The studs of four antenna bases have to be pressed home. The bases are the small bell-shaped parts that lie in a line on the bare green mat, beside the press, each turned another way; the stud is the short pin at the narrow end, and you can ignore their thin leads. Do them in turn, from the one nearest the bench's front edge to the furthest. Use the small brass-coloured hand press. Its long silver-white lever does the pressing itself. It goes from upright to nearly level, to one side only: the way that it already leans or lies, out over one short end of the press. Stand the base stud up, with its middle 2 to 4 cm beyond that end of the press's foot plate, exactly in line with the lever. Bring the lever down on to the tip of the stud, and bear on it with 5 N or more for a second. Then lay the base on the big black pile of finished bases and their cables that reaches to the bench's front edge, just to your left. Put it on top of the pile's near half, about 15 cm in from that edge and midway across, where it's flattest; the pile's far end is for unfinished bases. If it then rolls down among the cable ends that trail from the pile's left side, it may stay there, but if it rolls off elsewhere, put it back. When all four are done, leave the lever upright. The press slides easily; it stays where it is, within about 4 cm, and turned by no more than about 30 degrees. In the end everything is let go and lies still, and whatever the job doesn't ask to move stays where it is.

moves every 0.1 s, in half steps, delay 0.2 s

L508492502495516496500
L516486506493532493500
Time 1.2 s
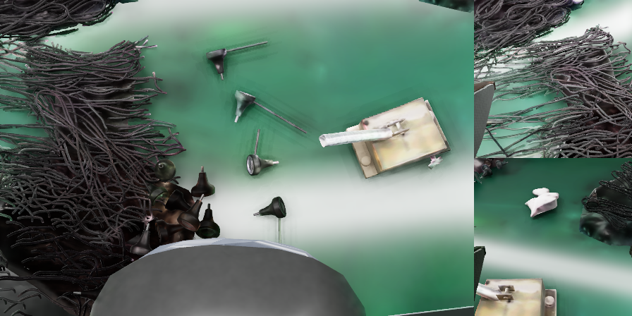C579 R571629287461527588592510538082e562637219 L434630283531556577594495466082e431630223

L531476510492544491500
L541472510492546488500
L558466511492548491500e474450525
L570466510492548491500e477448530
L583468508494546492500
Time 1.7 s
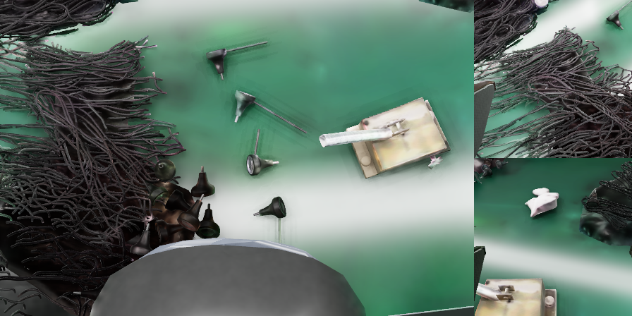C579 R571629287461527588592510538082e562637219 L440625285553558562581488442082e427623227

L585474507497542492500
L570484503497532495500
L570490500498530497500
L576494501499530498500e500484529
L585494500502532499500e504484534
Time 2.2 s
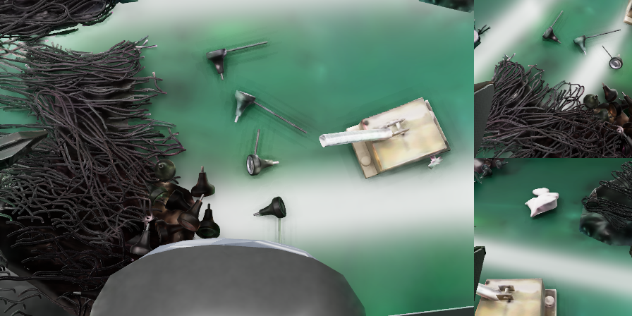C579 R571629287461527588592510538082e562637219 L455620287570556544561484422082e425617235

L560498495499522498500
L560500495502522499500
L567506495502522499500
L584506495506528498500
L559508494503520501500
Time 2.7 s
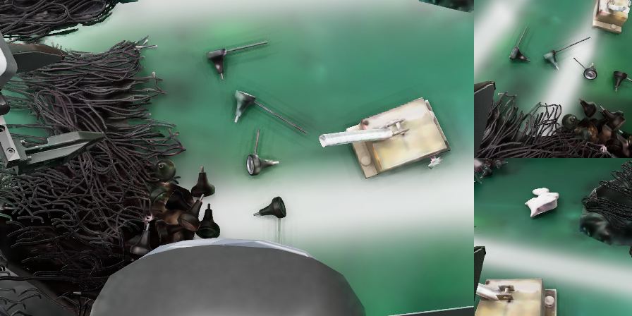C579 R571629287461527588592510538082e562637219 L469619288577555532546486412082e426615241

L558512492504520502500e509500520
L563512493508522502500e512500521
L575510489510526500500
L559508494509520499500
L546510493507516500500
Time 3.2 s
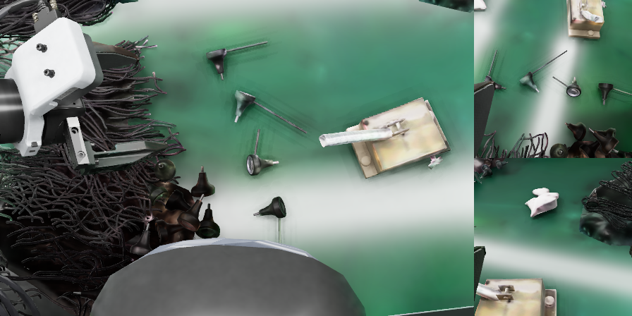C579 R571629287461527588592510538082e562637219 L486621286582554519528490405082e431617249

L538508496508514502500
L535506498510512500500
L529504500510510500500e503496508
L523502501507508500500e501494504
L519500499506508501500
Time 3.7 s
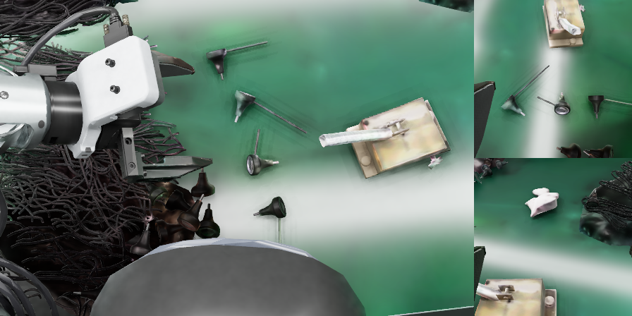C579 R571629287461527588592510538082e562637219 L494624285583554513518495402082e434619252

L519498499504506499500
L516498499506504498500
L516498499506504498500
L514496500506506498500
L513496501504504499500
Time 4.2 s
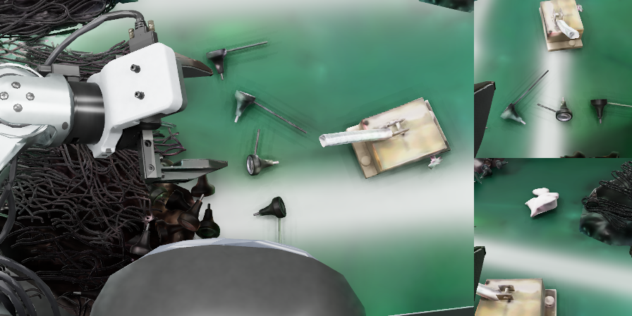C579 R571629287461527588592510538082e562637219 L497625284583554510515496401082e435619253

L508494504
L503494505
L501494504
L501494504
L501494504
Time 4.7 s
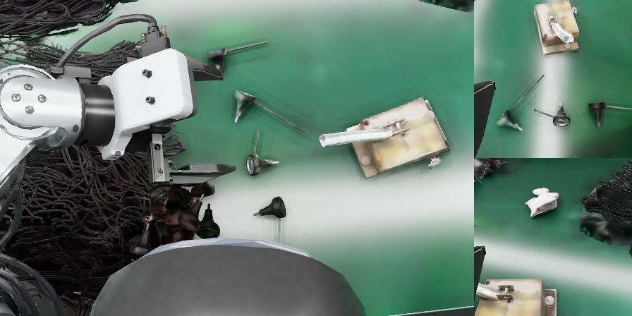C579 R571629287461527588592510538082e562637219 L499626283584554509512497401082e435620254

L501494504
L499496503
L499496503
hold
hold
hold
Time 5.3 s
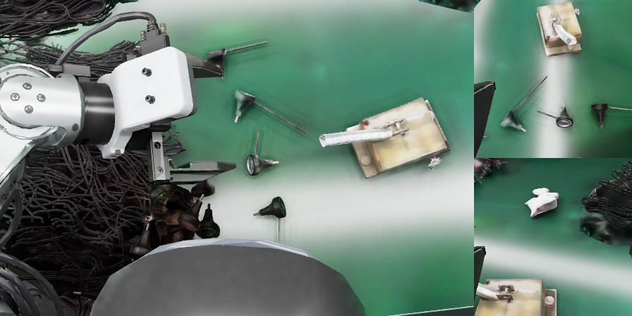C579 R571629287461527588592510538082e562637219 L499625284584554510512499401082e437619255

hold
L515508480497506514460
L529516458495510528460
L548538453489508534466
L553558461485502535485
L551564472486500532495
L550564485487496524500
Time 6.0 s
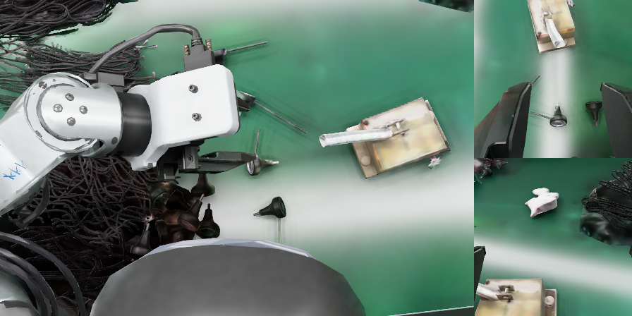C579 R571629287461527588592510538082e562637219 L507628280575565509510501401035e444618262

L554566497491492516500
L553564510495488513500e541512513
L550560516497486509500e530508508
L548556520499484506500
L543548517500484500500
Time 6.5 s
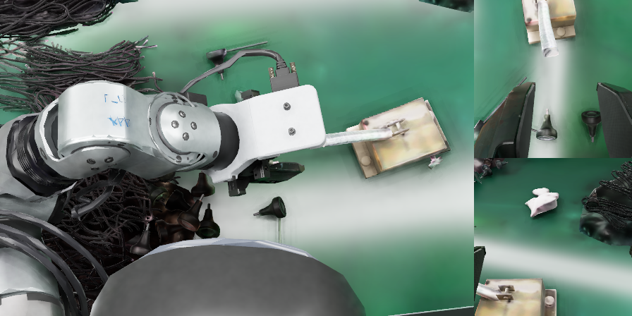C579 R571629287461527588592510538082e562637219 L517639280566574510517498401035e454618268

L534540521503484501500
L523528516503486501500e508504502
L520520511502490499500e504498502
L511512502
L510504493
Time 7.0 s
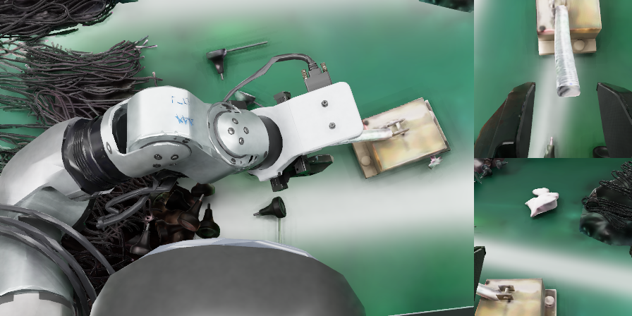C579 R571629287461527588592510538082e562637219 L525648284563575518528499404035e459621268

L505500494499502498465
L504500495500502500465
L505498494499502498479
L503498498502500499488
L502498499502500499488
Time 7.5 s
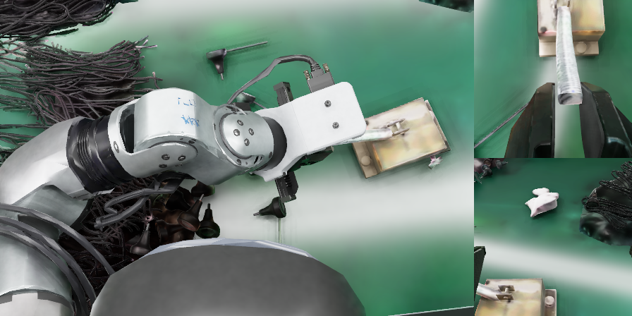C579 R571629287461527588592510538082e562637219 L526649284564575518529498404013e459621268

L502498499502500499488
L507490500
L514480503
L531460510501500494490
L547440516502500492490
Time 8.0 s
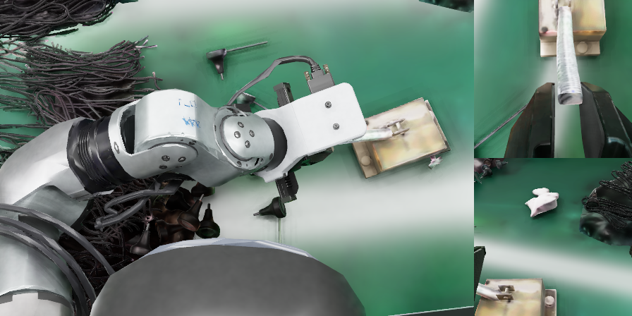C579 R571629287461527588592510538082e562637219 L526649284563575519529499404013e460620268

L566434522501498487490e546452524
L569440523499498488490e551448521
L566454522499498488490
L554468519499498488490
L543478517499498491490
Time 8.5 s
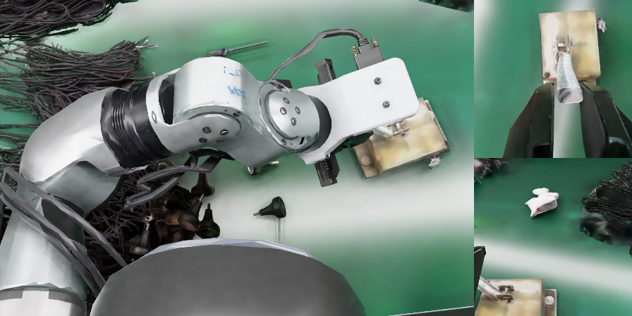C579 R571629287461527588592510538082e562637219 L536640288564574519528501404013e468613272

L535484512500500493490
L530486508
L523488506
L521490505
L518490505
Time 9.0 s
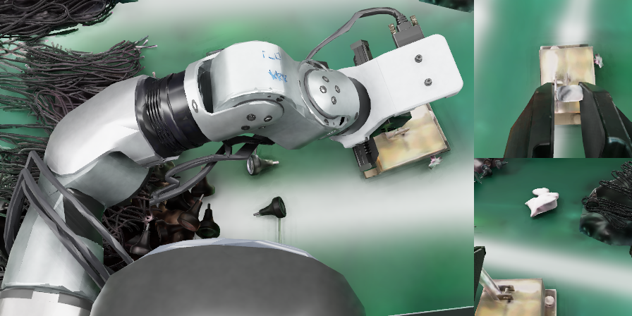C579 R571629287461527588592510538082e562637219 L544636290567572519529499404013e474608273

L518490505
L518490505502500496490
L518492505
L514492503
L511492502
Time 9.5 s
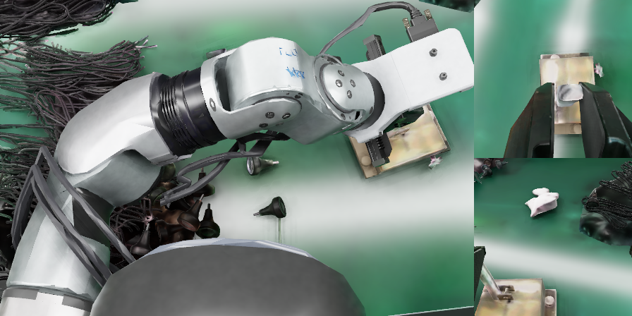C579 R571629287461527588592510538082e562637219 L546636291567572520530499405013e476607273

L507492500502502496524
L507494500502502496524
L503494498501502497519
hold
hold
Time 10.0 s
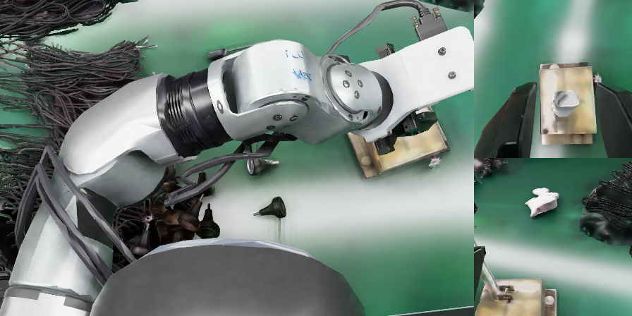C579 R571629287461527588592510538082e562637219 L548635292568570521530499404034e477607273

hold
hold
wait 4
L491502497509512503514
L483502493521524505514
L477504491528532510509
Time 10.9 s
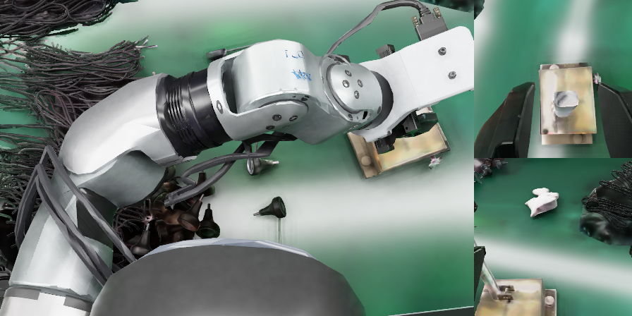C579 R571629287461527588592510538082e562637219 L548634291569570520528500404041e476607273

L481504486530536508500
L481508484530536508500
L481510484529538507500
L485510481529538507500
L484508484529538507500
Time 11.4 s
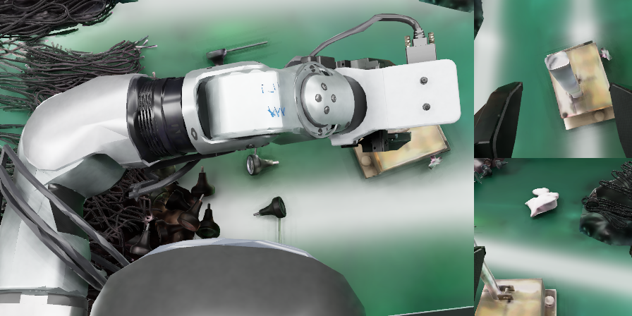C579 R571629287461527588592510538082e562637219 L542636289569570516502520402050e469604274

L485510481527538508500
L485512481527538508500
L486512480526538506500
L485512481528538505500
L485512481528538505500
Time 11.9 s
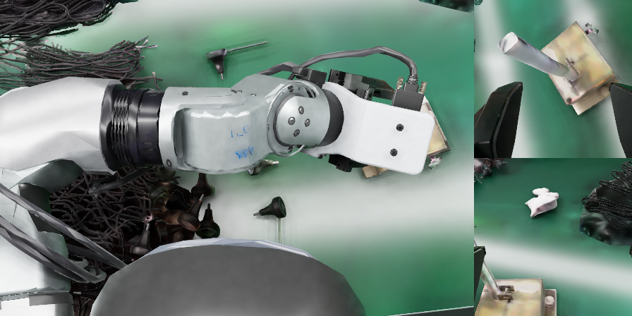C579 R571629287461527588592510538082e562637219 L538638285569572510474538411050e463601274

L485514481527538508500
L485514481527538508500
L483514483527538508500e482504495
L482514481526538506500e482506495
L485514481526540506500
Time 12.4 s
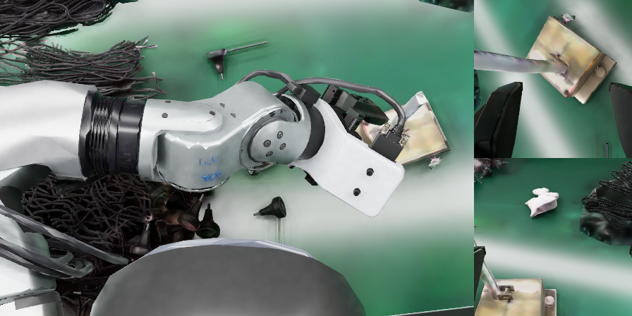C579 R571629287461527588592510538082e562637219 L534641281568574505449552431050e458599273

L483514483525540507500
L483516483526540509500
L481516484526538509500
L480516482526538509500
L480516482523540509500
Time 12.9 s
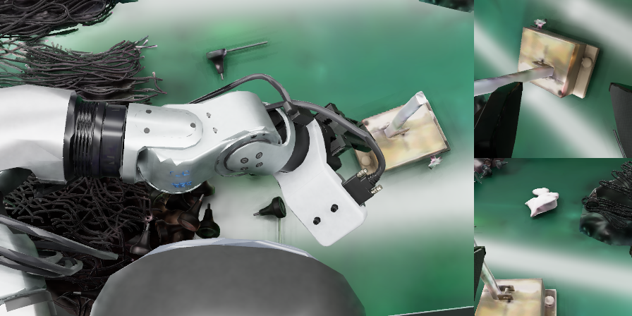C579 R571629287461527588592510538082e562637219 L530643277564577500430559459050e455599272

L480518482523540509500
L480518485523540509500
L478516489524538510500
L478516489522538511500
L479516488522538511500e497504499
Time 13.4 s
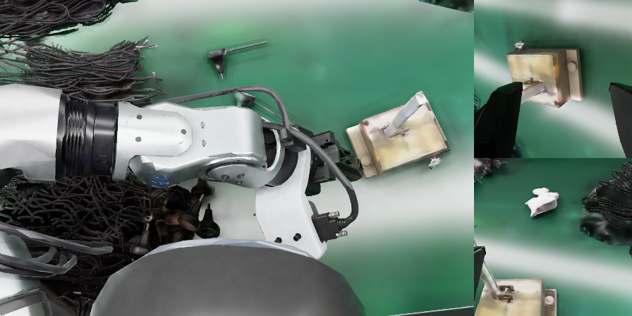C579 R571629287461527588592510538082e562637219 L527646273560580495420559489050e454597272

L479516490522538511500e497506499
L480514492523538509500
L479512495523538509500
L478514493521538510500
L478514493521538510500
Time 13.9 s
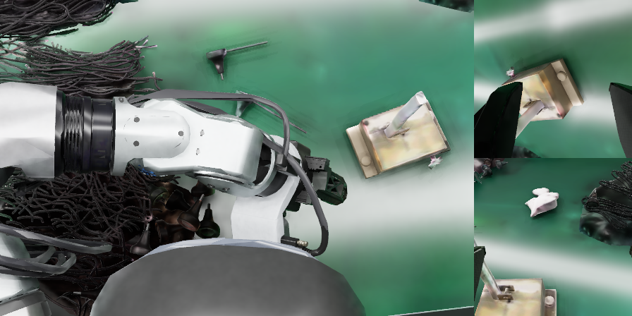C579 R571629287461527588592510538082e562637219 L523649270552585493418552523050e454596272

L480514492521538512500
L480514492521540512500
L480516492520540511500
L478516493520538511500
L481516494521538512500
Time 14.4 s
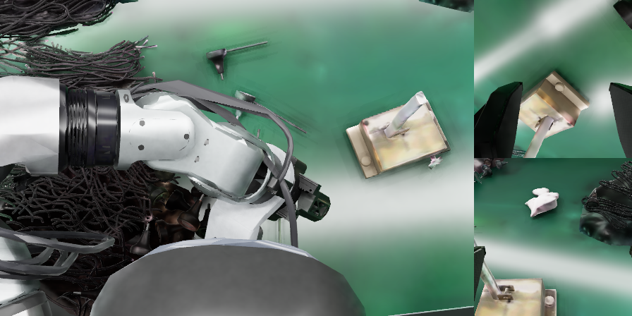C579 R571629287461527588592510538082e562637219 L518651269543590494428539557050e455594272

L481514494521540512500
L482514495521540512500
L481514496521538512500e509504503
L482514495520538511500e512506504
L486512497520540511500
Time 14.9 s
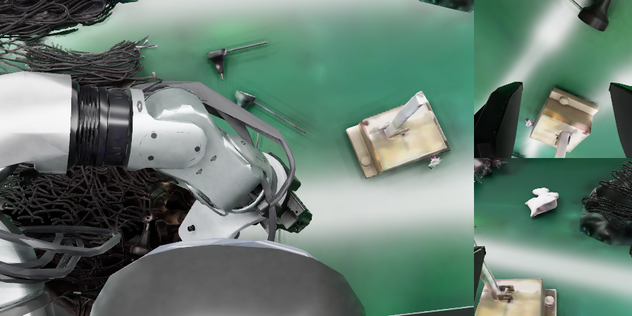C579 R571629287461527588592510538082e562637219 L515653268534594497446522581050e458592273

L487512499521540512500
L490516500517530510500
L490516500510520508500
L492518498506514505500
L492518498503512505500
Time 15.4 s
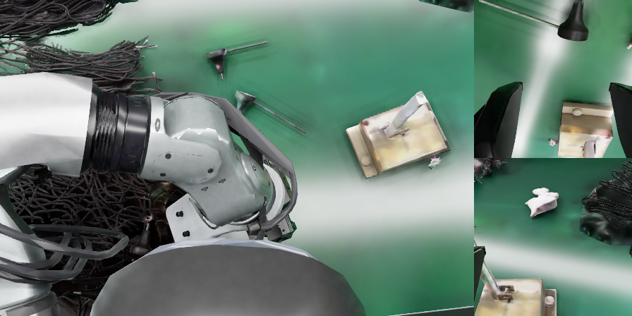C579 R571629287461527588592510538082e562637219 L513655268529596503467507594050e460592273

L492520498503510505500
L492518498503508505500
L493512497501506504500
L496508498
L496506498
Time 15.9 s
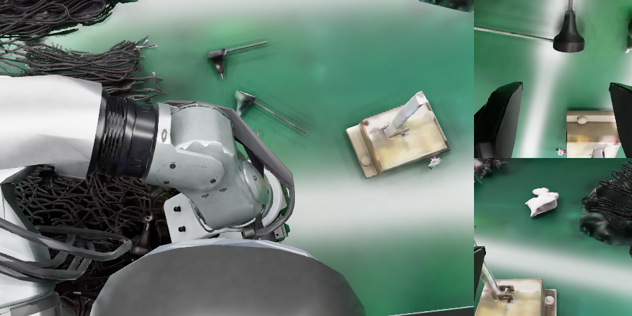C579 R571629287461527588592510538082e562637219 L512658268527596504474503597050e461593274

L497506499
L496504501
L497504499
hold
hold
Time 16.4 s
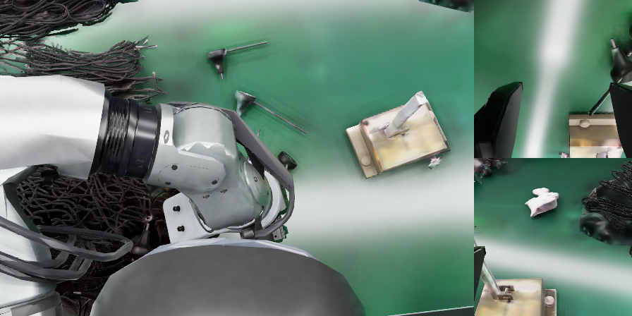C579 R571629287461527588592510538082e562637219 L511658267526596503475503597050e461593274

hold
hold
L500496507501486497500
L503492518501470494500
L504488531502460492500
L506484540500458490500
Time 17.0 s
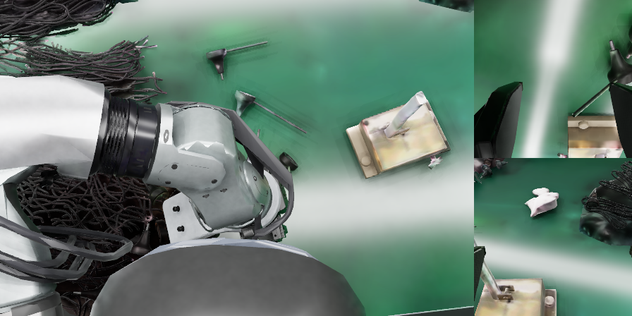C579 R571629287461527588592510538082e562637219 L511658268527596504472503596050e461593274

L506488544500460490500
L510490542500462490500
L509494535502470492500
L508500526503476493500
L506506520501482494500
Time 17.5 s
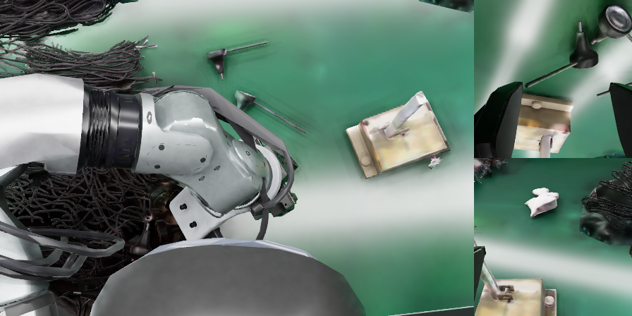C579 R571629287461527588592510538082e562637219 L512657276529595513447505585050e458594273

L506508515501486494500
L506508513502488496500
L505508511503490498500
L505508511503490498500
L504508512503490498500
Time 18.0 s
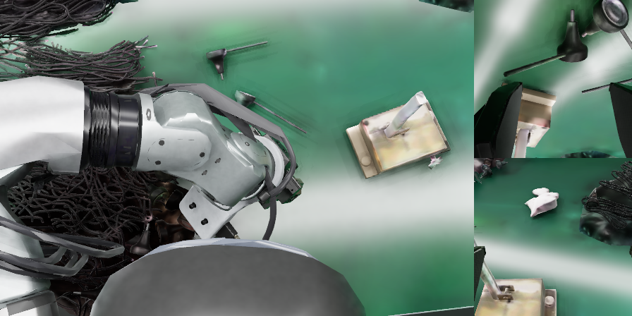C579 R571629287461527588592510538082e562637219 L514659279531594517438506578050e458596273

L502504511503494498500
L503500508
L502498506
L501498504
hold
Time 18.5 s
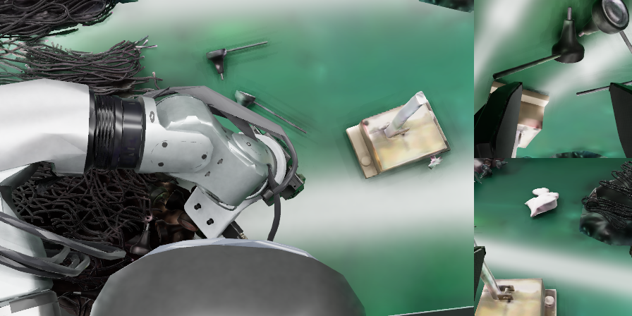C579 R571629287461527588592510538082e562637219 L514660280531593519434506575050e459599273

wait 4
L502524503503494505493
L505544504507492507493
L505542504507492507495
L502534511506492505500
L502530511506494505500
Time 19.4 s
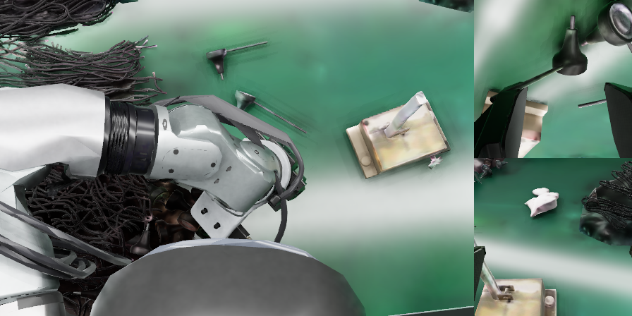C579 R571629287461527588592510538082e562637219 L515665280528593522432503574044e461601274

L502526506503496505500
L502520506
L503520505
L504516502
L501512502
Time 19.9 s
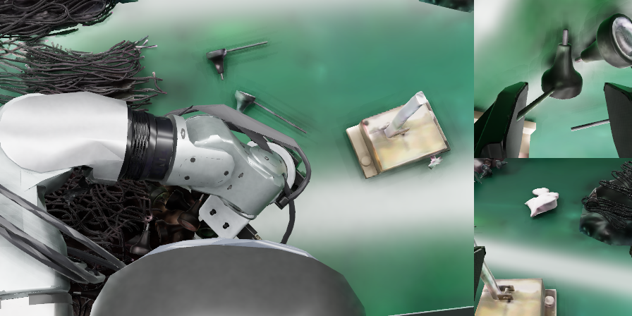C579 R571629287461527588592510538082e562637219 L515670282524593526429498571043e463605274

L503512501
L502510499500502500493
L502506499500502500493
L501502497500502500486
L501502497500500500486
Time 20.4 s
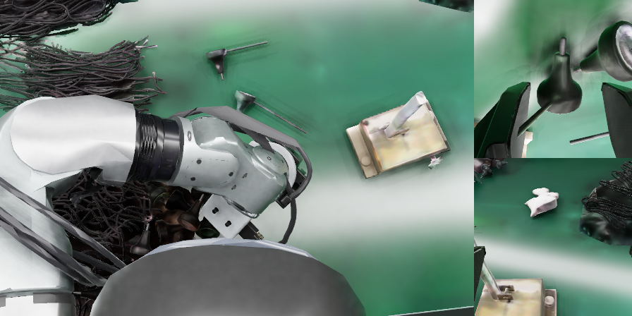C579 R571629287461527588592510538082e562637219 L516673283524593527429498571037e465607274

L501502497500500500486
L501502497500502500486
L501502497500502500493
L499502498500500500493
L499490498487490495493
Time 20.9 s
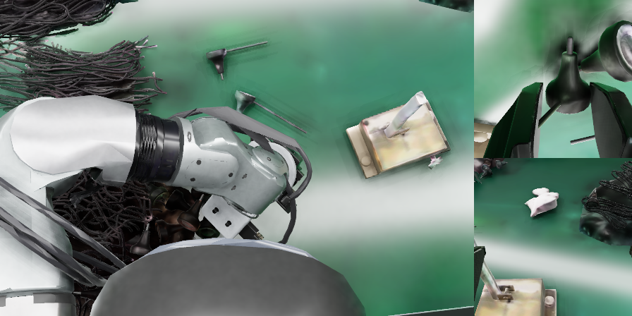C579 R571629287461527588592510538082e562637219 L516673283524593527429498571026e464607273

L501480497476480490490
L502482499479482490490
L506486501488492494490
L503492501
L501494502
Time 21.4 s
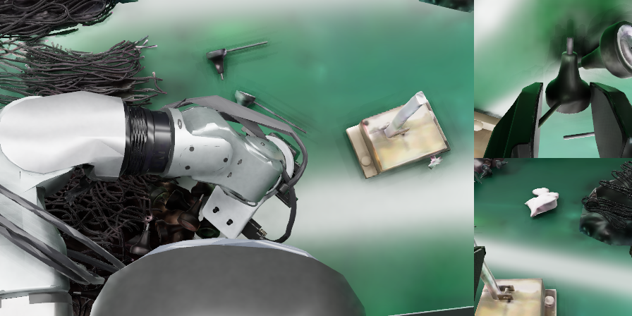C579 R571629287461527588592510538082e562637219 L516671283525594521424506565026e463606273

L501494502
L503494501
L501494502
L501496502
hold
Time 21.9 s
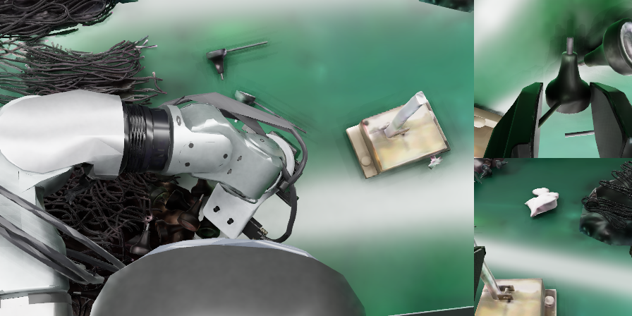C579 R571629287461527588592510538082e562637219 L516671283526595519424508565026e463606274

hold
hold
L501496502489488495490
L503490501478478489490
L503488501470472484490
L503488498467472484490
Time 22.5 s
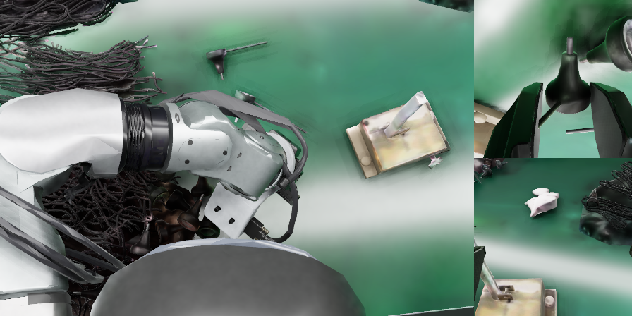C579 R571629287461527588592510538082e562637219 L516670283528595516421513560026e462605273

L506490498467470484490
L506490498466470482490
L506490498466468482490
L506490501467468484490
L508490502467468484490
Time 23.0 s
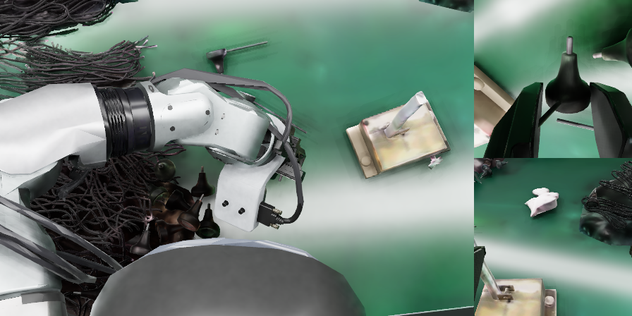C579 R571629287461527588592510538082e562637219 L517667284537593501413535535026e459606273

L510492500469468483490
L511492502469468483490
L511492502470466484490
L512492504470466484490
L512494504470466484490
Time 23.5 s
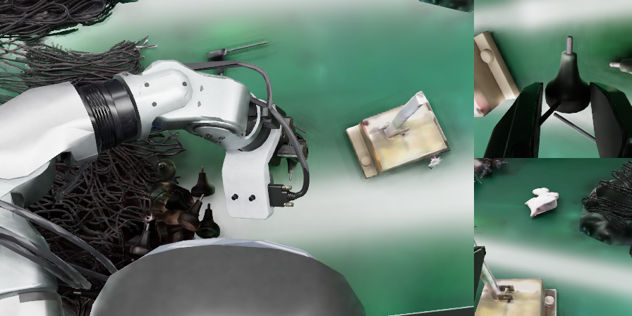C579 R571629287461527588592510538082e562637219 L519666284549587490413549504026e457609272

L512494506470466484490
L512494506470464484490
L513494505471464486490e488528486
L515496504471464486490e488530486
L516494506473464485490
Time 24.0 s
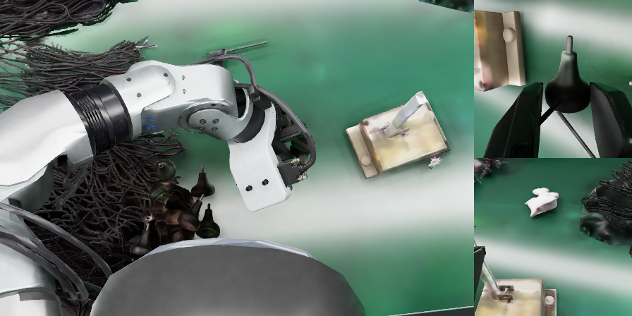C579 R571629287461527588592510538082e562637219 L521665284561578486422555471026e455613270

L518492505473464485490
L517494503473464485490
L518496502471464486490
L517496503472464488490
L518496502472464488490
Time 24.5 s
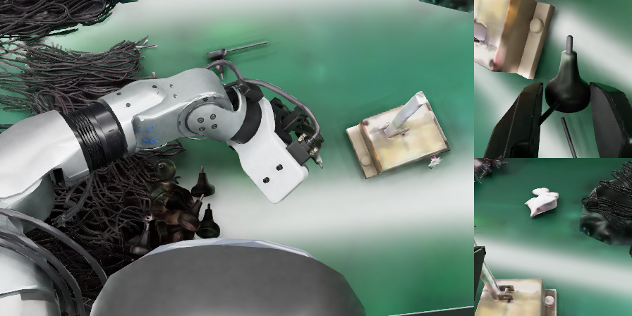C579 R571629287461527588592510538082e562637219 L524665285572569489440553441026e453618267

L519498499474464487490
L517498500472462488490
L519498499472464488490
L519498499472464488490
L518500497472464488490
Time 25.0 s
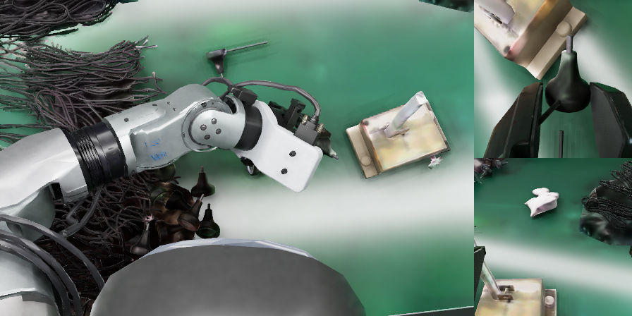C579 R571629287461527588592510538082e562637219 L527665286579562496461544419026e452622265

L519500496474464487490
L518500495475464488490e502532479
L517500496473464489490
L516498499473464489490
L514498500475464488490
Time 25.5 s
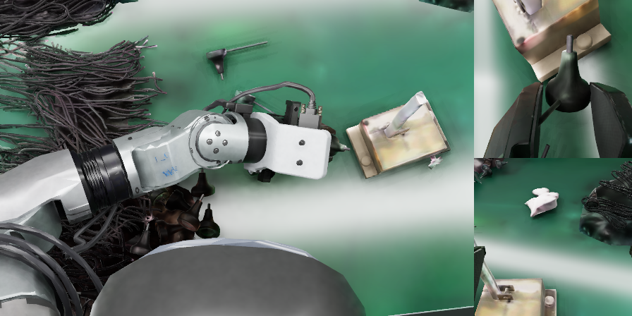C579 R571629287461527588592510538082e562637219 L530666286583555508490528405026e452627262

L512500496473464489490
L513500494473464489490
L511502495473466489490
L510504493473466489490
L505502494484478494490
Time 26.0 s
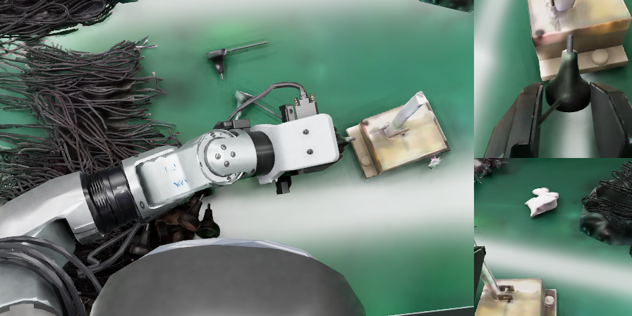C579 R571629287461527588592510538082e562637219 L532667287582553522520509402026e454632258

L507498493492490496490
L506496491
L506498491
L506498488
L506498488
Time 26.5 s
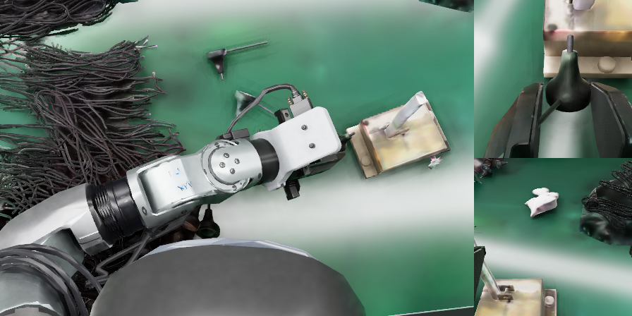C579 R571629287461527588592510538082e562637219 L532667288580552528533500406026e455634255

L506498491
L504500495
L502500496
hold
hold
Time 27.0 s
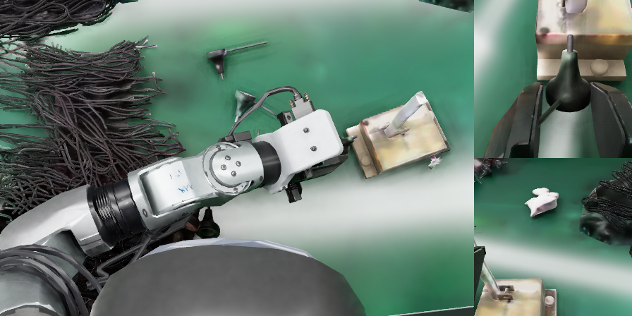C579 R571629287461527588592510538082e562637219 L533667287581552528533499405026e455635255

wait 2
L496512501499498503490
L494524502497496507490
L493528505498494508490
L493526505500496507490
L495522503
L496518505
L501508504
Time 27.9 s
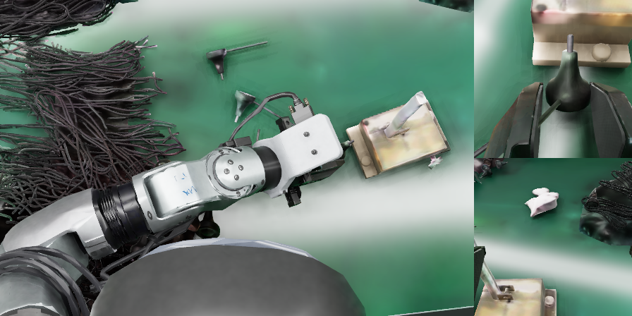C579 R571629287461527588592510538082e562637219 L532671286579555528535498406026e456635254

L498504504
L497504502501498502521
L497504502501498502521
L497502502501500502515
hold
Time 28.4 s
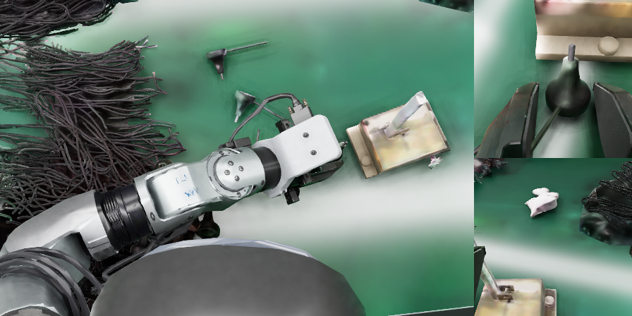C579 R571629287461527588592510538082e562637219 L532673286578555529535498406044e456636254

hold
L498500504
hold
L498458501490500492500
L496418498478502486500
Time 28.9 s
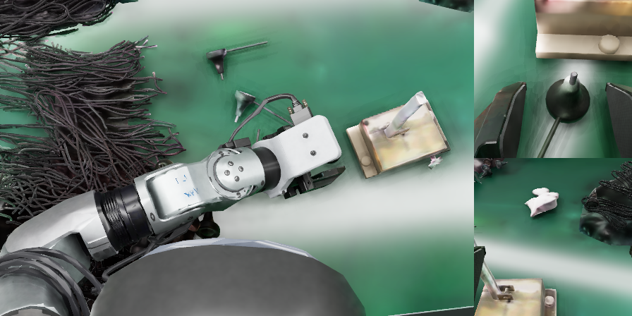C579 R571629287461527588592510538082e562637219 L532673286578555529535499406045e456635255

L511384498473502482500
L525376497474504487500
L533378499481504496500
L533382499483504504500e563460549
L526394499494504519500e576446550
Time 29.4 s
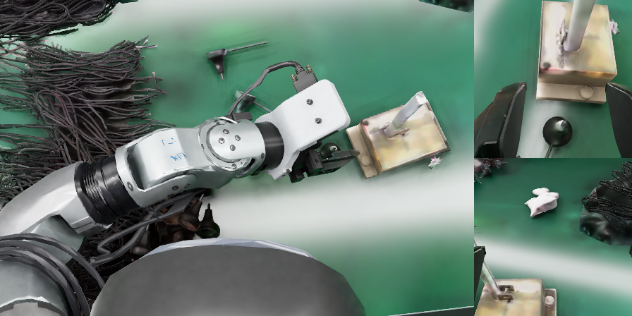C579 R571629287461527588592510538082e562637219 L535651288582553521533486407045e458628262

L517406503502504530500
L508430504507504539500
L509450499507504539500
L502478499503502525500
L499494498498500511500e506470508
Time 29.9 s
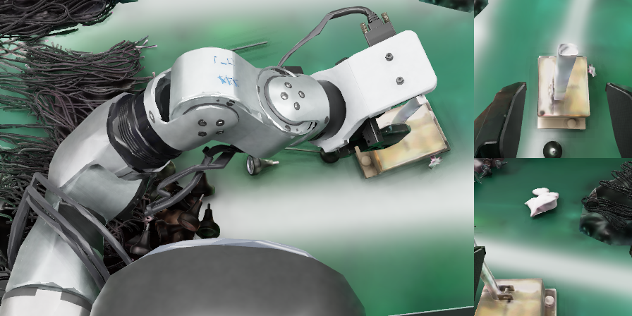C579 R571629287461527588592510538082e562637219 L541630290570568522532499405045e472615271

L497502499e491488504
hold
L502498496
hold
hold
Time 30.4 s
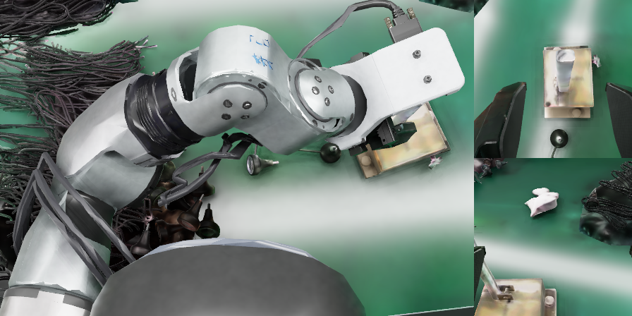C579 R571629287461527588592510538082e562637219 L541630289566572522531500405045e475609273

hold
hold
hold
hold
hold
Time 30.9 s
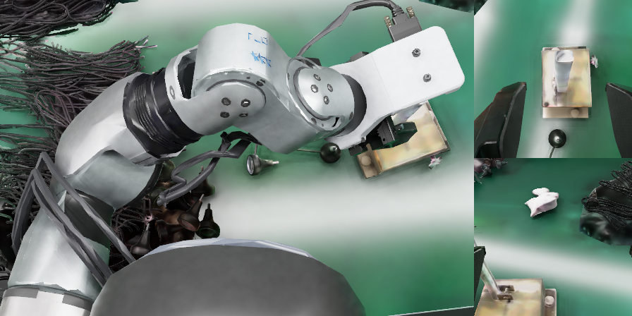C579 R571629287461527588592510538082e562637219 L541629289567571521531499405045e476608273

L520488508497498509460
L542478515494498519460
L561492521489498527468
L560520531489496530488
L533548533493492522500
L503564532499490513500
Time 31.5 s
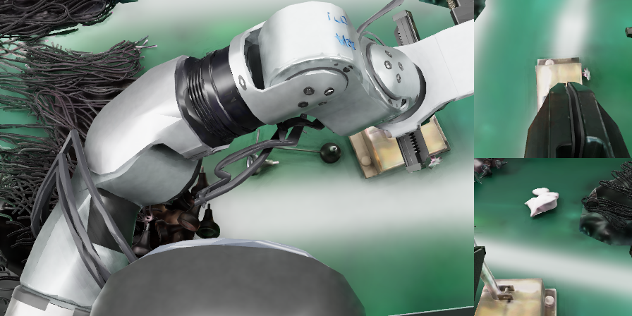C579 R571629287461527588592510538082e562637219 L552625290559579517529498404000e485598272

L465552512501494504500
L449526489
L436512474
L436514467501504504500
L441526468501504504500e443538513
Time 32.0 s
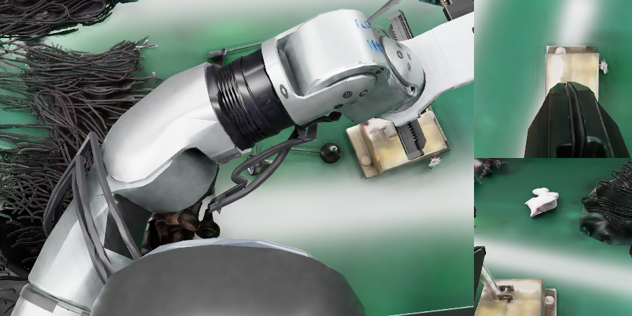C579 R571629287461527588592510538082e562637219 L545634292554582519535499406000e485600271

L446536471501506504500e442532508
L455552473501504504500
L465560471498506504500
L471558479
L472558488501502504500
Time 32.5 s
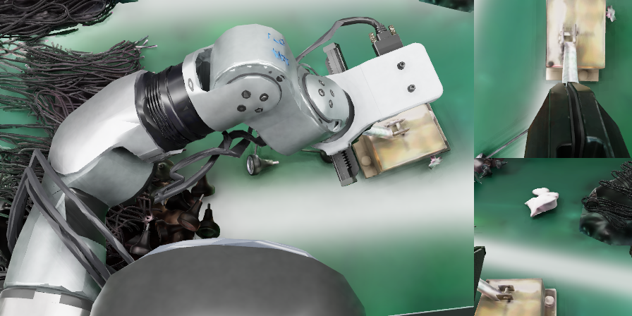C579 R571629287461527588592510538082e562637219 L534642288552583518534499406000e474609273

L477560491e470526492
L478560493e470522492
L484554494502502503500
L493548493
L496536498
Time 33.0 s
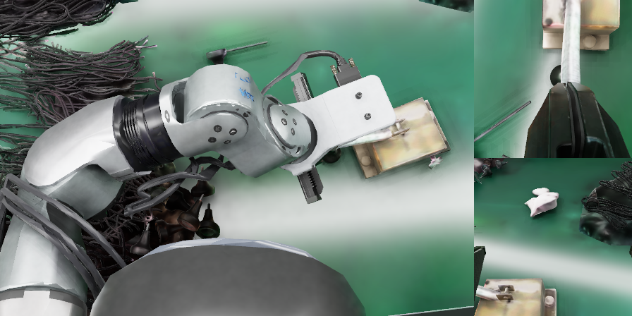C579 R571629287461527588592510538082e562637219 L528655285550585517534498406000e467617271

L497532499
L493528497
L489526495
L489522495
L492518496
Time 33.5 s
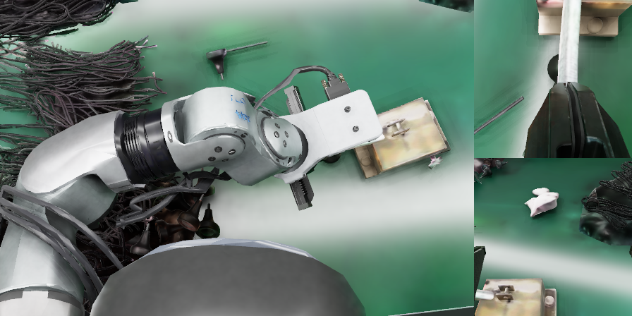C579 R571629287461527588592510538082e562637219 L527661284550585517534499406000e465620269

L488520494
L487524492499502506500
L483526490498502508500
L483530490498502508500
L480528489498502508500
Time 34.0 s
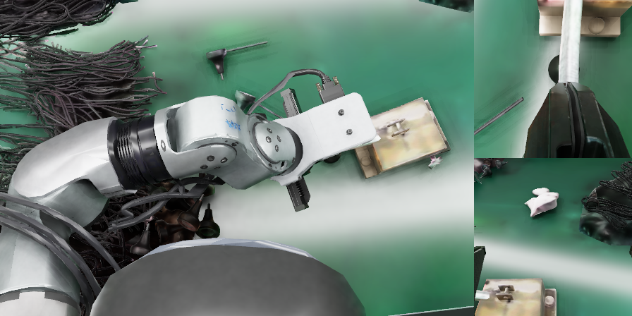C579 R571629287461527588592510538082e562637219 L527662285553583518534499406000e463621269

L482526491496502508500
L482526491497502509500
L482526491495500511500
L482524488497500509500
L482524488497502509500
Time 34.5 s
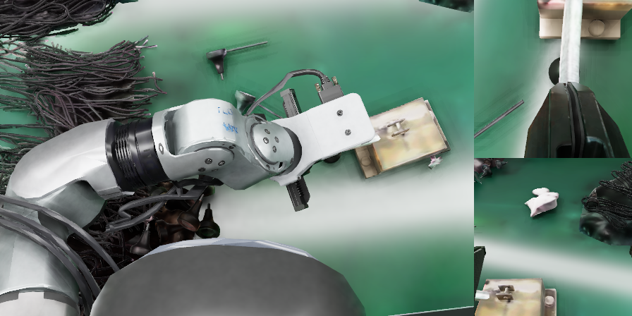C579 R571629287461527588592510538082e562637219 L527662285554582519533499406000e462621268

L484524487495502511500
L482526488495502511500
L482526488495502511500
L484524487495502511500
L482524488495502511500
L482524488495502511500
L484524487497502509500
L482524488497502509500
L482524488495502511500
L482526488495502511500
L482526488495502511500
L482524488495502511500
L484524487495502511500
L482524488495502511500
L482524488497502509500
L482524488497502509500
L482528488497502509500
L479532488495502511500
L479532488495502511500
L479532488495502511500
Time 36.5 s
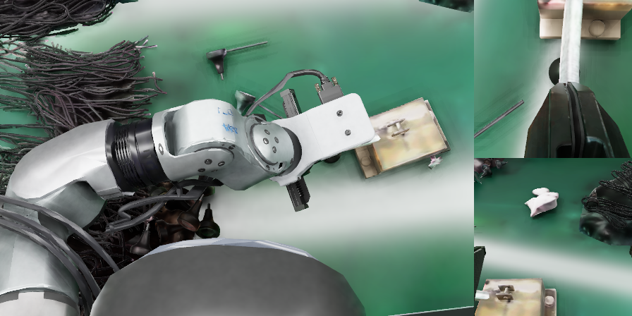C579 R571629287461527588592510538082e562637219 L527662285555582519534500406000e462621268

L479530488495500511500
L478530486495500511500
L478530486494502512500
L477530484494502512500
L478530486495502513500
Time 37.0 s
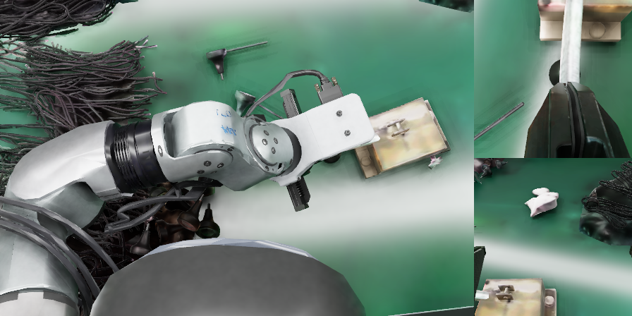C579 R571629287461527588592510538082e562637219 L528662285555581519534500406000e462621268

L478530486495502513500
L478530486495502513500
L478530486494502512500
L478530486494502512500
L478530486495502513500
L478530486495502513500
L478530486495502513500
L478530486494502512500
L478530486495502513500
L478530486495502513500
L478530486495502513500
L478530486494502512500
L478530486494502512500
L478530486495502513500
L478530486496502512500
L478530486495502513500
L478530486494502512500
L485506489494502512500
L492480491495502513500
L485484486494502512500
L488490486
L489506488
L488516489
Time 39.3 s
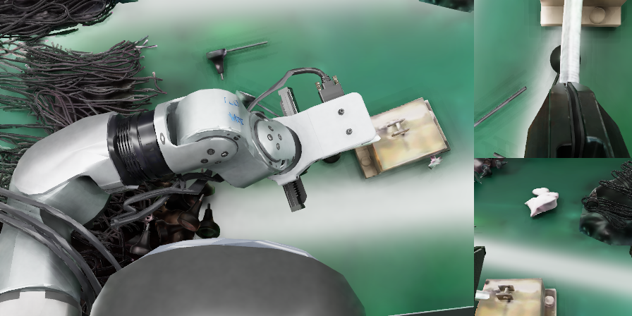C579 R571629287461527588592510538082e562637219 L525660284550585517533499406000e463620269

L490520492
L492520496
L488522494
L485526493
L482530491499502506500
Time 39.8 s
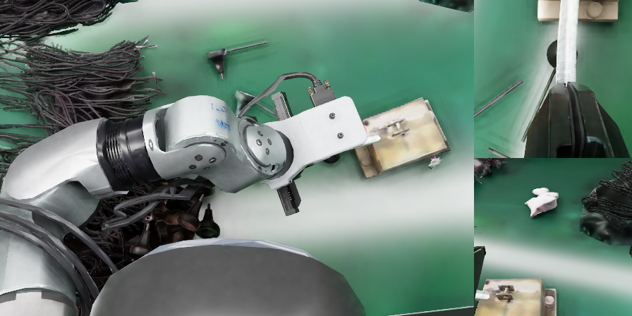C579 R571629287461527588592510538082e562637219 L524661283552584517534499406000e461621268

L482532491498502508500
L482530491498502508500
L480530489497502509500
L482528488497502509500
L480528489496500512500
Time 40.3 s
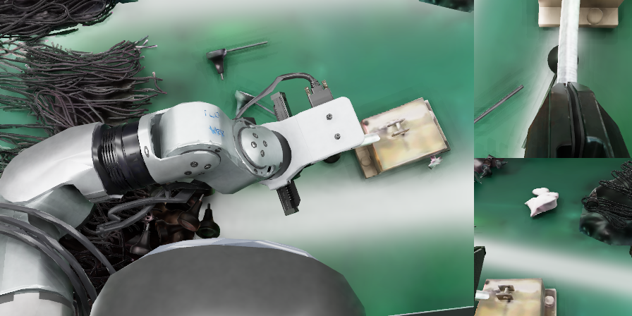C579 R571629287461527588592510538082e562637219 L525662284555582518533499406000e460622268

L479528488496500512500
L481528486495502511500
L481528486495502511500
L481528486495502511500
L479528488495500511500
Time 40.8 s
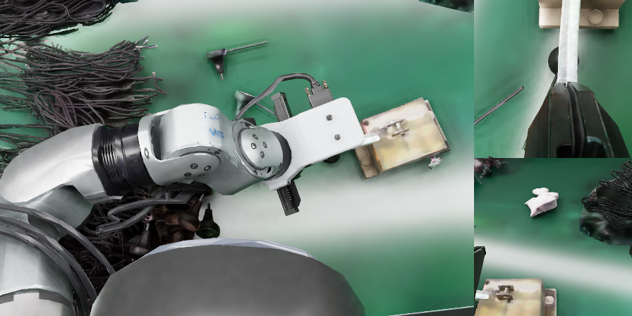C579 R571629287461527588592510538082e562637219 L525662284555581519533499406000e460622267

L479528488495502511500
L481528486494502512500
L479528488494502512500
L479528488496500512500
L479528488495502511500
L481528486495502511500
L480528485494502512500
L479528488496500512500
L481528486495502511500
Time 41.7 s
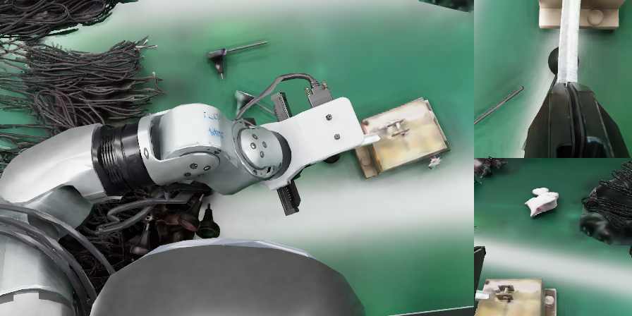C579 R571629287461527588592510538082e562637219 L525662284555581519533499406000e460622268

L481528486495502511500
L480528485494502512500
L479528488495502511500
L481528486494502512500
L492502491495502511500
L502478496496502512500
L499480491495502511532
L497486492495500503532
L493518490496502505523
L493540493494506509505
L495536496497506509500
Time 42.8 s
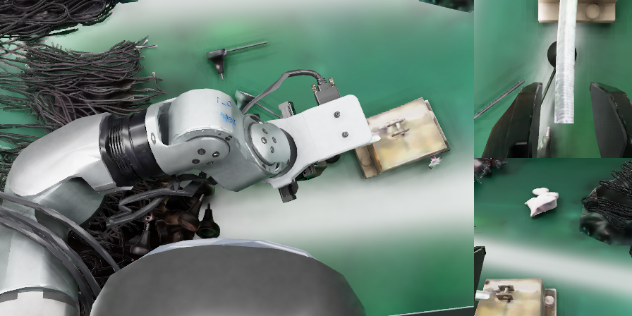C579 R571629287461527588592510538082e562637219 L524660283550585517533500405029e462620269

L497520499501504504500
L501506497501502502469
L503504498502502499469
L501504497501502502482
L502504496500502500488
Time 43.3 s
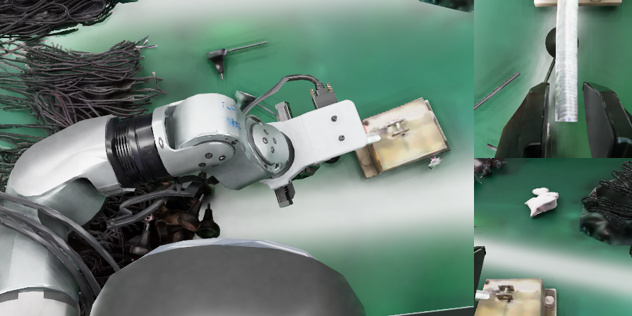C579 R571629287461527588592510538082e562637219 L523664283547587515531499405016e463620269

L501504497500500500488
L501504497500500500488
L501494497
L501482497501500497490
L509452499502502492490
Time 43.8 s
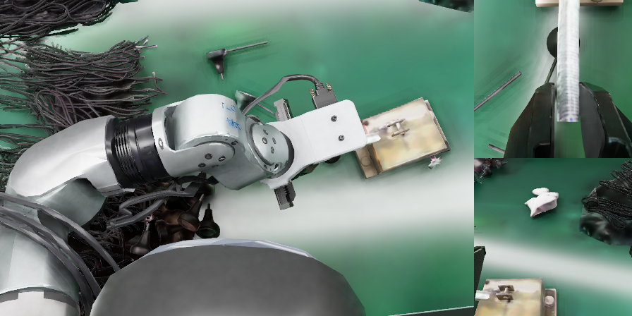C579 R571629287461527588592510538082e562637219 L523664283547587515531500405013e463620269

L517426500503502486490
L527412508505500482490
L537410511502500479490
L549414515502500479490e520458518
L555420520504500481490
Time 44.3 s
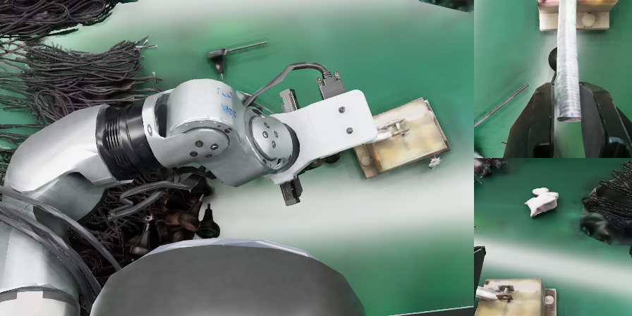C579 R571629287461527588592510538082e562637219 L526652284553583517530500405013e464616271

L566428522505498479490
L571434526504498478490
L582440531505496475490
L588448536506496474490
L563466527505496482490
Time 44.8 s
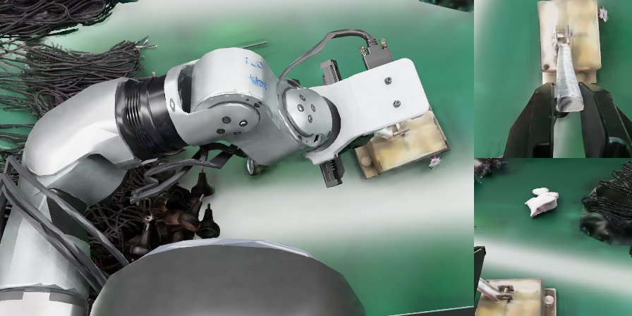C579 R571629287461527588592510538082e562637219 L536641287559578518529500404013e470609273

L542478522504498488490
L533484516503498491490
L528486512504498492490
L517488507504498492490
L509490503504500495524
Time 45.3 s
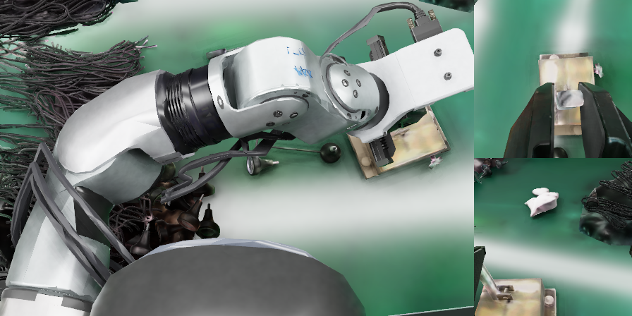C579 R571629287461527588592510538082e562637219 L548636292566572520530498405013e477606273

L508488502504500495524
L504492502502500499519
L502494503
L501496502
hold
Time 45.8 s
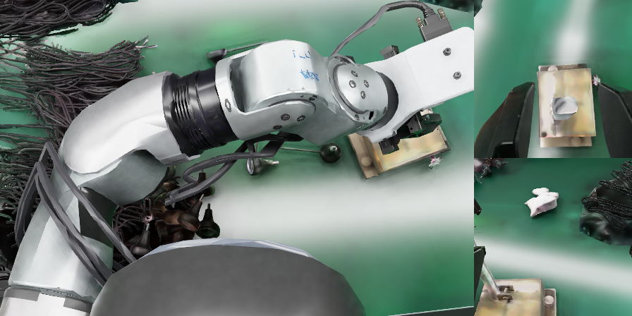C579 R571629287461527588592510538082e562637219 L549635292568570520530499405036e478606273

hold
L475516495497504495500
L452532490494506492500
L450532491495506489500
L465542485499510491500
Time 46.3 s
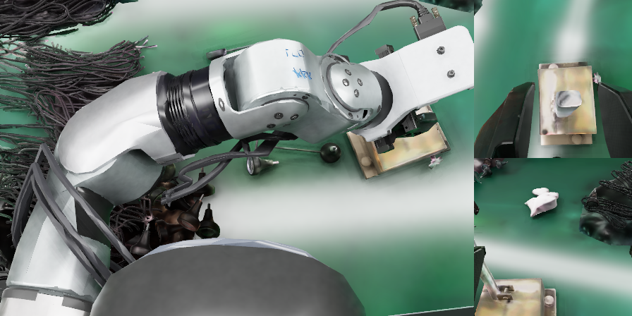C579 R571629287461527588592510538082e562637219 L546637292569570520530497405036e475607273

L472554488500510490500
L471560493502508492500
L466556489504508492500
L463552485508508494500e452544470
L461550483508506494500e454542469
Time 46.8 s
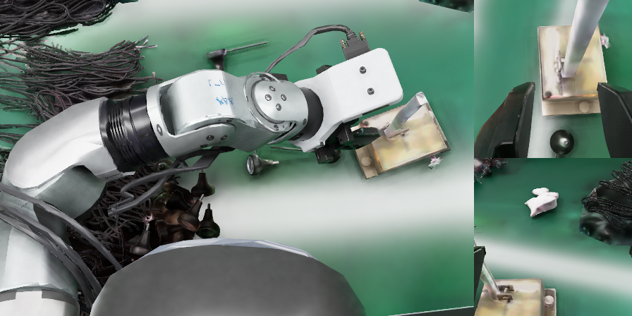C579 R571629287461527588592510538082e562637219 L537648290574565515526493404036e462617270

L479528488507506495500
L483518493508504497500
L483522485505504497500
L478526486
L484520487505504497500
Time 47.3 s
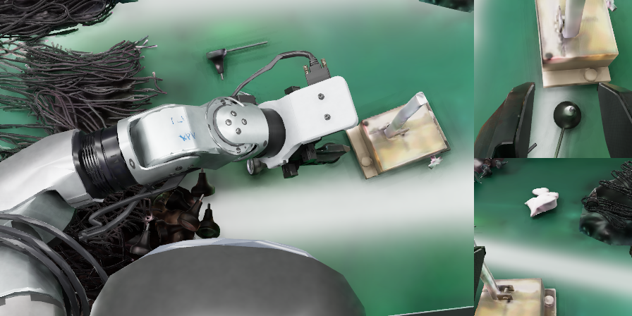C579 R571629287461527588592510538082e562637219 L531656288576563515523496403036e455623265

L489514488504504499500
L489514488
L490512490
L489514491502502499500
L490512490
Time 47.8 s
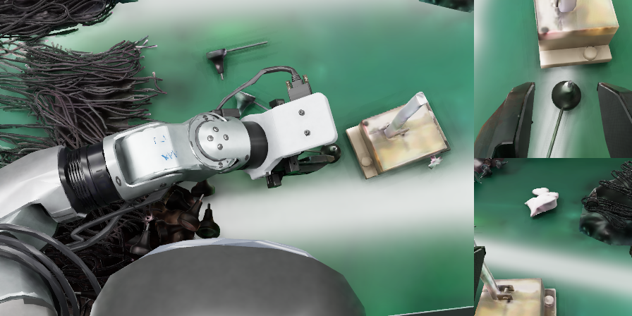C579 R571629287461527588592510538082e562637219 L527660286577561516522498402036e451625262

L492512491
L494510492
L495508493
L497506495
L498504494
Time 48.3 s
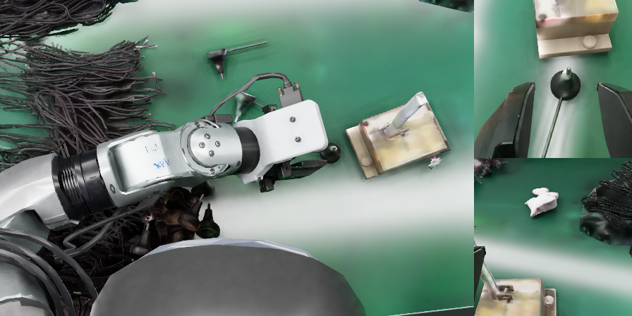C579 R571629287461527588592510538082e562637219 L526662285578561516521499402036e449625261

L498504494
L498504494
L498504497
hold
hold
hold
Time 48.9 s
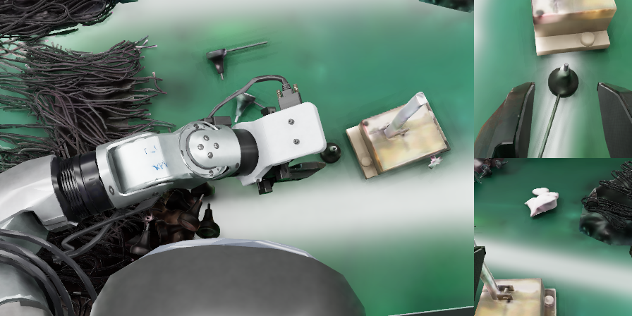C579 R571629287461527588592510538082e562637219 L525662285578561516521499402036e450626261

L513514501502500499494
L528528505502500499494
L532532507500500500492
L527528508500500500495
L519522506
L519516506
L511508502500500500494
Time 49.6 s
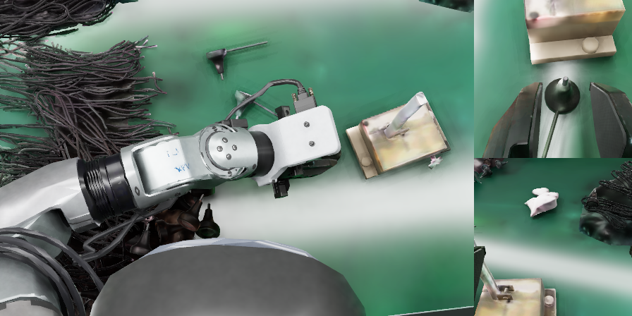C579 R571629287461527588592510538082e562637219 L530667285578560516521499402026e453628261

L506504501500500500494
L503500501500500500488
L503500501500500500489
L502500499500500500490
L502500499500500500493
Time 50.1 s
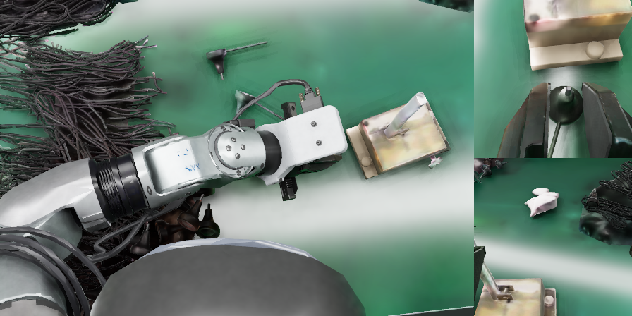C579 R571629287461527588592510538082e562637219 L532669286578560516521499402012e456629261

L502500499500500500495
L502500499500500500495
L502500499500500500495
L476472500499510488504
L448444499499518477500
L430438500500518476500
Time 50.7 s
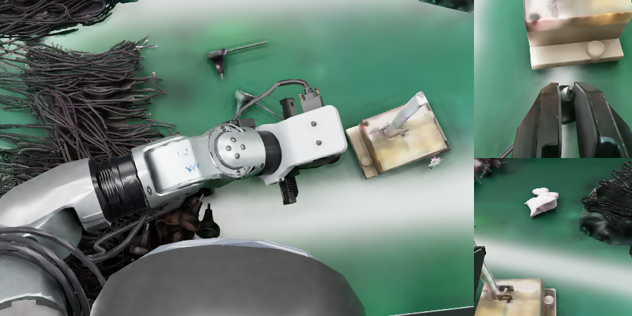C579 R571629287461527588592510538082e562637219 L531669286578560515520499402008e454629260

L434448492501518477500
L436460491501516480500
L429466493501514484500
L427468492502512489500
L426472491503510491500e457484459
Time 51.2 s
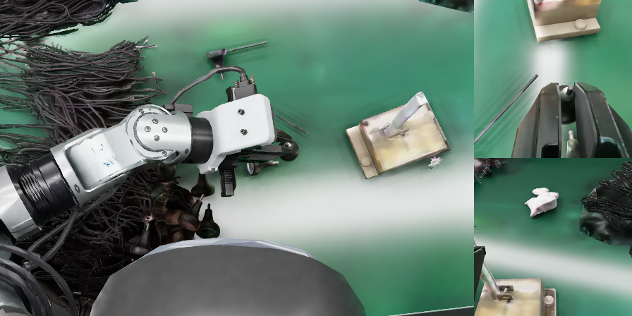C579 R571629287461527588592510538082e562637219 L516661285587549505509495401008e440624256

L427472485503512491500e462484458
L425470486504512492500
L423470490507510495500
L423474483504510495500
L425474479502510496500
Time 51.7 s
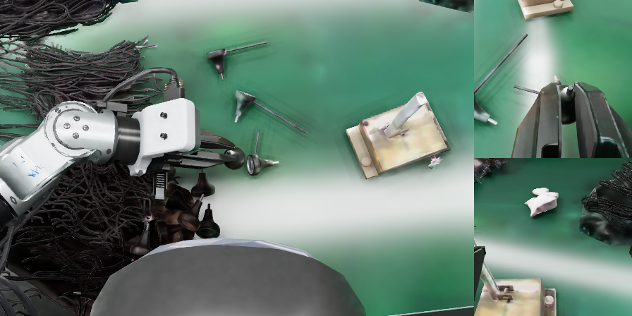C579 R571629287461527588592510538082e562637219 L499656281589545497500495400008e431619247

L425474479502510496500
L425474476503512498500
L423476473504512499500
L430480476504512502500
L437492475506514505500
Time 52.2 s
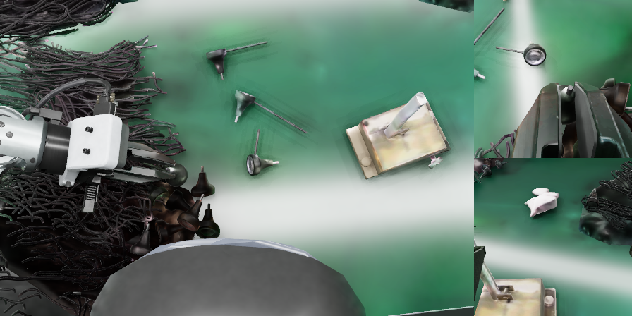C579 R571629287461527588592510538082e562637219 L482652275589545489490496401008e426612241

L441504475506518508500
L457520483506512508500
L474532494505506507500
L488534501
L490530500
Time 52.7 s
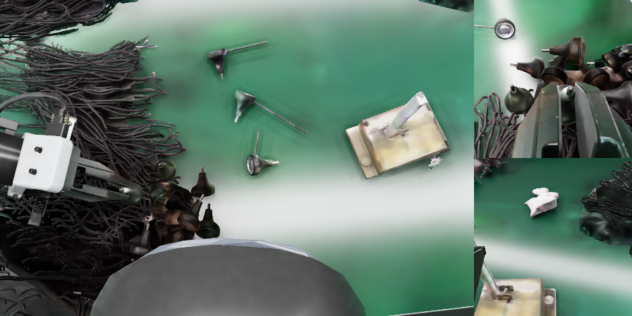C579 R571629287461527588592510538082e562637219 L472653270585548481478500402008e424610238

L490518500498498504522
L492510498499498503522
L493504500498498501515
L493502500
L493502500
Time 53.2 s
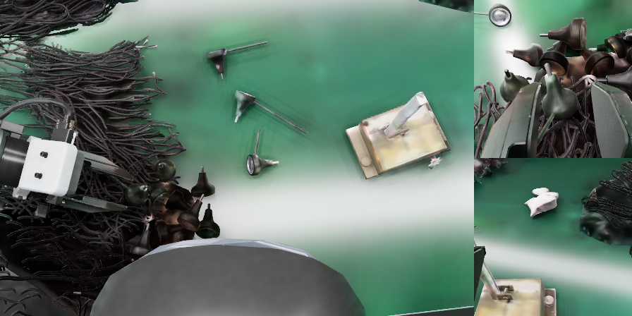C579 R571629287461527588592510538082e562637219 L471657270585549480477500403029e425613239

L493502500
L496502501
L476458504
L455416509
L466422511
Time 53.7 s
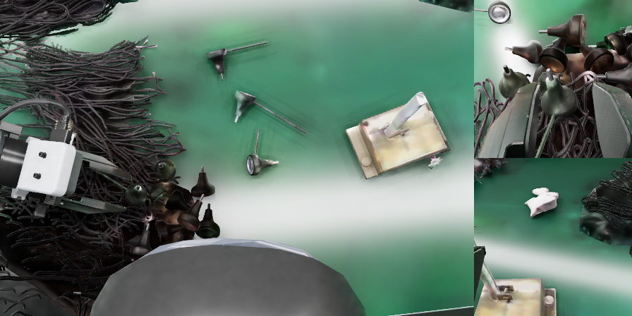C579 R571629287461527588592510538082e562637219 L469656270584550480477499403029e425612239

L491458508
L503488505
L501494504
L501494504
L501496504
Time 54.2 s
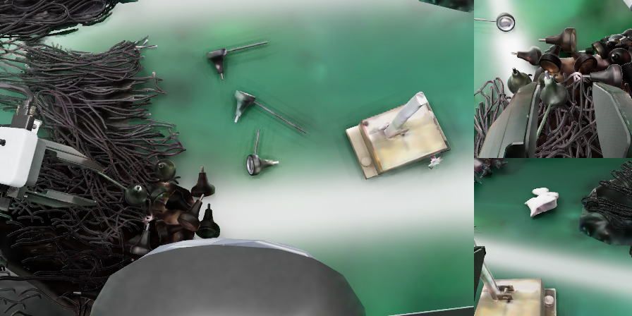C579 R571629287461527588592510538082e562637219 L465647271584550480477499403029e423606237

L501496504
hold
hold
hold
hold
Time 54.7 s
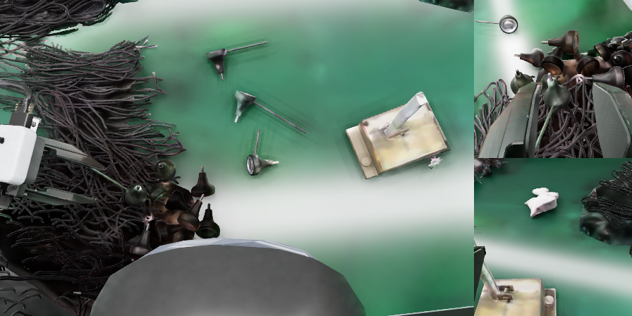C579 R571629287461527588592510538082e562637219 L465647271585549480478499402029e423606238

L527504511499500503521
L555508523496500505521
L568514524496500508512
L563524517485498520500
L556526515477496530500
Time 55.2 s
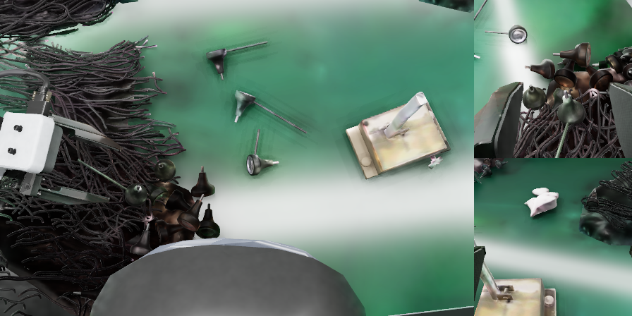C579 R571629287461527588592510538082e562637219 L471646274585549481478499402049e424607240

L558528513473494538500
L554532511471494542500
L554532511473494545500
L555532513476492546500
L552532512480492548500
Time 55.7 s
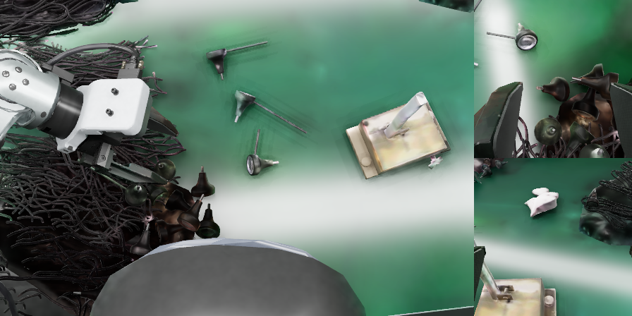C579 R571629287461527588592510538082e562637219 L487649280572564473483479404050e431609253

L551530514482492549500
L545528515486492551500
L542526515489492551500
L536522514495492552500
L535518515498492553500
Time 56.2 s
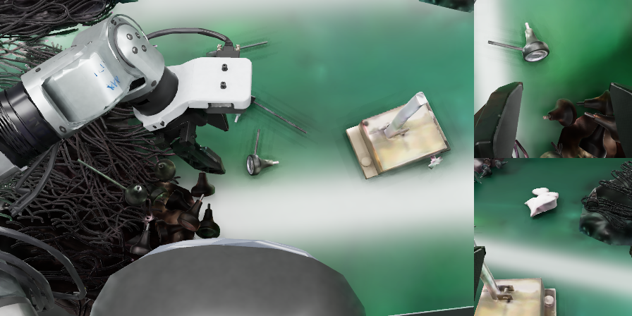C579 R571629287461527588592510538082e562637219 L500654282548581466496463407050e448608267

L526514513502494552500
L521512512504496551500
L514510510508496550500
L510508510512498550500
L503508508515500550500
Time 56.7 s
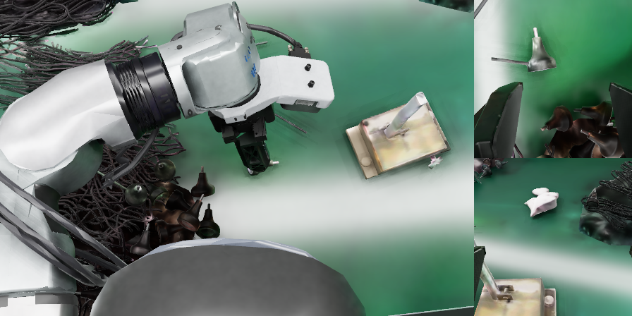C579 R571629287461527588592510538082e562637219 L508656283517592465511463408050e470603273

L498506508517502549500
L492508510520502547500
L489508512523504547500
L485510513523504540500
L485508517521504534500
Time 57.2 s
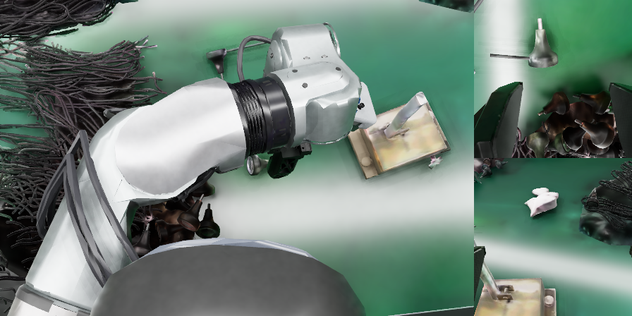C579 R571629287461527588592510538082e562637219 L510658281489595472517474405050e487601270

L484508519519504528500
L490506517519506524500
L488502518516504516500e524502481
L491498516512504511500e514496488
L495496511506502505500
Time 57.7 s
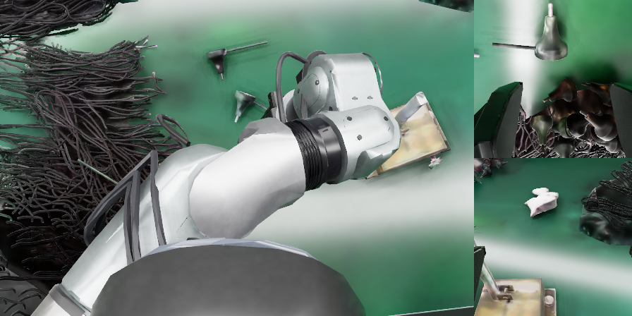C579 R571629287461527588592510538082e562637219 L509660281468593482519487403050e497603264

L495498511506502505500
L496496512507504503500
L497496509507504503500
L497496507
L499498506
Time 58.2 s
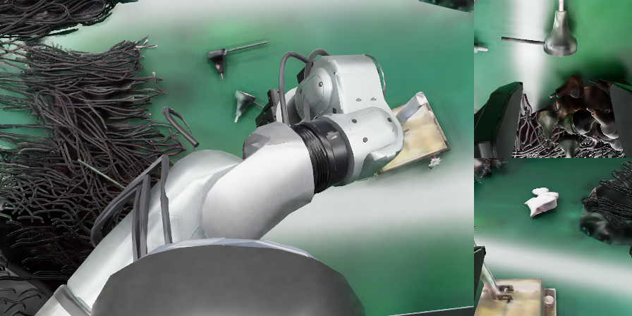C579 R571629287461527588592510538082e562637219 L509660282466593484518489402050e499603263

L499498506
L499498506
L501500502
hold
L501524497504502502493
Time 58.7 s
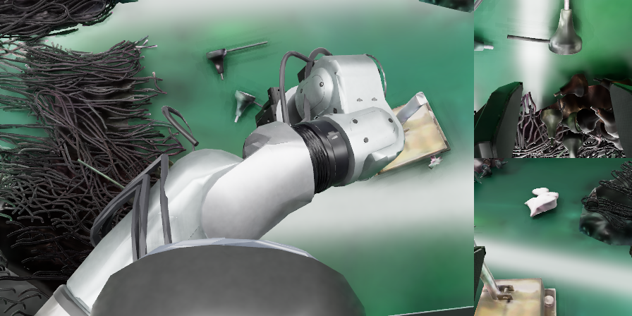C579 R571629287461527588592510538082e562637219 L508660283466593485518491402050e499603263

L502550492507504503493
L500556493508504502495
L497544499510502500500
L494532502506500501500
L496528498
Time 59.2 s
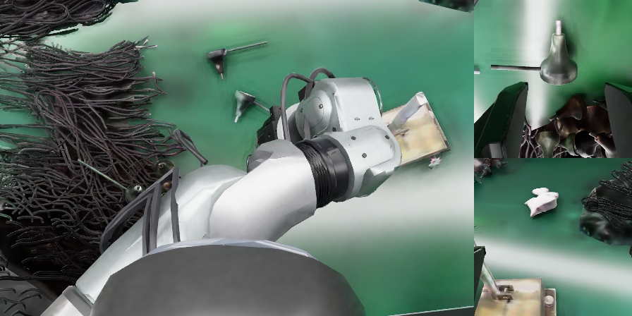C579 R571629287461527588592510538082e562637219 L508668281465593488516494401043e500609260

L495520503
L495514503
L497508502503502501493
L497504499501500502493
L501504494500500500486
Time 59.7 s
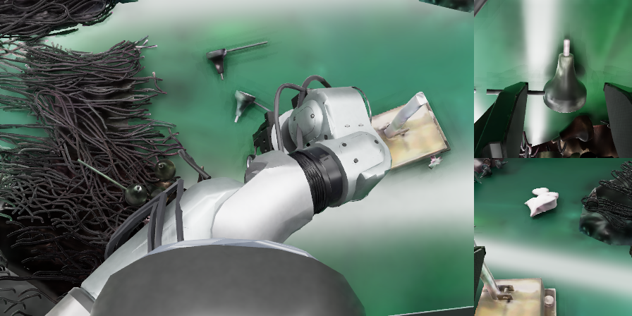C579 R571629287461527588592510538082e562637219 L508672281465593489517495402042e500612259

L499502498500498500486
L501502494498500501486
L499502496497500499486
L498500501500500500487
L501502497500502500490
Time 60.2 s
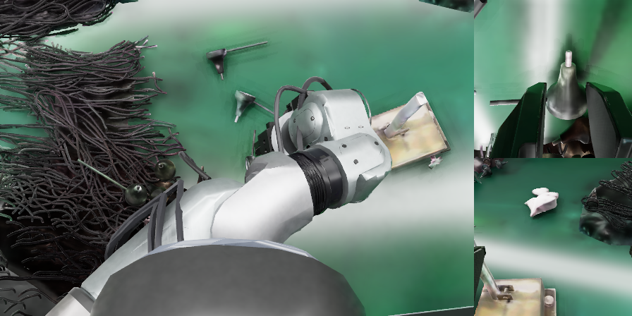C579 R571629287461527588592510538082e562637219 L508673281465593490517496401019e500612259

L502500499500500500492
L502500499499500498495
L500500500500500500495
L510482510495502489490
L517464527491502477490
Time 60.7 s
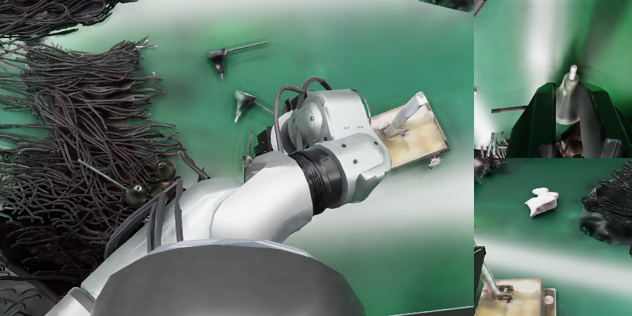C579 R571629287461527588592510538082e562637219 L508673281465593490516495401012e499611260

L527466532488506462490
L536482524487508456490
L544490521490506451490
L549490525495504450490
L548490523499500450490
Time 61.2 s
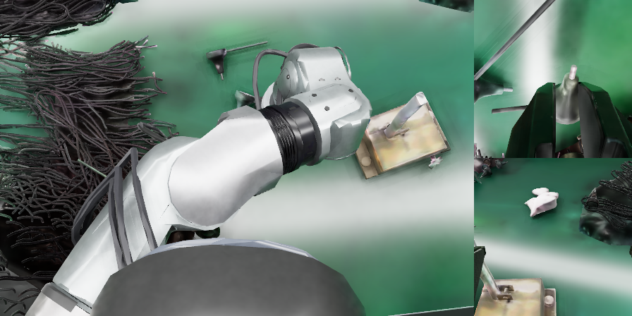C579 R571629287461527588592510538082e562637219 L511668288487598485513486402012e491606267

L550494519501498448490
L551492511504496449490
L555490506508494448490
L553488500511492449490
L554486497512492450490
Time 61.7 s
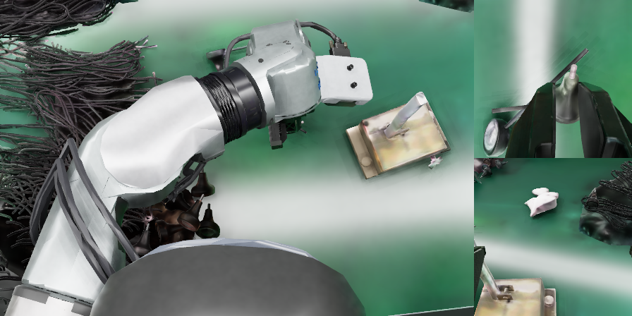C579 R571629287461527588592510538082e562637219 L518668293518597487512484402012e481607271

L553480492515490451490
L552478491516488450490
L546476490519486450490
L546472490521486449490
L542470490522486451490
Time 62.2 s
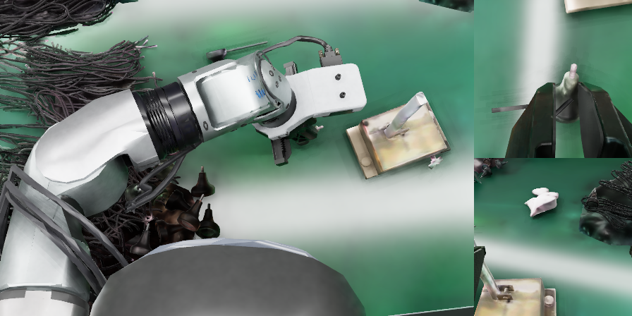C579 R571629287461527588592510538082e562637219 L525670291551586499518489402012e467617270

L538468491521484454490
L530468498518490466490
L526470502519488468490
L519476504520488469490
L516478501517486469490
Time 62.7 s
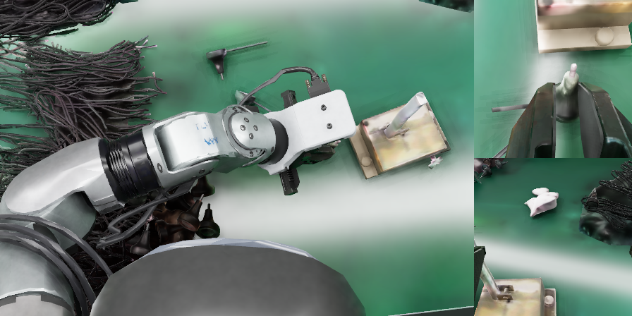C579 R571629287461527588592510538082e562637219 L530669287570571512525493403012e459627264

L518476505518488470490
L516480501517488471490
L513484501518488473490
L511482502514490478490
L509480506510496486490
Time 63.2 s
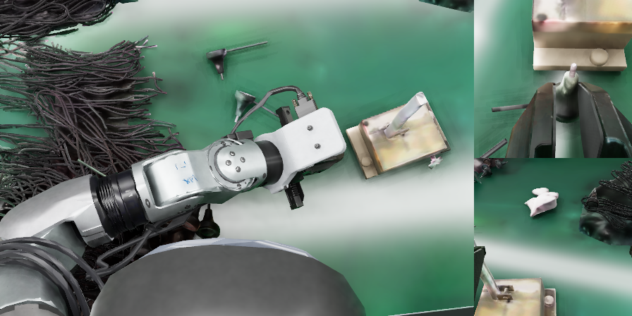C579 R571629287461527588592510538082e562637219 L533669286579556526533496406012e455633257

L506480505507498493490
L503486505504500495490
L504486502
L504486502
L502488503
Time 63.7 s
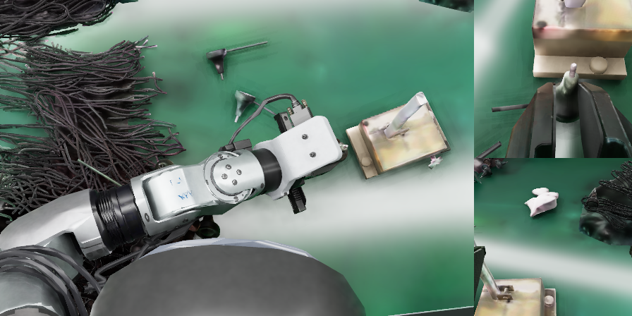C579 R571629287461527588592510538082e562637219 L533668286581550531536499407012e455635255

L502492503
L499496503
hold
hold
hold
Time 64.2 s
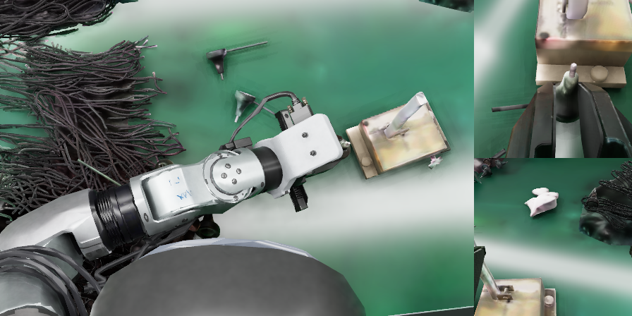C579 R571629287461527588592510538082e562637219 L534667287582548531536499407012e454635254

hold
L492506496
L485514493
L487516495
L494516495
L498512497
L499510498
L501506497498500501535
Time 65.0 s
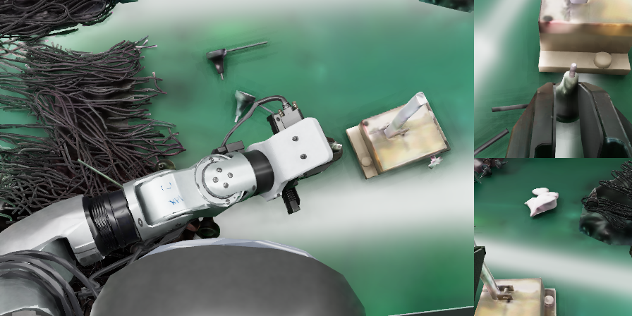C579 R571629287461527588592510538082e562637219 L531669286582547532537499407012e453635253

L501506497498500501535
L501504497498500501527
L501504497498500501507
L501504497
L501504497
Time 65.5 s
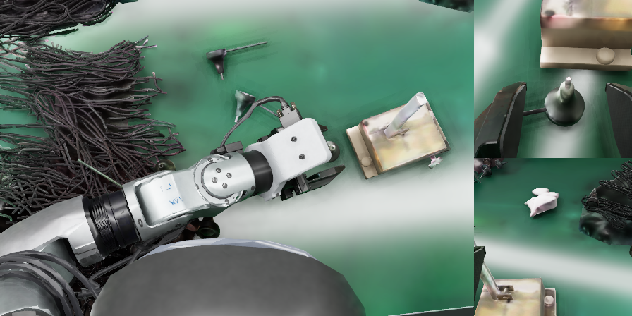C579 R571629287461527588592510538082e562637219 L531669286582548532537499407045e453636253

hold
L506456501488500501500
L512410506478502500500
L531376513475502503500
L539380517475502510500
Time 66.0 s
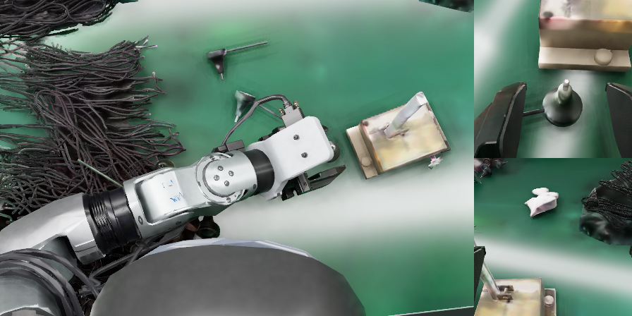C579 R571629287461527588592510538082e562637219 L532666286582549530536497407045e454634255

L538384510483504521500
L527388508490506531500e588420561
L513398498498506536500e582412545
L501406494503506537500
L491446497503502525500
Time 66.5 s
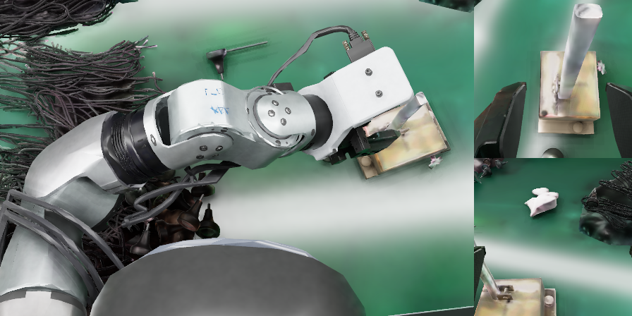C579 R571629287461527588592510538082e562637219 L541639290575562523533494406045e466619269

L494480495496502512500
L496500501
L500494500
L503492501
L502492499
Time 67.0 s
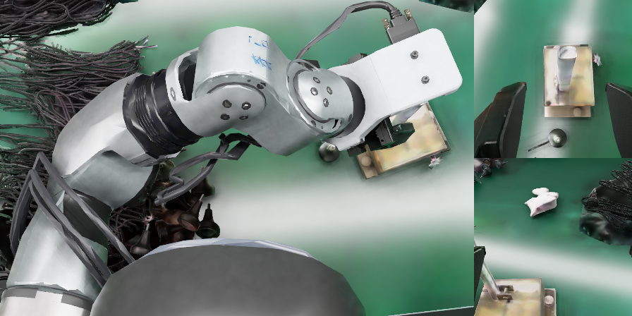C579 R571629287461527588592510538082e562637219 L540630289566572522532500405045e474609273

L501494502
hold
hold
hold
hold
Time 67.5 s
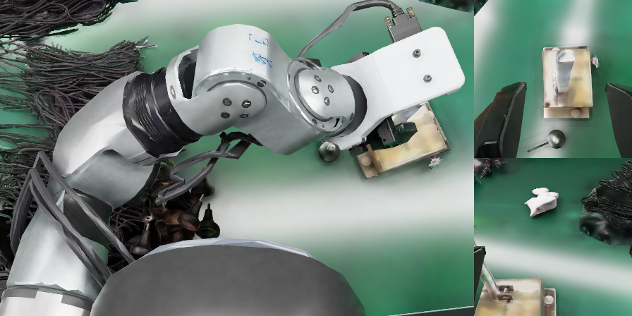C579 R571629287461527588592510538082e562637219 L541629289566572522532499405045e475608273

L522488507497498509460
L542476515494496519460
L559492522491496526468
L558518535489494530488
L533546538492490520500
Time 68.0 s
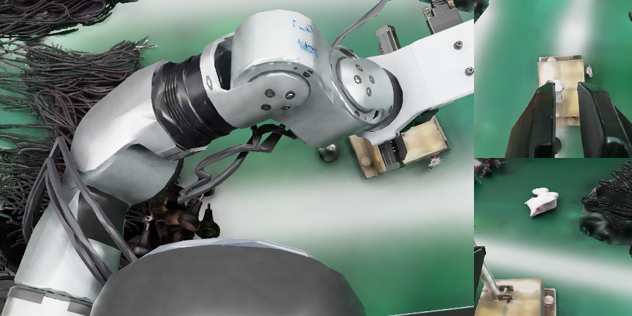C579 R571629287461527588592510538082e562637219 L547625289563575520530500405006e481601272

L502560538498488511500
L462548519499492503500
L445520494
L431506482
L434510471
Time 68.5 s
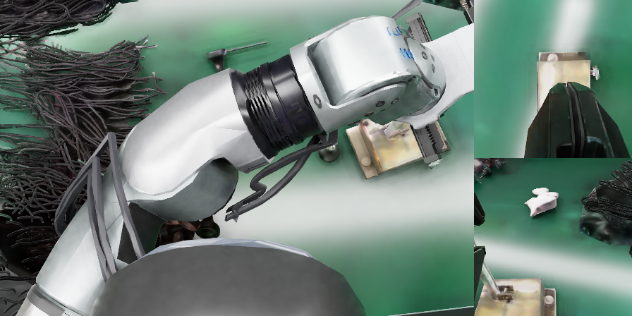C579 R571629287461527588592510538082e562637219 L550633292554583517534498406000e490596269

L436518471503504498500e431548513
L439524472e428542508
L445538473
L456546467
L458552478
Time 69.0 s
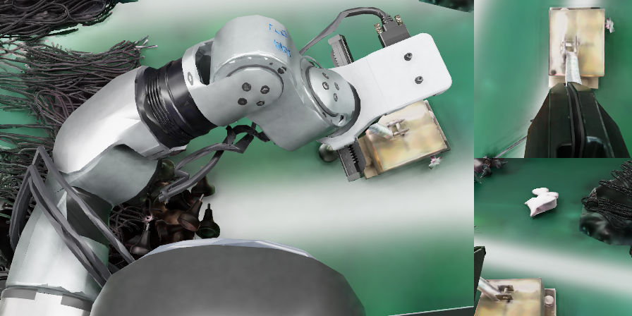C579 R571629287461527588592510538082e562637219 L535638288554582519534499406000e474608273

L460554481503502498500
L468560488e450540481
L471562493506500498500e453532481
L486542497
L493536497
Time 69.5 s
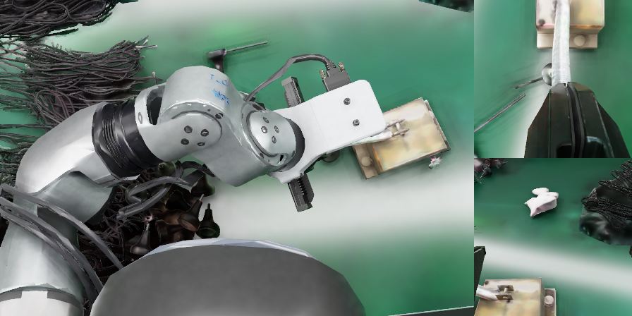C579 R571629287461527588592510538082e562637219 L526650283555582517533498406000e464619270

L494536499
L493540500
L492536503
L491530501
L490528500
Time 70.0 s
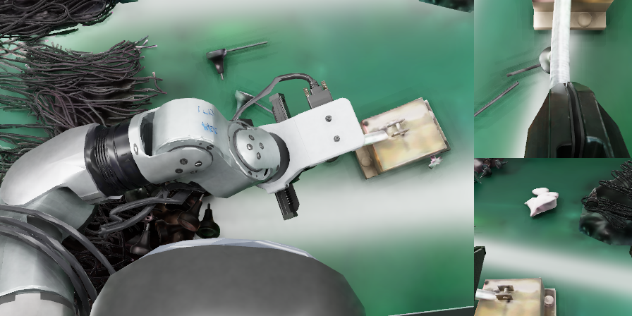C579 R571629287461527588592510538082e562637219 L524658282556581518533498406000e460622267

L489524498
L490520500
L484524499
L483528497
L481530494
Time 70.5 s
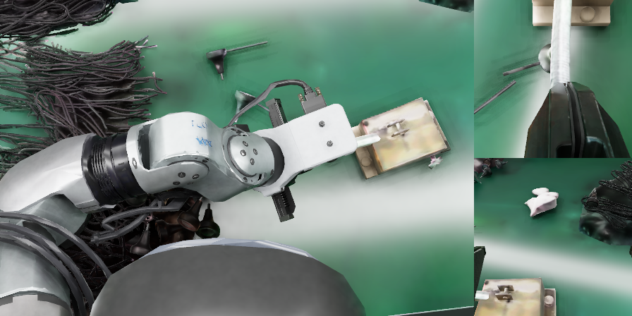C579 R571629287461527588592510538082e562637219 L524661282558579518532498405000e458624265

L478532493500498507500
L477532494498498508500
L477530494498500508500
L478530493498500511500
L478530493498500511500
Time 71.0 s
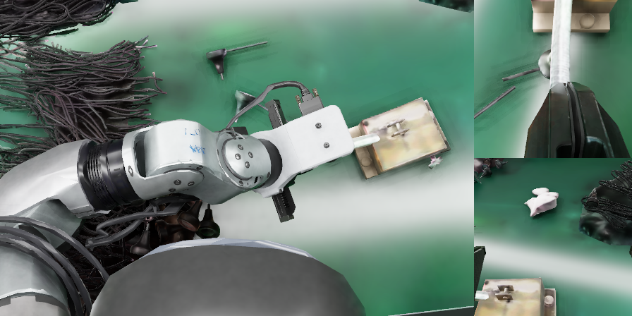C579 R571629287461527588592510538082e562637219 L525662282561577520533498406000e456625265

L478528493496498512500
L477528491496498512500
L477528491496498512500
L475530493496500512500
L475530493496500512500
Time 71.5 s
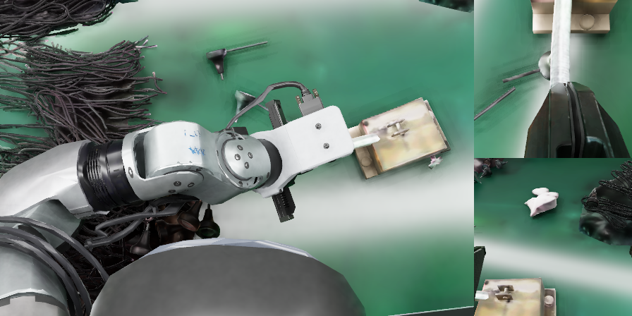C579 R571629287461527588592510538082e562637219 L525662282561576520533499405000e456625265

L475530493496500512500
L477528494496498512500
L477528494496498512500
L475528493496498512500
L475530493496500512500
L475530493496500512500
L477530491495500511500
L477528494496498512500
L477528494496498512500
L475528493496498512500
L475530493496498512500
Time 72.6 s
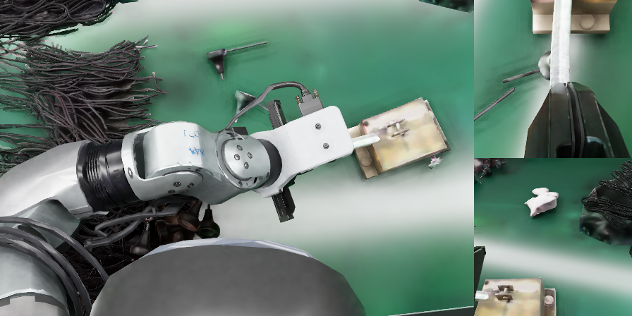C579 R571629287461527588592510538082e562637219 L525662282562576520532499405000e456625264

L475530493496498512500
L475530493496498512500
L479530495496500512500
L481530496495500513500
L481530496495498513500
L479530495496498512500
L478530496496498512500
L477530494496498512500
L477528494496498512500
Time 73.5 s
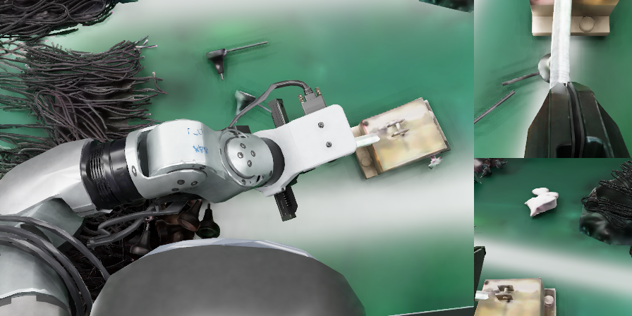C579 R571629287461527588592510538082e562637219 L526662282561576520532498405000e457625265

L477528494498498511500
L477530494496498512500
L477528494496498512500
L477528494496498512500
L477528494496498512500
L477530494496498512500
L477530494496498512500
L477530494496498512500
L477530494496498512500
L477530494496498512500
L477528494496498512500
L477528494496498512500
L477528494496498512500
L477530494496498512500
L477530494496498512500
L477530494496498512500
L485502496496498512500
L493476497496498512500
L489478495495500511532
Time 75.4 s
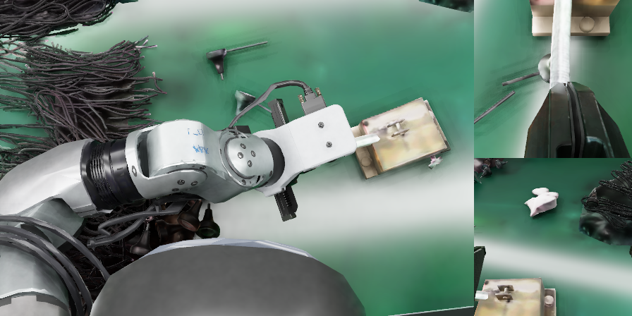C579 R571629287461527588592510538082e562637219 L526662282561577520532499405000e457625265

L492486496497500502532
L494516499496502505523
L493540505496506512505
L495538506498504511500
L496520505
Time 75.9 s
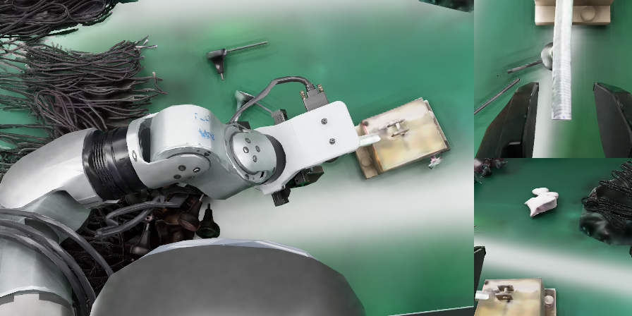C579 R571629287461527588592510538082e562637219 L524661282555582517532499405031e459623266

L498506501501500502469
L498504501500500500469
L498504501500500500482
L499504503502500499488
L501504502502500499488
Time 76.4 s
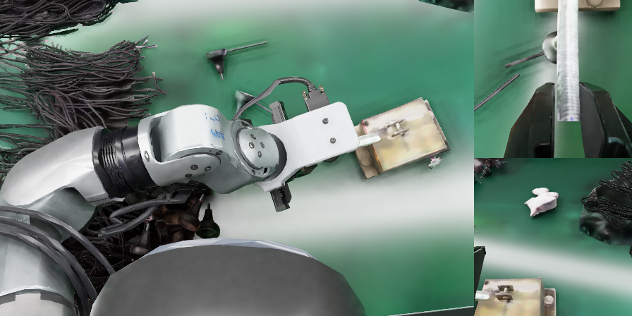C579 R571629287461527588592510538082e562637219 L523664283552584516531499405013e460623267

L501504502503500501488
L500492500502498499490
L500482500
L507452503503500493490
L515426504502500489490
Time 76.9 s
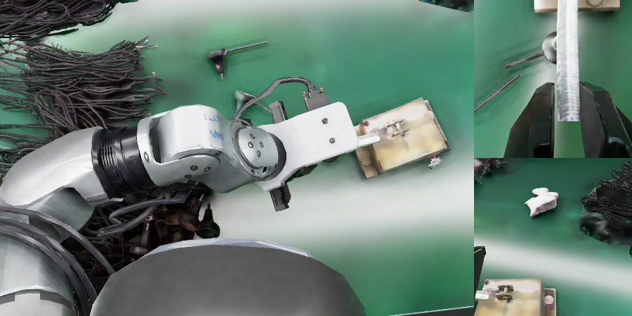C579 R571629287461527588592510538082e562637219 L523664283552584516531499405013e460622267

L527412508504500485490
L535410512504500485490
L546418517504500485490
L554422519501498484490
L562432523501498484490
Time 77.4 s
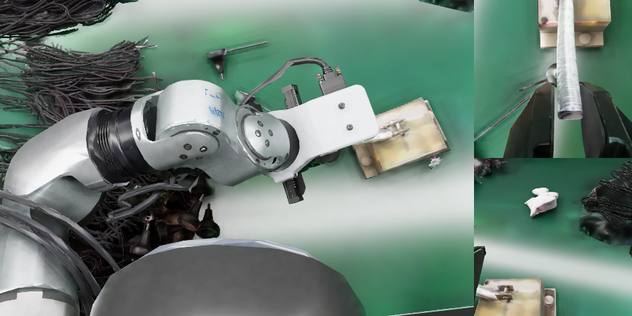C579 R571629287461527588592510538082e562637219 L528648285558580518530500404013e464617270

L570434524502498482490
L578444529504496481490
L586450533505496479490
L561468526504496485490
L541480520504498488490
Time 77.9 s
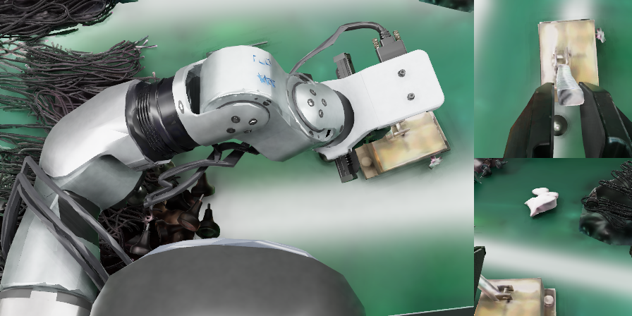C579 R571629287461527588592510538082e562637219 L540638289563575519530500405013e473610273

L534486513503498491490
L527486511504498492490
L517488507504500495490
L509490503502500496524
L506490505504500495524
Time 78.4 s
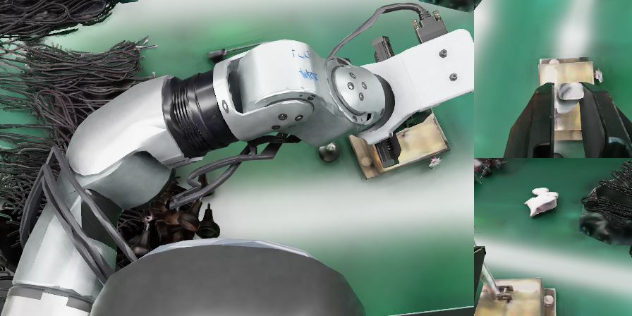C579 R571629287461527588592510538082e562637219 L548636291566572521531499405013e478607272

L506492501502500496519
L501494502
hold
hold
hold
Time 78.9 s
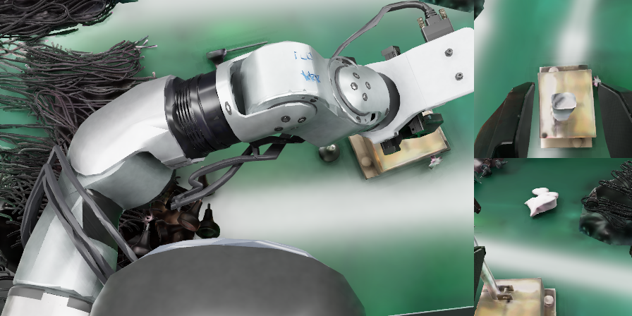C579 R571629287461527588592510538082e562637219 L549635292568570521530499405036e478607272

L474516494497502499500
L449530489496504498500
L448530485496506498500
L461538483499508496500
L469556483499510496500
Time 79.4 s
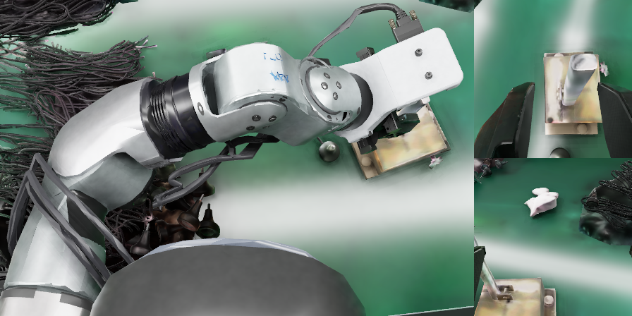C579 R571629287461527588592510538082e562637219 L543638292568570521531498405036e473611272

L468560493502508496500
L468556488504510495500
L465552485504510495500
L465550485505508497500
L484528487503508498500
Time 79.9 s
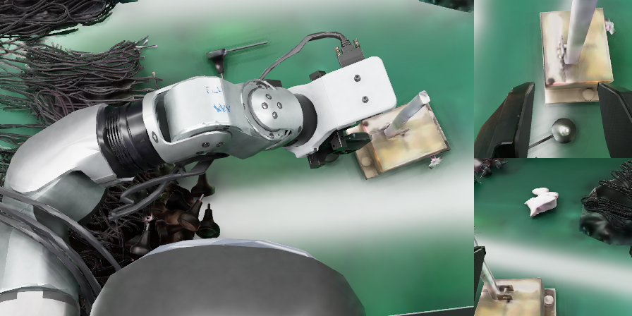C579 R571629287461527588592510538082e562637219 L534650290571568516527495404036e462618270

L486522487503508498500
L484522487503508498500
L479526488503506498500
L486520487503506498500
L490516490503506498500
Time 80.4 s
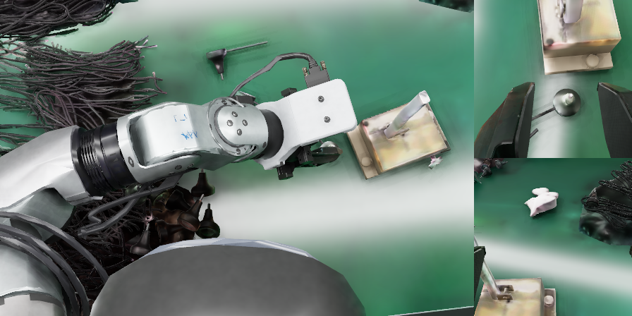C579 R571629287461527588592510538082e562637219 L529657287573567515522497403036e455622266

L492514491
L494512492
L494512492501504497500
L493512490
L492512491
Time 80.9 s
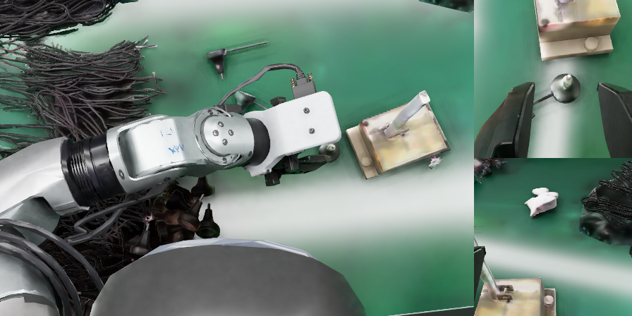C579 R571629287461527588592510538082e562637219 L526660286574566514519499402036e452623264

L495508493
L497506495
L499504496
L499504496
L499504496
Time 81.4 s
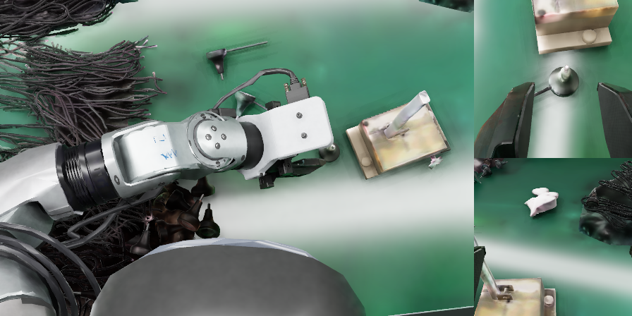C579 R571629287461527588592510538082e562637219 L525662285575565514519499402036e450624263

L499504496
L501502497
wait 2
L513514501502498496494
L527530503503496491494
L530534508503494491492
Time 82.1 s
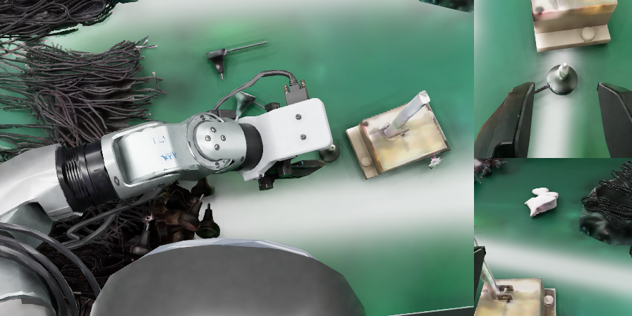C579 R571629287461527588592510538082e562637219 L526662285575565513519499402034e451625263

L527526511504496492495
L521518510
L517516507
L512510504500500500494
L506506501500500500494
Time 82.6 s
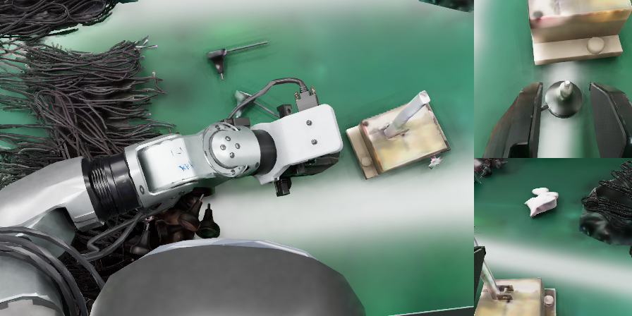C579 R571629287461527588592510538082e562637219 L531668286578561517521499402027e454629261

L502500499500500500488
L503498498500500500488
L503500498500500500490
L503500498498500501493
L502500499500500500495
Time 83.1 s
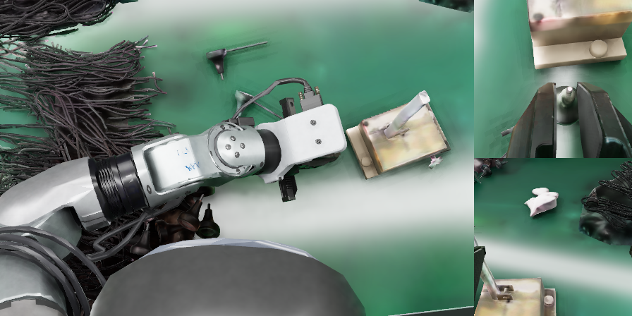C579 R571629287461527588592510538082e562637219 L532669286578561516521499402010e456629261

L500500500498500501495
L500500500500500500495
L500500500500500500504
L483470497501510487500
L465440492499522474500
L448430485498526470500
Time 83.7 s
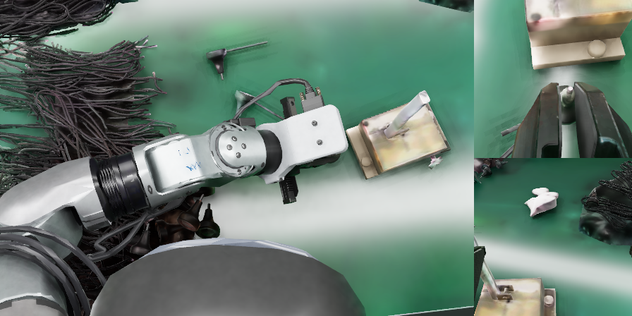C579 R571629287461527588592510537082e562637219 L531669286578561516520499402008e454629261

L446436479501526473500
L441446475500524476500
L463460482500516483500e463492475
L458466481501514487500
L446468479503514491500
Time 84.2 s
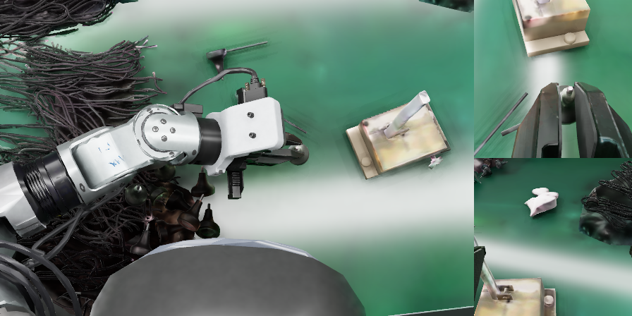C579 R571629287461527588592510537082e562637219 L519658283588548502505496400008e441624257

L426468478505516489500
L453472481503514491500
L452476480504514492500
L441478475504514495500
L425478472502514496500
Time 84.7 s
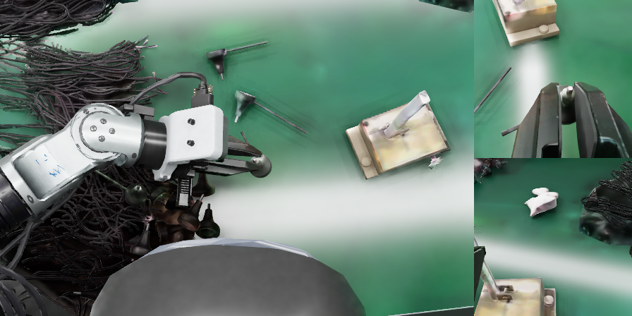C579 R571629287461527588592510537082e562637219 L507653278591541492493496400008e432619250

L451480478501510494500
L451482478502510496500
L440486473503512498500
L422486469503514501500
L446486479502510499500
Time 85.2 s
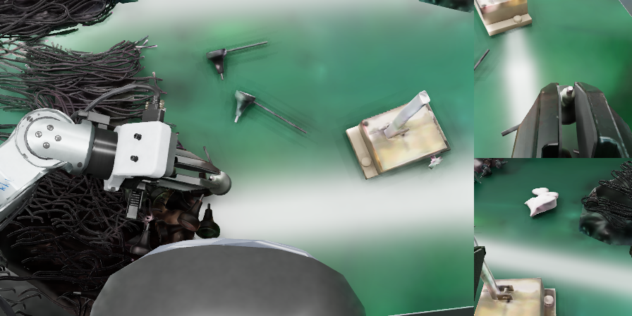C579 R571629287461527588592510537082e562637219 L495650273590541485485497401008e428615244

L448490478503512501500e487484475
L441496470503514505500e489484474
L422498464506516508500
L444498478507512507500
L450510476507514510500
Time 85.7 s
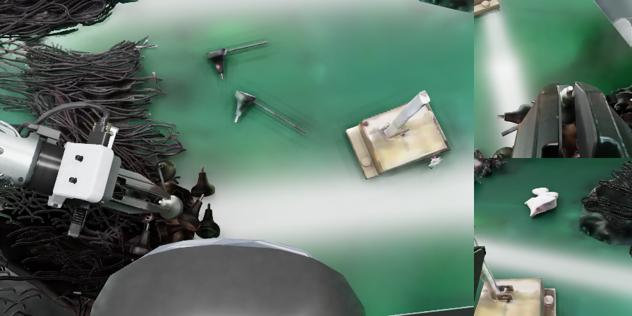C579 R571629287461527588592510537082e562637219 L482649266587542476474497403008e424610238

L445524470509518516500
L451538475506514515500
L469544487504508509500
L487540495
L489536495
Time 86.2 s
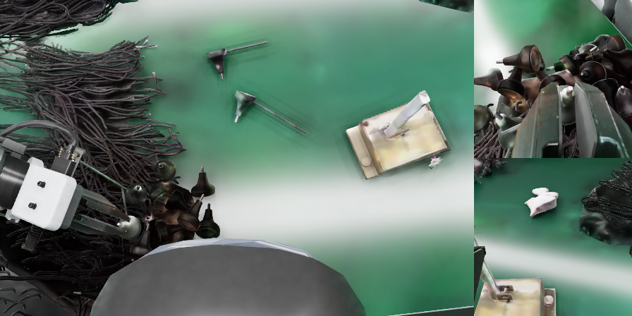C579 R571629287461527588592510537082e562637219 L472653261581549469464501407008e423608236

L491522494498498504522
L492512496497498502522
L492506496497498502515
L492504496
L492504496
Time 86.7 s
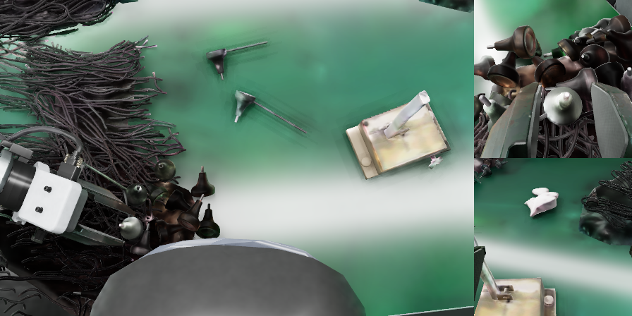C579 R571629287461527588592510537082e562637219 L471657260581550468463500407028e424612236

L494504495
L493504497
L477458506
L457414515
L469422519
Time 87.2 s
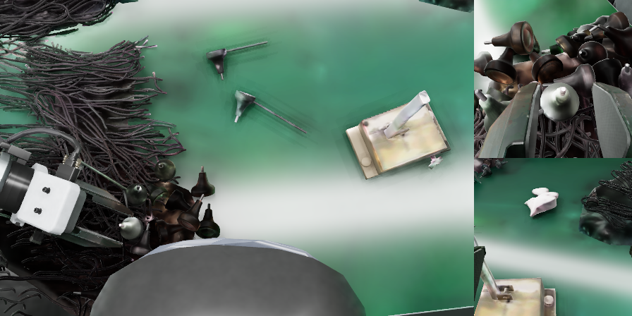C579 R571629287461527588592510537082e562637219 L469657260580551468463499407029e424610236

L494458512501498494500
L505488504
L502494503
L501494504
L501496504
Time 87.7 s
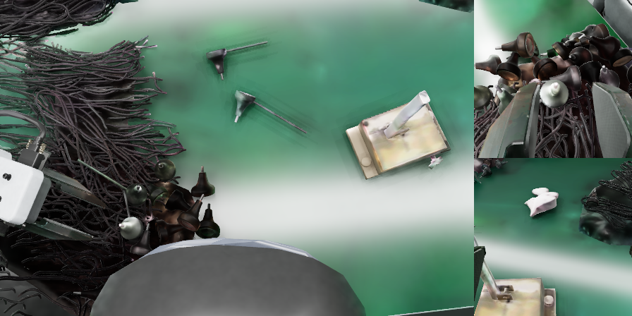C579 R571629287461527588592510537082e562637219 L465648261580551468463499407029e423604235

L499496503
hold
hold
hold
hold
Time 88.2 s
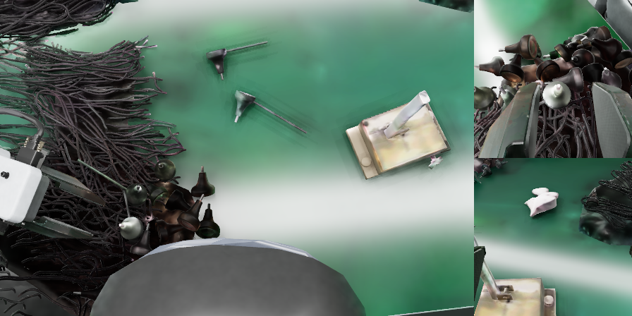C579 R572629287461527588592510537082e562637219 L465647262580551468464500407029e423604235

L513498505508508509521
L528496510516516516521
L533502509523524526512
L529508507525524529500
L526510509528524530500
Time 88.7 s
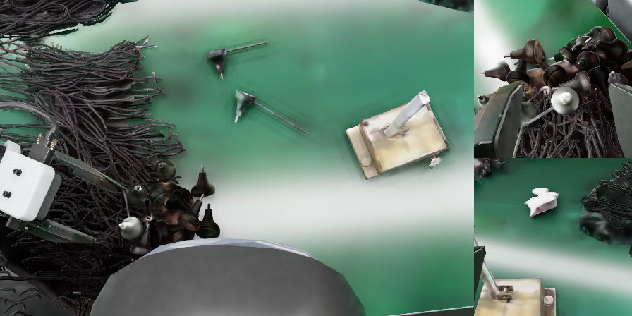C579 R572629287461527588592510537082e562637219 L469646263574558467457503410049e423603237

L530510511527526528500
L533512516528526527500
L536514517528526527500
L535514519528526527500
L536514521528526527500
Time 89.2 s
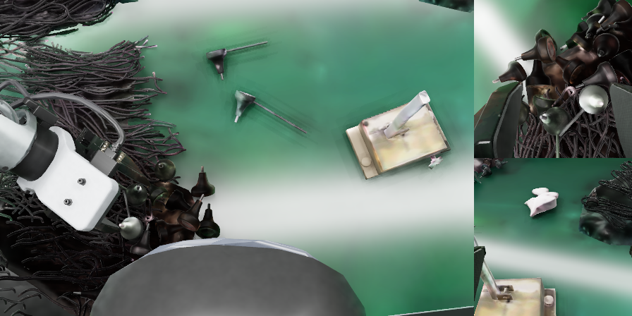C579 R572629287461527588592510537082e562637219 L475647266557576468441510420049e424604241

L536514524528526527500
L535516527528526527500
L538516530529528524500e538500559
L537516533529528524500e541492559
L535516534529528524500
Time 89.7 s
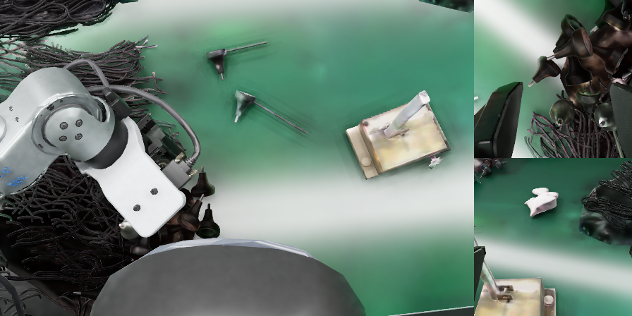C579 R572629287461527588592510537082e562637219 L484649271537590476424514436049e430608252

L537520533528528522500
L533514541531528520500
L533512545532530519500e550480544
L531510549531532517500e549474539
L530512547530534516500
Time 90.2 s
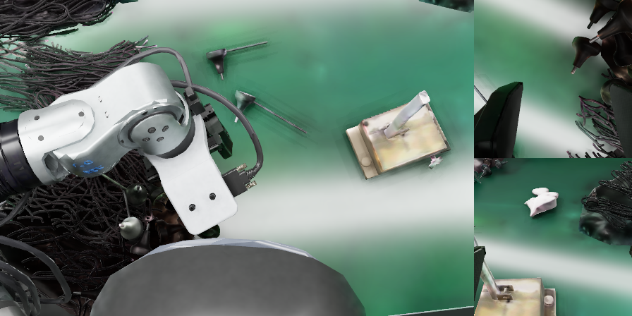C579 R572629287461527588592510537082e562637219 L493651279517598491409512459049e441607264

L529514546529534514500
L527508549532536514500
L525506551532538512500e538476520
L522506550531538510500e534474518
L517508546528540510500
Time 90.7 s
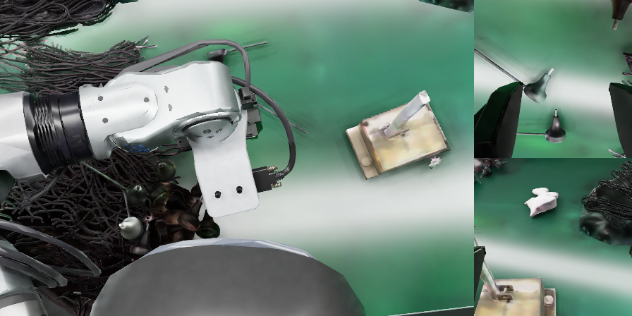C579 R572629287461527588592510537082e562637219 L499654288508599508402509485049e450604270

L516510540527538508500
L512504531521528505500
L509504528521528505500
L511502526519528504500
L511502526519530504500
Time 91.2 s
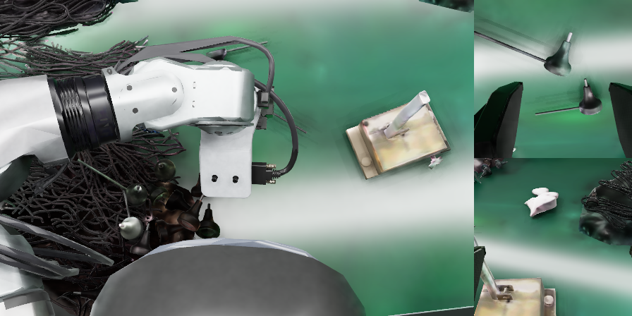C579 R572629287461527588592510537082e562637219 L501656295507598520400505506049e454602272

L510498518514520503500
L509500513513518501500
L509502513513518501500
L509504513514522503500
L506506513514522503500
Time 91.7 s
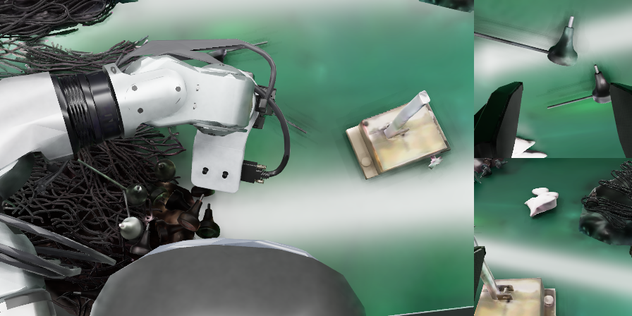C579 R572629287461527588592510537082e562637219 L502658298509596527402503521049e454602272

L508506512513520501500
L506502508510514500500
L505498507507510503500
L505496507506506501500
L506496505506504501500
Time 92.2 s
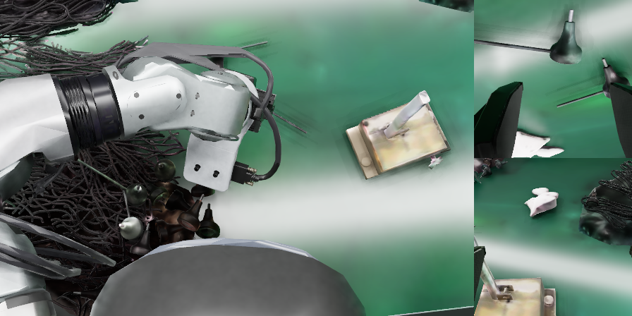C579 R572629287461527588592510537082e562637219 L502660299512594531405502531049e454602272

L508494504504504499500
L506494505
L505494504
L505496504
L503498501
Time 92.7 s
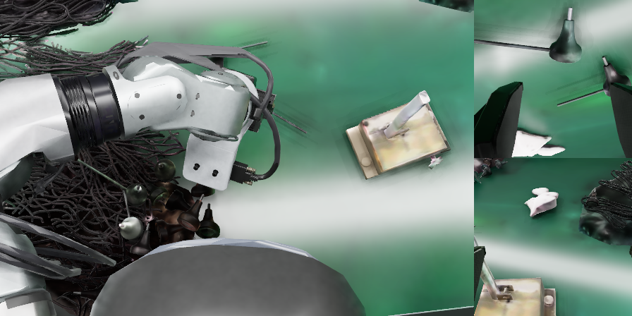C579 R572629287461527588592510537082e562637219 L502660300512594532405501532049e454602272

hold
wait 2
L500526507503496508493
L501552512505492514493
L499562516506488515495
L494552519506488513500
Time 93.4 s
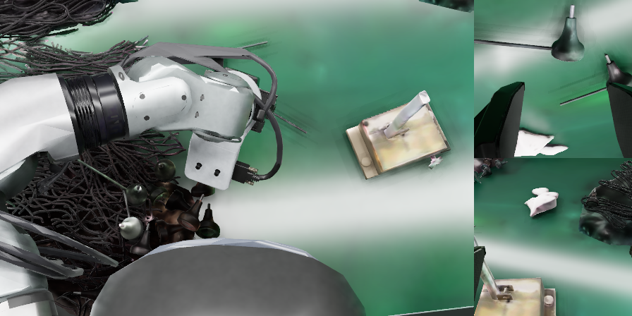C579 R572629287461527588592510537082e562637219 L504663300510594533406499533044e457603272

L494538516506492508500
L496532512502496503500
L496524508
L496520505
L498514501
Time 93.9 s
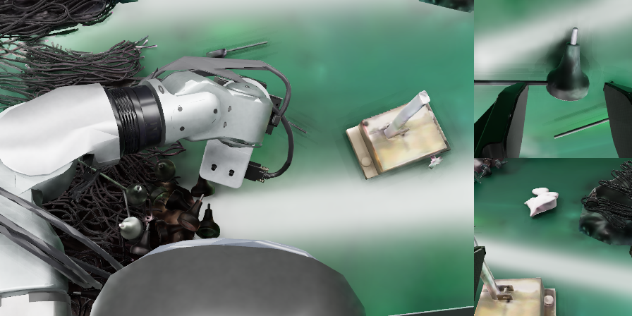C579 R572629287461527588592510537082e562637219 L503672303503593536404492528043e462608273

L499508498
L501504497498502501493
L499504496498502501493
L498504497499500503486
L501502497500500500486
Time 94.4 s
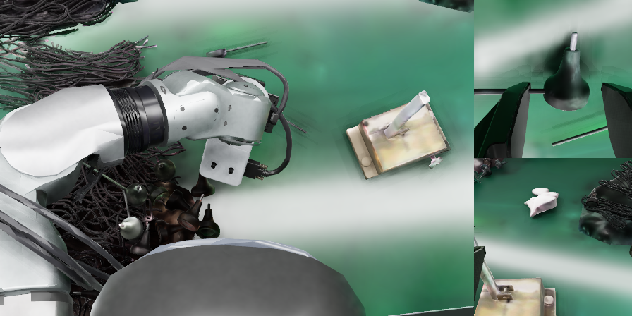C579 R572629287461527588592510537082e562637219 L503673303503593536404492528039e462609273

L499502498500500500486
L500502500500500500486
L499502498500500500493
L497502499500500500493
L498492497489492491493
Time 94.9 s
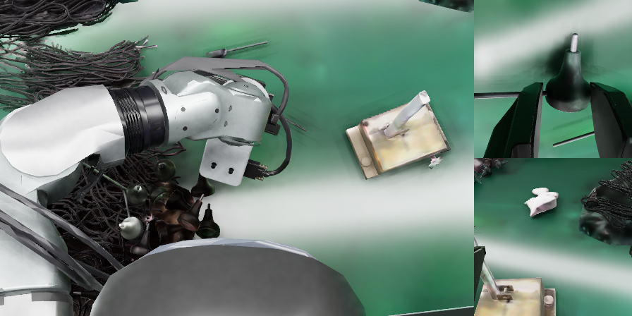C579 R572629287461527588592510537082e562637219 L503673303503593536404492528026e462609273

L497482495479484483490
L500476493470476474490
L505474494468476471490
L504476492468476468490
L506474491470474470490
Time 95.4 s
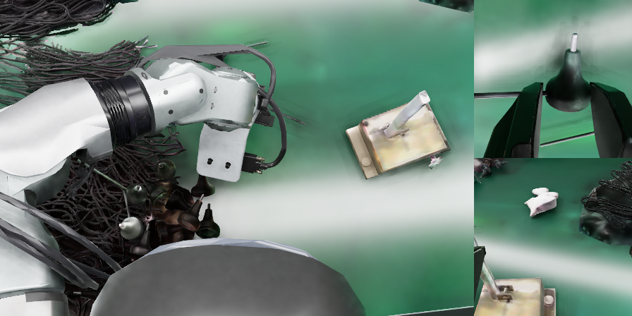C579 R572629287461527588592510537082e562637219 L502671303509597524402505517026e460608272

L506476491470474470490
L509478489470474470490
L506478488471472469490
L509476489471472469490
L513478486471472469490
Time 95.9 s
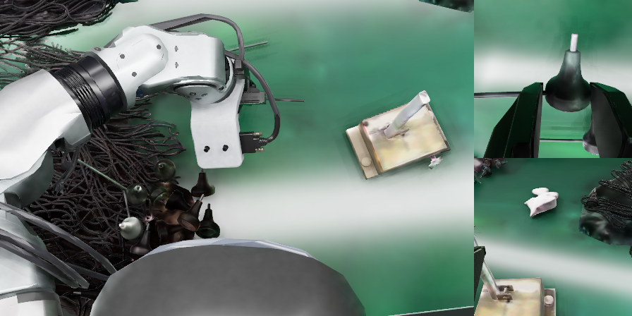C579 R572629287461527588592510537082e562637219 L501668301523597508403523497026e456608272

L515478487471472469490
L515478487472470470490
L518478488472470470490
L519480489472468470490e480522485
L525480487474468469490e481524484
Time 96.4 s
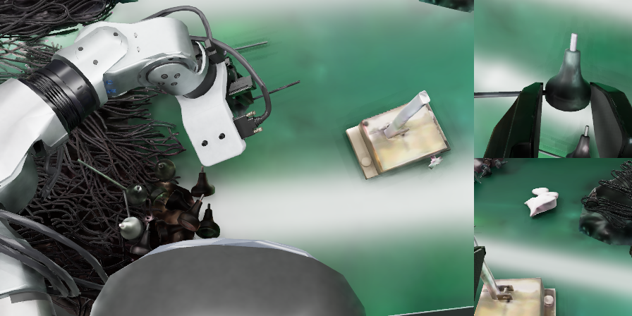C579 R572629287461527588592510537082e562637219 L502665298541591496412538470026e452610270

L529478490475466471490
L530476491476466473490
L534480489476466473490
L535482488476466473490
L538484488476464473490
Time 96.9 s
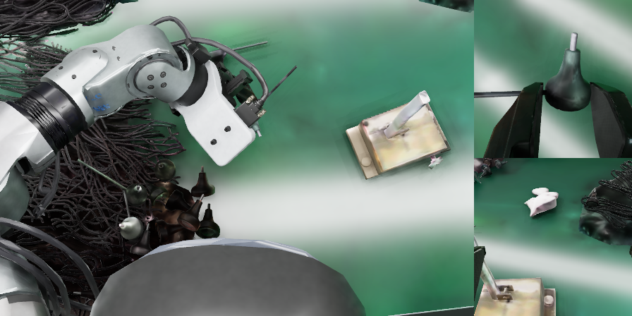C579 R572629287461527588592510537082e562637219 L506664295558581491430543443026e448615267

L540486487477464474490
L541488489476464475490
L544488489476464475490
L546490490477462477490
L550490488477464477490
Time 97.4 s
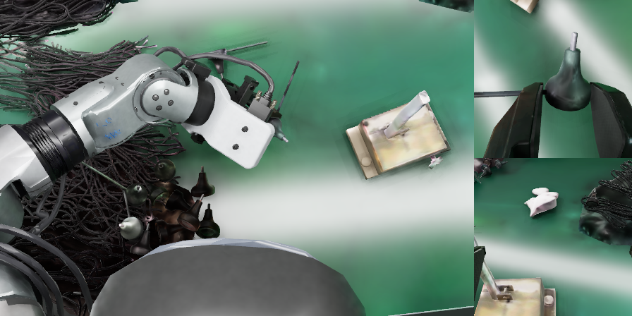C579 R572629287461527588592510537082e562637219 L513664291572569495455540420026e446619263

L549492486477464477490
L548494489477464477490e514538481
L548494489476462480490e517542479
L547492494476462480490
L541492496479462480490
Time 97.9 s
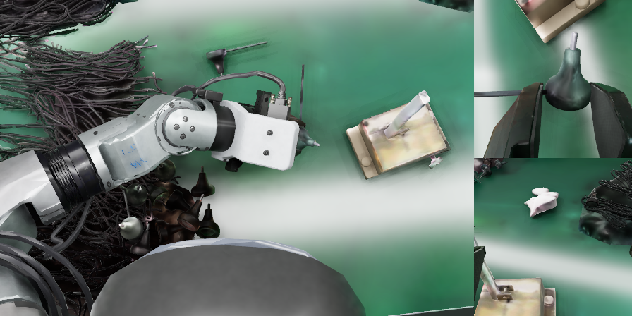C579 R572629287461527588592510537082e562637219 L522665288581559505485529405026e447625260

L535494495480466482490
L528494495486476487490
L525494497486478487490
L521496495488480489490
L520494494486480487490
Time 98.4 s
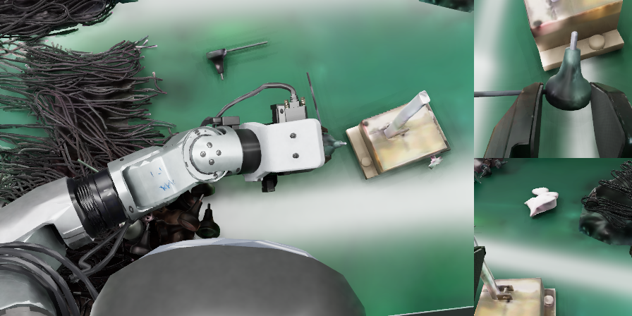C579 R572629287461527588592510537082e562637219 L529667287583552519513515402026e451633256

L518492495489484491490
L518494495488482489490
L518496495486480487490
L515498494485478486490
L512494496490484490490
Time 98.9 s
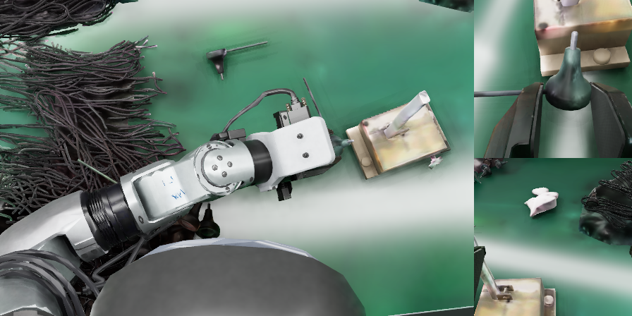C579 R572629287461527588592510537082e562637219 L532668286582550527529505404026e454636253

L509492496494492495490
L509490496
L510490493
L509490496498502494490
L508490494498502494490
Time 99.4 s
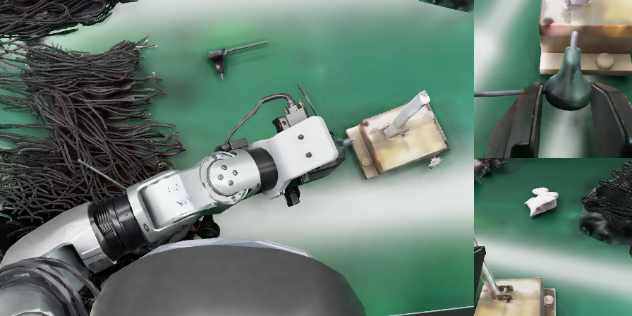C579 R572629287461527588592510537082e562637219 L532669287581550532536501407026e455638251

L508490497
L505494497
L503496498
hold
hold
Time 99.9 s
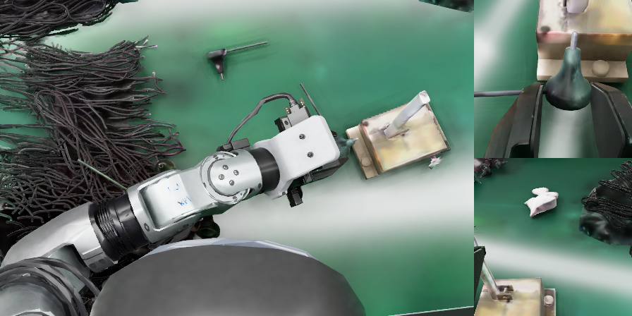C579 R572629287461527588592510537082e562637219 L533667286582548531536499407026e455638251

hold
L497510499
L494522499
L492528498
L493528497
L494522499
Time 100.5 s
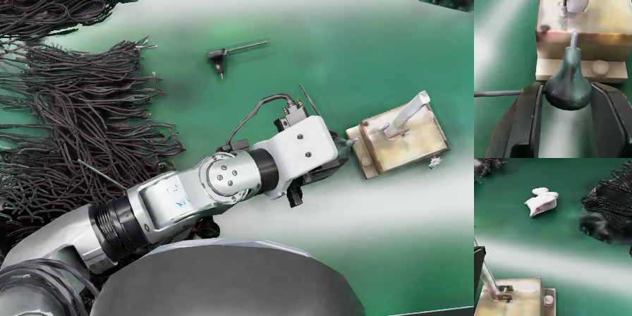C579 R572629287461527588592510537082e562637219 L533669286583547531536498407026e455638250

L496520498
L496514498
L499510498
L499508498502502503521
L499508498502502503521
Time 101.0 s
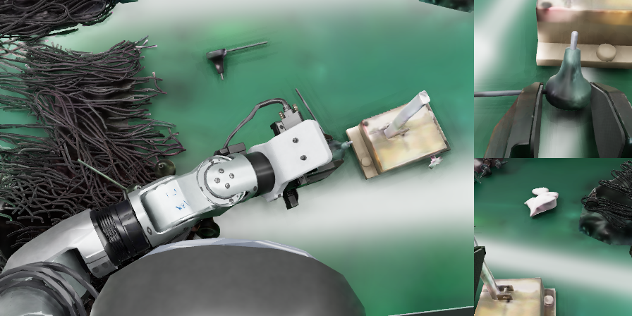C579 R572629287461527588592510537082e562637219 L532672286583547531536498407026e455639249

L498506497502502503515
L497506499
L497504499
L497504499
hold
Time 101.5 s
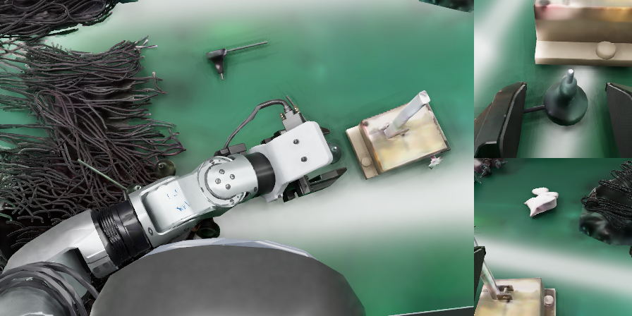C579 R572629287461527588592510537082e562637219 L532672286583547531536499407045e455639249

L490464500490502492500
L483424500480502485500
L492390506473502482500
L505382507474502487500
L517386507478502496500e525474543
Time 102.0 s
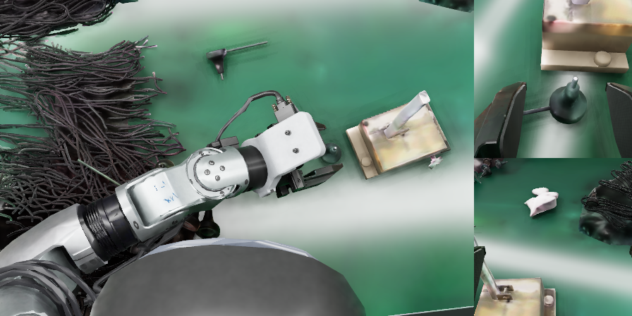C579 R572629287461527588592510537082e562637219 L530665287584546528535493407045e454637251

L522392507482502503500e542472551
L527398503489502515500
L527408503494504526500
L525432495498504536500
L518454495500504539500
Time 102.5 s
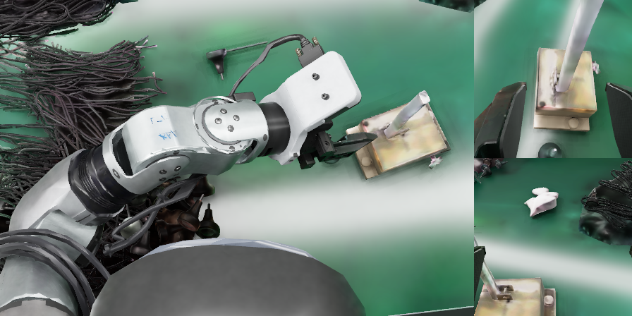C579 R572629287461527588592510537082e562637219 L537638289583551521532486407045e462627263

L514470495503504539500
L511474502507502539500
L504488499503502525500e523444516
L499498498498500511500e500470510
L497506499
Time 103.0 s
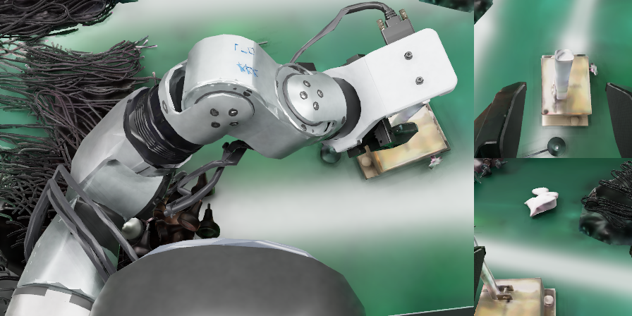C579 R572629287461527588592510537082e562637219 L541628289568570523531501405045e476613271

L504500495
L503496498
L501496497
L502496499
hold
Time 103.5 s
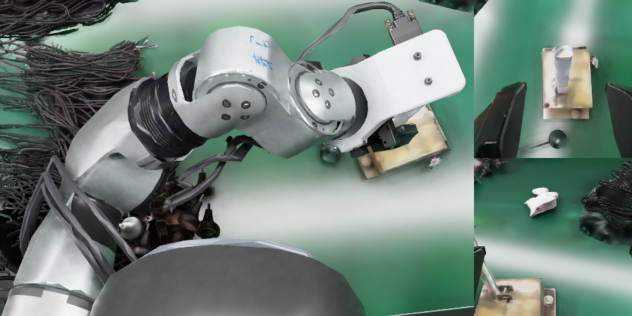C579 R572629287461527588592510537082e562637219 L541630289566571522532500405045e476611272

hold
hold
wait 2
L522488511497498509460
L545476520494496519460
L563492527490496528468
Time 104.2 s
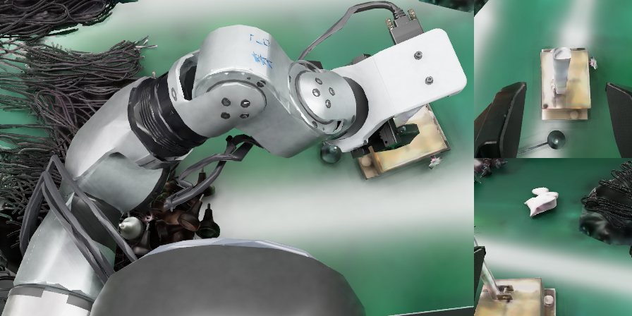C579 R572629287461527588592510537082e562637219 L542628289566572522532500405032e480607271

L561520536487492531488
L532550536493490522500
L501566536498490511500
L460548516499494503500
L442514494
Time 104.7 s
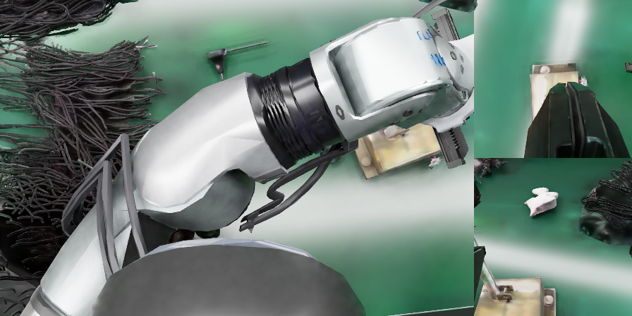C579 R572629287461527588592510537082e562637219 L554631292554582517533498406000e492593267

L429500478
L432506464
L434518468e437544514
L435524469502504503500e432536511
L441538470
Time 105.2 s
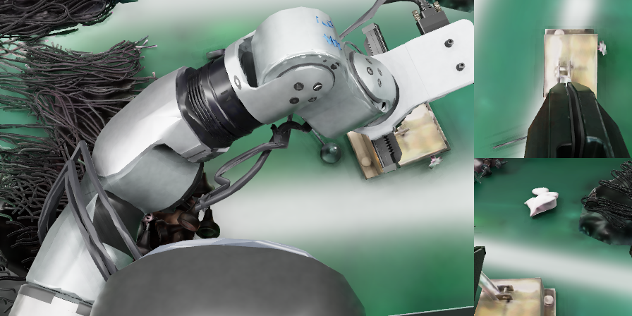C579 R572629287461527588592510537082e562637219 L540635290554582519535498406000e481606272

L451552461497506502500
L455556473
L459558480e444534490
L466562487e449528486
L469568490
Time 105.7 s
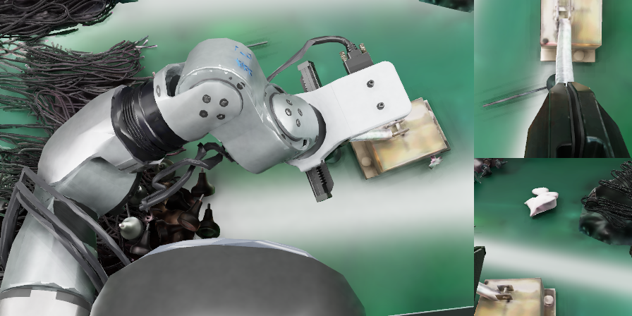C579 R572629287461527588592510537082e562637219 L528645284553583517534497406000e468615271

L488546489
L490536500
L493536500
L492542498
L494538502502500503500e489504495
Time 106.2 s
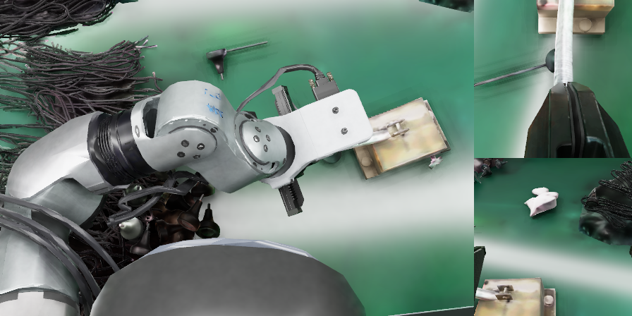C579 R572629287461527588592510537082e562637219 L524655282553583517534498406000e462620269

L493532500e488502496
L489530498
L489526498
L491522497
L487526495
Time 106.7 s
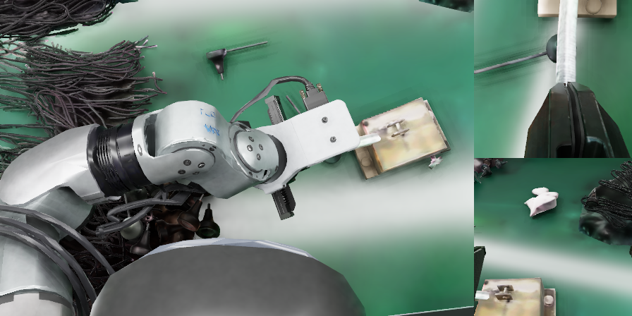C579 R572629287461527588592510537082e562637219 L523661282553583518534498406000e459622267

L484528494499500506500
L481530494498502508500
L478534493498502508500
L477532491498500508500
L477532491498500511500
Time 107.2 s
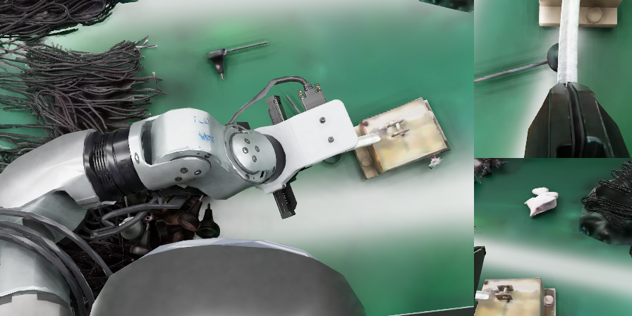C579 R572629287461527588592510537082e562637219 L524661283557580520534499406000e458623266

L478530489496500512500
L479530488495502513500
L479530488495502513500
L479530488495502513500
L478530486494502512500
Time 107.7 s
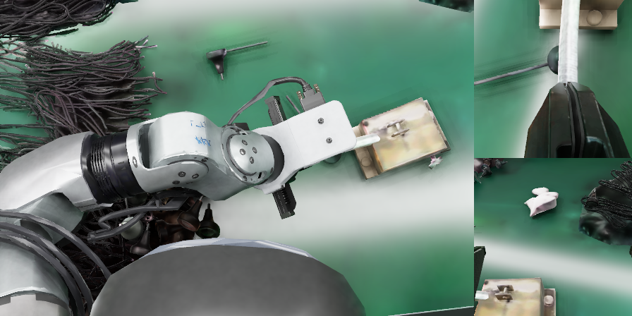C579 R572629287461527588592510537082e562637219 L524662283558579520534499406000e457623266

L478530486495502511500
L478530489495500511500
L476530490496500512500
L478530489495500513500
L478530489495500513500
L478530486494502512500
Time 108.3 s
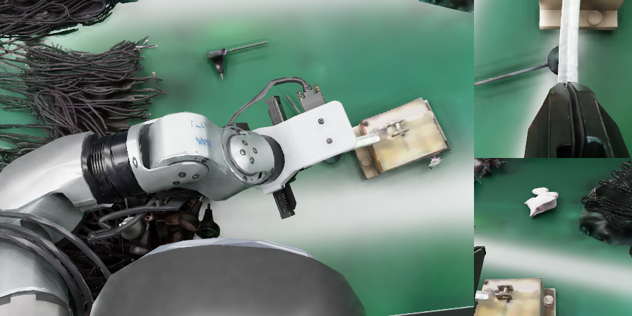C579 R572629287461527588592510537082e562637219 L524662283558579520534499406000e457623266

L478530489495502513500
L476530487495502513500
L478530489495500513500
L476530487494500512500
L476530487494500512500
L478530489495500513500
L476530487495502513500
L476530487495502513500
L476530487494502512500
L476530490496500512500
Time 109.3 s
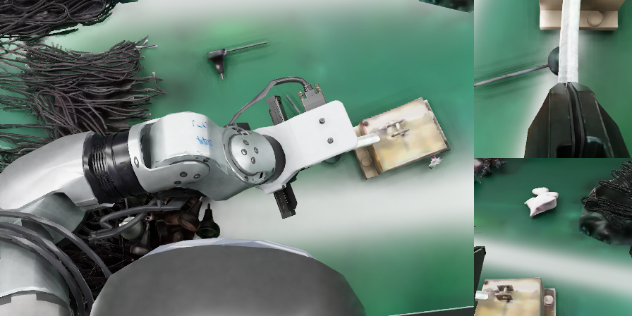C579 R572629287461527588592510537082e562637219 L525662283558579521534499406000e458623266

L485504493496500512500
L495476496495500513500
L492480491494502512532
L494486492495500503532
L498518494497502502523
L502542496496506505505
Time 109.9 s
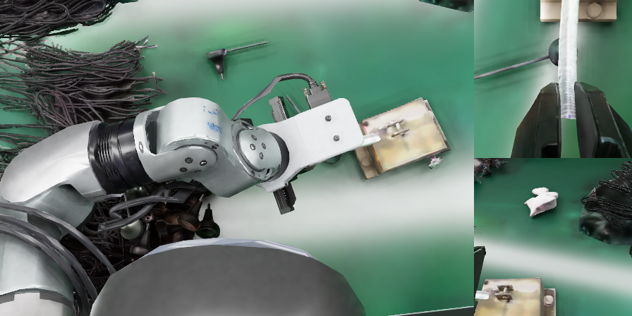C579 R572629287461527588592510537082e562637219 L523659283552583519534500406018e460621268

L501538502499504506500
L501522502
L499508498501502502469
L499506498500502500468
L499504498500500500482
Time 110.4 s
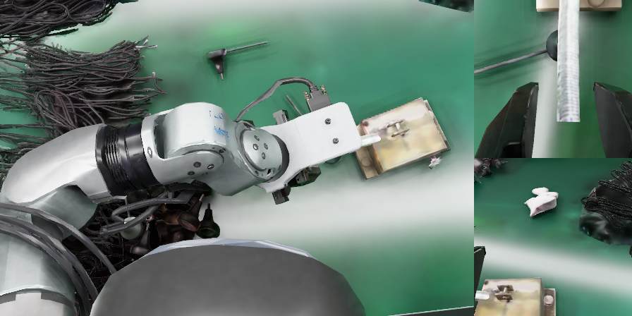C579 R572629287461527588592510537082e562637219 L523664282551585517532499405019e461622267

L501504497500500500488
L501504497500500500488
L499504498500500500488
L499492498
L499482498501500497490
L507452500500502493490
L516426501502502489490
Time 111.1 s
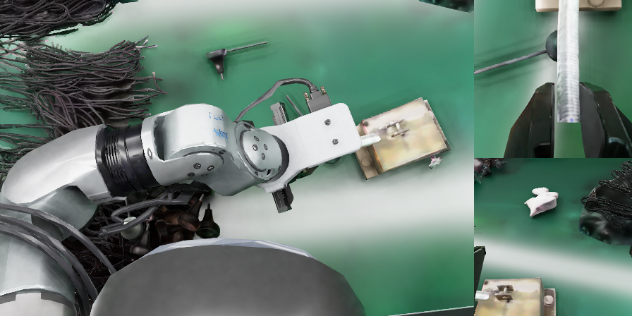C579 R572629287461527588592510537082e562637219 L523663282551584517532500405013e461621268

L526412509504500485490
L536412509504500485490
L546416517504500485490
L554422519501500484490
L563428525502498482490
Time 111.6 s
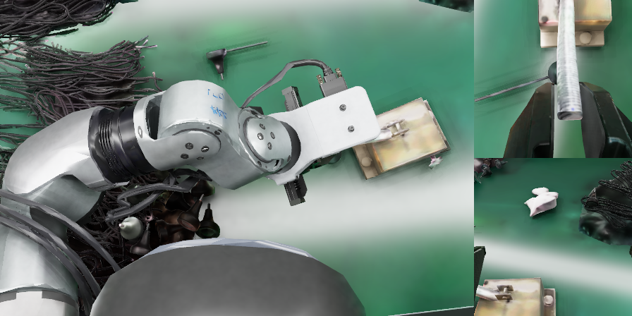C579 R572629287461527588592510537082e562637219 L527650284556581519531501405013e463617270

L570434527504498481490
L579442533505496479490
L585448536505496479490
L558466528504496485490
L539478522505498489490
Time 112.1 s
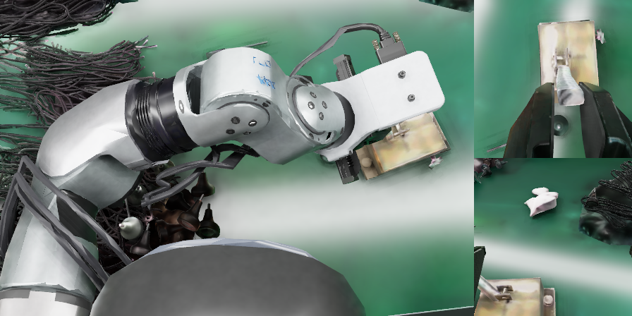C579 R572629287461527588592510537082e562637219 L542638289564574520531500405013e473610273

L534484518503498491490
L527484515504498492490
L517486510504498495490
L509488506504500495524
L506488505505500497524
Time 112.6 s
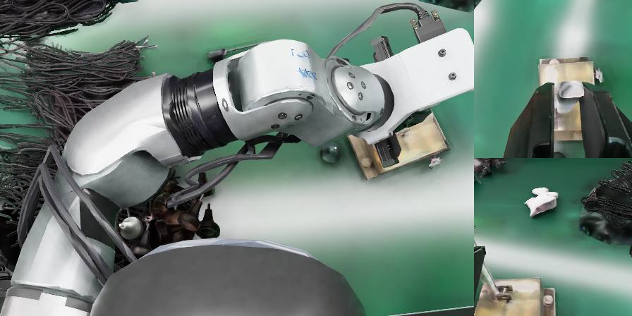C579 R572629287461527588592510537082e562637219 L548636292566572521532498405013e478607273

L505490504503500498519
L501494502
L499496503
hold
hold
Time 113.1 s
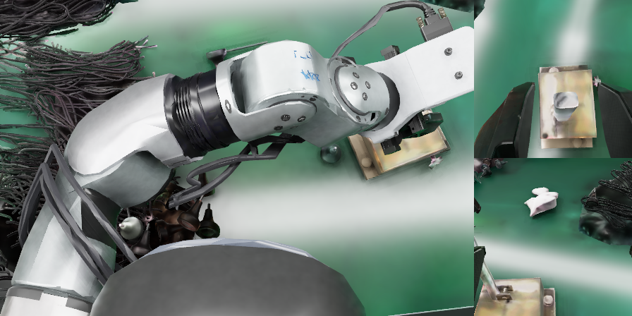C579 R572629287461527588592510537082e562637219 L549635292568570522531499405036e478607273

L474516498499498498500
L449532494498498497500
L449532489498500494500
L463538485500504493500
L472552488499504491500
L472558495500504493500
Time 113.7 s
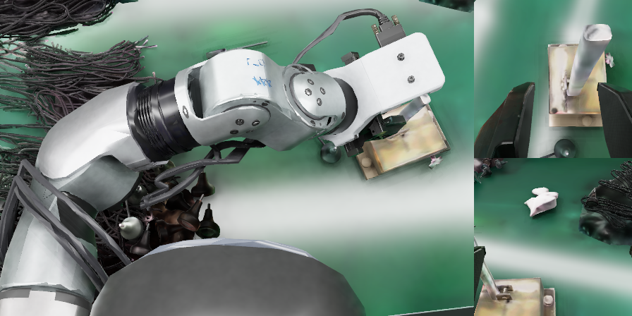C579 R572629287461527588592510537082e562637219 L541640292568570522533497406036e470613272

L469556490503508493500
L467552484504510495500
L465550481504510495500
L481530484504508495500
L484524484505508497500
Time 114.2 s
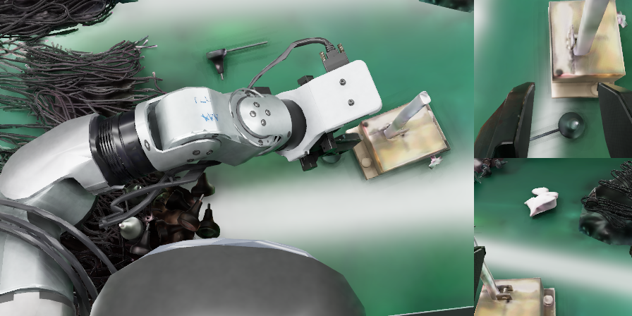C579 R572629287461527588592510537082e562637219 L533653290572567520531495405036e460620268

L486520480503508498500
L482524481503508498500
L488518482503508498500
L490516485502508499500
L493514486502506499500
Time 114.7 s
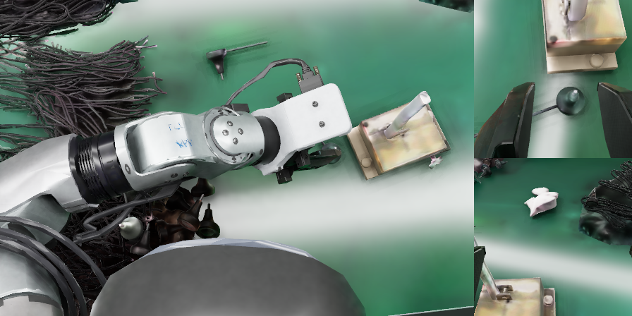C579 R572629287461527588592510537082e562637219 L528659287574565518526498403036e453624264

L491514487e490514485
L491512487501504497500
L492508491
L493506493502504499500
L496506491
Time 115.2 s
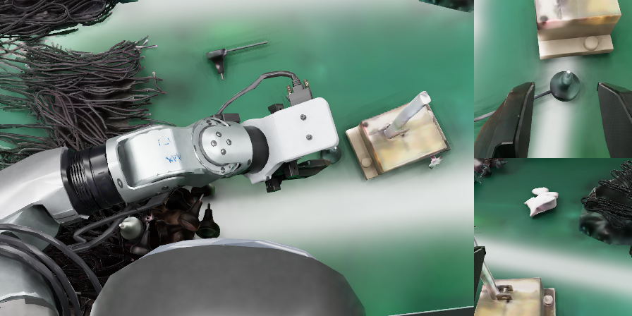C579 R572629287461527588592510537082e562637219 L526661285575564517523499403036e451625262

L499506491
L499504491
L500502493
L500502493
L500504493
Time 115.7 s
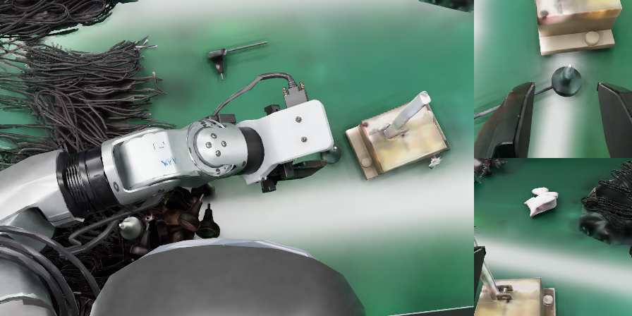C579 R572629287461527588592510537082e562637219 L526662285575564517522500402036e450625262

L501504494
hold
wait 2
L513514501501500497494
L527528503502498492494
L532532507503498493492
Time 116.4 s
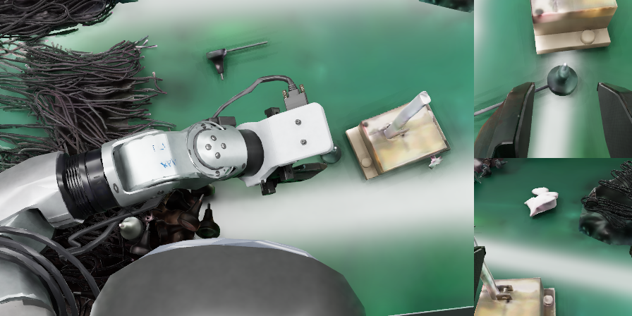C579 R572629287461527588592510537082e562637219 L526663284575564516521499402034e451626261

L528528510503498493495
L521520510
L517516507
L509508503501500502494
L506504501501500502494
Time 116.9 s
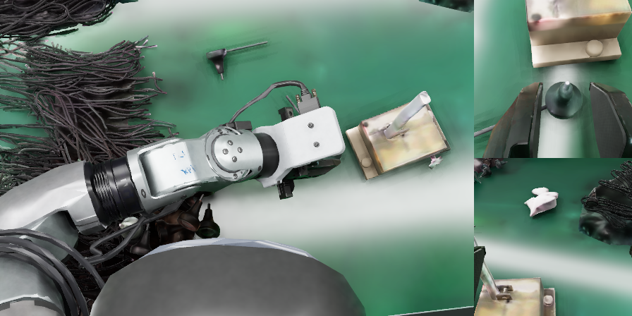C579 R572629287461527588592510537082e562637219 L532668286578560518523499403026e455630260

L504500499500500500488
L503500501500500500488
L502500499500500500490
L502498499500500500493
L502498499500500500495
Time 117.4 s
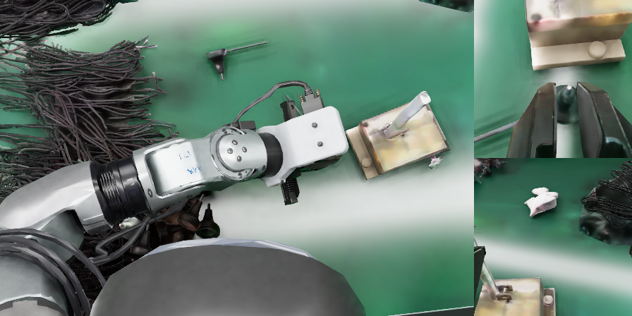C579 R572629287461527588592510537082e562637219 L532669286578561518523499403010e456630260

L502498499500502500495
L502498499500502500495
L475464503502510489504
L446432503506516477500
L417414504506520469500
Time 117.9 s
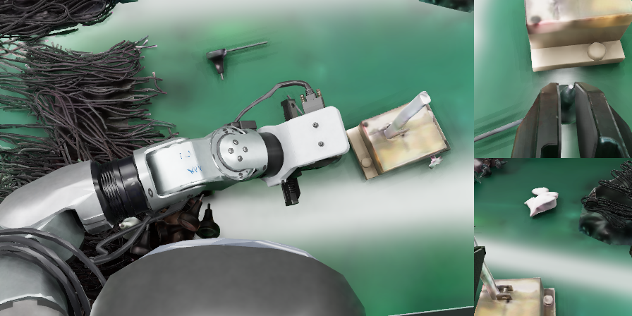C579 R572629287461527588592510537082e562637219 L531668285578560516521499402008e452628259

L413414497506522469500
L416430495503518476500
L426440495504514481500e444476458
L432448493501510484500e456480460
L452462501503506491500
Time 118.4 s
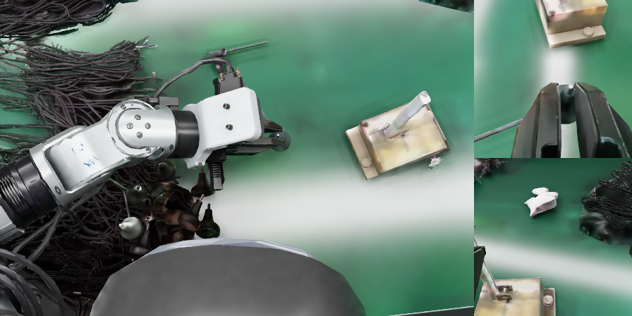C579 R572629287461527588592510537082e562637219 L511654286588546507509499400008e437621254

L448466502504506492500
L439470496502506492500
L418470498502504492500
L446474499502504492500
L446476496503504493500
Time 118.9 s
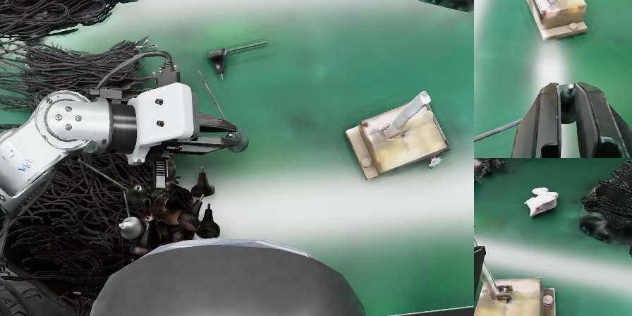C579 R572629287461527588592510537082e562637219 L498648285591542503503500400008e430617247

L436478491501504494500
L416478490502504496500
L443480495501502494500
L441484492502502496500
L433488483501502497500
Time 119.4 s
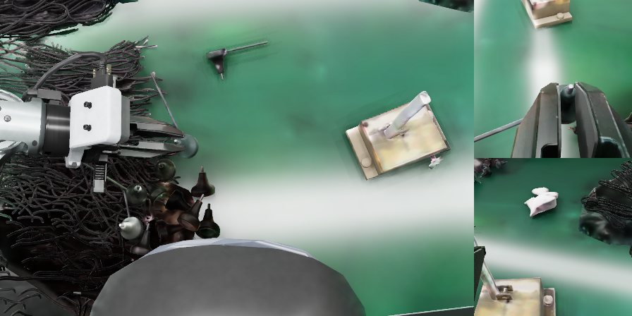C579 R572629287461527588592510537082e562637219 L485645282592539499499500400008e425612241

L415490479502502499500
L442488489
L444498483504502502500
L439508472502502506500
L426516463501502509500
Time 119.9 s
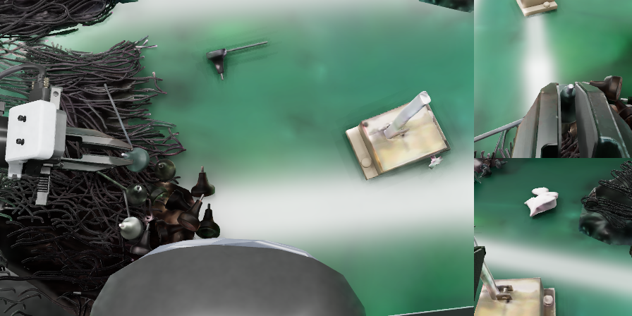C579 R572629287461527588592510537082e562637219 L473644278592538495495501400008e423608237

L439528464501502516500
L451544464500502522500
L467552474501502519500e498510487
L479552488499500513500
L487540499500498507500
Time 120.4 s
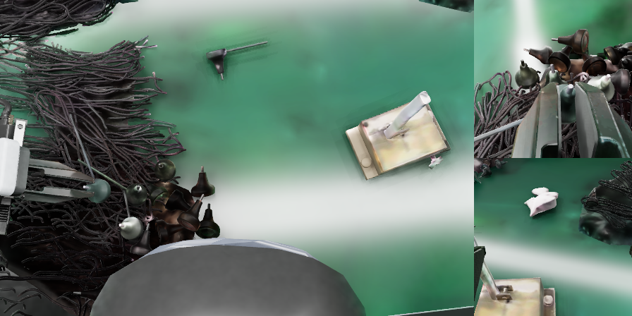C579 R572629287461527588592510537082e562637219 L463650270589545492491499400008e423607233

L486532500500498507500
L487520499501498504522
L490510500499498503522
L491506497498498504515
L492504498
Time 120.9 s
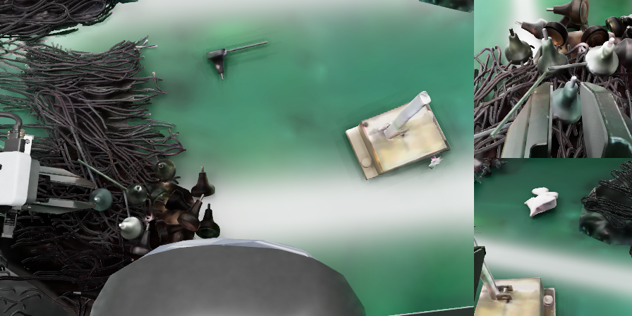C579 R572629287461527588592510537082e562637219 L462657269588548493492500400028e423611233

L491504497
L491504497
L493502497
L473460499
L453416503
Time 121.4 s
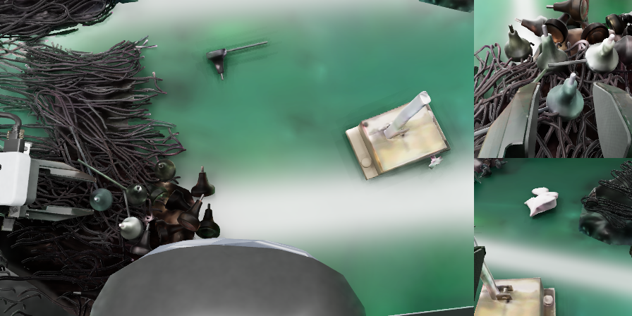C579 R572629287461527588592510537082e562637219 L461657269587549493492500400029e423611233

L466422507
L491458508503498493500
L503488505503498493500
L501494504
L501494504
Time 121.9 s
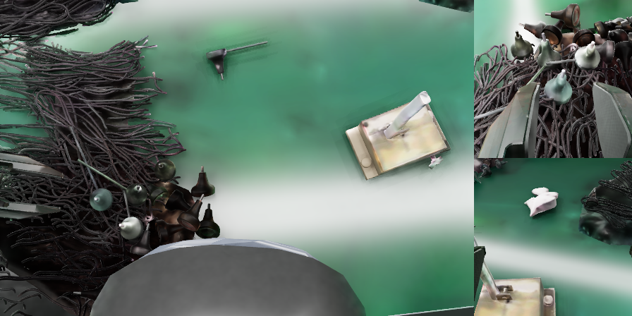C579 R572629287461527588592510537082e562637219 L455647269586550492492498400029e422603232

L501494504
L501496504
hold
hold
hold
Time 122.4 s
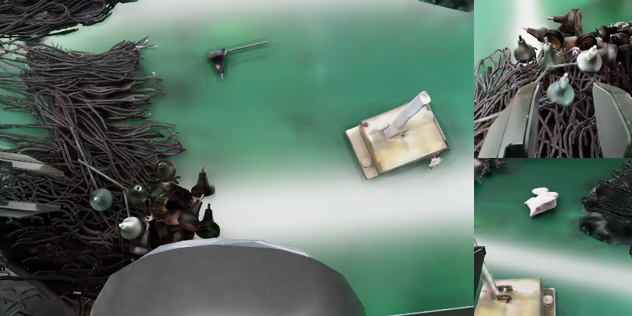C579 R572629287461527588592510537082e562637219 L455647270587549493493499400029e422603232

L525498515501506509520
L547496529504510517520
L550504526506518530512
L537514518506518537500
L533520516508520540500
L534520518511522541500
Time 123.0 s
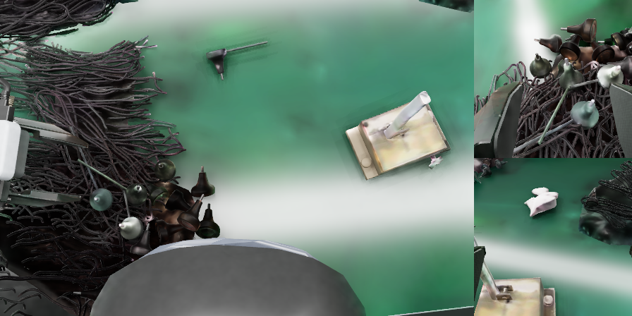C579 R572629287461527588592510537082e562637219 L462645275581557490486504401049e423603235

L535520522511522541500
L534520525511520541500
L534522528511520541500
L533522531514522541500
L534520535516522540500
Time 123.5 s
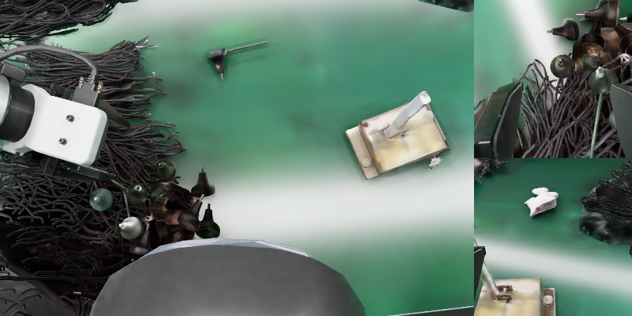C579 R572629287461527588592510537082e562637219 L472647281561578486468508406049e425605244

L533520538518522541500
L533518541520522540500
L534518542519522538500e552488564
L532516546521522537500e554480560
L529518546521522537500
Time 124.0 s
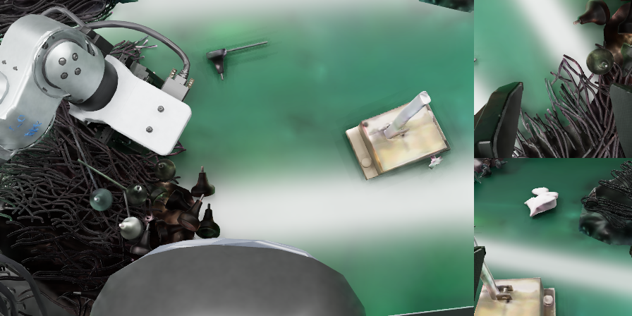C579 R572629287461527588592510537082e562637219 L482649289533594489447509416049e435608258

L530520547521524534500
L528514551524526532500
L525510553526528531500
L522508553529528531500e558472531
L522508553528530530500e554468526
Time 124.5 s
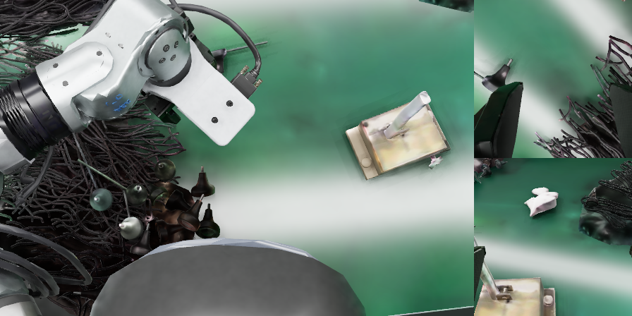C579 R572629287461527588592510537082e562637219 L489653297512599497432507427049e447606268

L518510551528532527500
L513514544527532525500
L509508545528532522500
L508500533523524516500
L506500530522524514500
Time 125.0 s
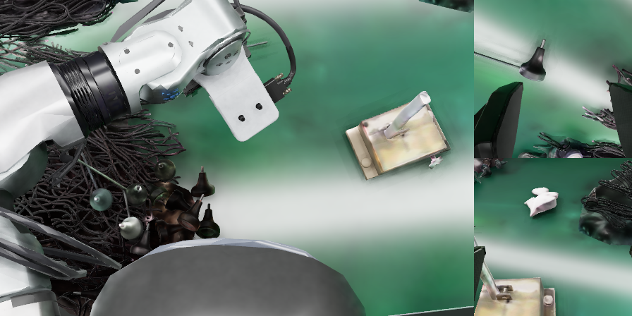C579 R572629287461527588592510537082e562637219 L493656306495599514416503445049e457602273

L508500529522524511500
L509500528521526512500
L508496522516518509500e512486504
L505496518515516507500
L505500514513514505500
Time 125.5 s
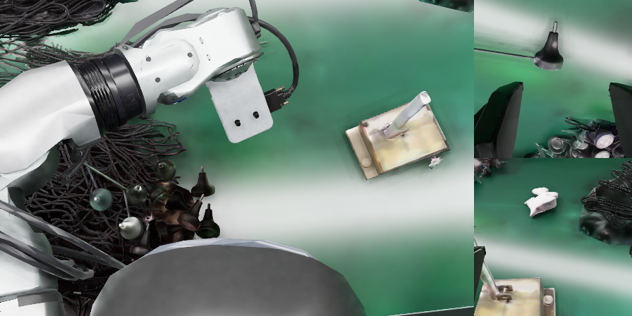C579 R572629287461527588592510537082e562637219 L494658311490596527408501461049e459603273

L506504513513516505500
L506502515517518507500
L503502515517518507500
L505498511512514506500
L504494512509508503500
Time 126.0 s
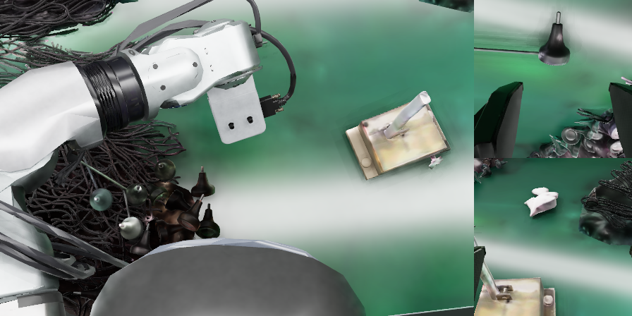C579 R572629287461527588592510537082e562637219 L494660312490593534405501470049e460602273

L504492509507504503500
L507490510506504501500
L504490509506504501500
L506490508506504501500
L506492508506502501500
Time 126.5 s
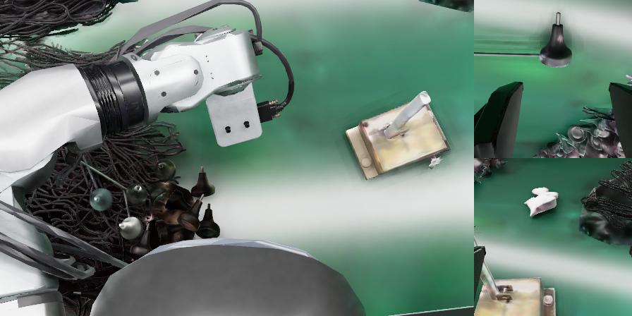C579 R572629287461527588592510537082e562637219 L494661312490593535404500472049e460602273

L503494505
L502496503
hold
hold
hold
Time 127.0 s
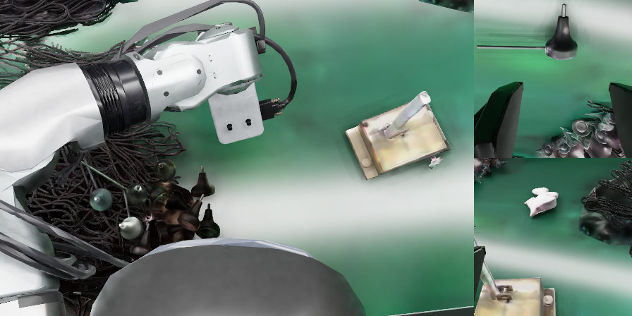C579 R572629287461527588592510537082e562637219 L495660313490592538404501474049e460602273

hold
L498526508503502498493
L497552514504502495493
L496562515504502495495
L494552516
L495538513
L495530511
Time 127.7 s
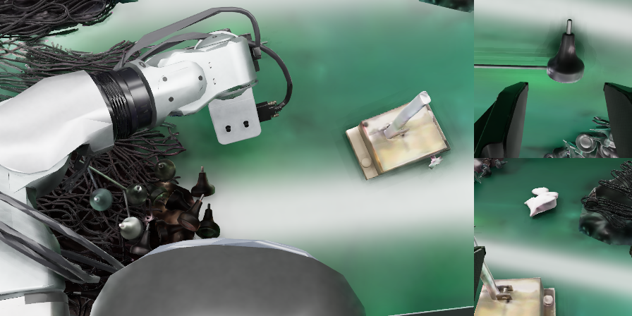C579 R572629287461527588592510537082e562637219 L495667315493592540403503474043e461606273

L496524508
L496520505
L496514501
L496508498
L498506497500502500493
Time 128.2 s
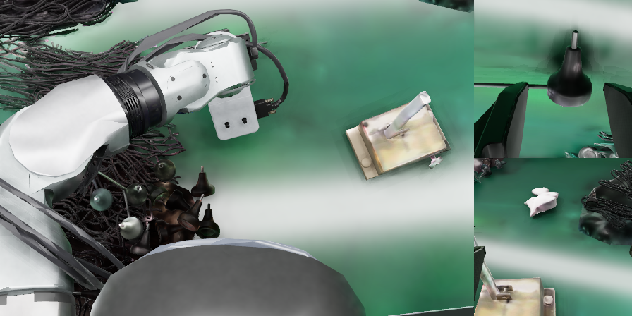C579 R572629287461527588592510537082e562637219 L494672318493591541403504474043e464609273

L498506497500502500493
L498506497498500501486
L495506496498500501486
L498504497498500501486
L499504496497500499486
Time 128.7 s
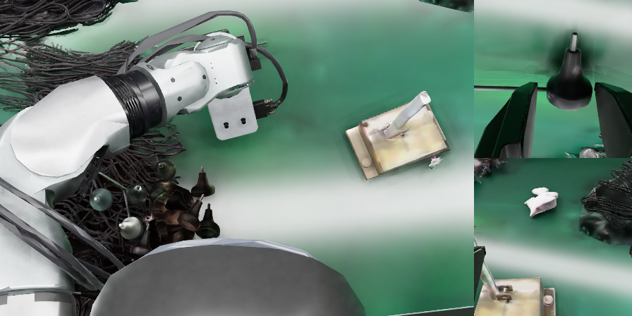C579 R572629287461527588592510537082e562637219 L494673318493591541403504475029e464609273

L496502498498500501493
L498504497497500499493
L497492495491494487493
L495480493483488473490
L496474488478482462490
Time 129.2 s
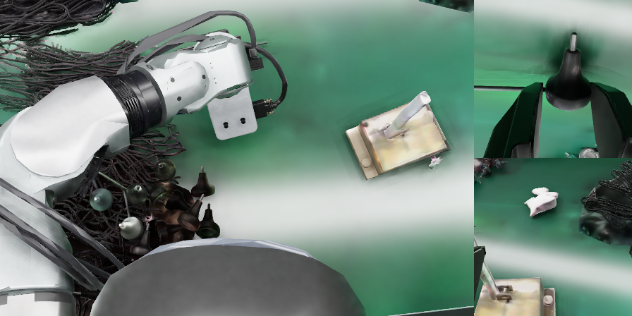C579 R572629287461527588592510537082e562637219 L494673318494591541403505475026e463609273

L504472485479482459490
L507474483479482459490
L508474480478482457490
L509474477479482456490
L509472477479480456490
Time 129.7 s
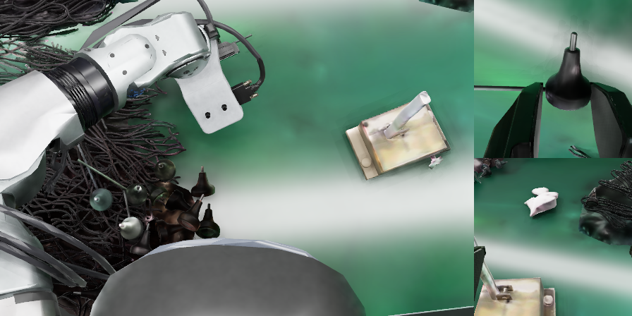C579 R572629287461527588592510537082e562637219 L490669315511596526411521460026e455607271

L512472475480480458490
L516472474479478459490
L520474472479478459490e467516477
L526474470479476459490e470518477
L528474471480474460490
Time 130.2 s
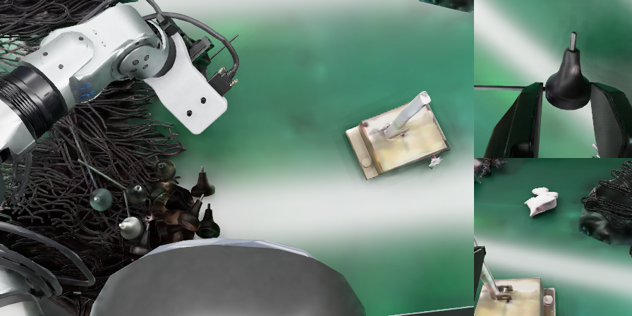C579 R572629287461527588592510537082e562637219 L489666308536592513429536439026e445608267

L533472474481474462490
L543478470479474463490
L547480470479472463490
L555482467478470464490
L559484469479470466490
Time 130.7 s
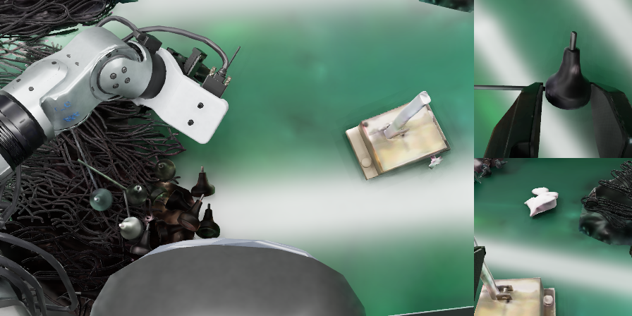C579 R572629287461527588592510537082e562637219 L494664301555583507450539423026e441612263

L569486469477470467490
L574490471476468468490
L583492469476468468490
L583496472476468473490e530550494
L559494484485480481490e523538494
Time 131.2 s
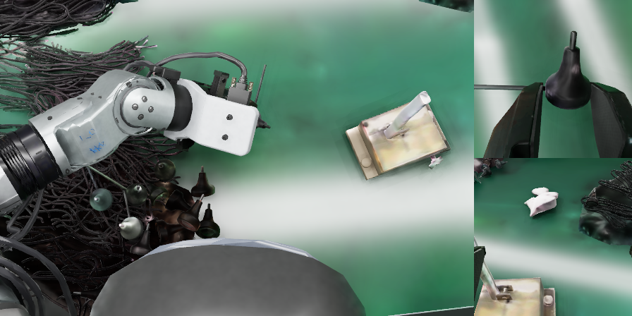C579 R572629287461527588592510537082e562637219 L507664293571570508478532408026e441617260

L558492489486478483490
L556494493486476483490
L556498486483480483490
L545498491484480487490
L540498494485482489490
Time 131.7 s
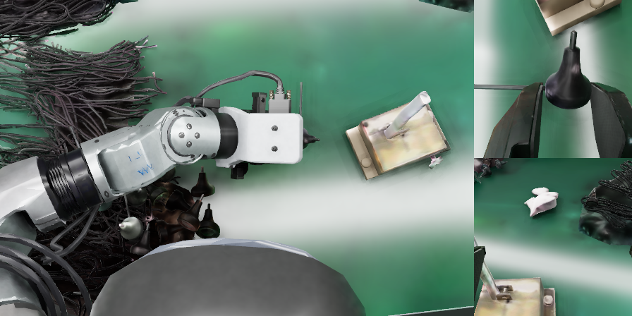C579 R572629287461527588592510537082e562637219 L521665288578562512498521402026e447626259

L539500493485482489490
L531498496488484489490
L522498497492490491490
L520496498492490491490
L519498499492490491490
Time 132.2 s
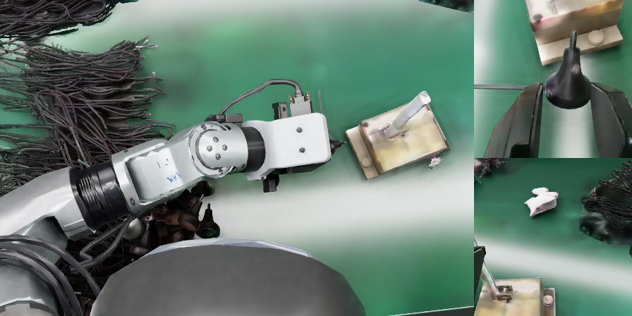C579 R572629287461527588592510537082e562637219 L529666286580558516512510401026e452630258

L519496496489490491490
L518498497490490492490
L518496495490490492490
L518498495492490491490
L515496497493492493490
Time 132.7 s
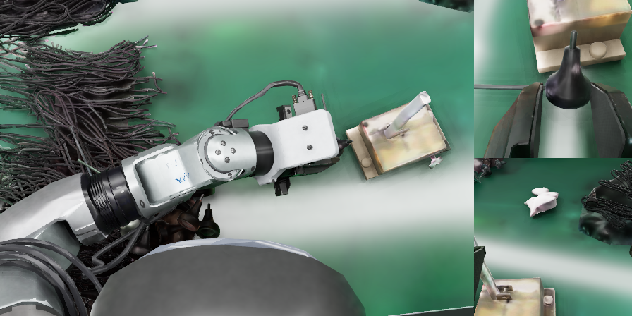C579 R572629287461527588592510537082e562637219 L531668286581556518520504402026e454633257

L511494498497496495490
L509490499
L508492497
L508492497
L508492497
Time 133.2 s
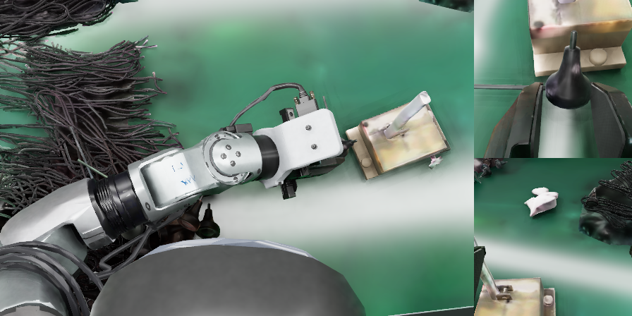C579 R572629287461527588592510537082e562637219 L532668286581555520524500403026e455634256

L505492497
L503494498
L503496498
hold
hold
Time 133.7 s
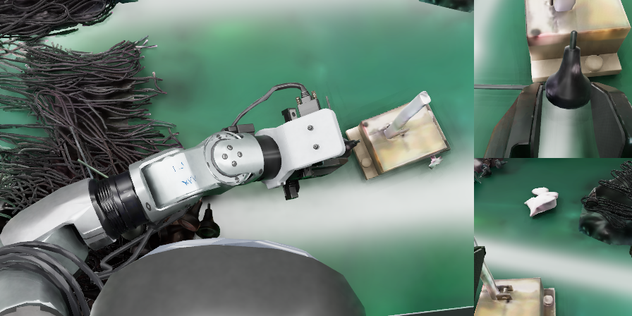C579 R572629287461527588592510537082e562637219 L533667286582554520524500403026e456634256

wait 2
L494512499
L489522495
L489526498
L489526498
L491520501
L493518500
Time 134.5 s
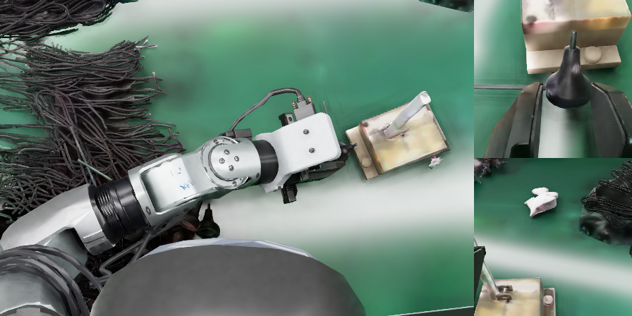C579 R572629287461527588592510537082e562637219 L533670285582553520525498403026e455635255

L494512502
L496508501
L497506499501500502521
L497506499501500502521
L497506499501500502515
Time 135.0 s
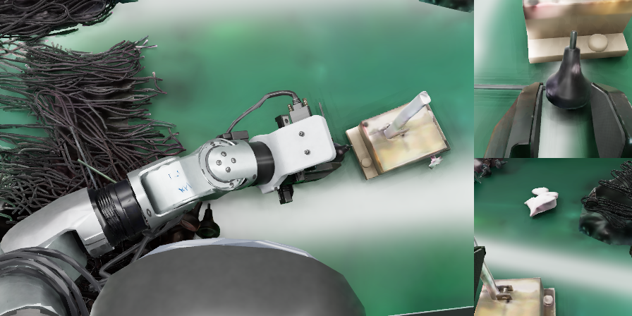C579 R572629287461527588592510537082e562637219 L532672285582553520525498403031e455636254

hold
hold
hold
hold
L495462496492500488500
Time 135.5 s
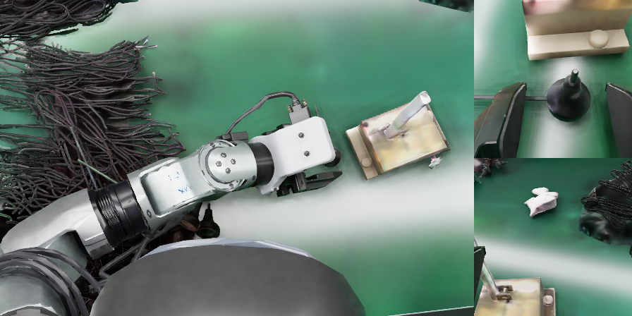C579 R572629287461527588592510537082e562637219 L532673285582554520525499403045e454635254

L490424492482498478500
L498392489477498474500
L513380486478498479500
L523380491483498490500
L527384496486496497500e539482539
L529394504490494514500e567470551
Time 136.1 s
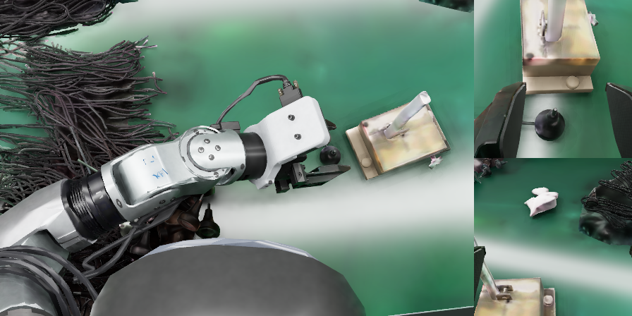C579 R572629287461527588592510537082e562637219 L532653284588545516525486404045e454631258

L530400511494494523500
L521428517501496536500
L513454515501496540500
L509474513502494542500
L507480510504496541500
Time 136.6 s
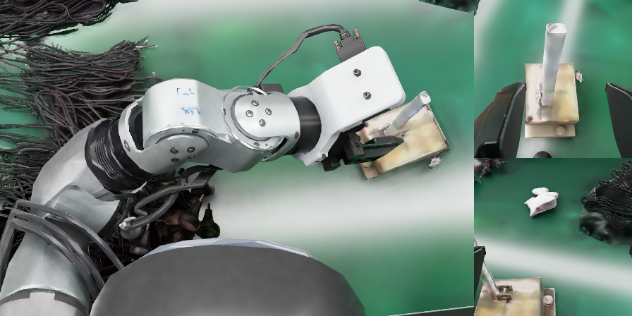C579 R572629287461527588592510537082e562637219 L540632288578559521531492405045e467621268

L503492505501498526500e526442516
L498498501497498514500e501466509
L496504498
L501500494
L502496496
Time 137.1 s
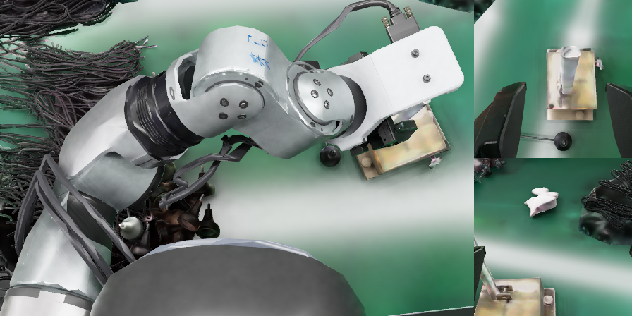C579 R572629287461527588592510537082e562637219 L540629290566571524534500406045e475610272

L502496496
L501496497
hold
hold
hold
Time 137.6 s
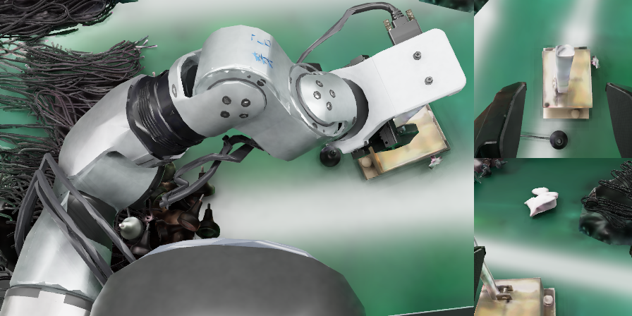C579 R572629287461527588592510537082e562637219 L541629289566572523534499406045e475609273

hold
L524488510497500509460
L548476520494498519460
L564492529491498526468
L561520538488492528488
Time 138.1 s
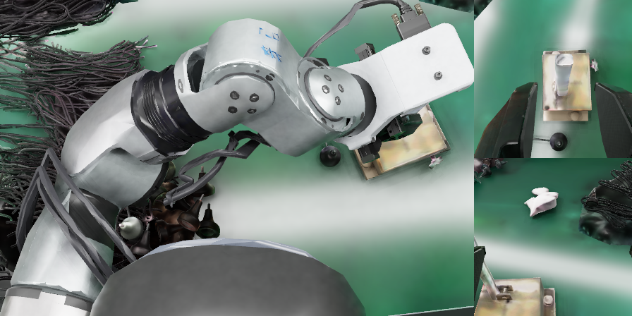C579 R572629287461527588592510537082e562637219 L544627289565573522533500406022e478606272

L533548538492490520500
L502564535498490511500
L460546516501494504500
L444514490
L431500474
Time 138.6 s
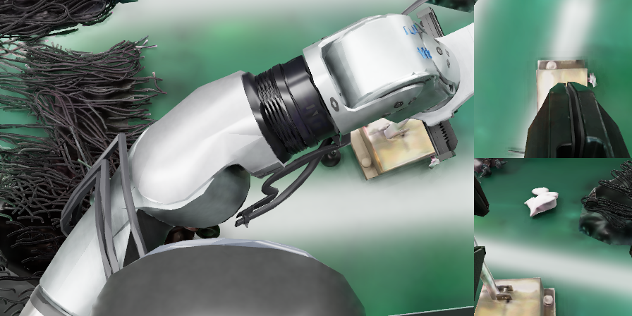C579 R572629287461527588592510537082e562637219 L552633293554582518535498406000e491595268

L433506463
L435518465e434548514
L437524468e432540511
L442538469
L452548462498504501500
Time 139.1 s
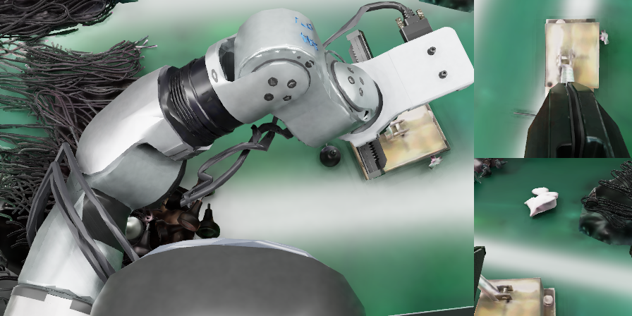C579 R572629287461527588592510537082e562637219 L538635290553582520536499407000e479606272

L456554472
L460556477
L467562484e453534484
L471564493e455528485
L485544496
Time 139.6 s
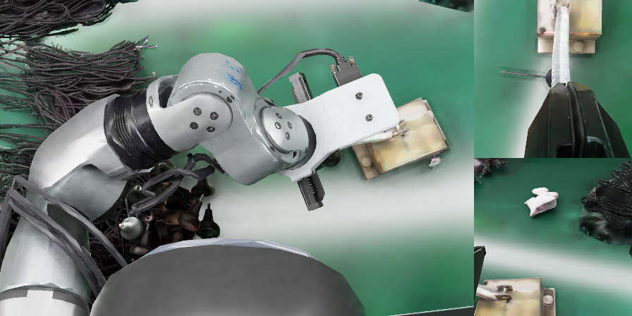C579 R572629287461527588592510537082e562637219 L526648283553583518535498407000e466617270

L494538495501502502500
L493538500
L491542501
L494536502
L493530500
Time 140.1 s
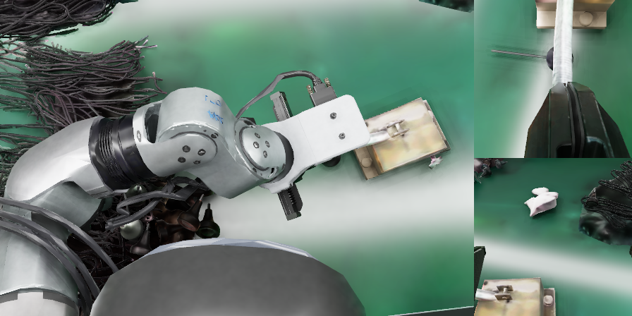C579 R572629287461527588592510537082e562637219 L524657282552583518535498406000e461621268

L492528498
L491524497
L492520498
L488524496
L484528494
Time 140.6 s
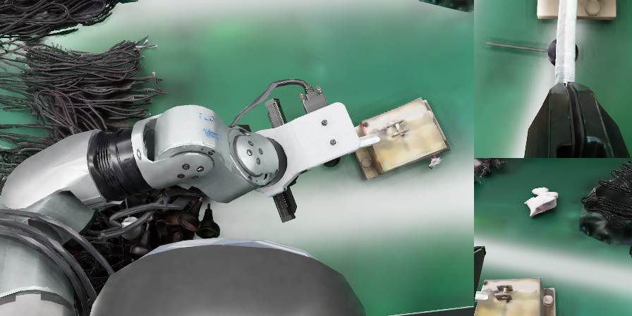C579 R572629287461527588592510537082e562637219 L523661282554582519535499406000e459624266

L483530493499502506500
L480532492498502508500
L480532492498500508500
L479530490497500509500
L479530490496500512500
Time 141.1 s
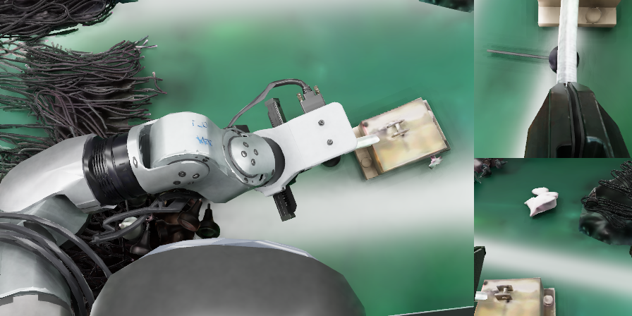C579 R572629287461527588592510537082e562637219 L524662282557579520535499406000e458624265

L479530490496500512500
L478530489496502512500
L479528488495502511500
L479528488496502512500
L479528490496500512500
L478530489496500512500
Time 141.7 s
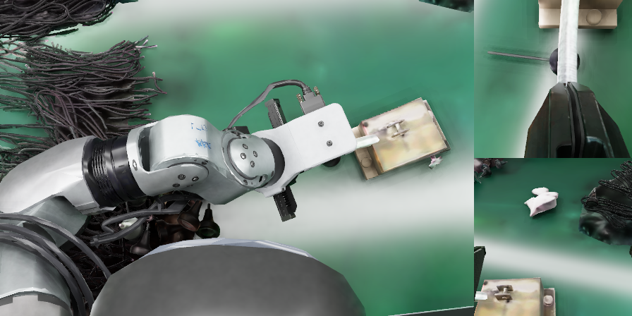C579 R572629287461527588592510537082e562637219 L524662283558579521535499406000e458625265

L479528488494502512500
L479528488494502512500
L479530488494502512500
L479528488495500511500
L478528489496500512500
L478528489496500512500
L479530488495502511500
L479528488495502511500
L479530488494500512500
L478528489496500512500
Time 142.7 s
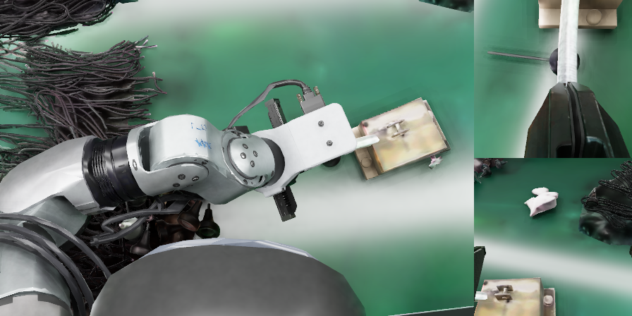C579 R572629287461527588592510537082e562637219 L524662283558579521535499406000e458625265

L478528489494500512500
L479528488495500511500
L479528488495500511500
L489502491495502511500
L499476496494502512500
L494480492494502512532
L495486493495500503532
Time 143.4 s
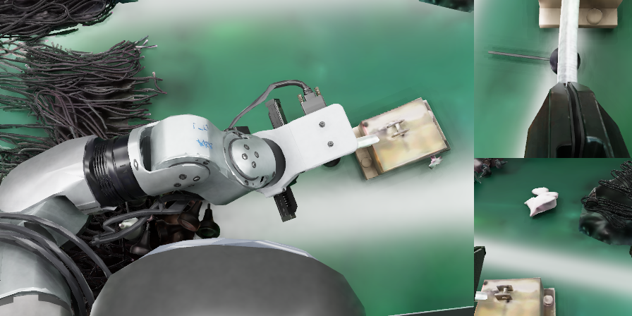C579 R572629287461527588592510537082e562637219 L524661282555581521535500406000e458624265

L497518495497502502523
L503540498498506504505
L504538502
L502520503
L500508500500500500469
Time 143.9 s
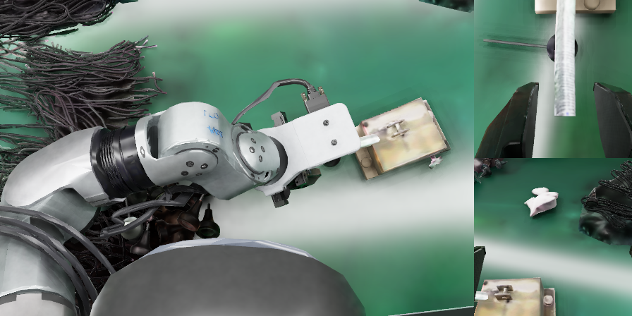C579 R572629287461527588592510537082e562637219 L523664282551584517533499406031e460623267

L499504498500500500469
L502504499502500499482
L501504497500500500488
L502504499500500500488
L500504500500500500488
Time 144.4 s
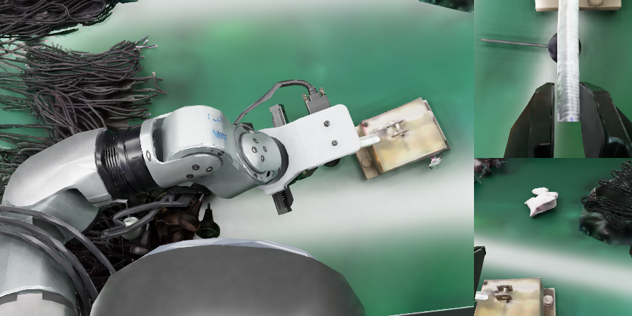C579 R572629287461527588592510537082e562637219 L523664282551584517533499405013e461623267

L500492500
L500482500501500497490
L507452500503500493490
L516424501504502488490
L527410508503502486490
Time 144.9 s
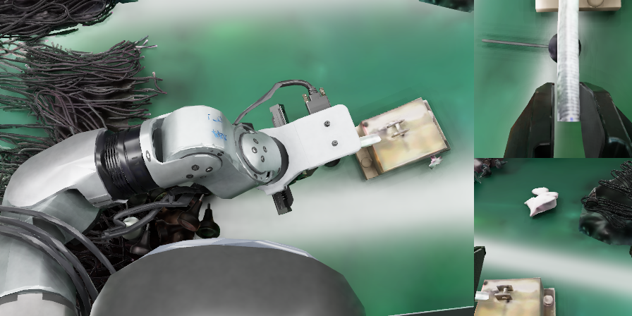C579 R572629287461527588592510537082e562637219 L523663282551584517533500405013e461623267

L537410511504500485490
L547416516503500486490
L554420519503498483490e532452522
L563428525502498482490e537454518
L571436526502498482490
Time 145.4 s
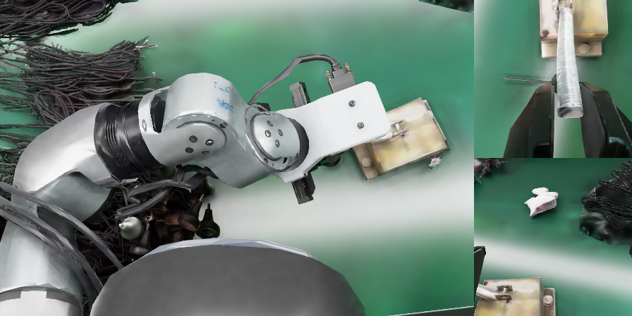C579 R572629287461527588592510537082e562637219 L530646285557579520531501405013e466616271

L579444533504498481490
L583452535505496479490
L557468526504496485490
L541480520503498491490
L533484516504498492490
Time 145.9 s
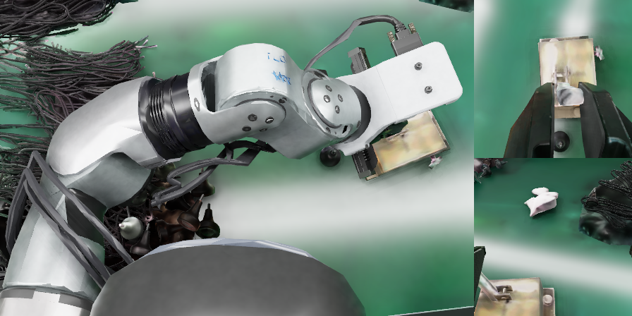C579 R572629287461527588592510537082e562637219 L543637289564574521532499405013e474609273

L526486513505498494490
L516488509504498495490
L508490504502500496524
L507490503502500496524
L506492501503500498519
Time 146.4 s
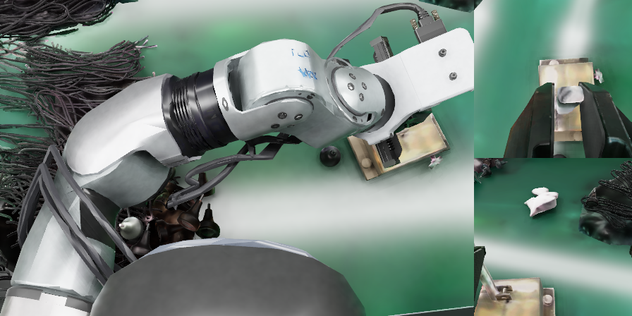C579 R572629287461527588592510537082e562637219 L548636292567571522533498406017e478607273

L502494503
L501494502
L501496502
hold
L474514498
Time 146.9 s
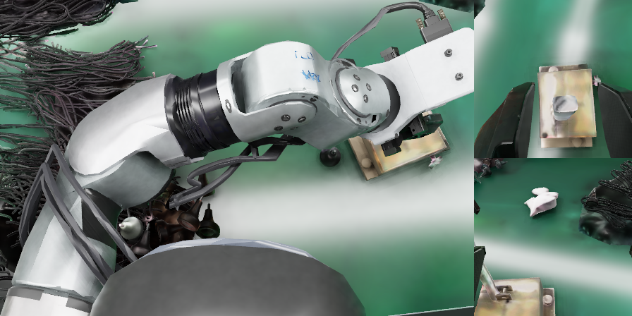C579 R572629287461527588592510537082e562637219 L549635291567571522532499405036e478607273

L448530495499500498500
L443534491
L456542489499502496500
L463556492498504494500
L466560499501502494500
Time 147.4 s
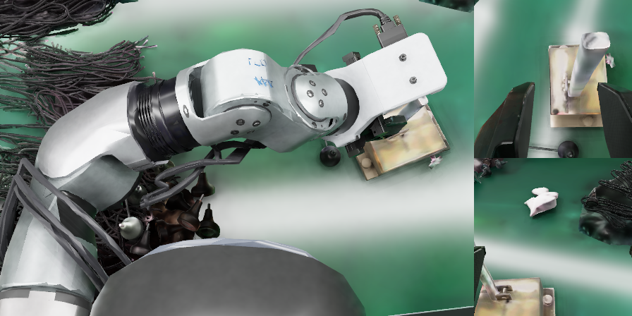C579 R572629287461527588592510537082e562637219 L540641291568570523533498406036e469613272

L465558492504506495500
L466556482504508495500
L463554482504508495500e452540470
L480534485504508495500e471528476
L484524484504510495500
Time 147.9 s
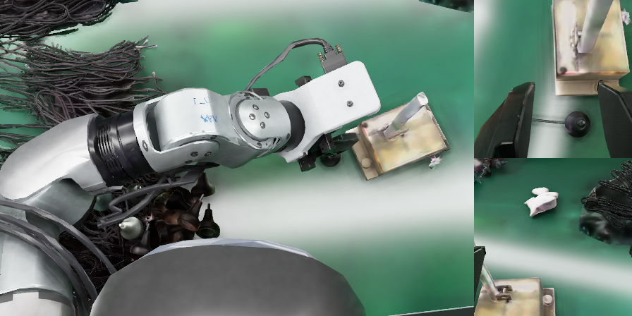C579 R572629287461527588592510537082e562637219 L531654290571567521531497405036e459621268

L484518484505510497500
L482524478502510499500
L488520479502510499500
L489518484501508497500
L490516485501506497500
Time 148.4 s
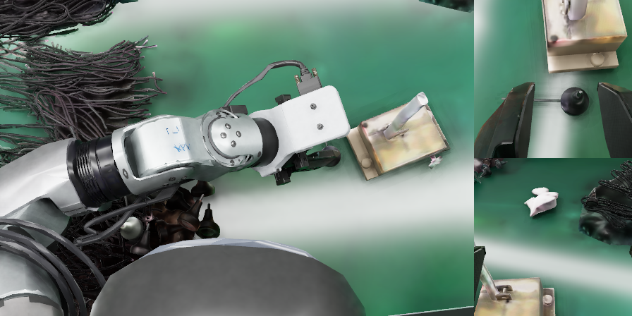C579 R572629287461527588592510537082e562637219 L528659287574565518525499403036e453624264

L491514487
L493512486500504500500
L491512487500504500500
L491514487500506500500
L493512490
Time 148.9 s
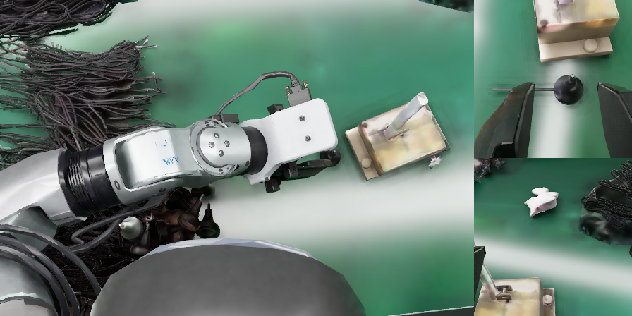C579 R572629287461527588592510537082e562637219 L526661285575564517522499403036e451625262

L496508491
L497506492
L495506493
L497506495
L497506495
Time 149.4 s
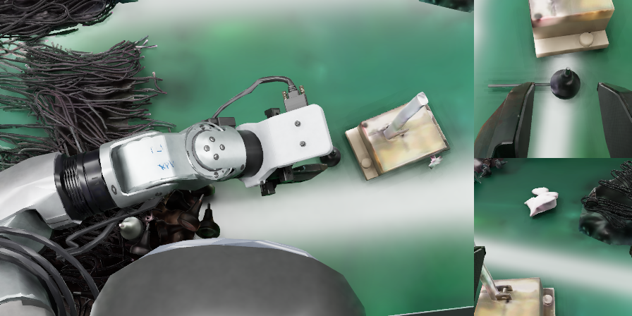C579 R572629287461527588592510537082e562637219 L526661284576563516520500402036e450625261

L499504496
L499502498
L499502498
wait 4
L514514503501496497494
L528528505503494493494
L532532507503494493492
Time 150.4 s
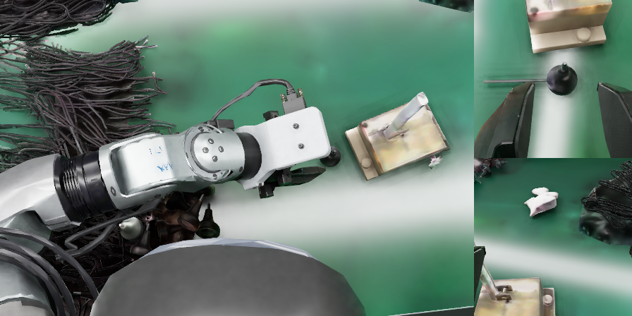C579 R572629287461527588592510537082e562637219 L526663283576563515520499402034e450626261

L527526511502496496495
L521520510
L519518506
L509510503500500500494
L504504502500500500494
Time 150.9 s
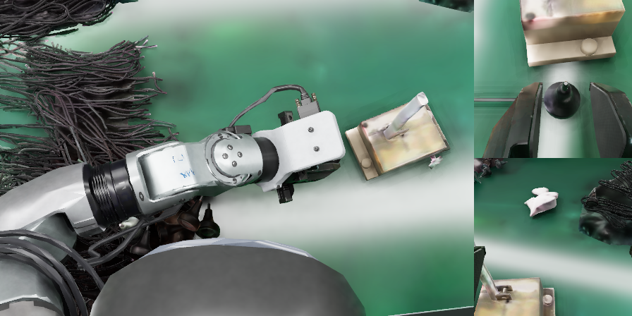C579 R572629287461527588592510537082e562637219 L532668285577561518523499403027e454630260

L503500498500500500488
L502502499500500500488
L503502498500500500490
L503500498500500500493
L500500500500500500495
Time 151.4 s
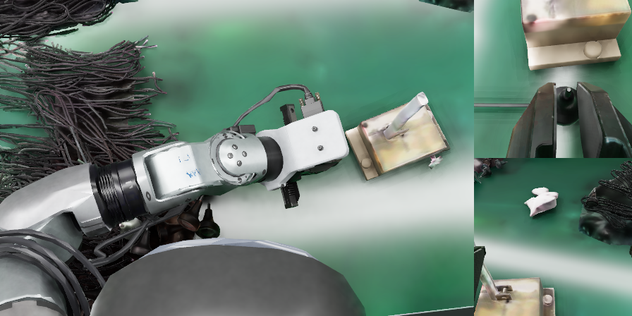C579 R572629287461527588592510537082e562637219 L532669285577561518523499403010e455630260

L502500499500500500495
L502500499500500500495
L486472497500508486504
L472444495501516473500
L449416494503520459500
L440406490504522456500
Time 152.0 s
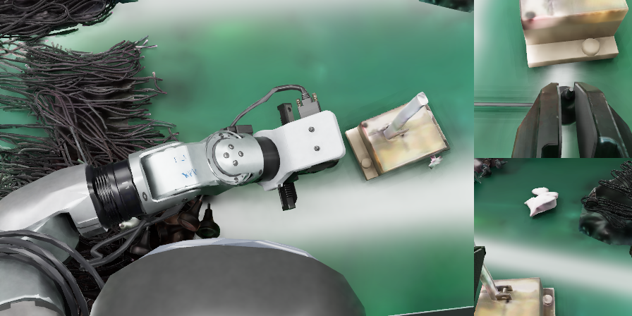C579 R572629287461527588592510537082e562637219 L529666285581557515520497402008e451629258

L420408487504522461500
L414408481505522465500
L416424480504516471500e439472447
L426436481503514476500e453476450
L431444484504510481500
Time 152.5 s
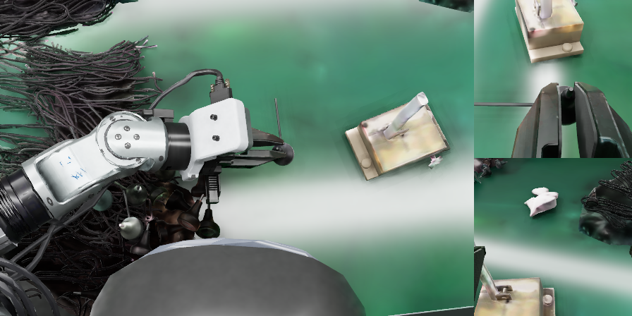C579 R572629287461527588592510537082e562637219 L510651281593536503506495400008e435622250

L455458495506506488500
L454466490505506489500
L444470485503506491500
L423470483502504492500
L450474491502502492500
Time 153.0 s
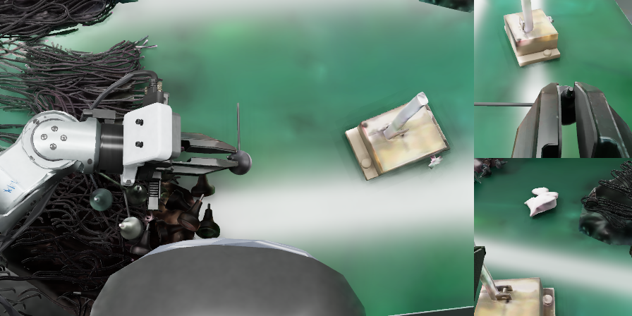C579 R572629287461527588592510537082e562637219 L498645277596528497498496400008e428617242

L450478488503504493500
L439484482502504496500
L421486477503502498500
L448484488
L449490486504502499500
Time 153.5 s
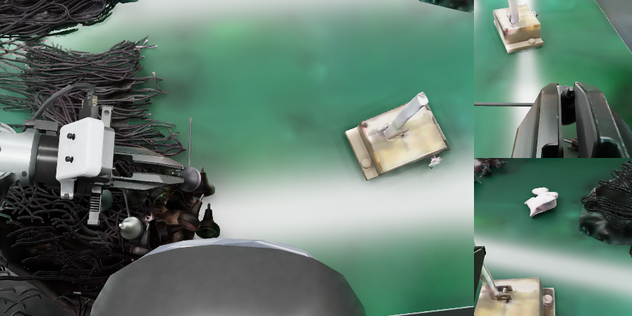C579 R572629287461527588592510537082e562637219 L484642272596526493494496400008e424611236

L439500479504502502500
L422506471503502508500
L425514469505500511500
L428522470507500517500
L435528469508498519500
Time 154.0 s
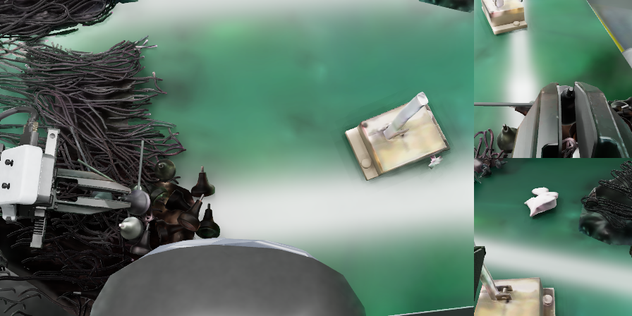C579 R572629287461527588592510537082e562637219 L471643266595529491491497400008e422606232

L445538473507498527500
L453550471505498535500
L468554481503498529500
L480550489503498518500
L491540497500498507500
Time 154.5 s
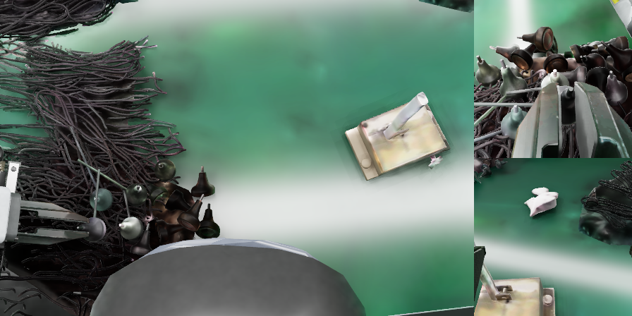C579 R572629287461527588592510537082e562637219 L461652259589546492492499400008e422603229

L491532497499498506500e500530490
L492520498499498506522e500520490
L489510502499498506522
L491502504501500504515
L493502500
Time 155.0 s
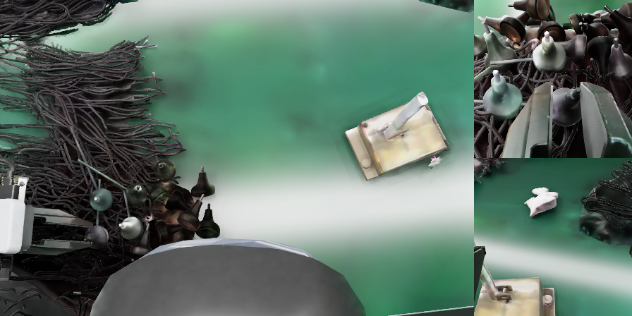C579 R572629287461527588592510537082e562637219 L461658259587548494493500400028e422607227

L493502500
L493502500
L494502499
L478464500
L462426502
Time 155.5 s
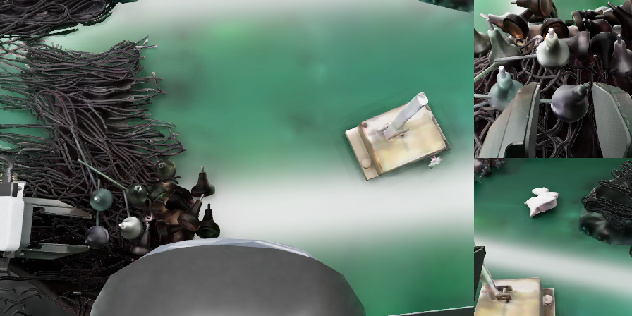C579 R572629287461527588592510537082e562637219 L460658259587549494493500400029e422604228

L455392509503498498540
L461386514505498494540
L477422516507498493539
L493462515507496493520
L500490507503496493508
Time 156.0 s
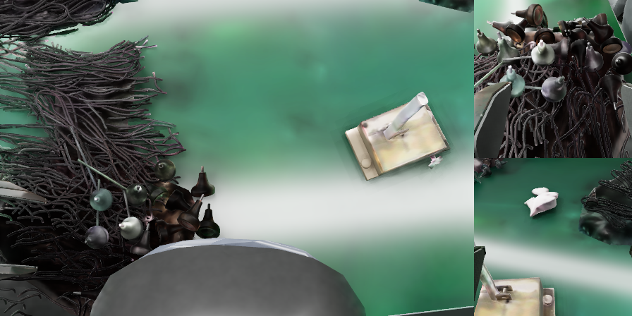C579 R572629287461527588592510537082e562637219 L452642258585552491492497400068e423592230

L499498503
hold
L498500504
L498500504
hold
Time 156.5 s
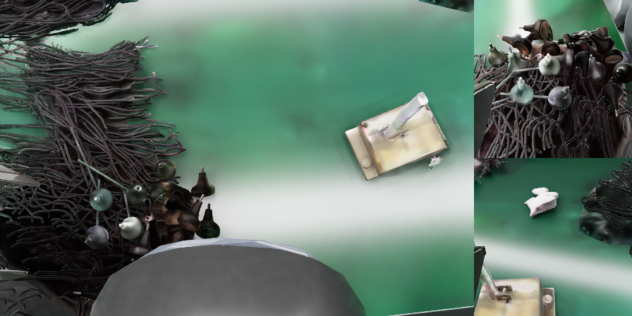C579 R572629287461527588592510537082e562637219 L451639259587549493492499400081e424589231

hold
hold
hold
hold
hold
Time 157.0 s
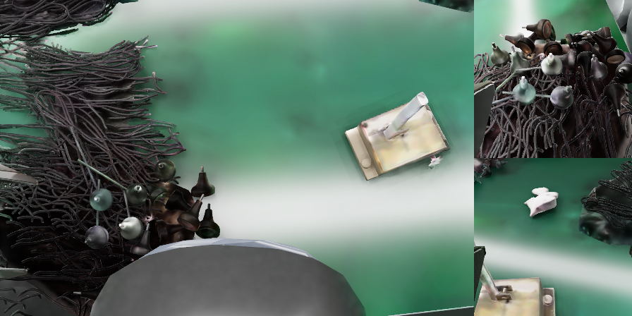C579 R572629287461527588592510537082e562637219 L451639260587549494493499400081e423590231

hold
hold
hold
hold
hold
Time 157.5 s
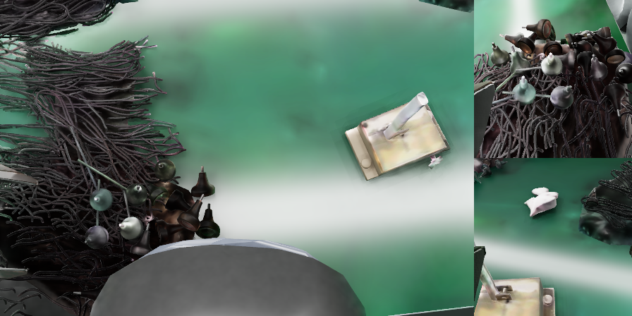C579 R572629287461527588592510537082e562637219 L451639260587549494493499400081e423590231

hold
hold
hold
hold
hold
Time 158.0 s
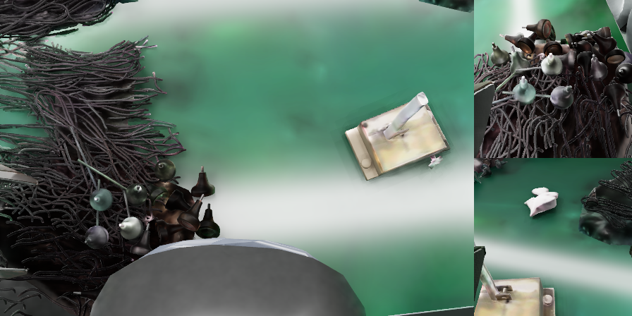C579 R572629287461527588592510537082e562637219 L451639260587549494493499400081e423590231

done
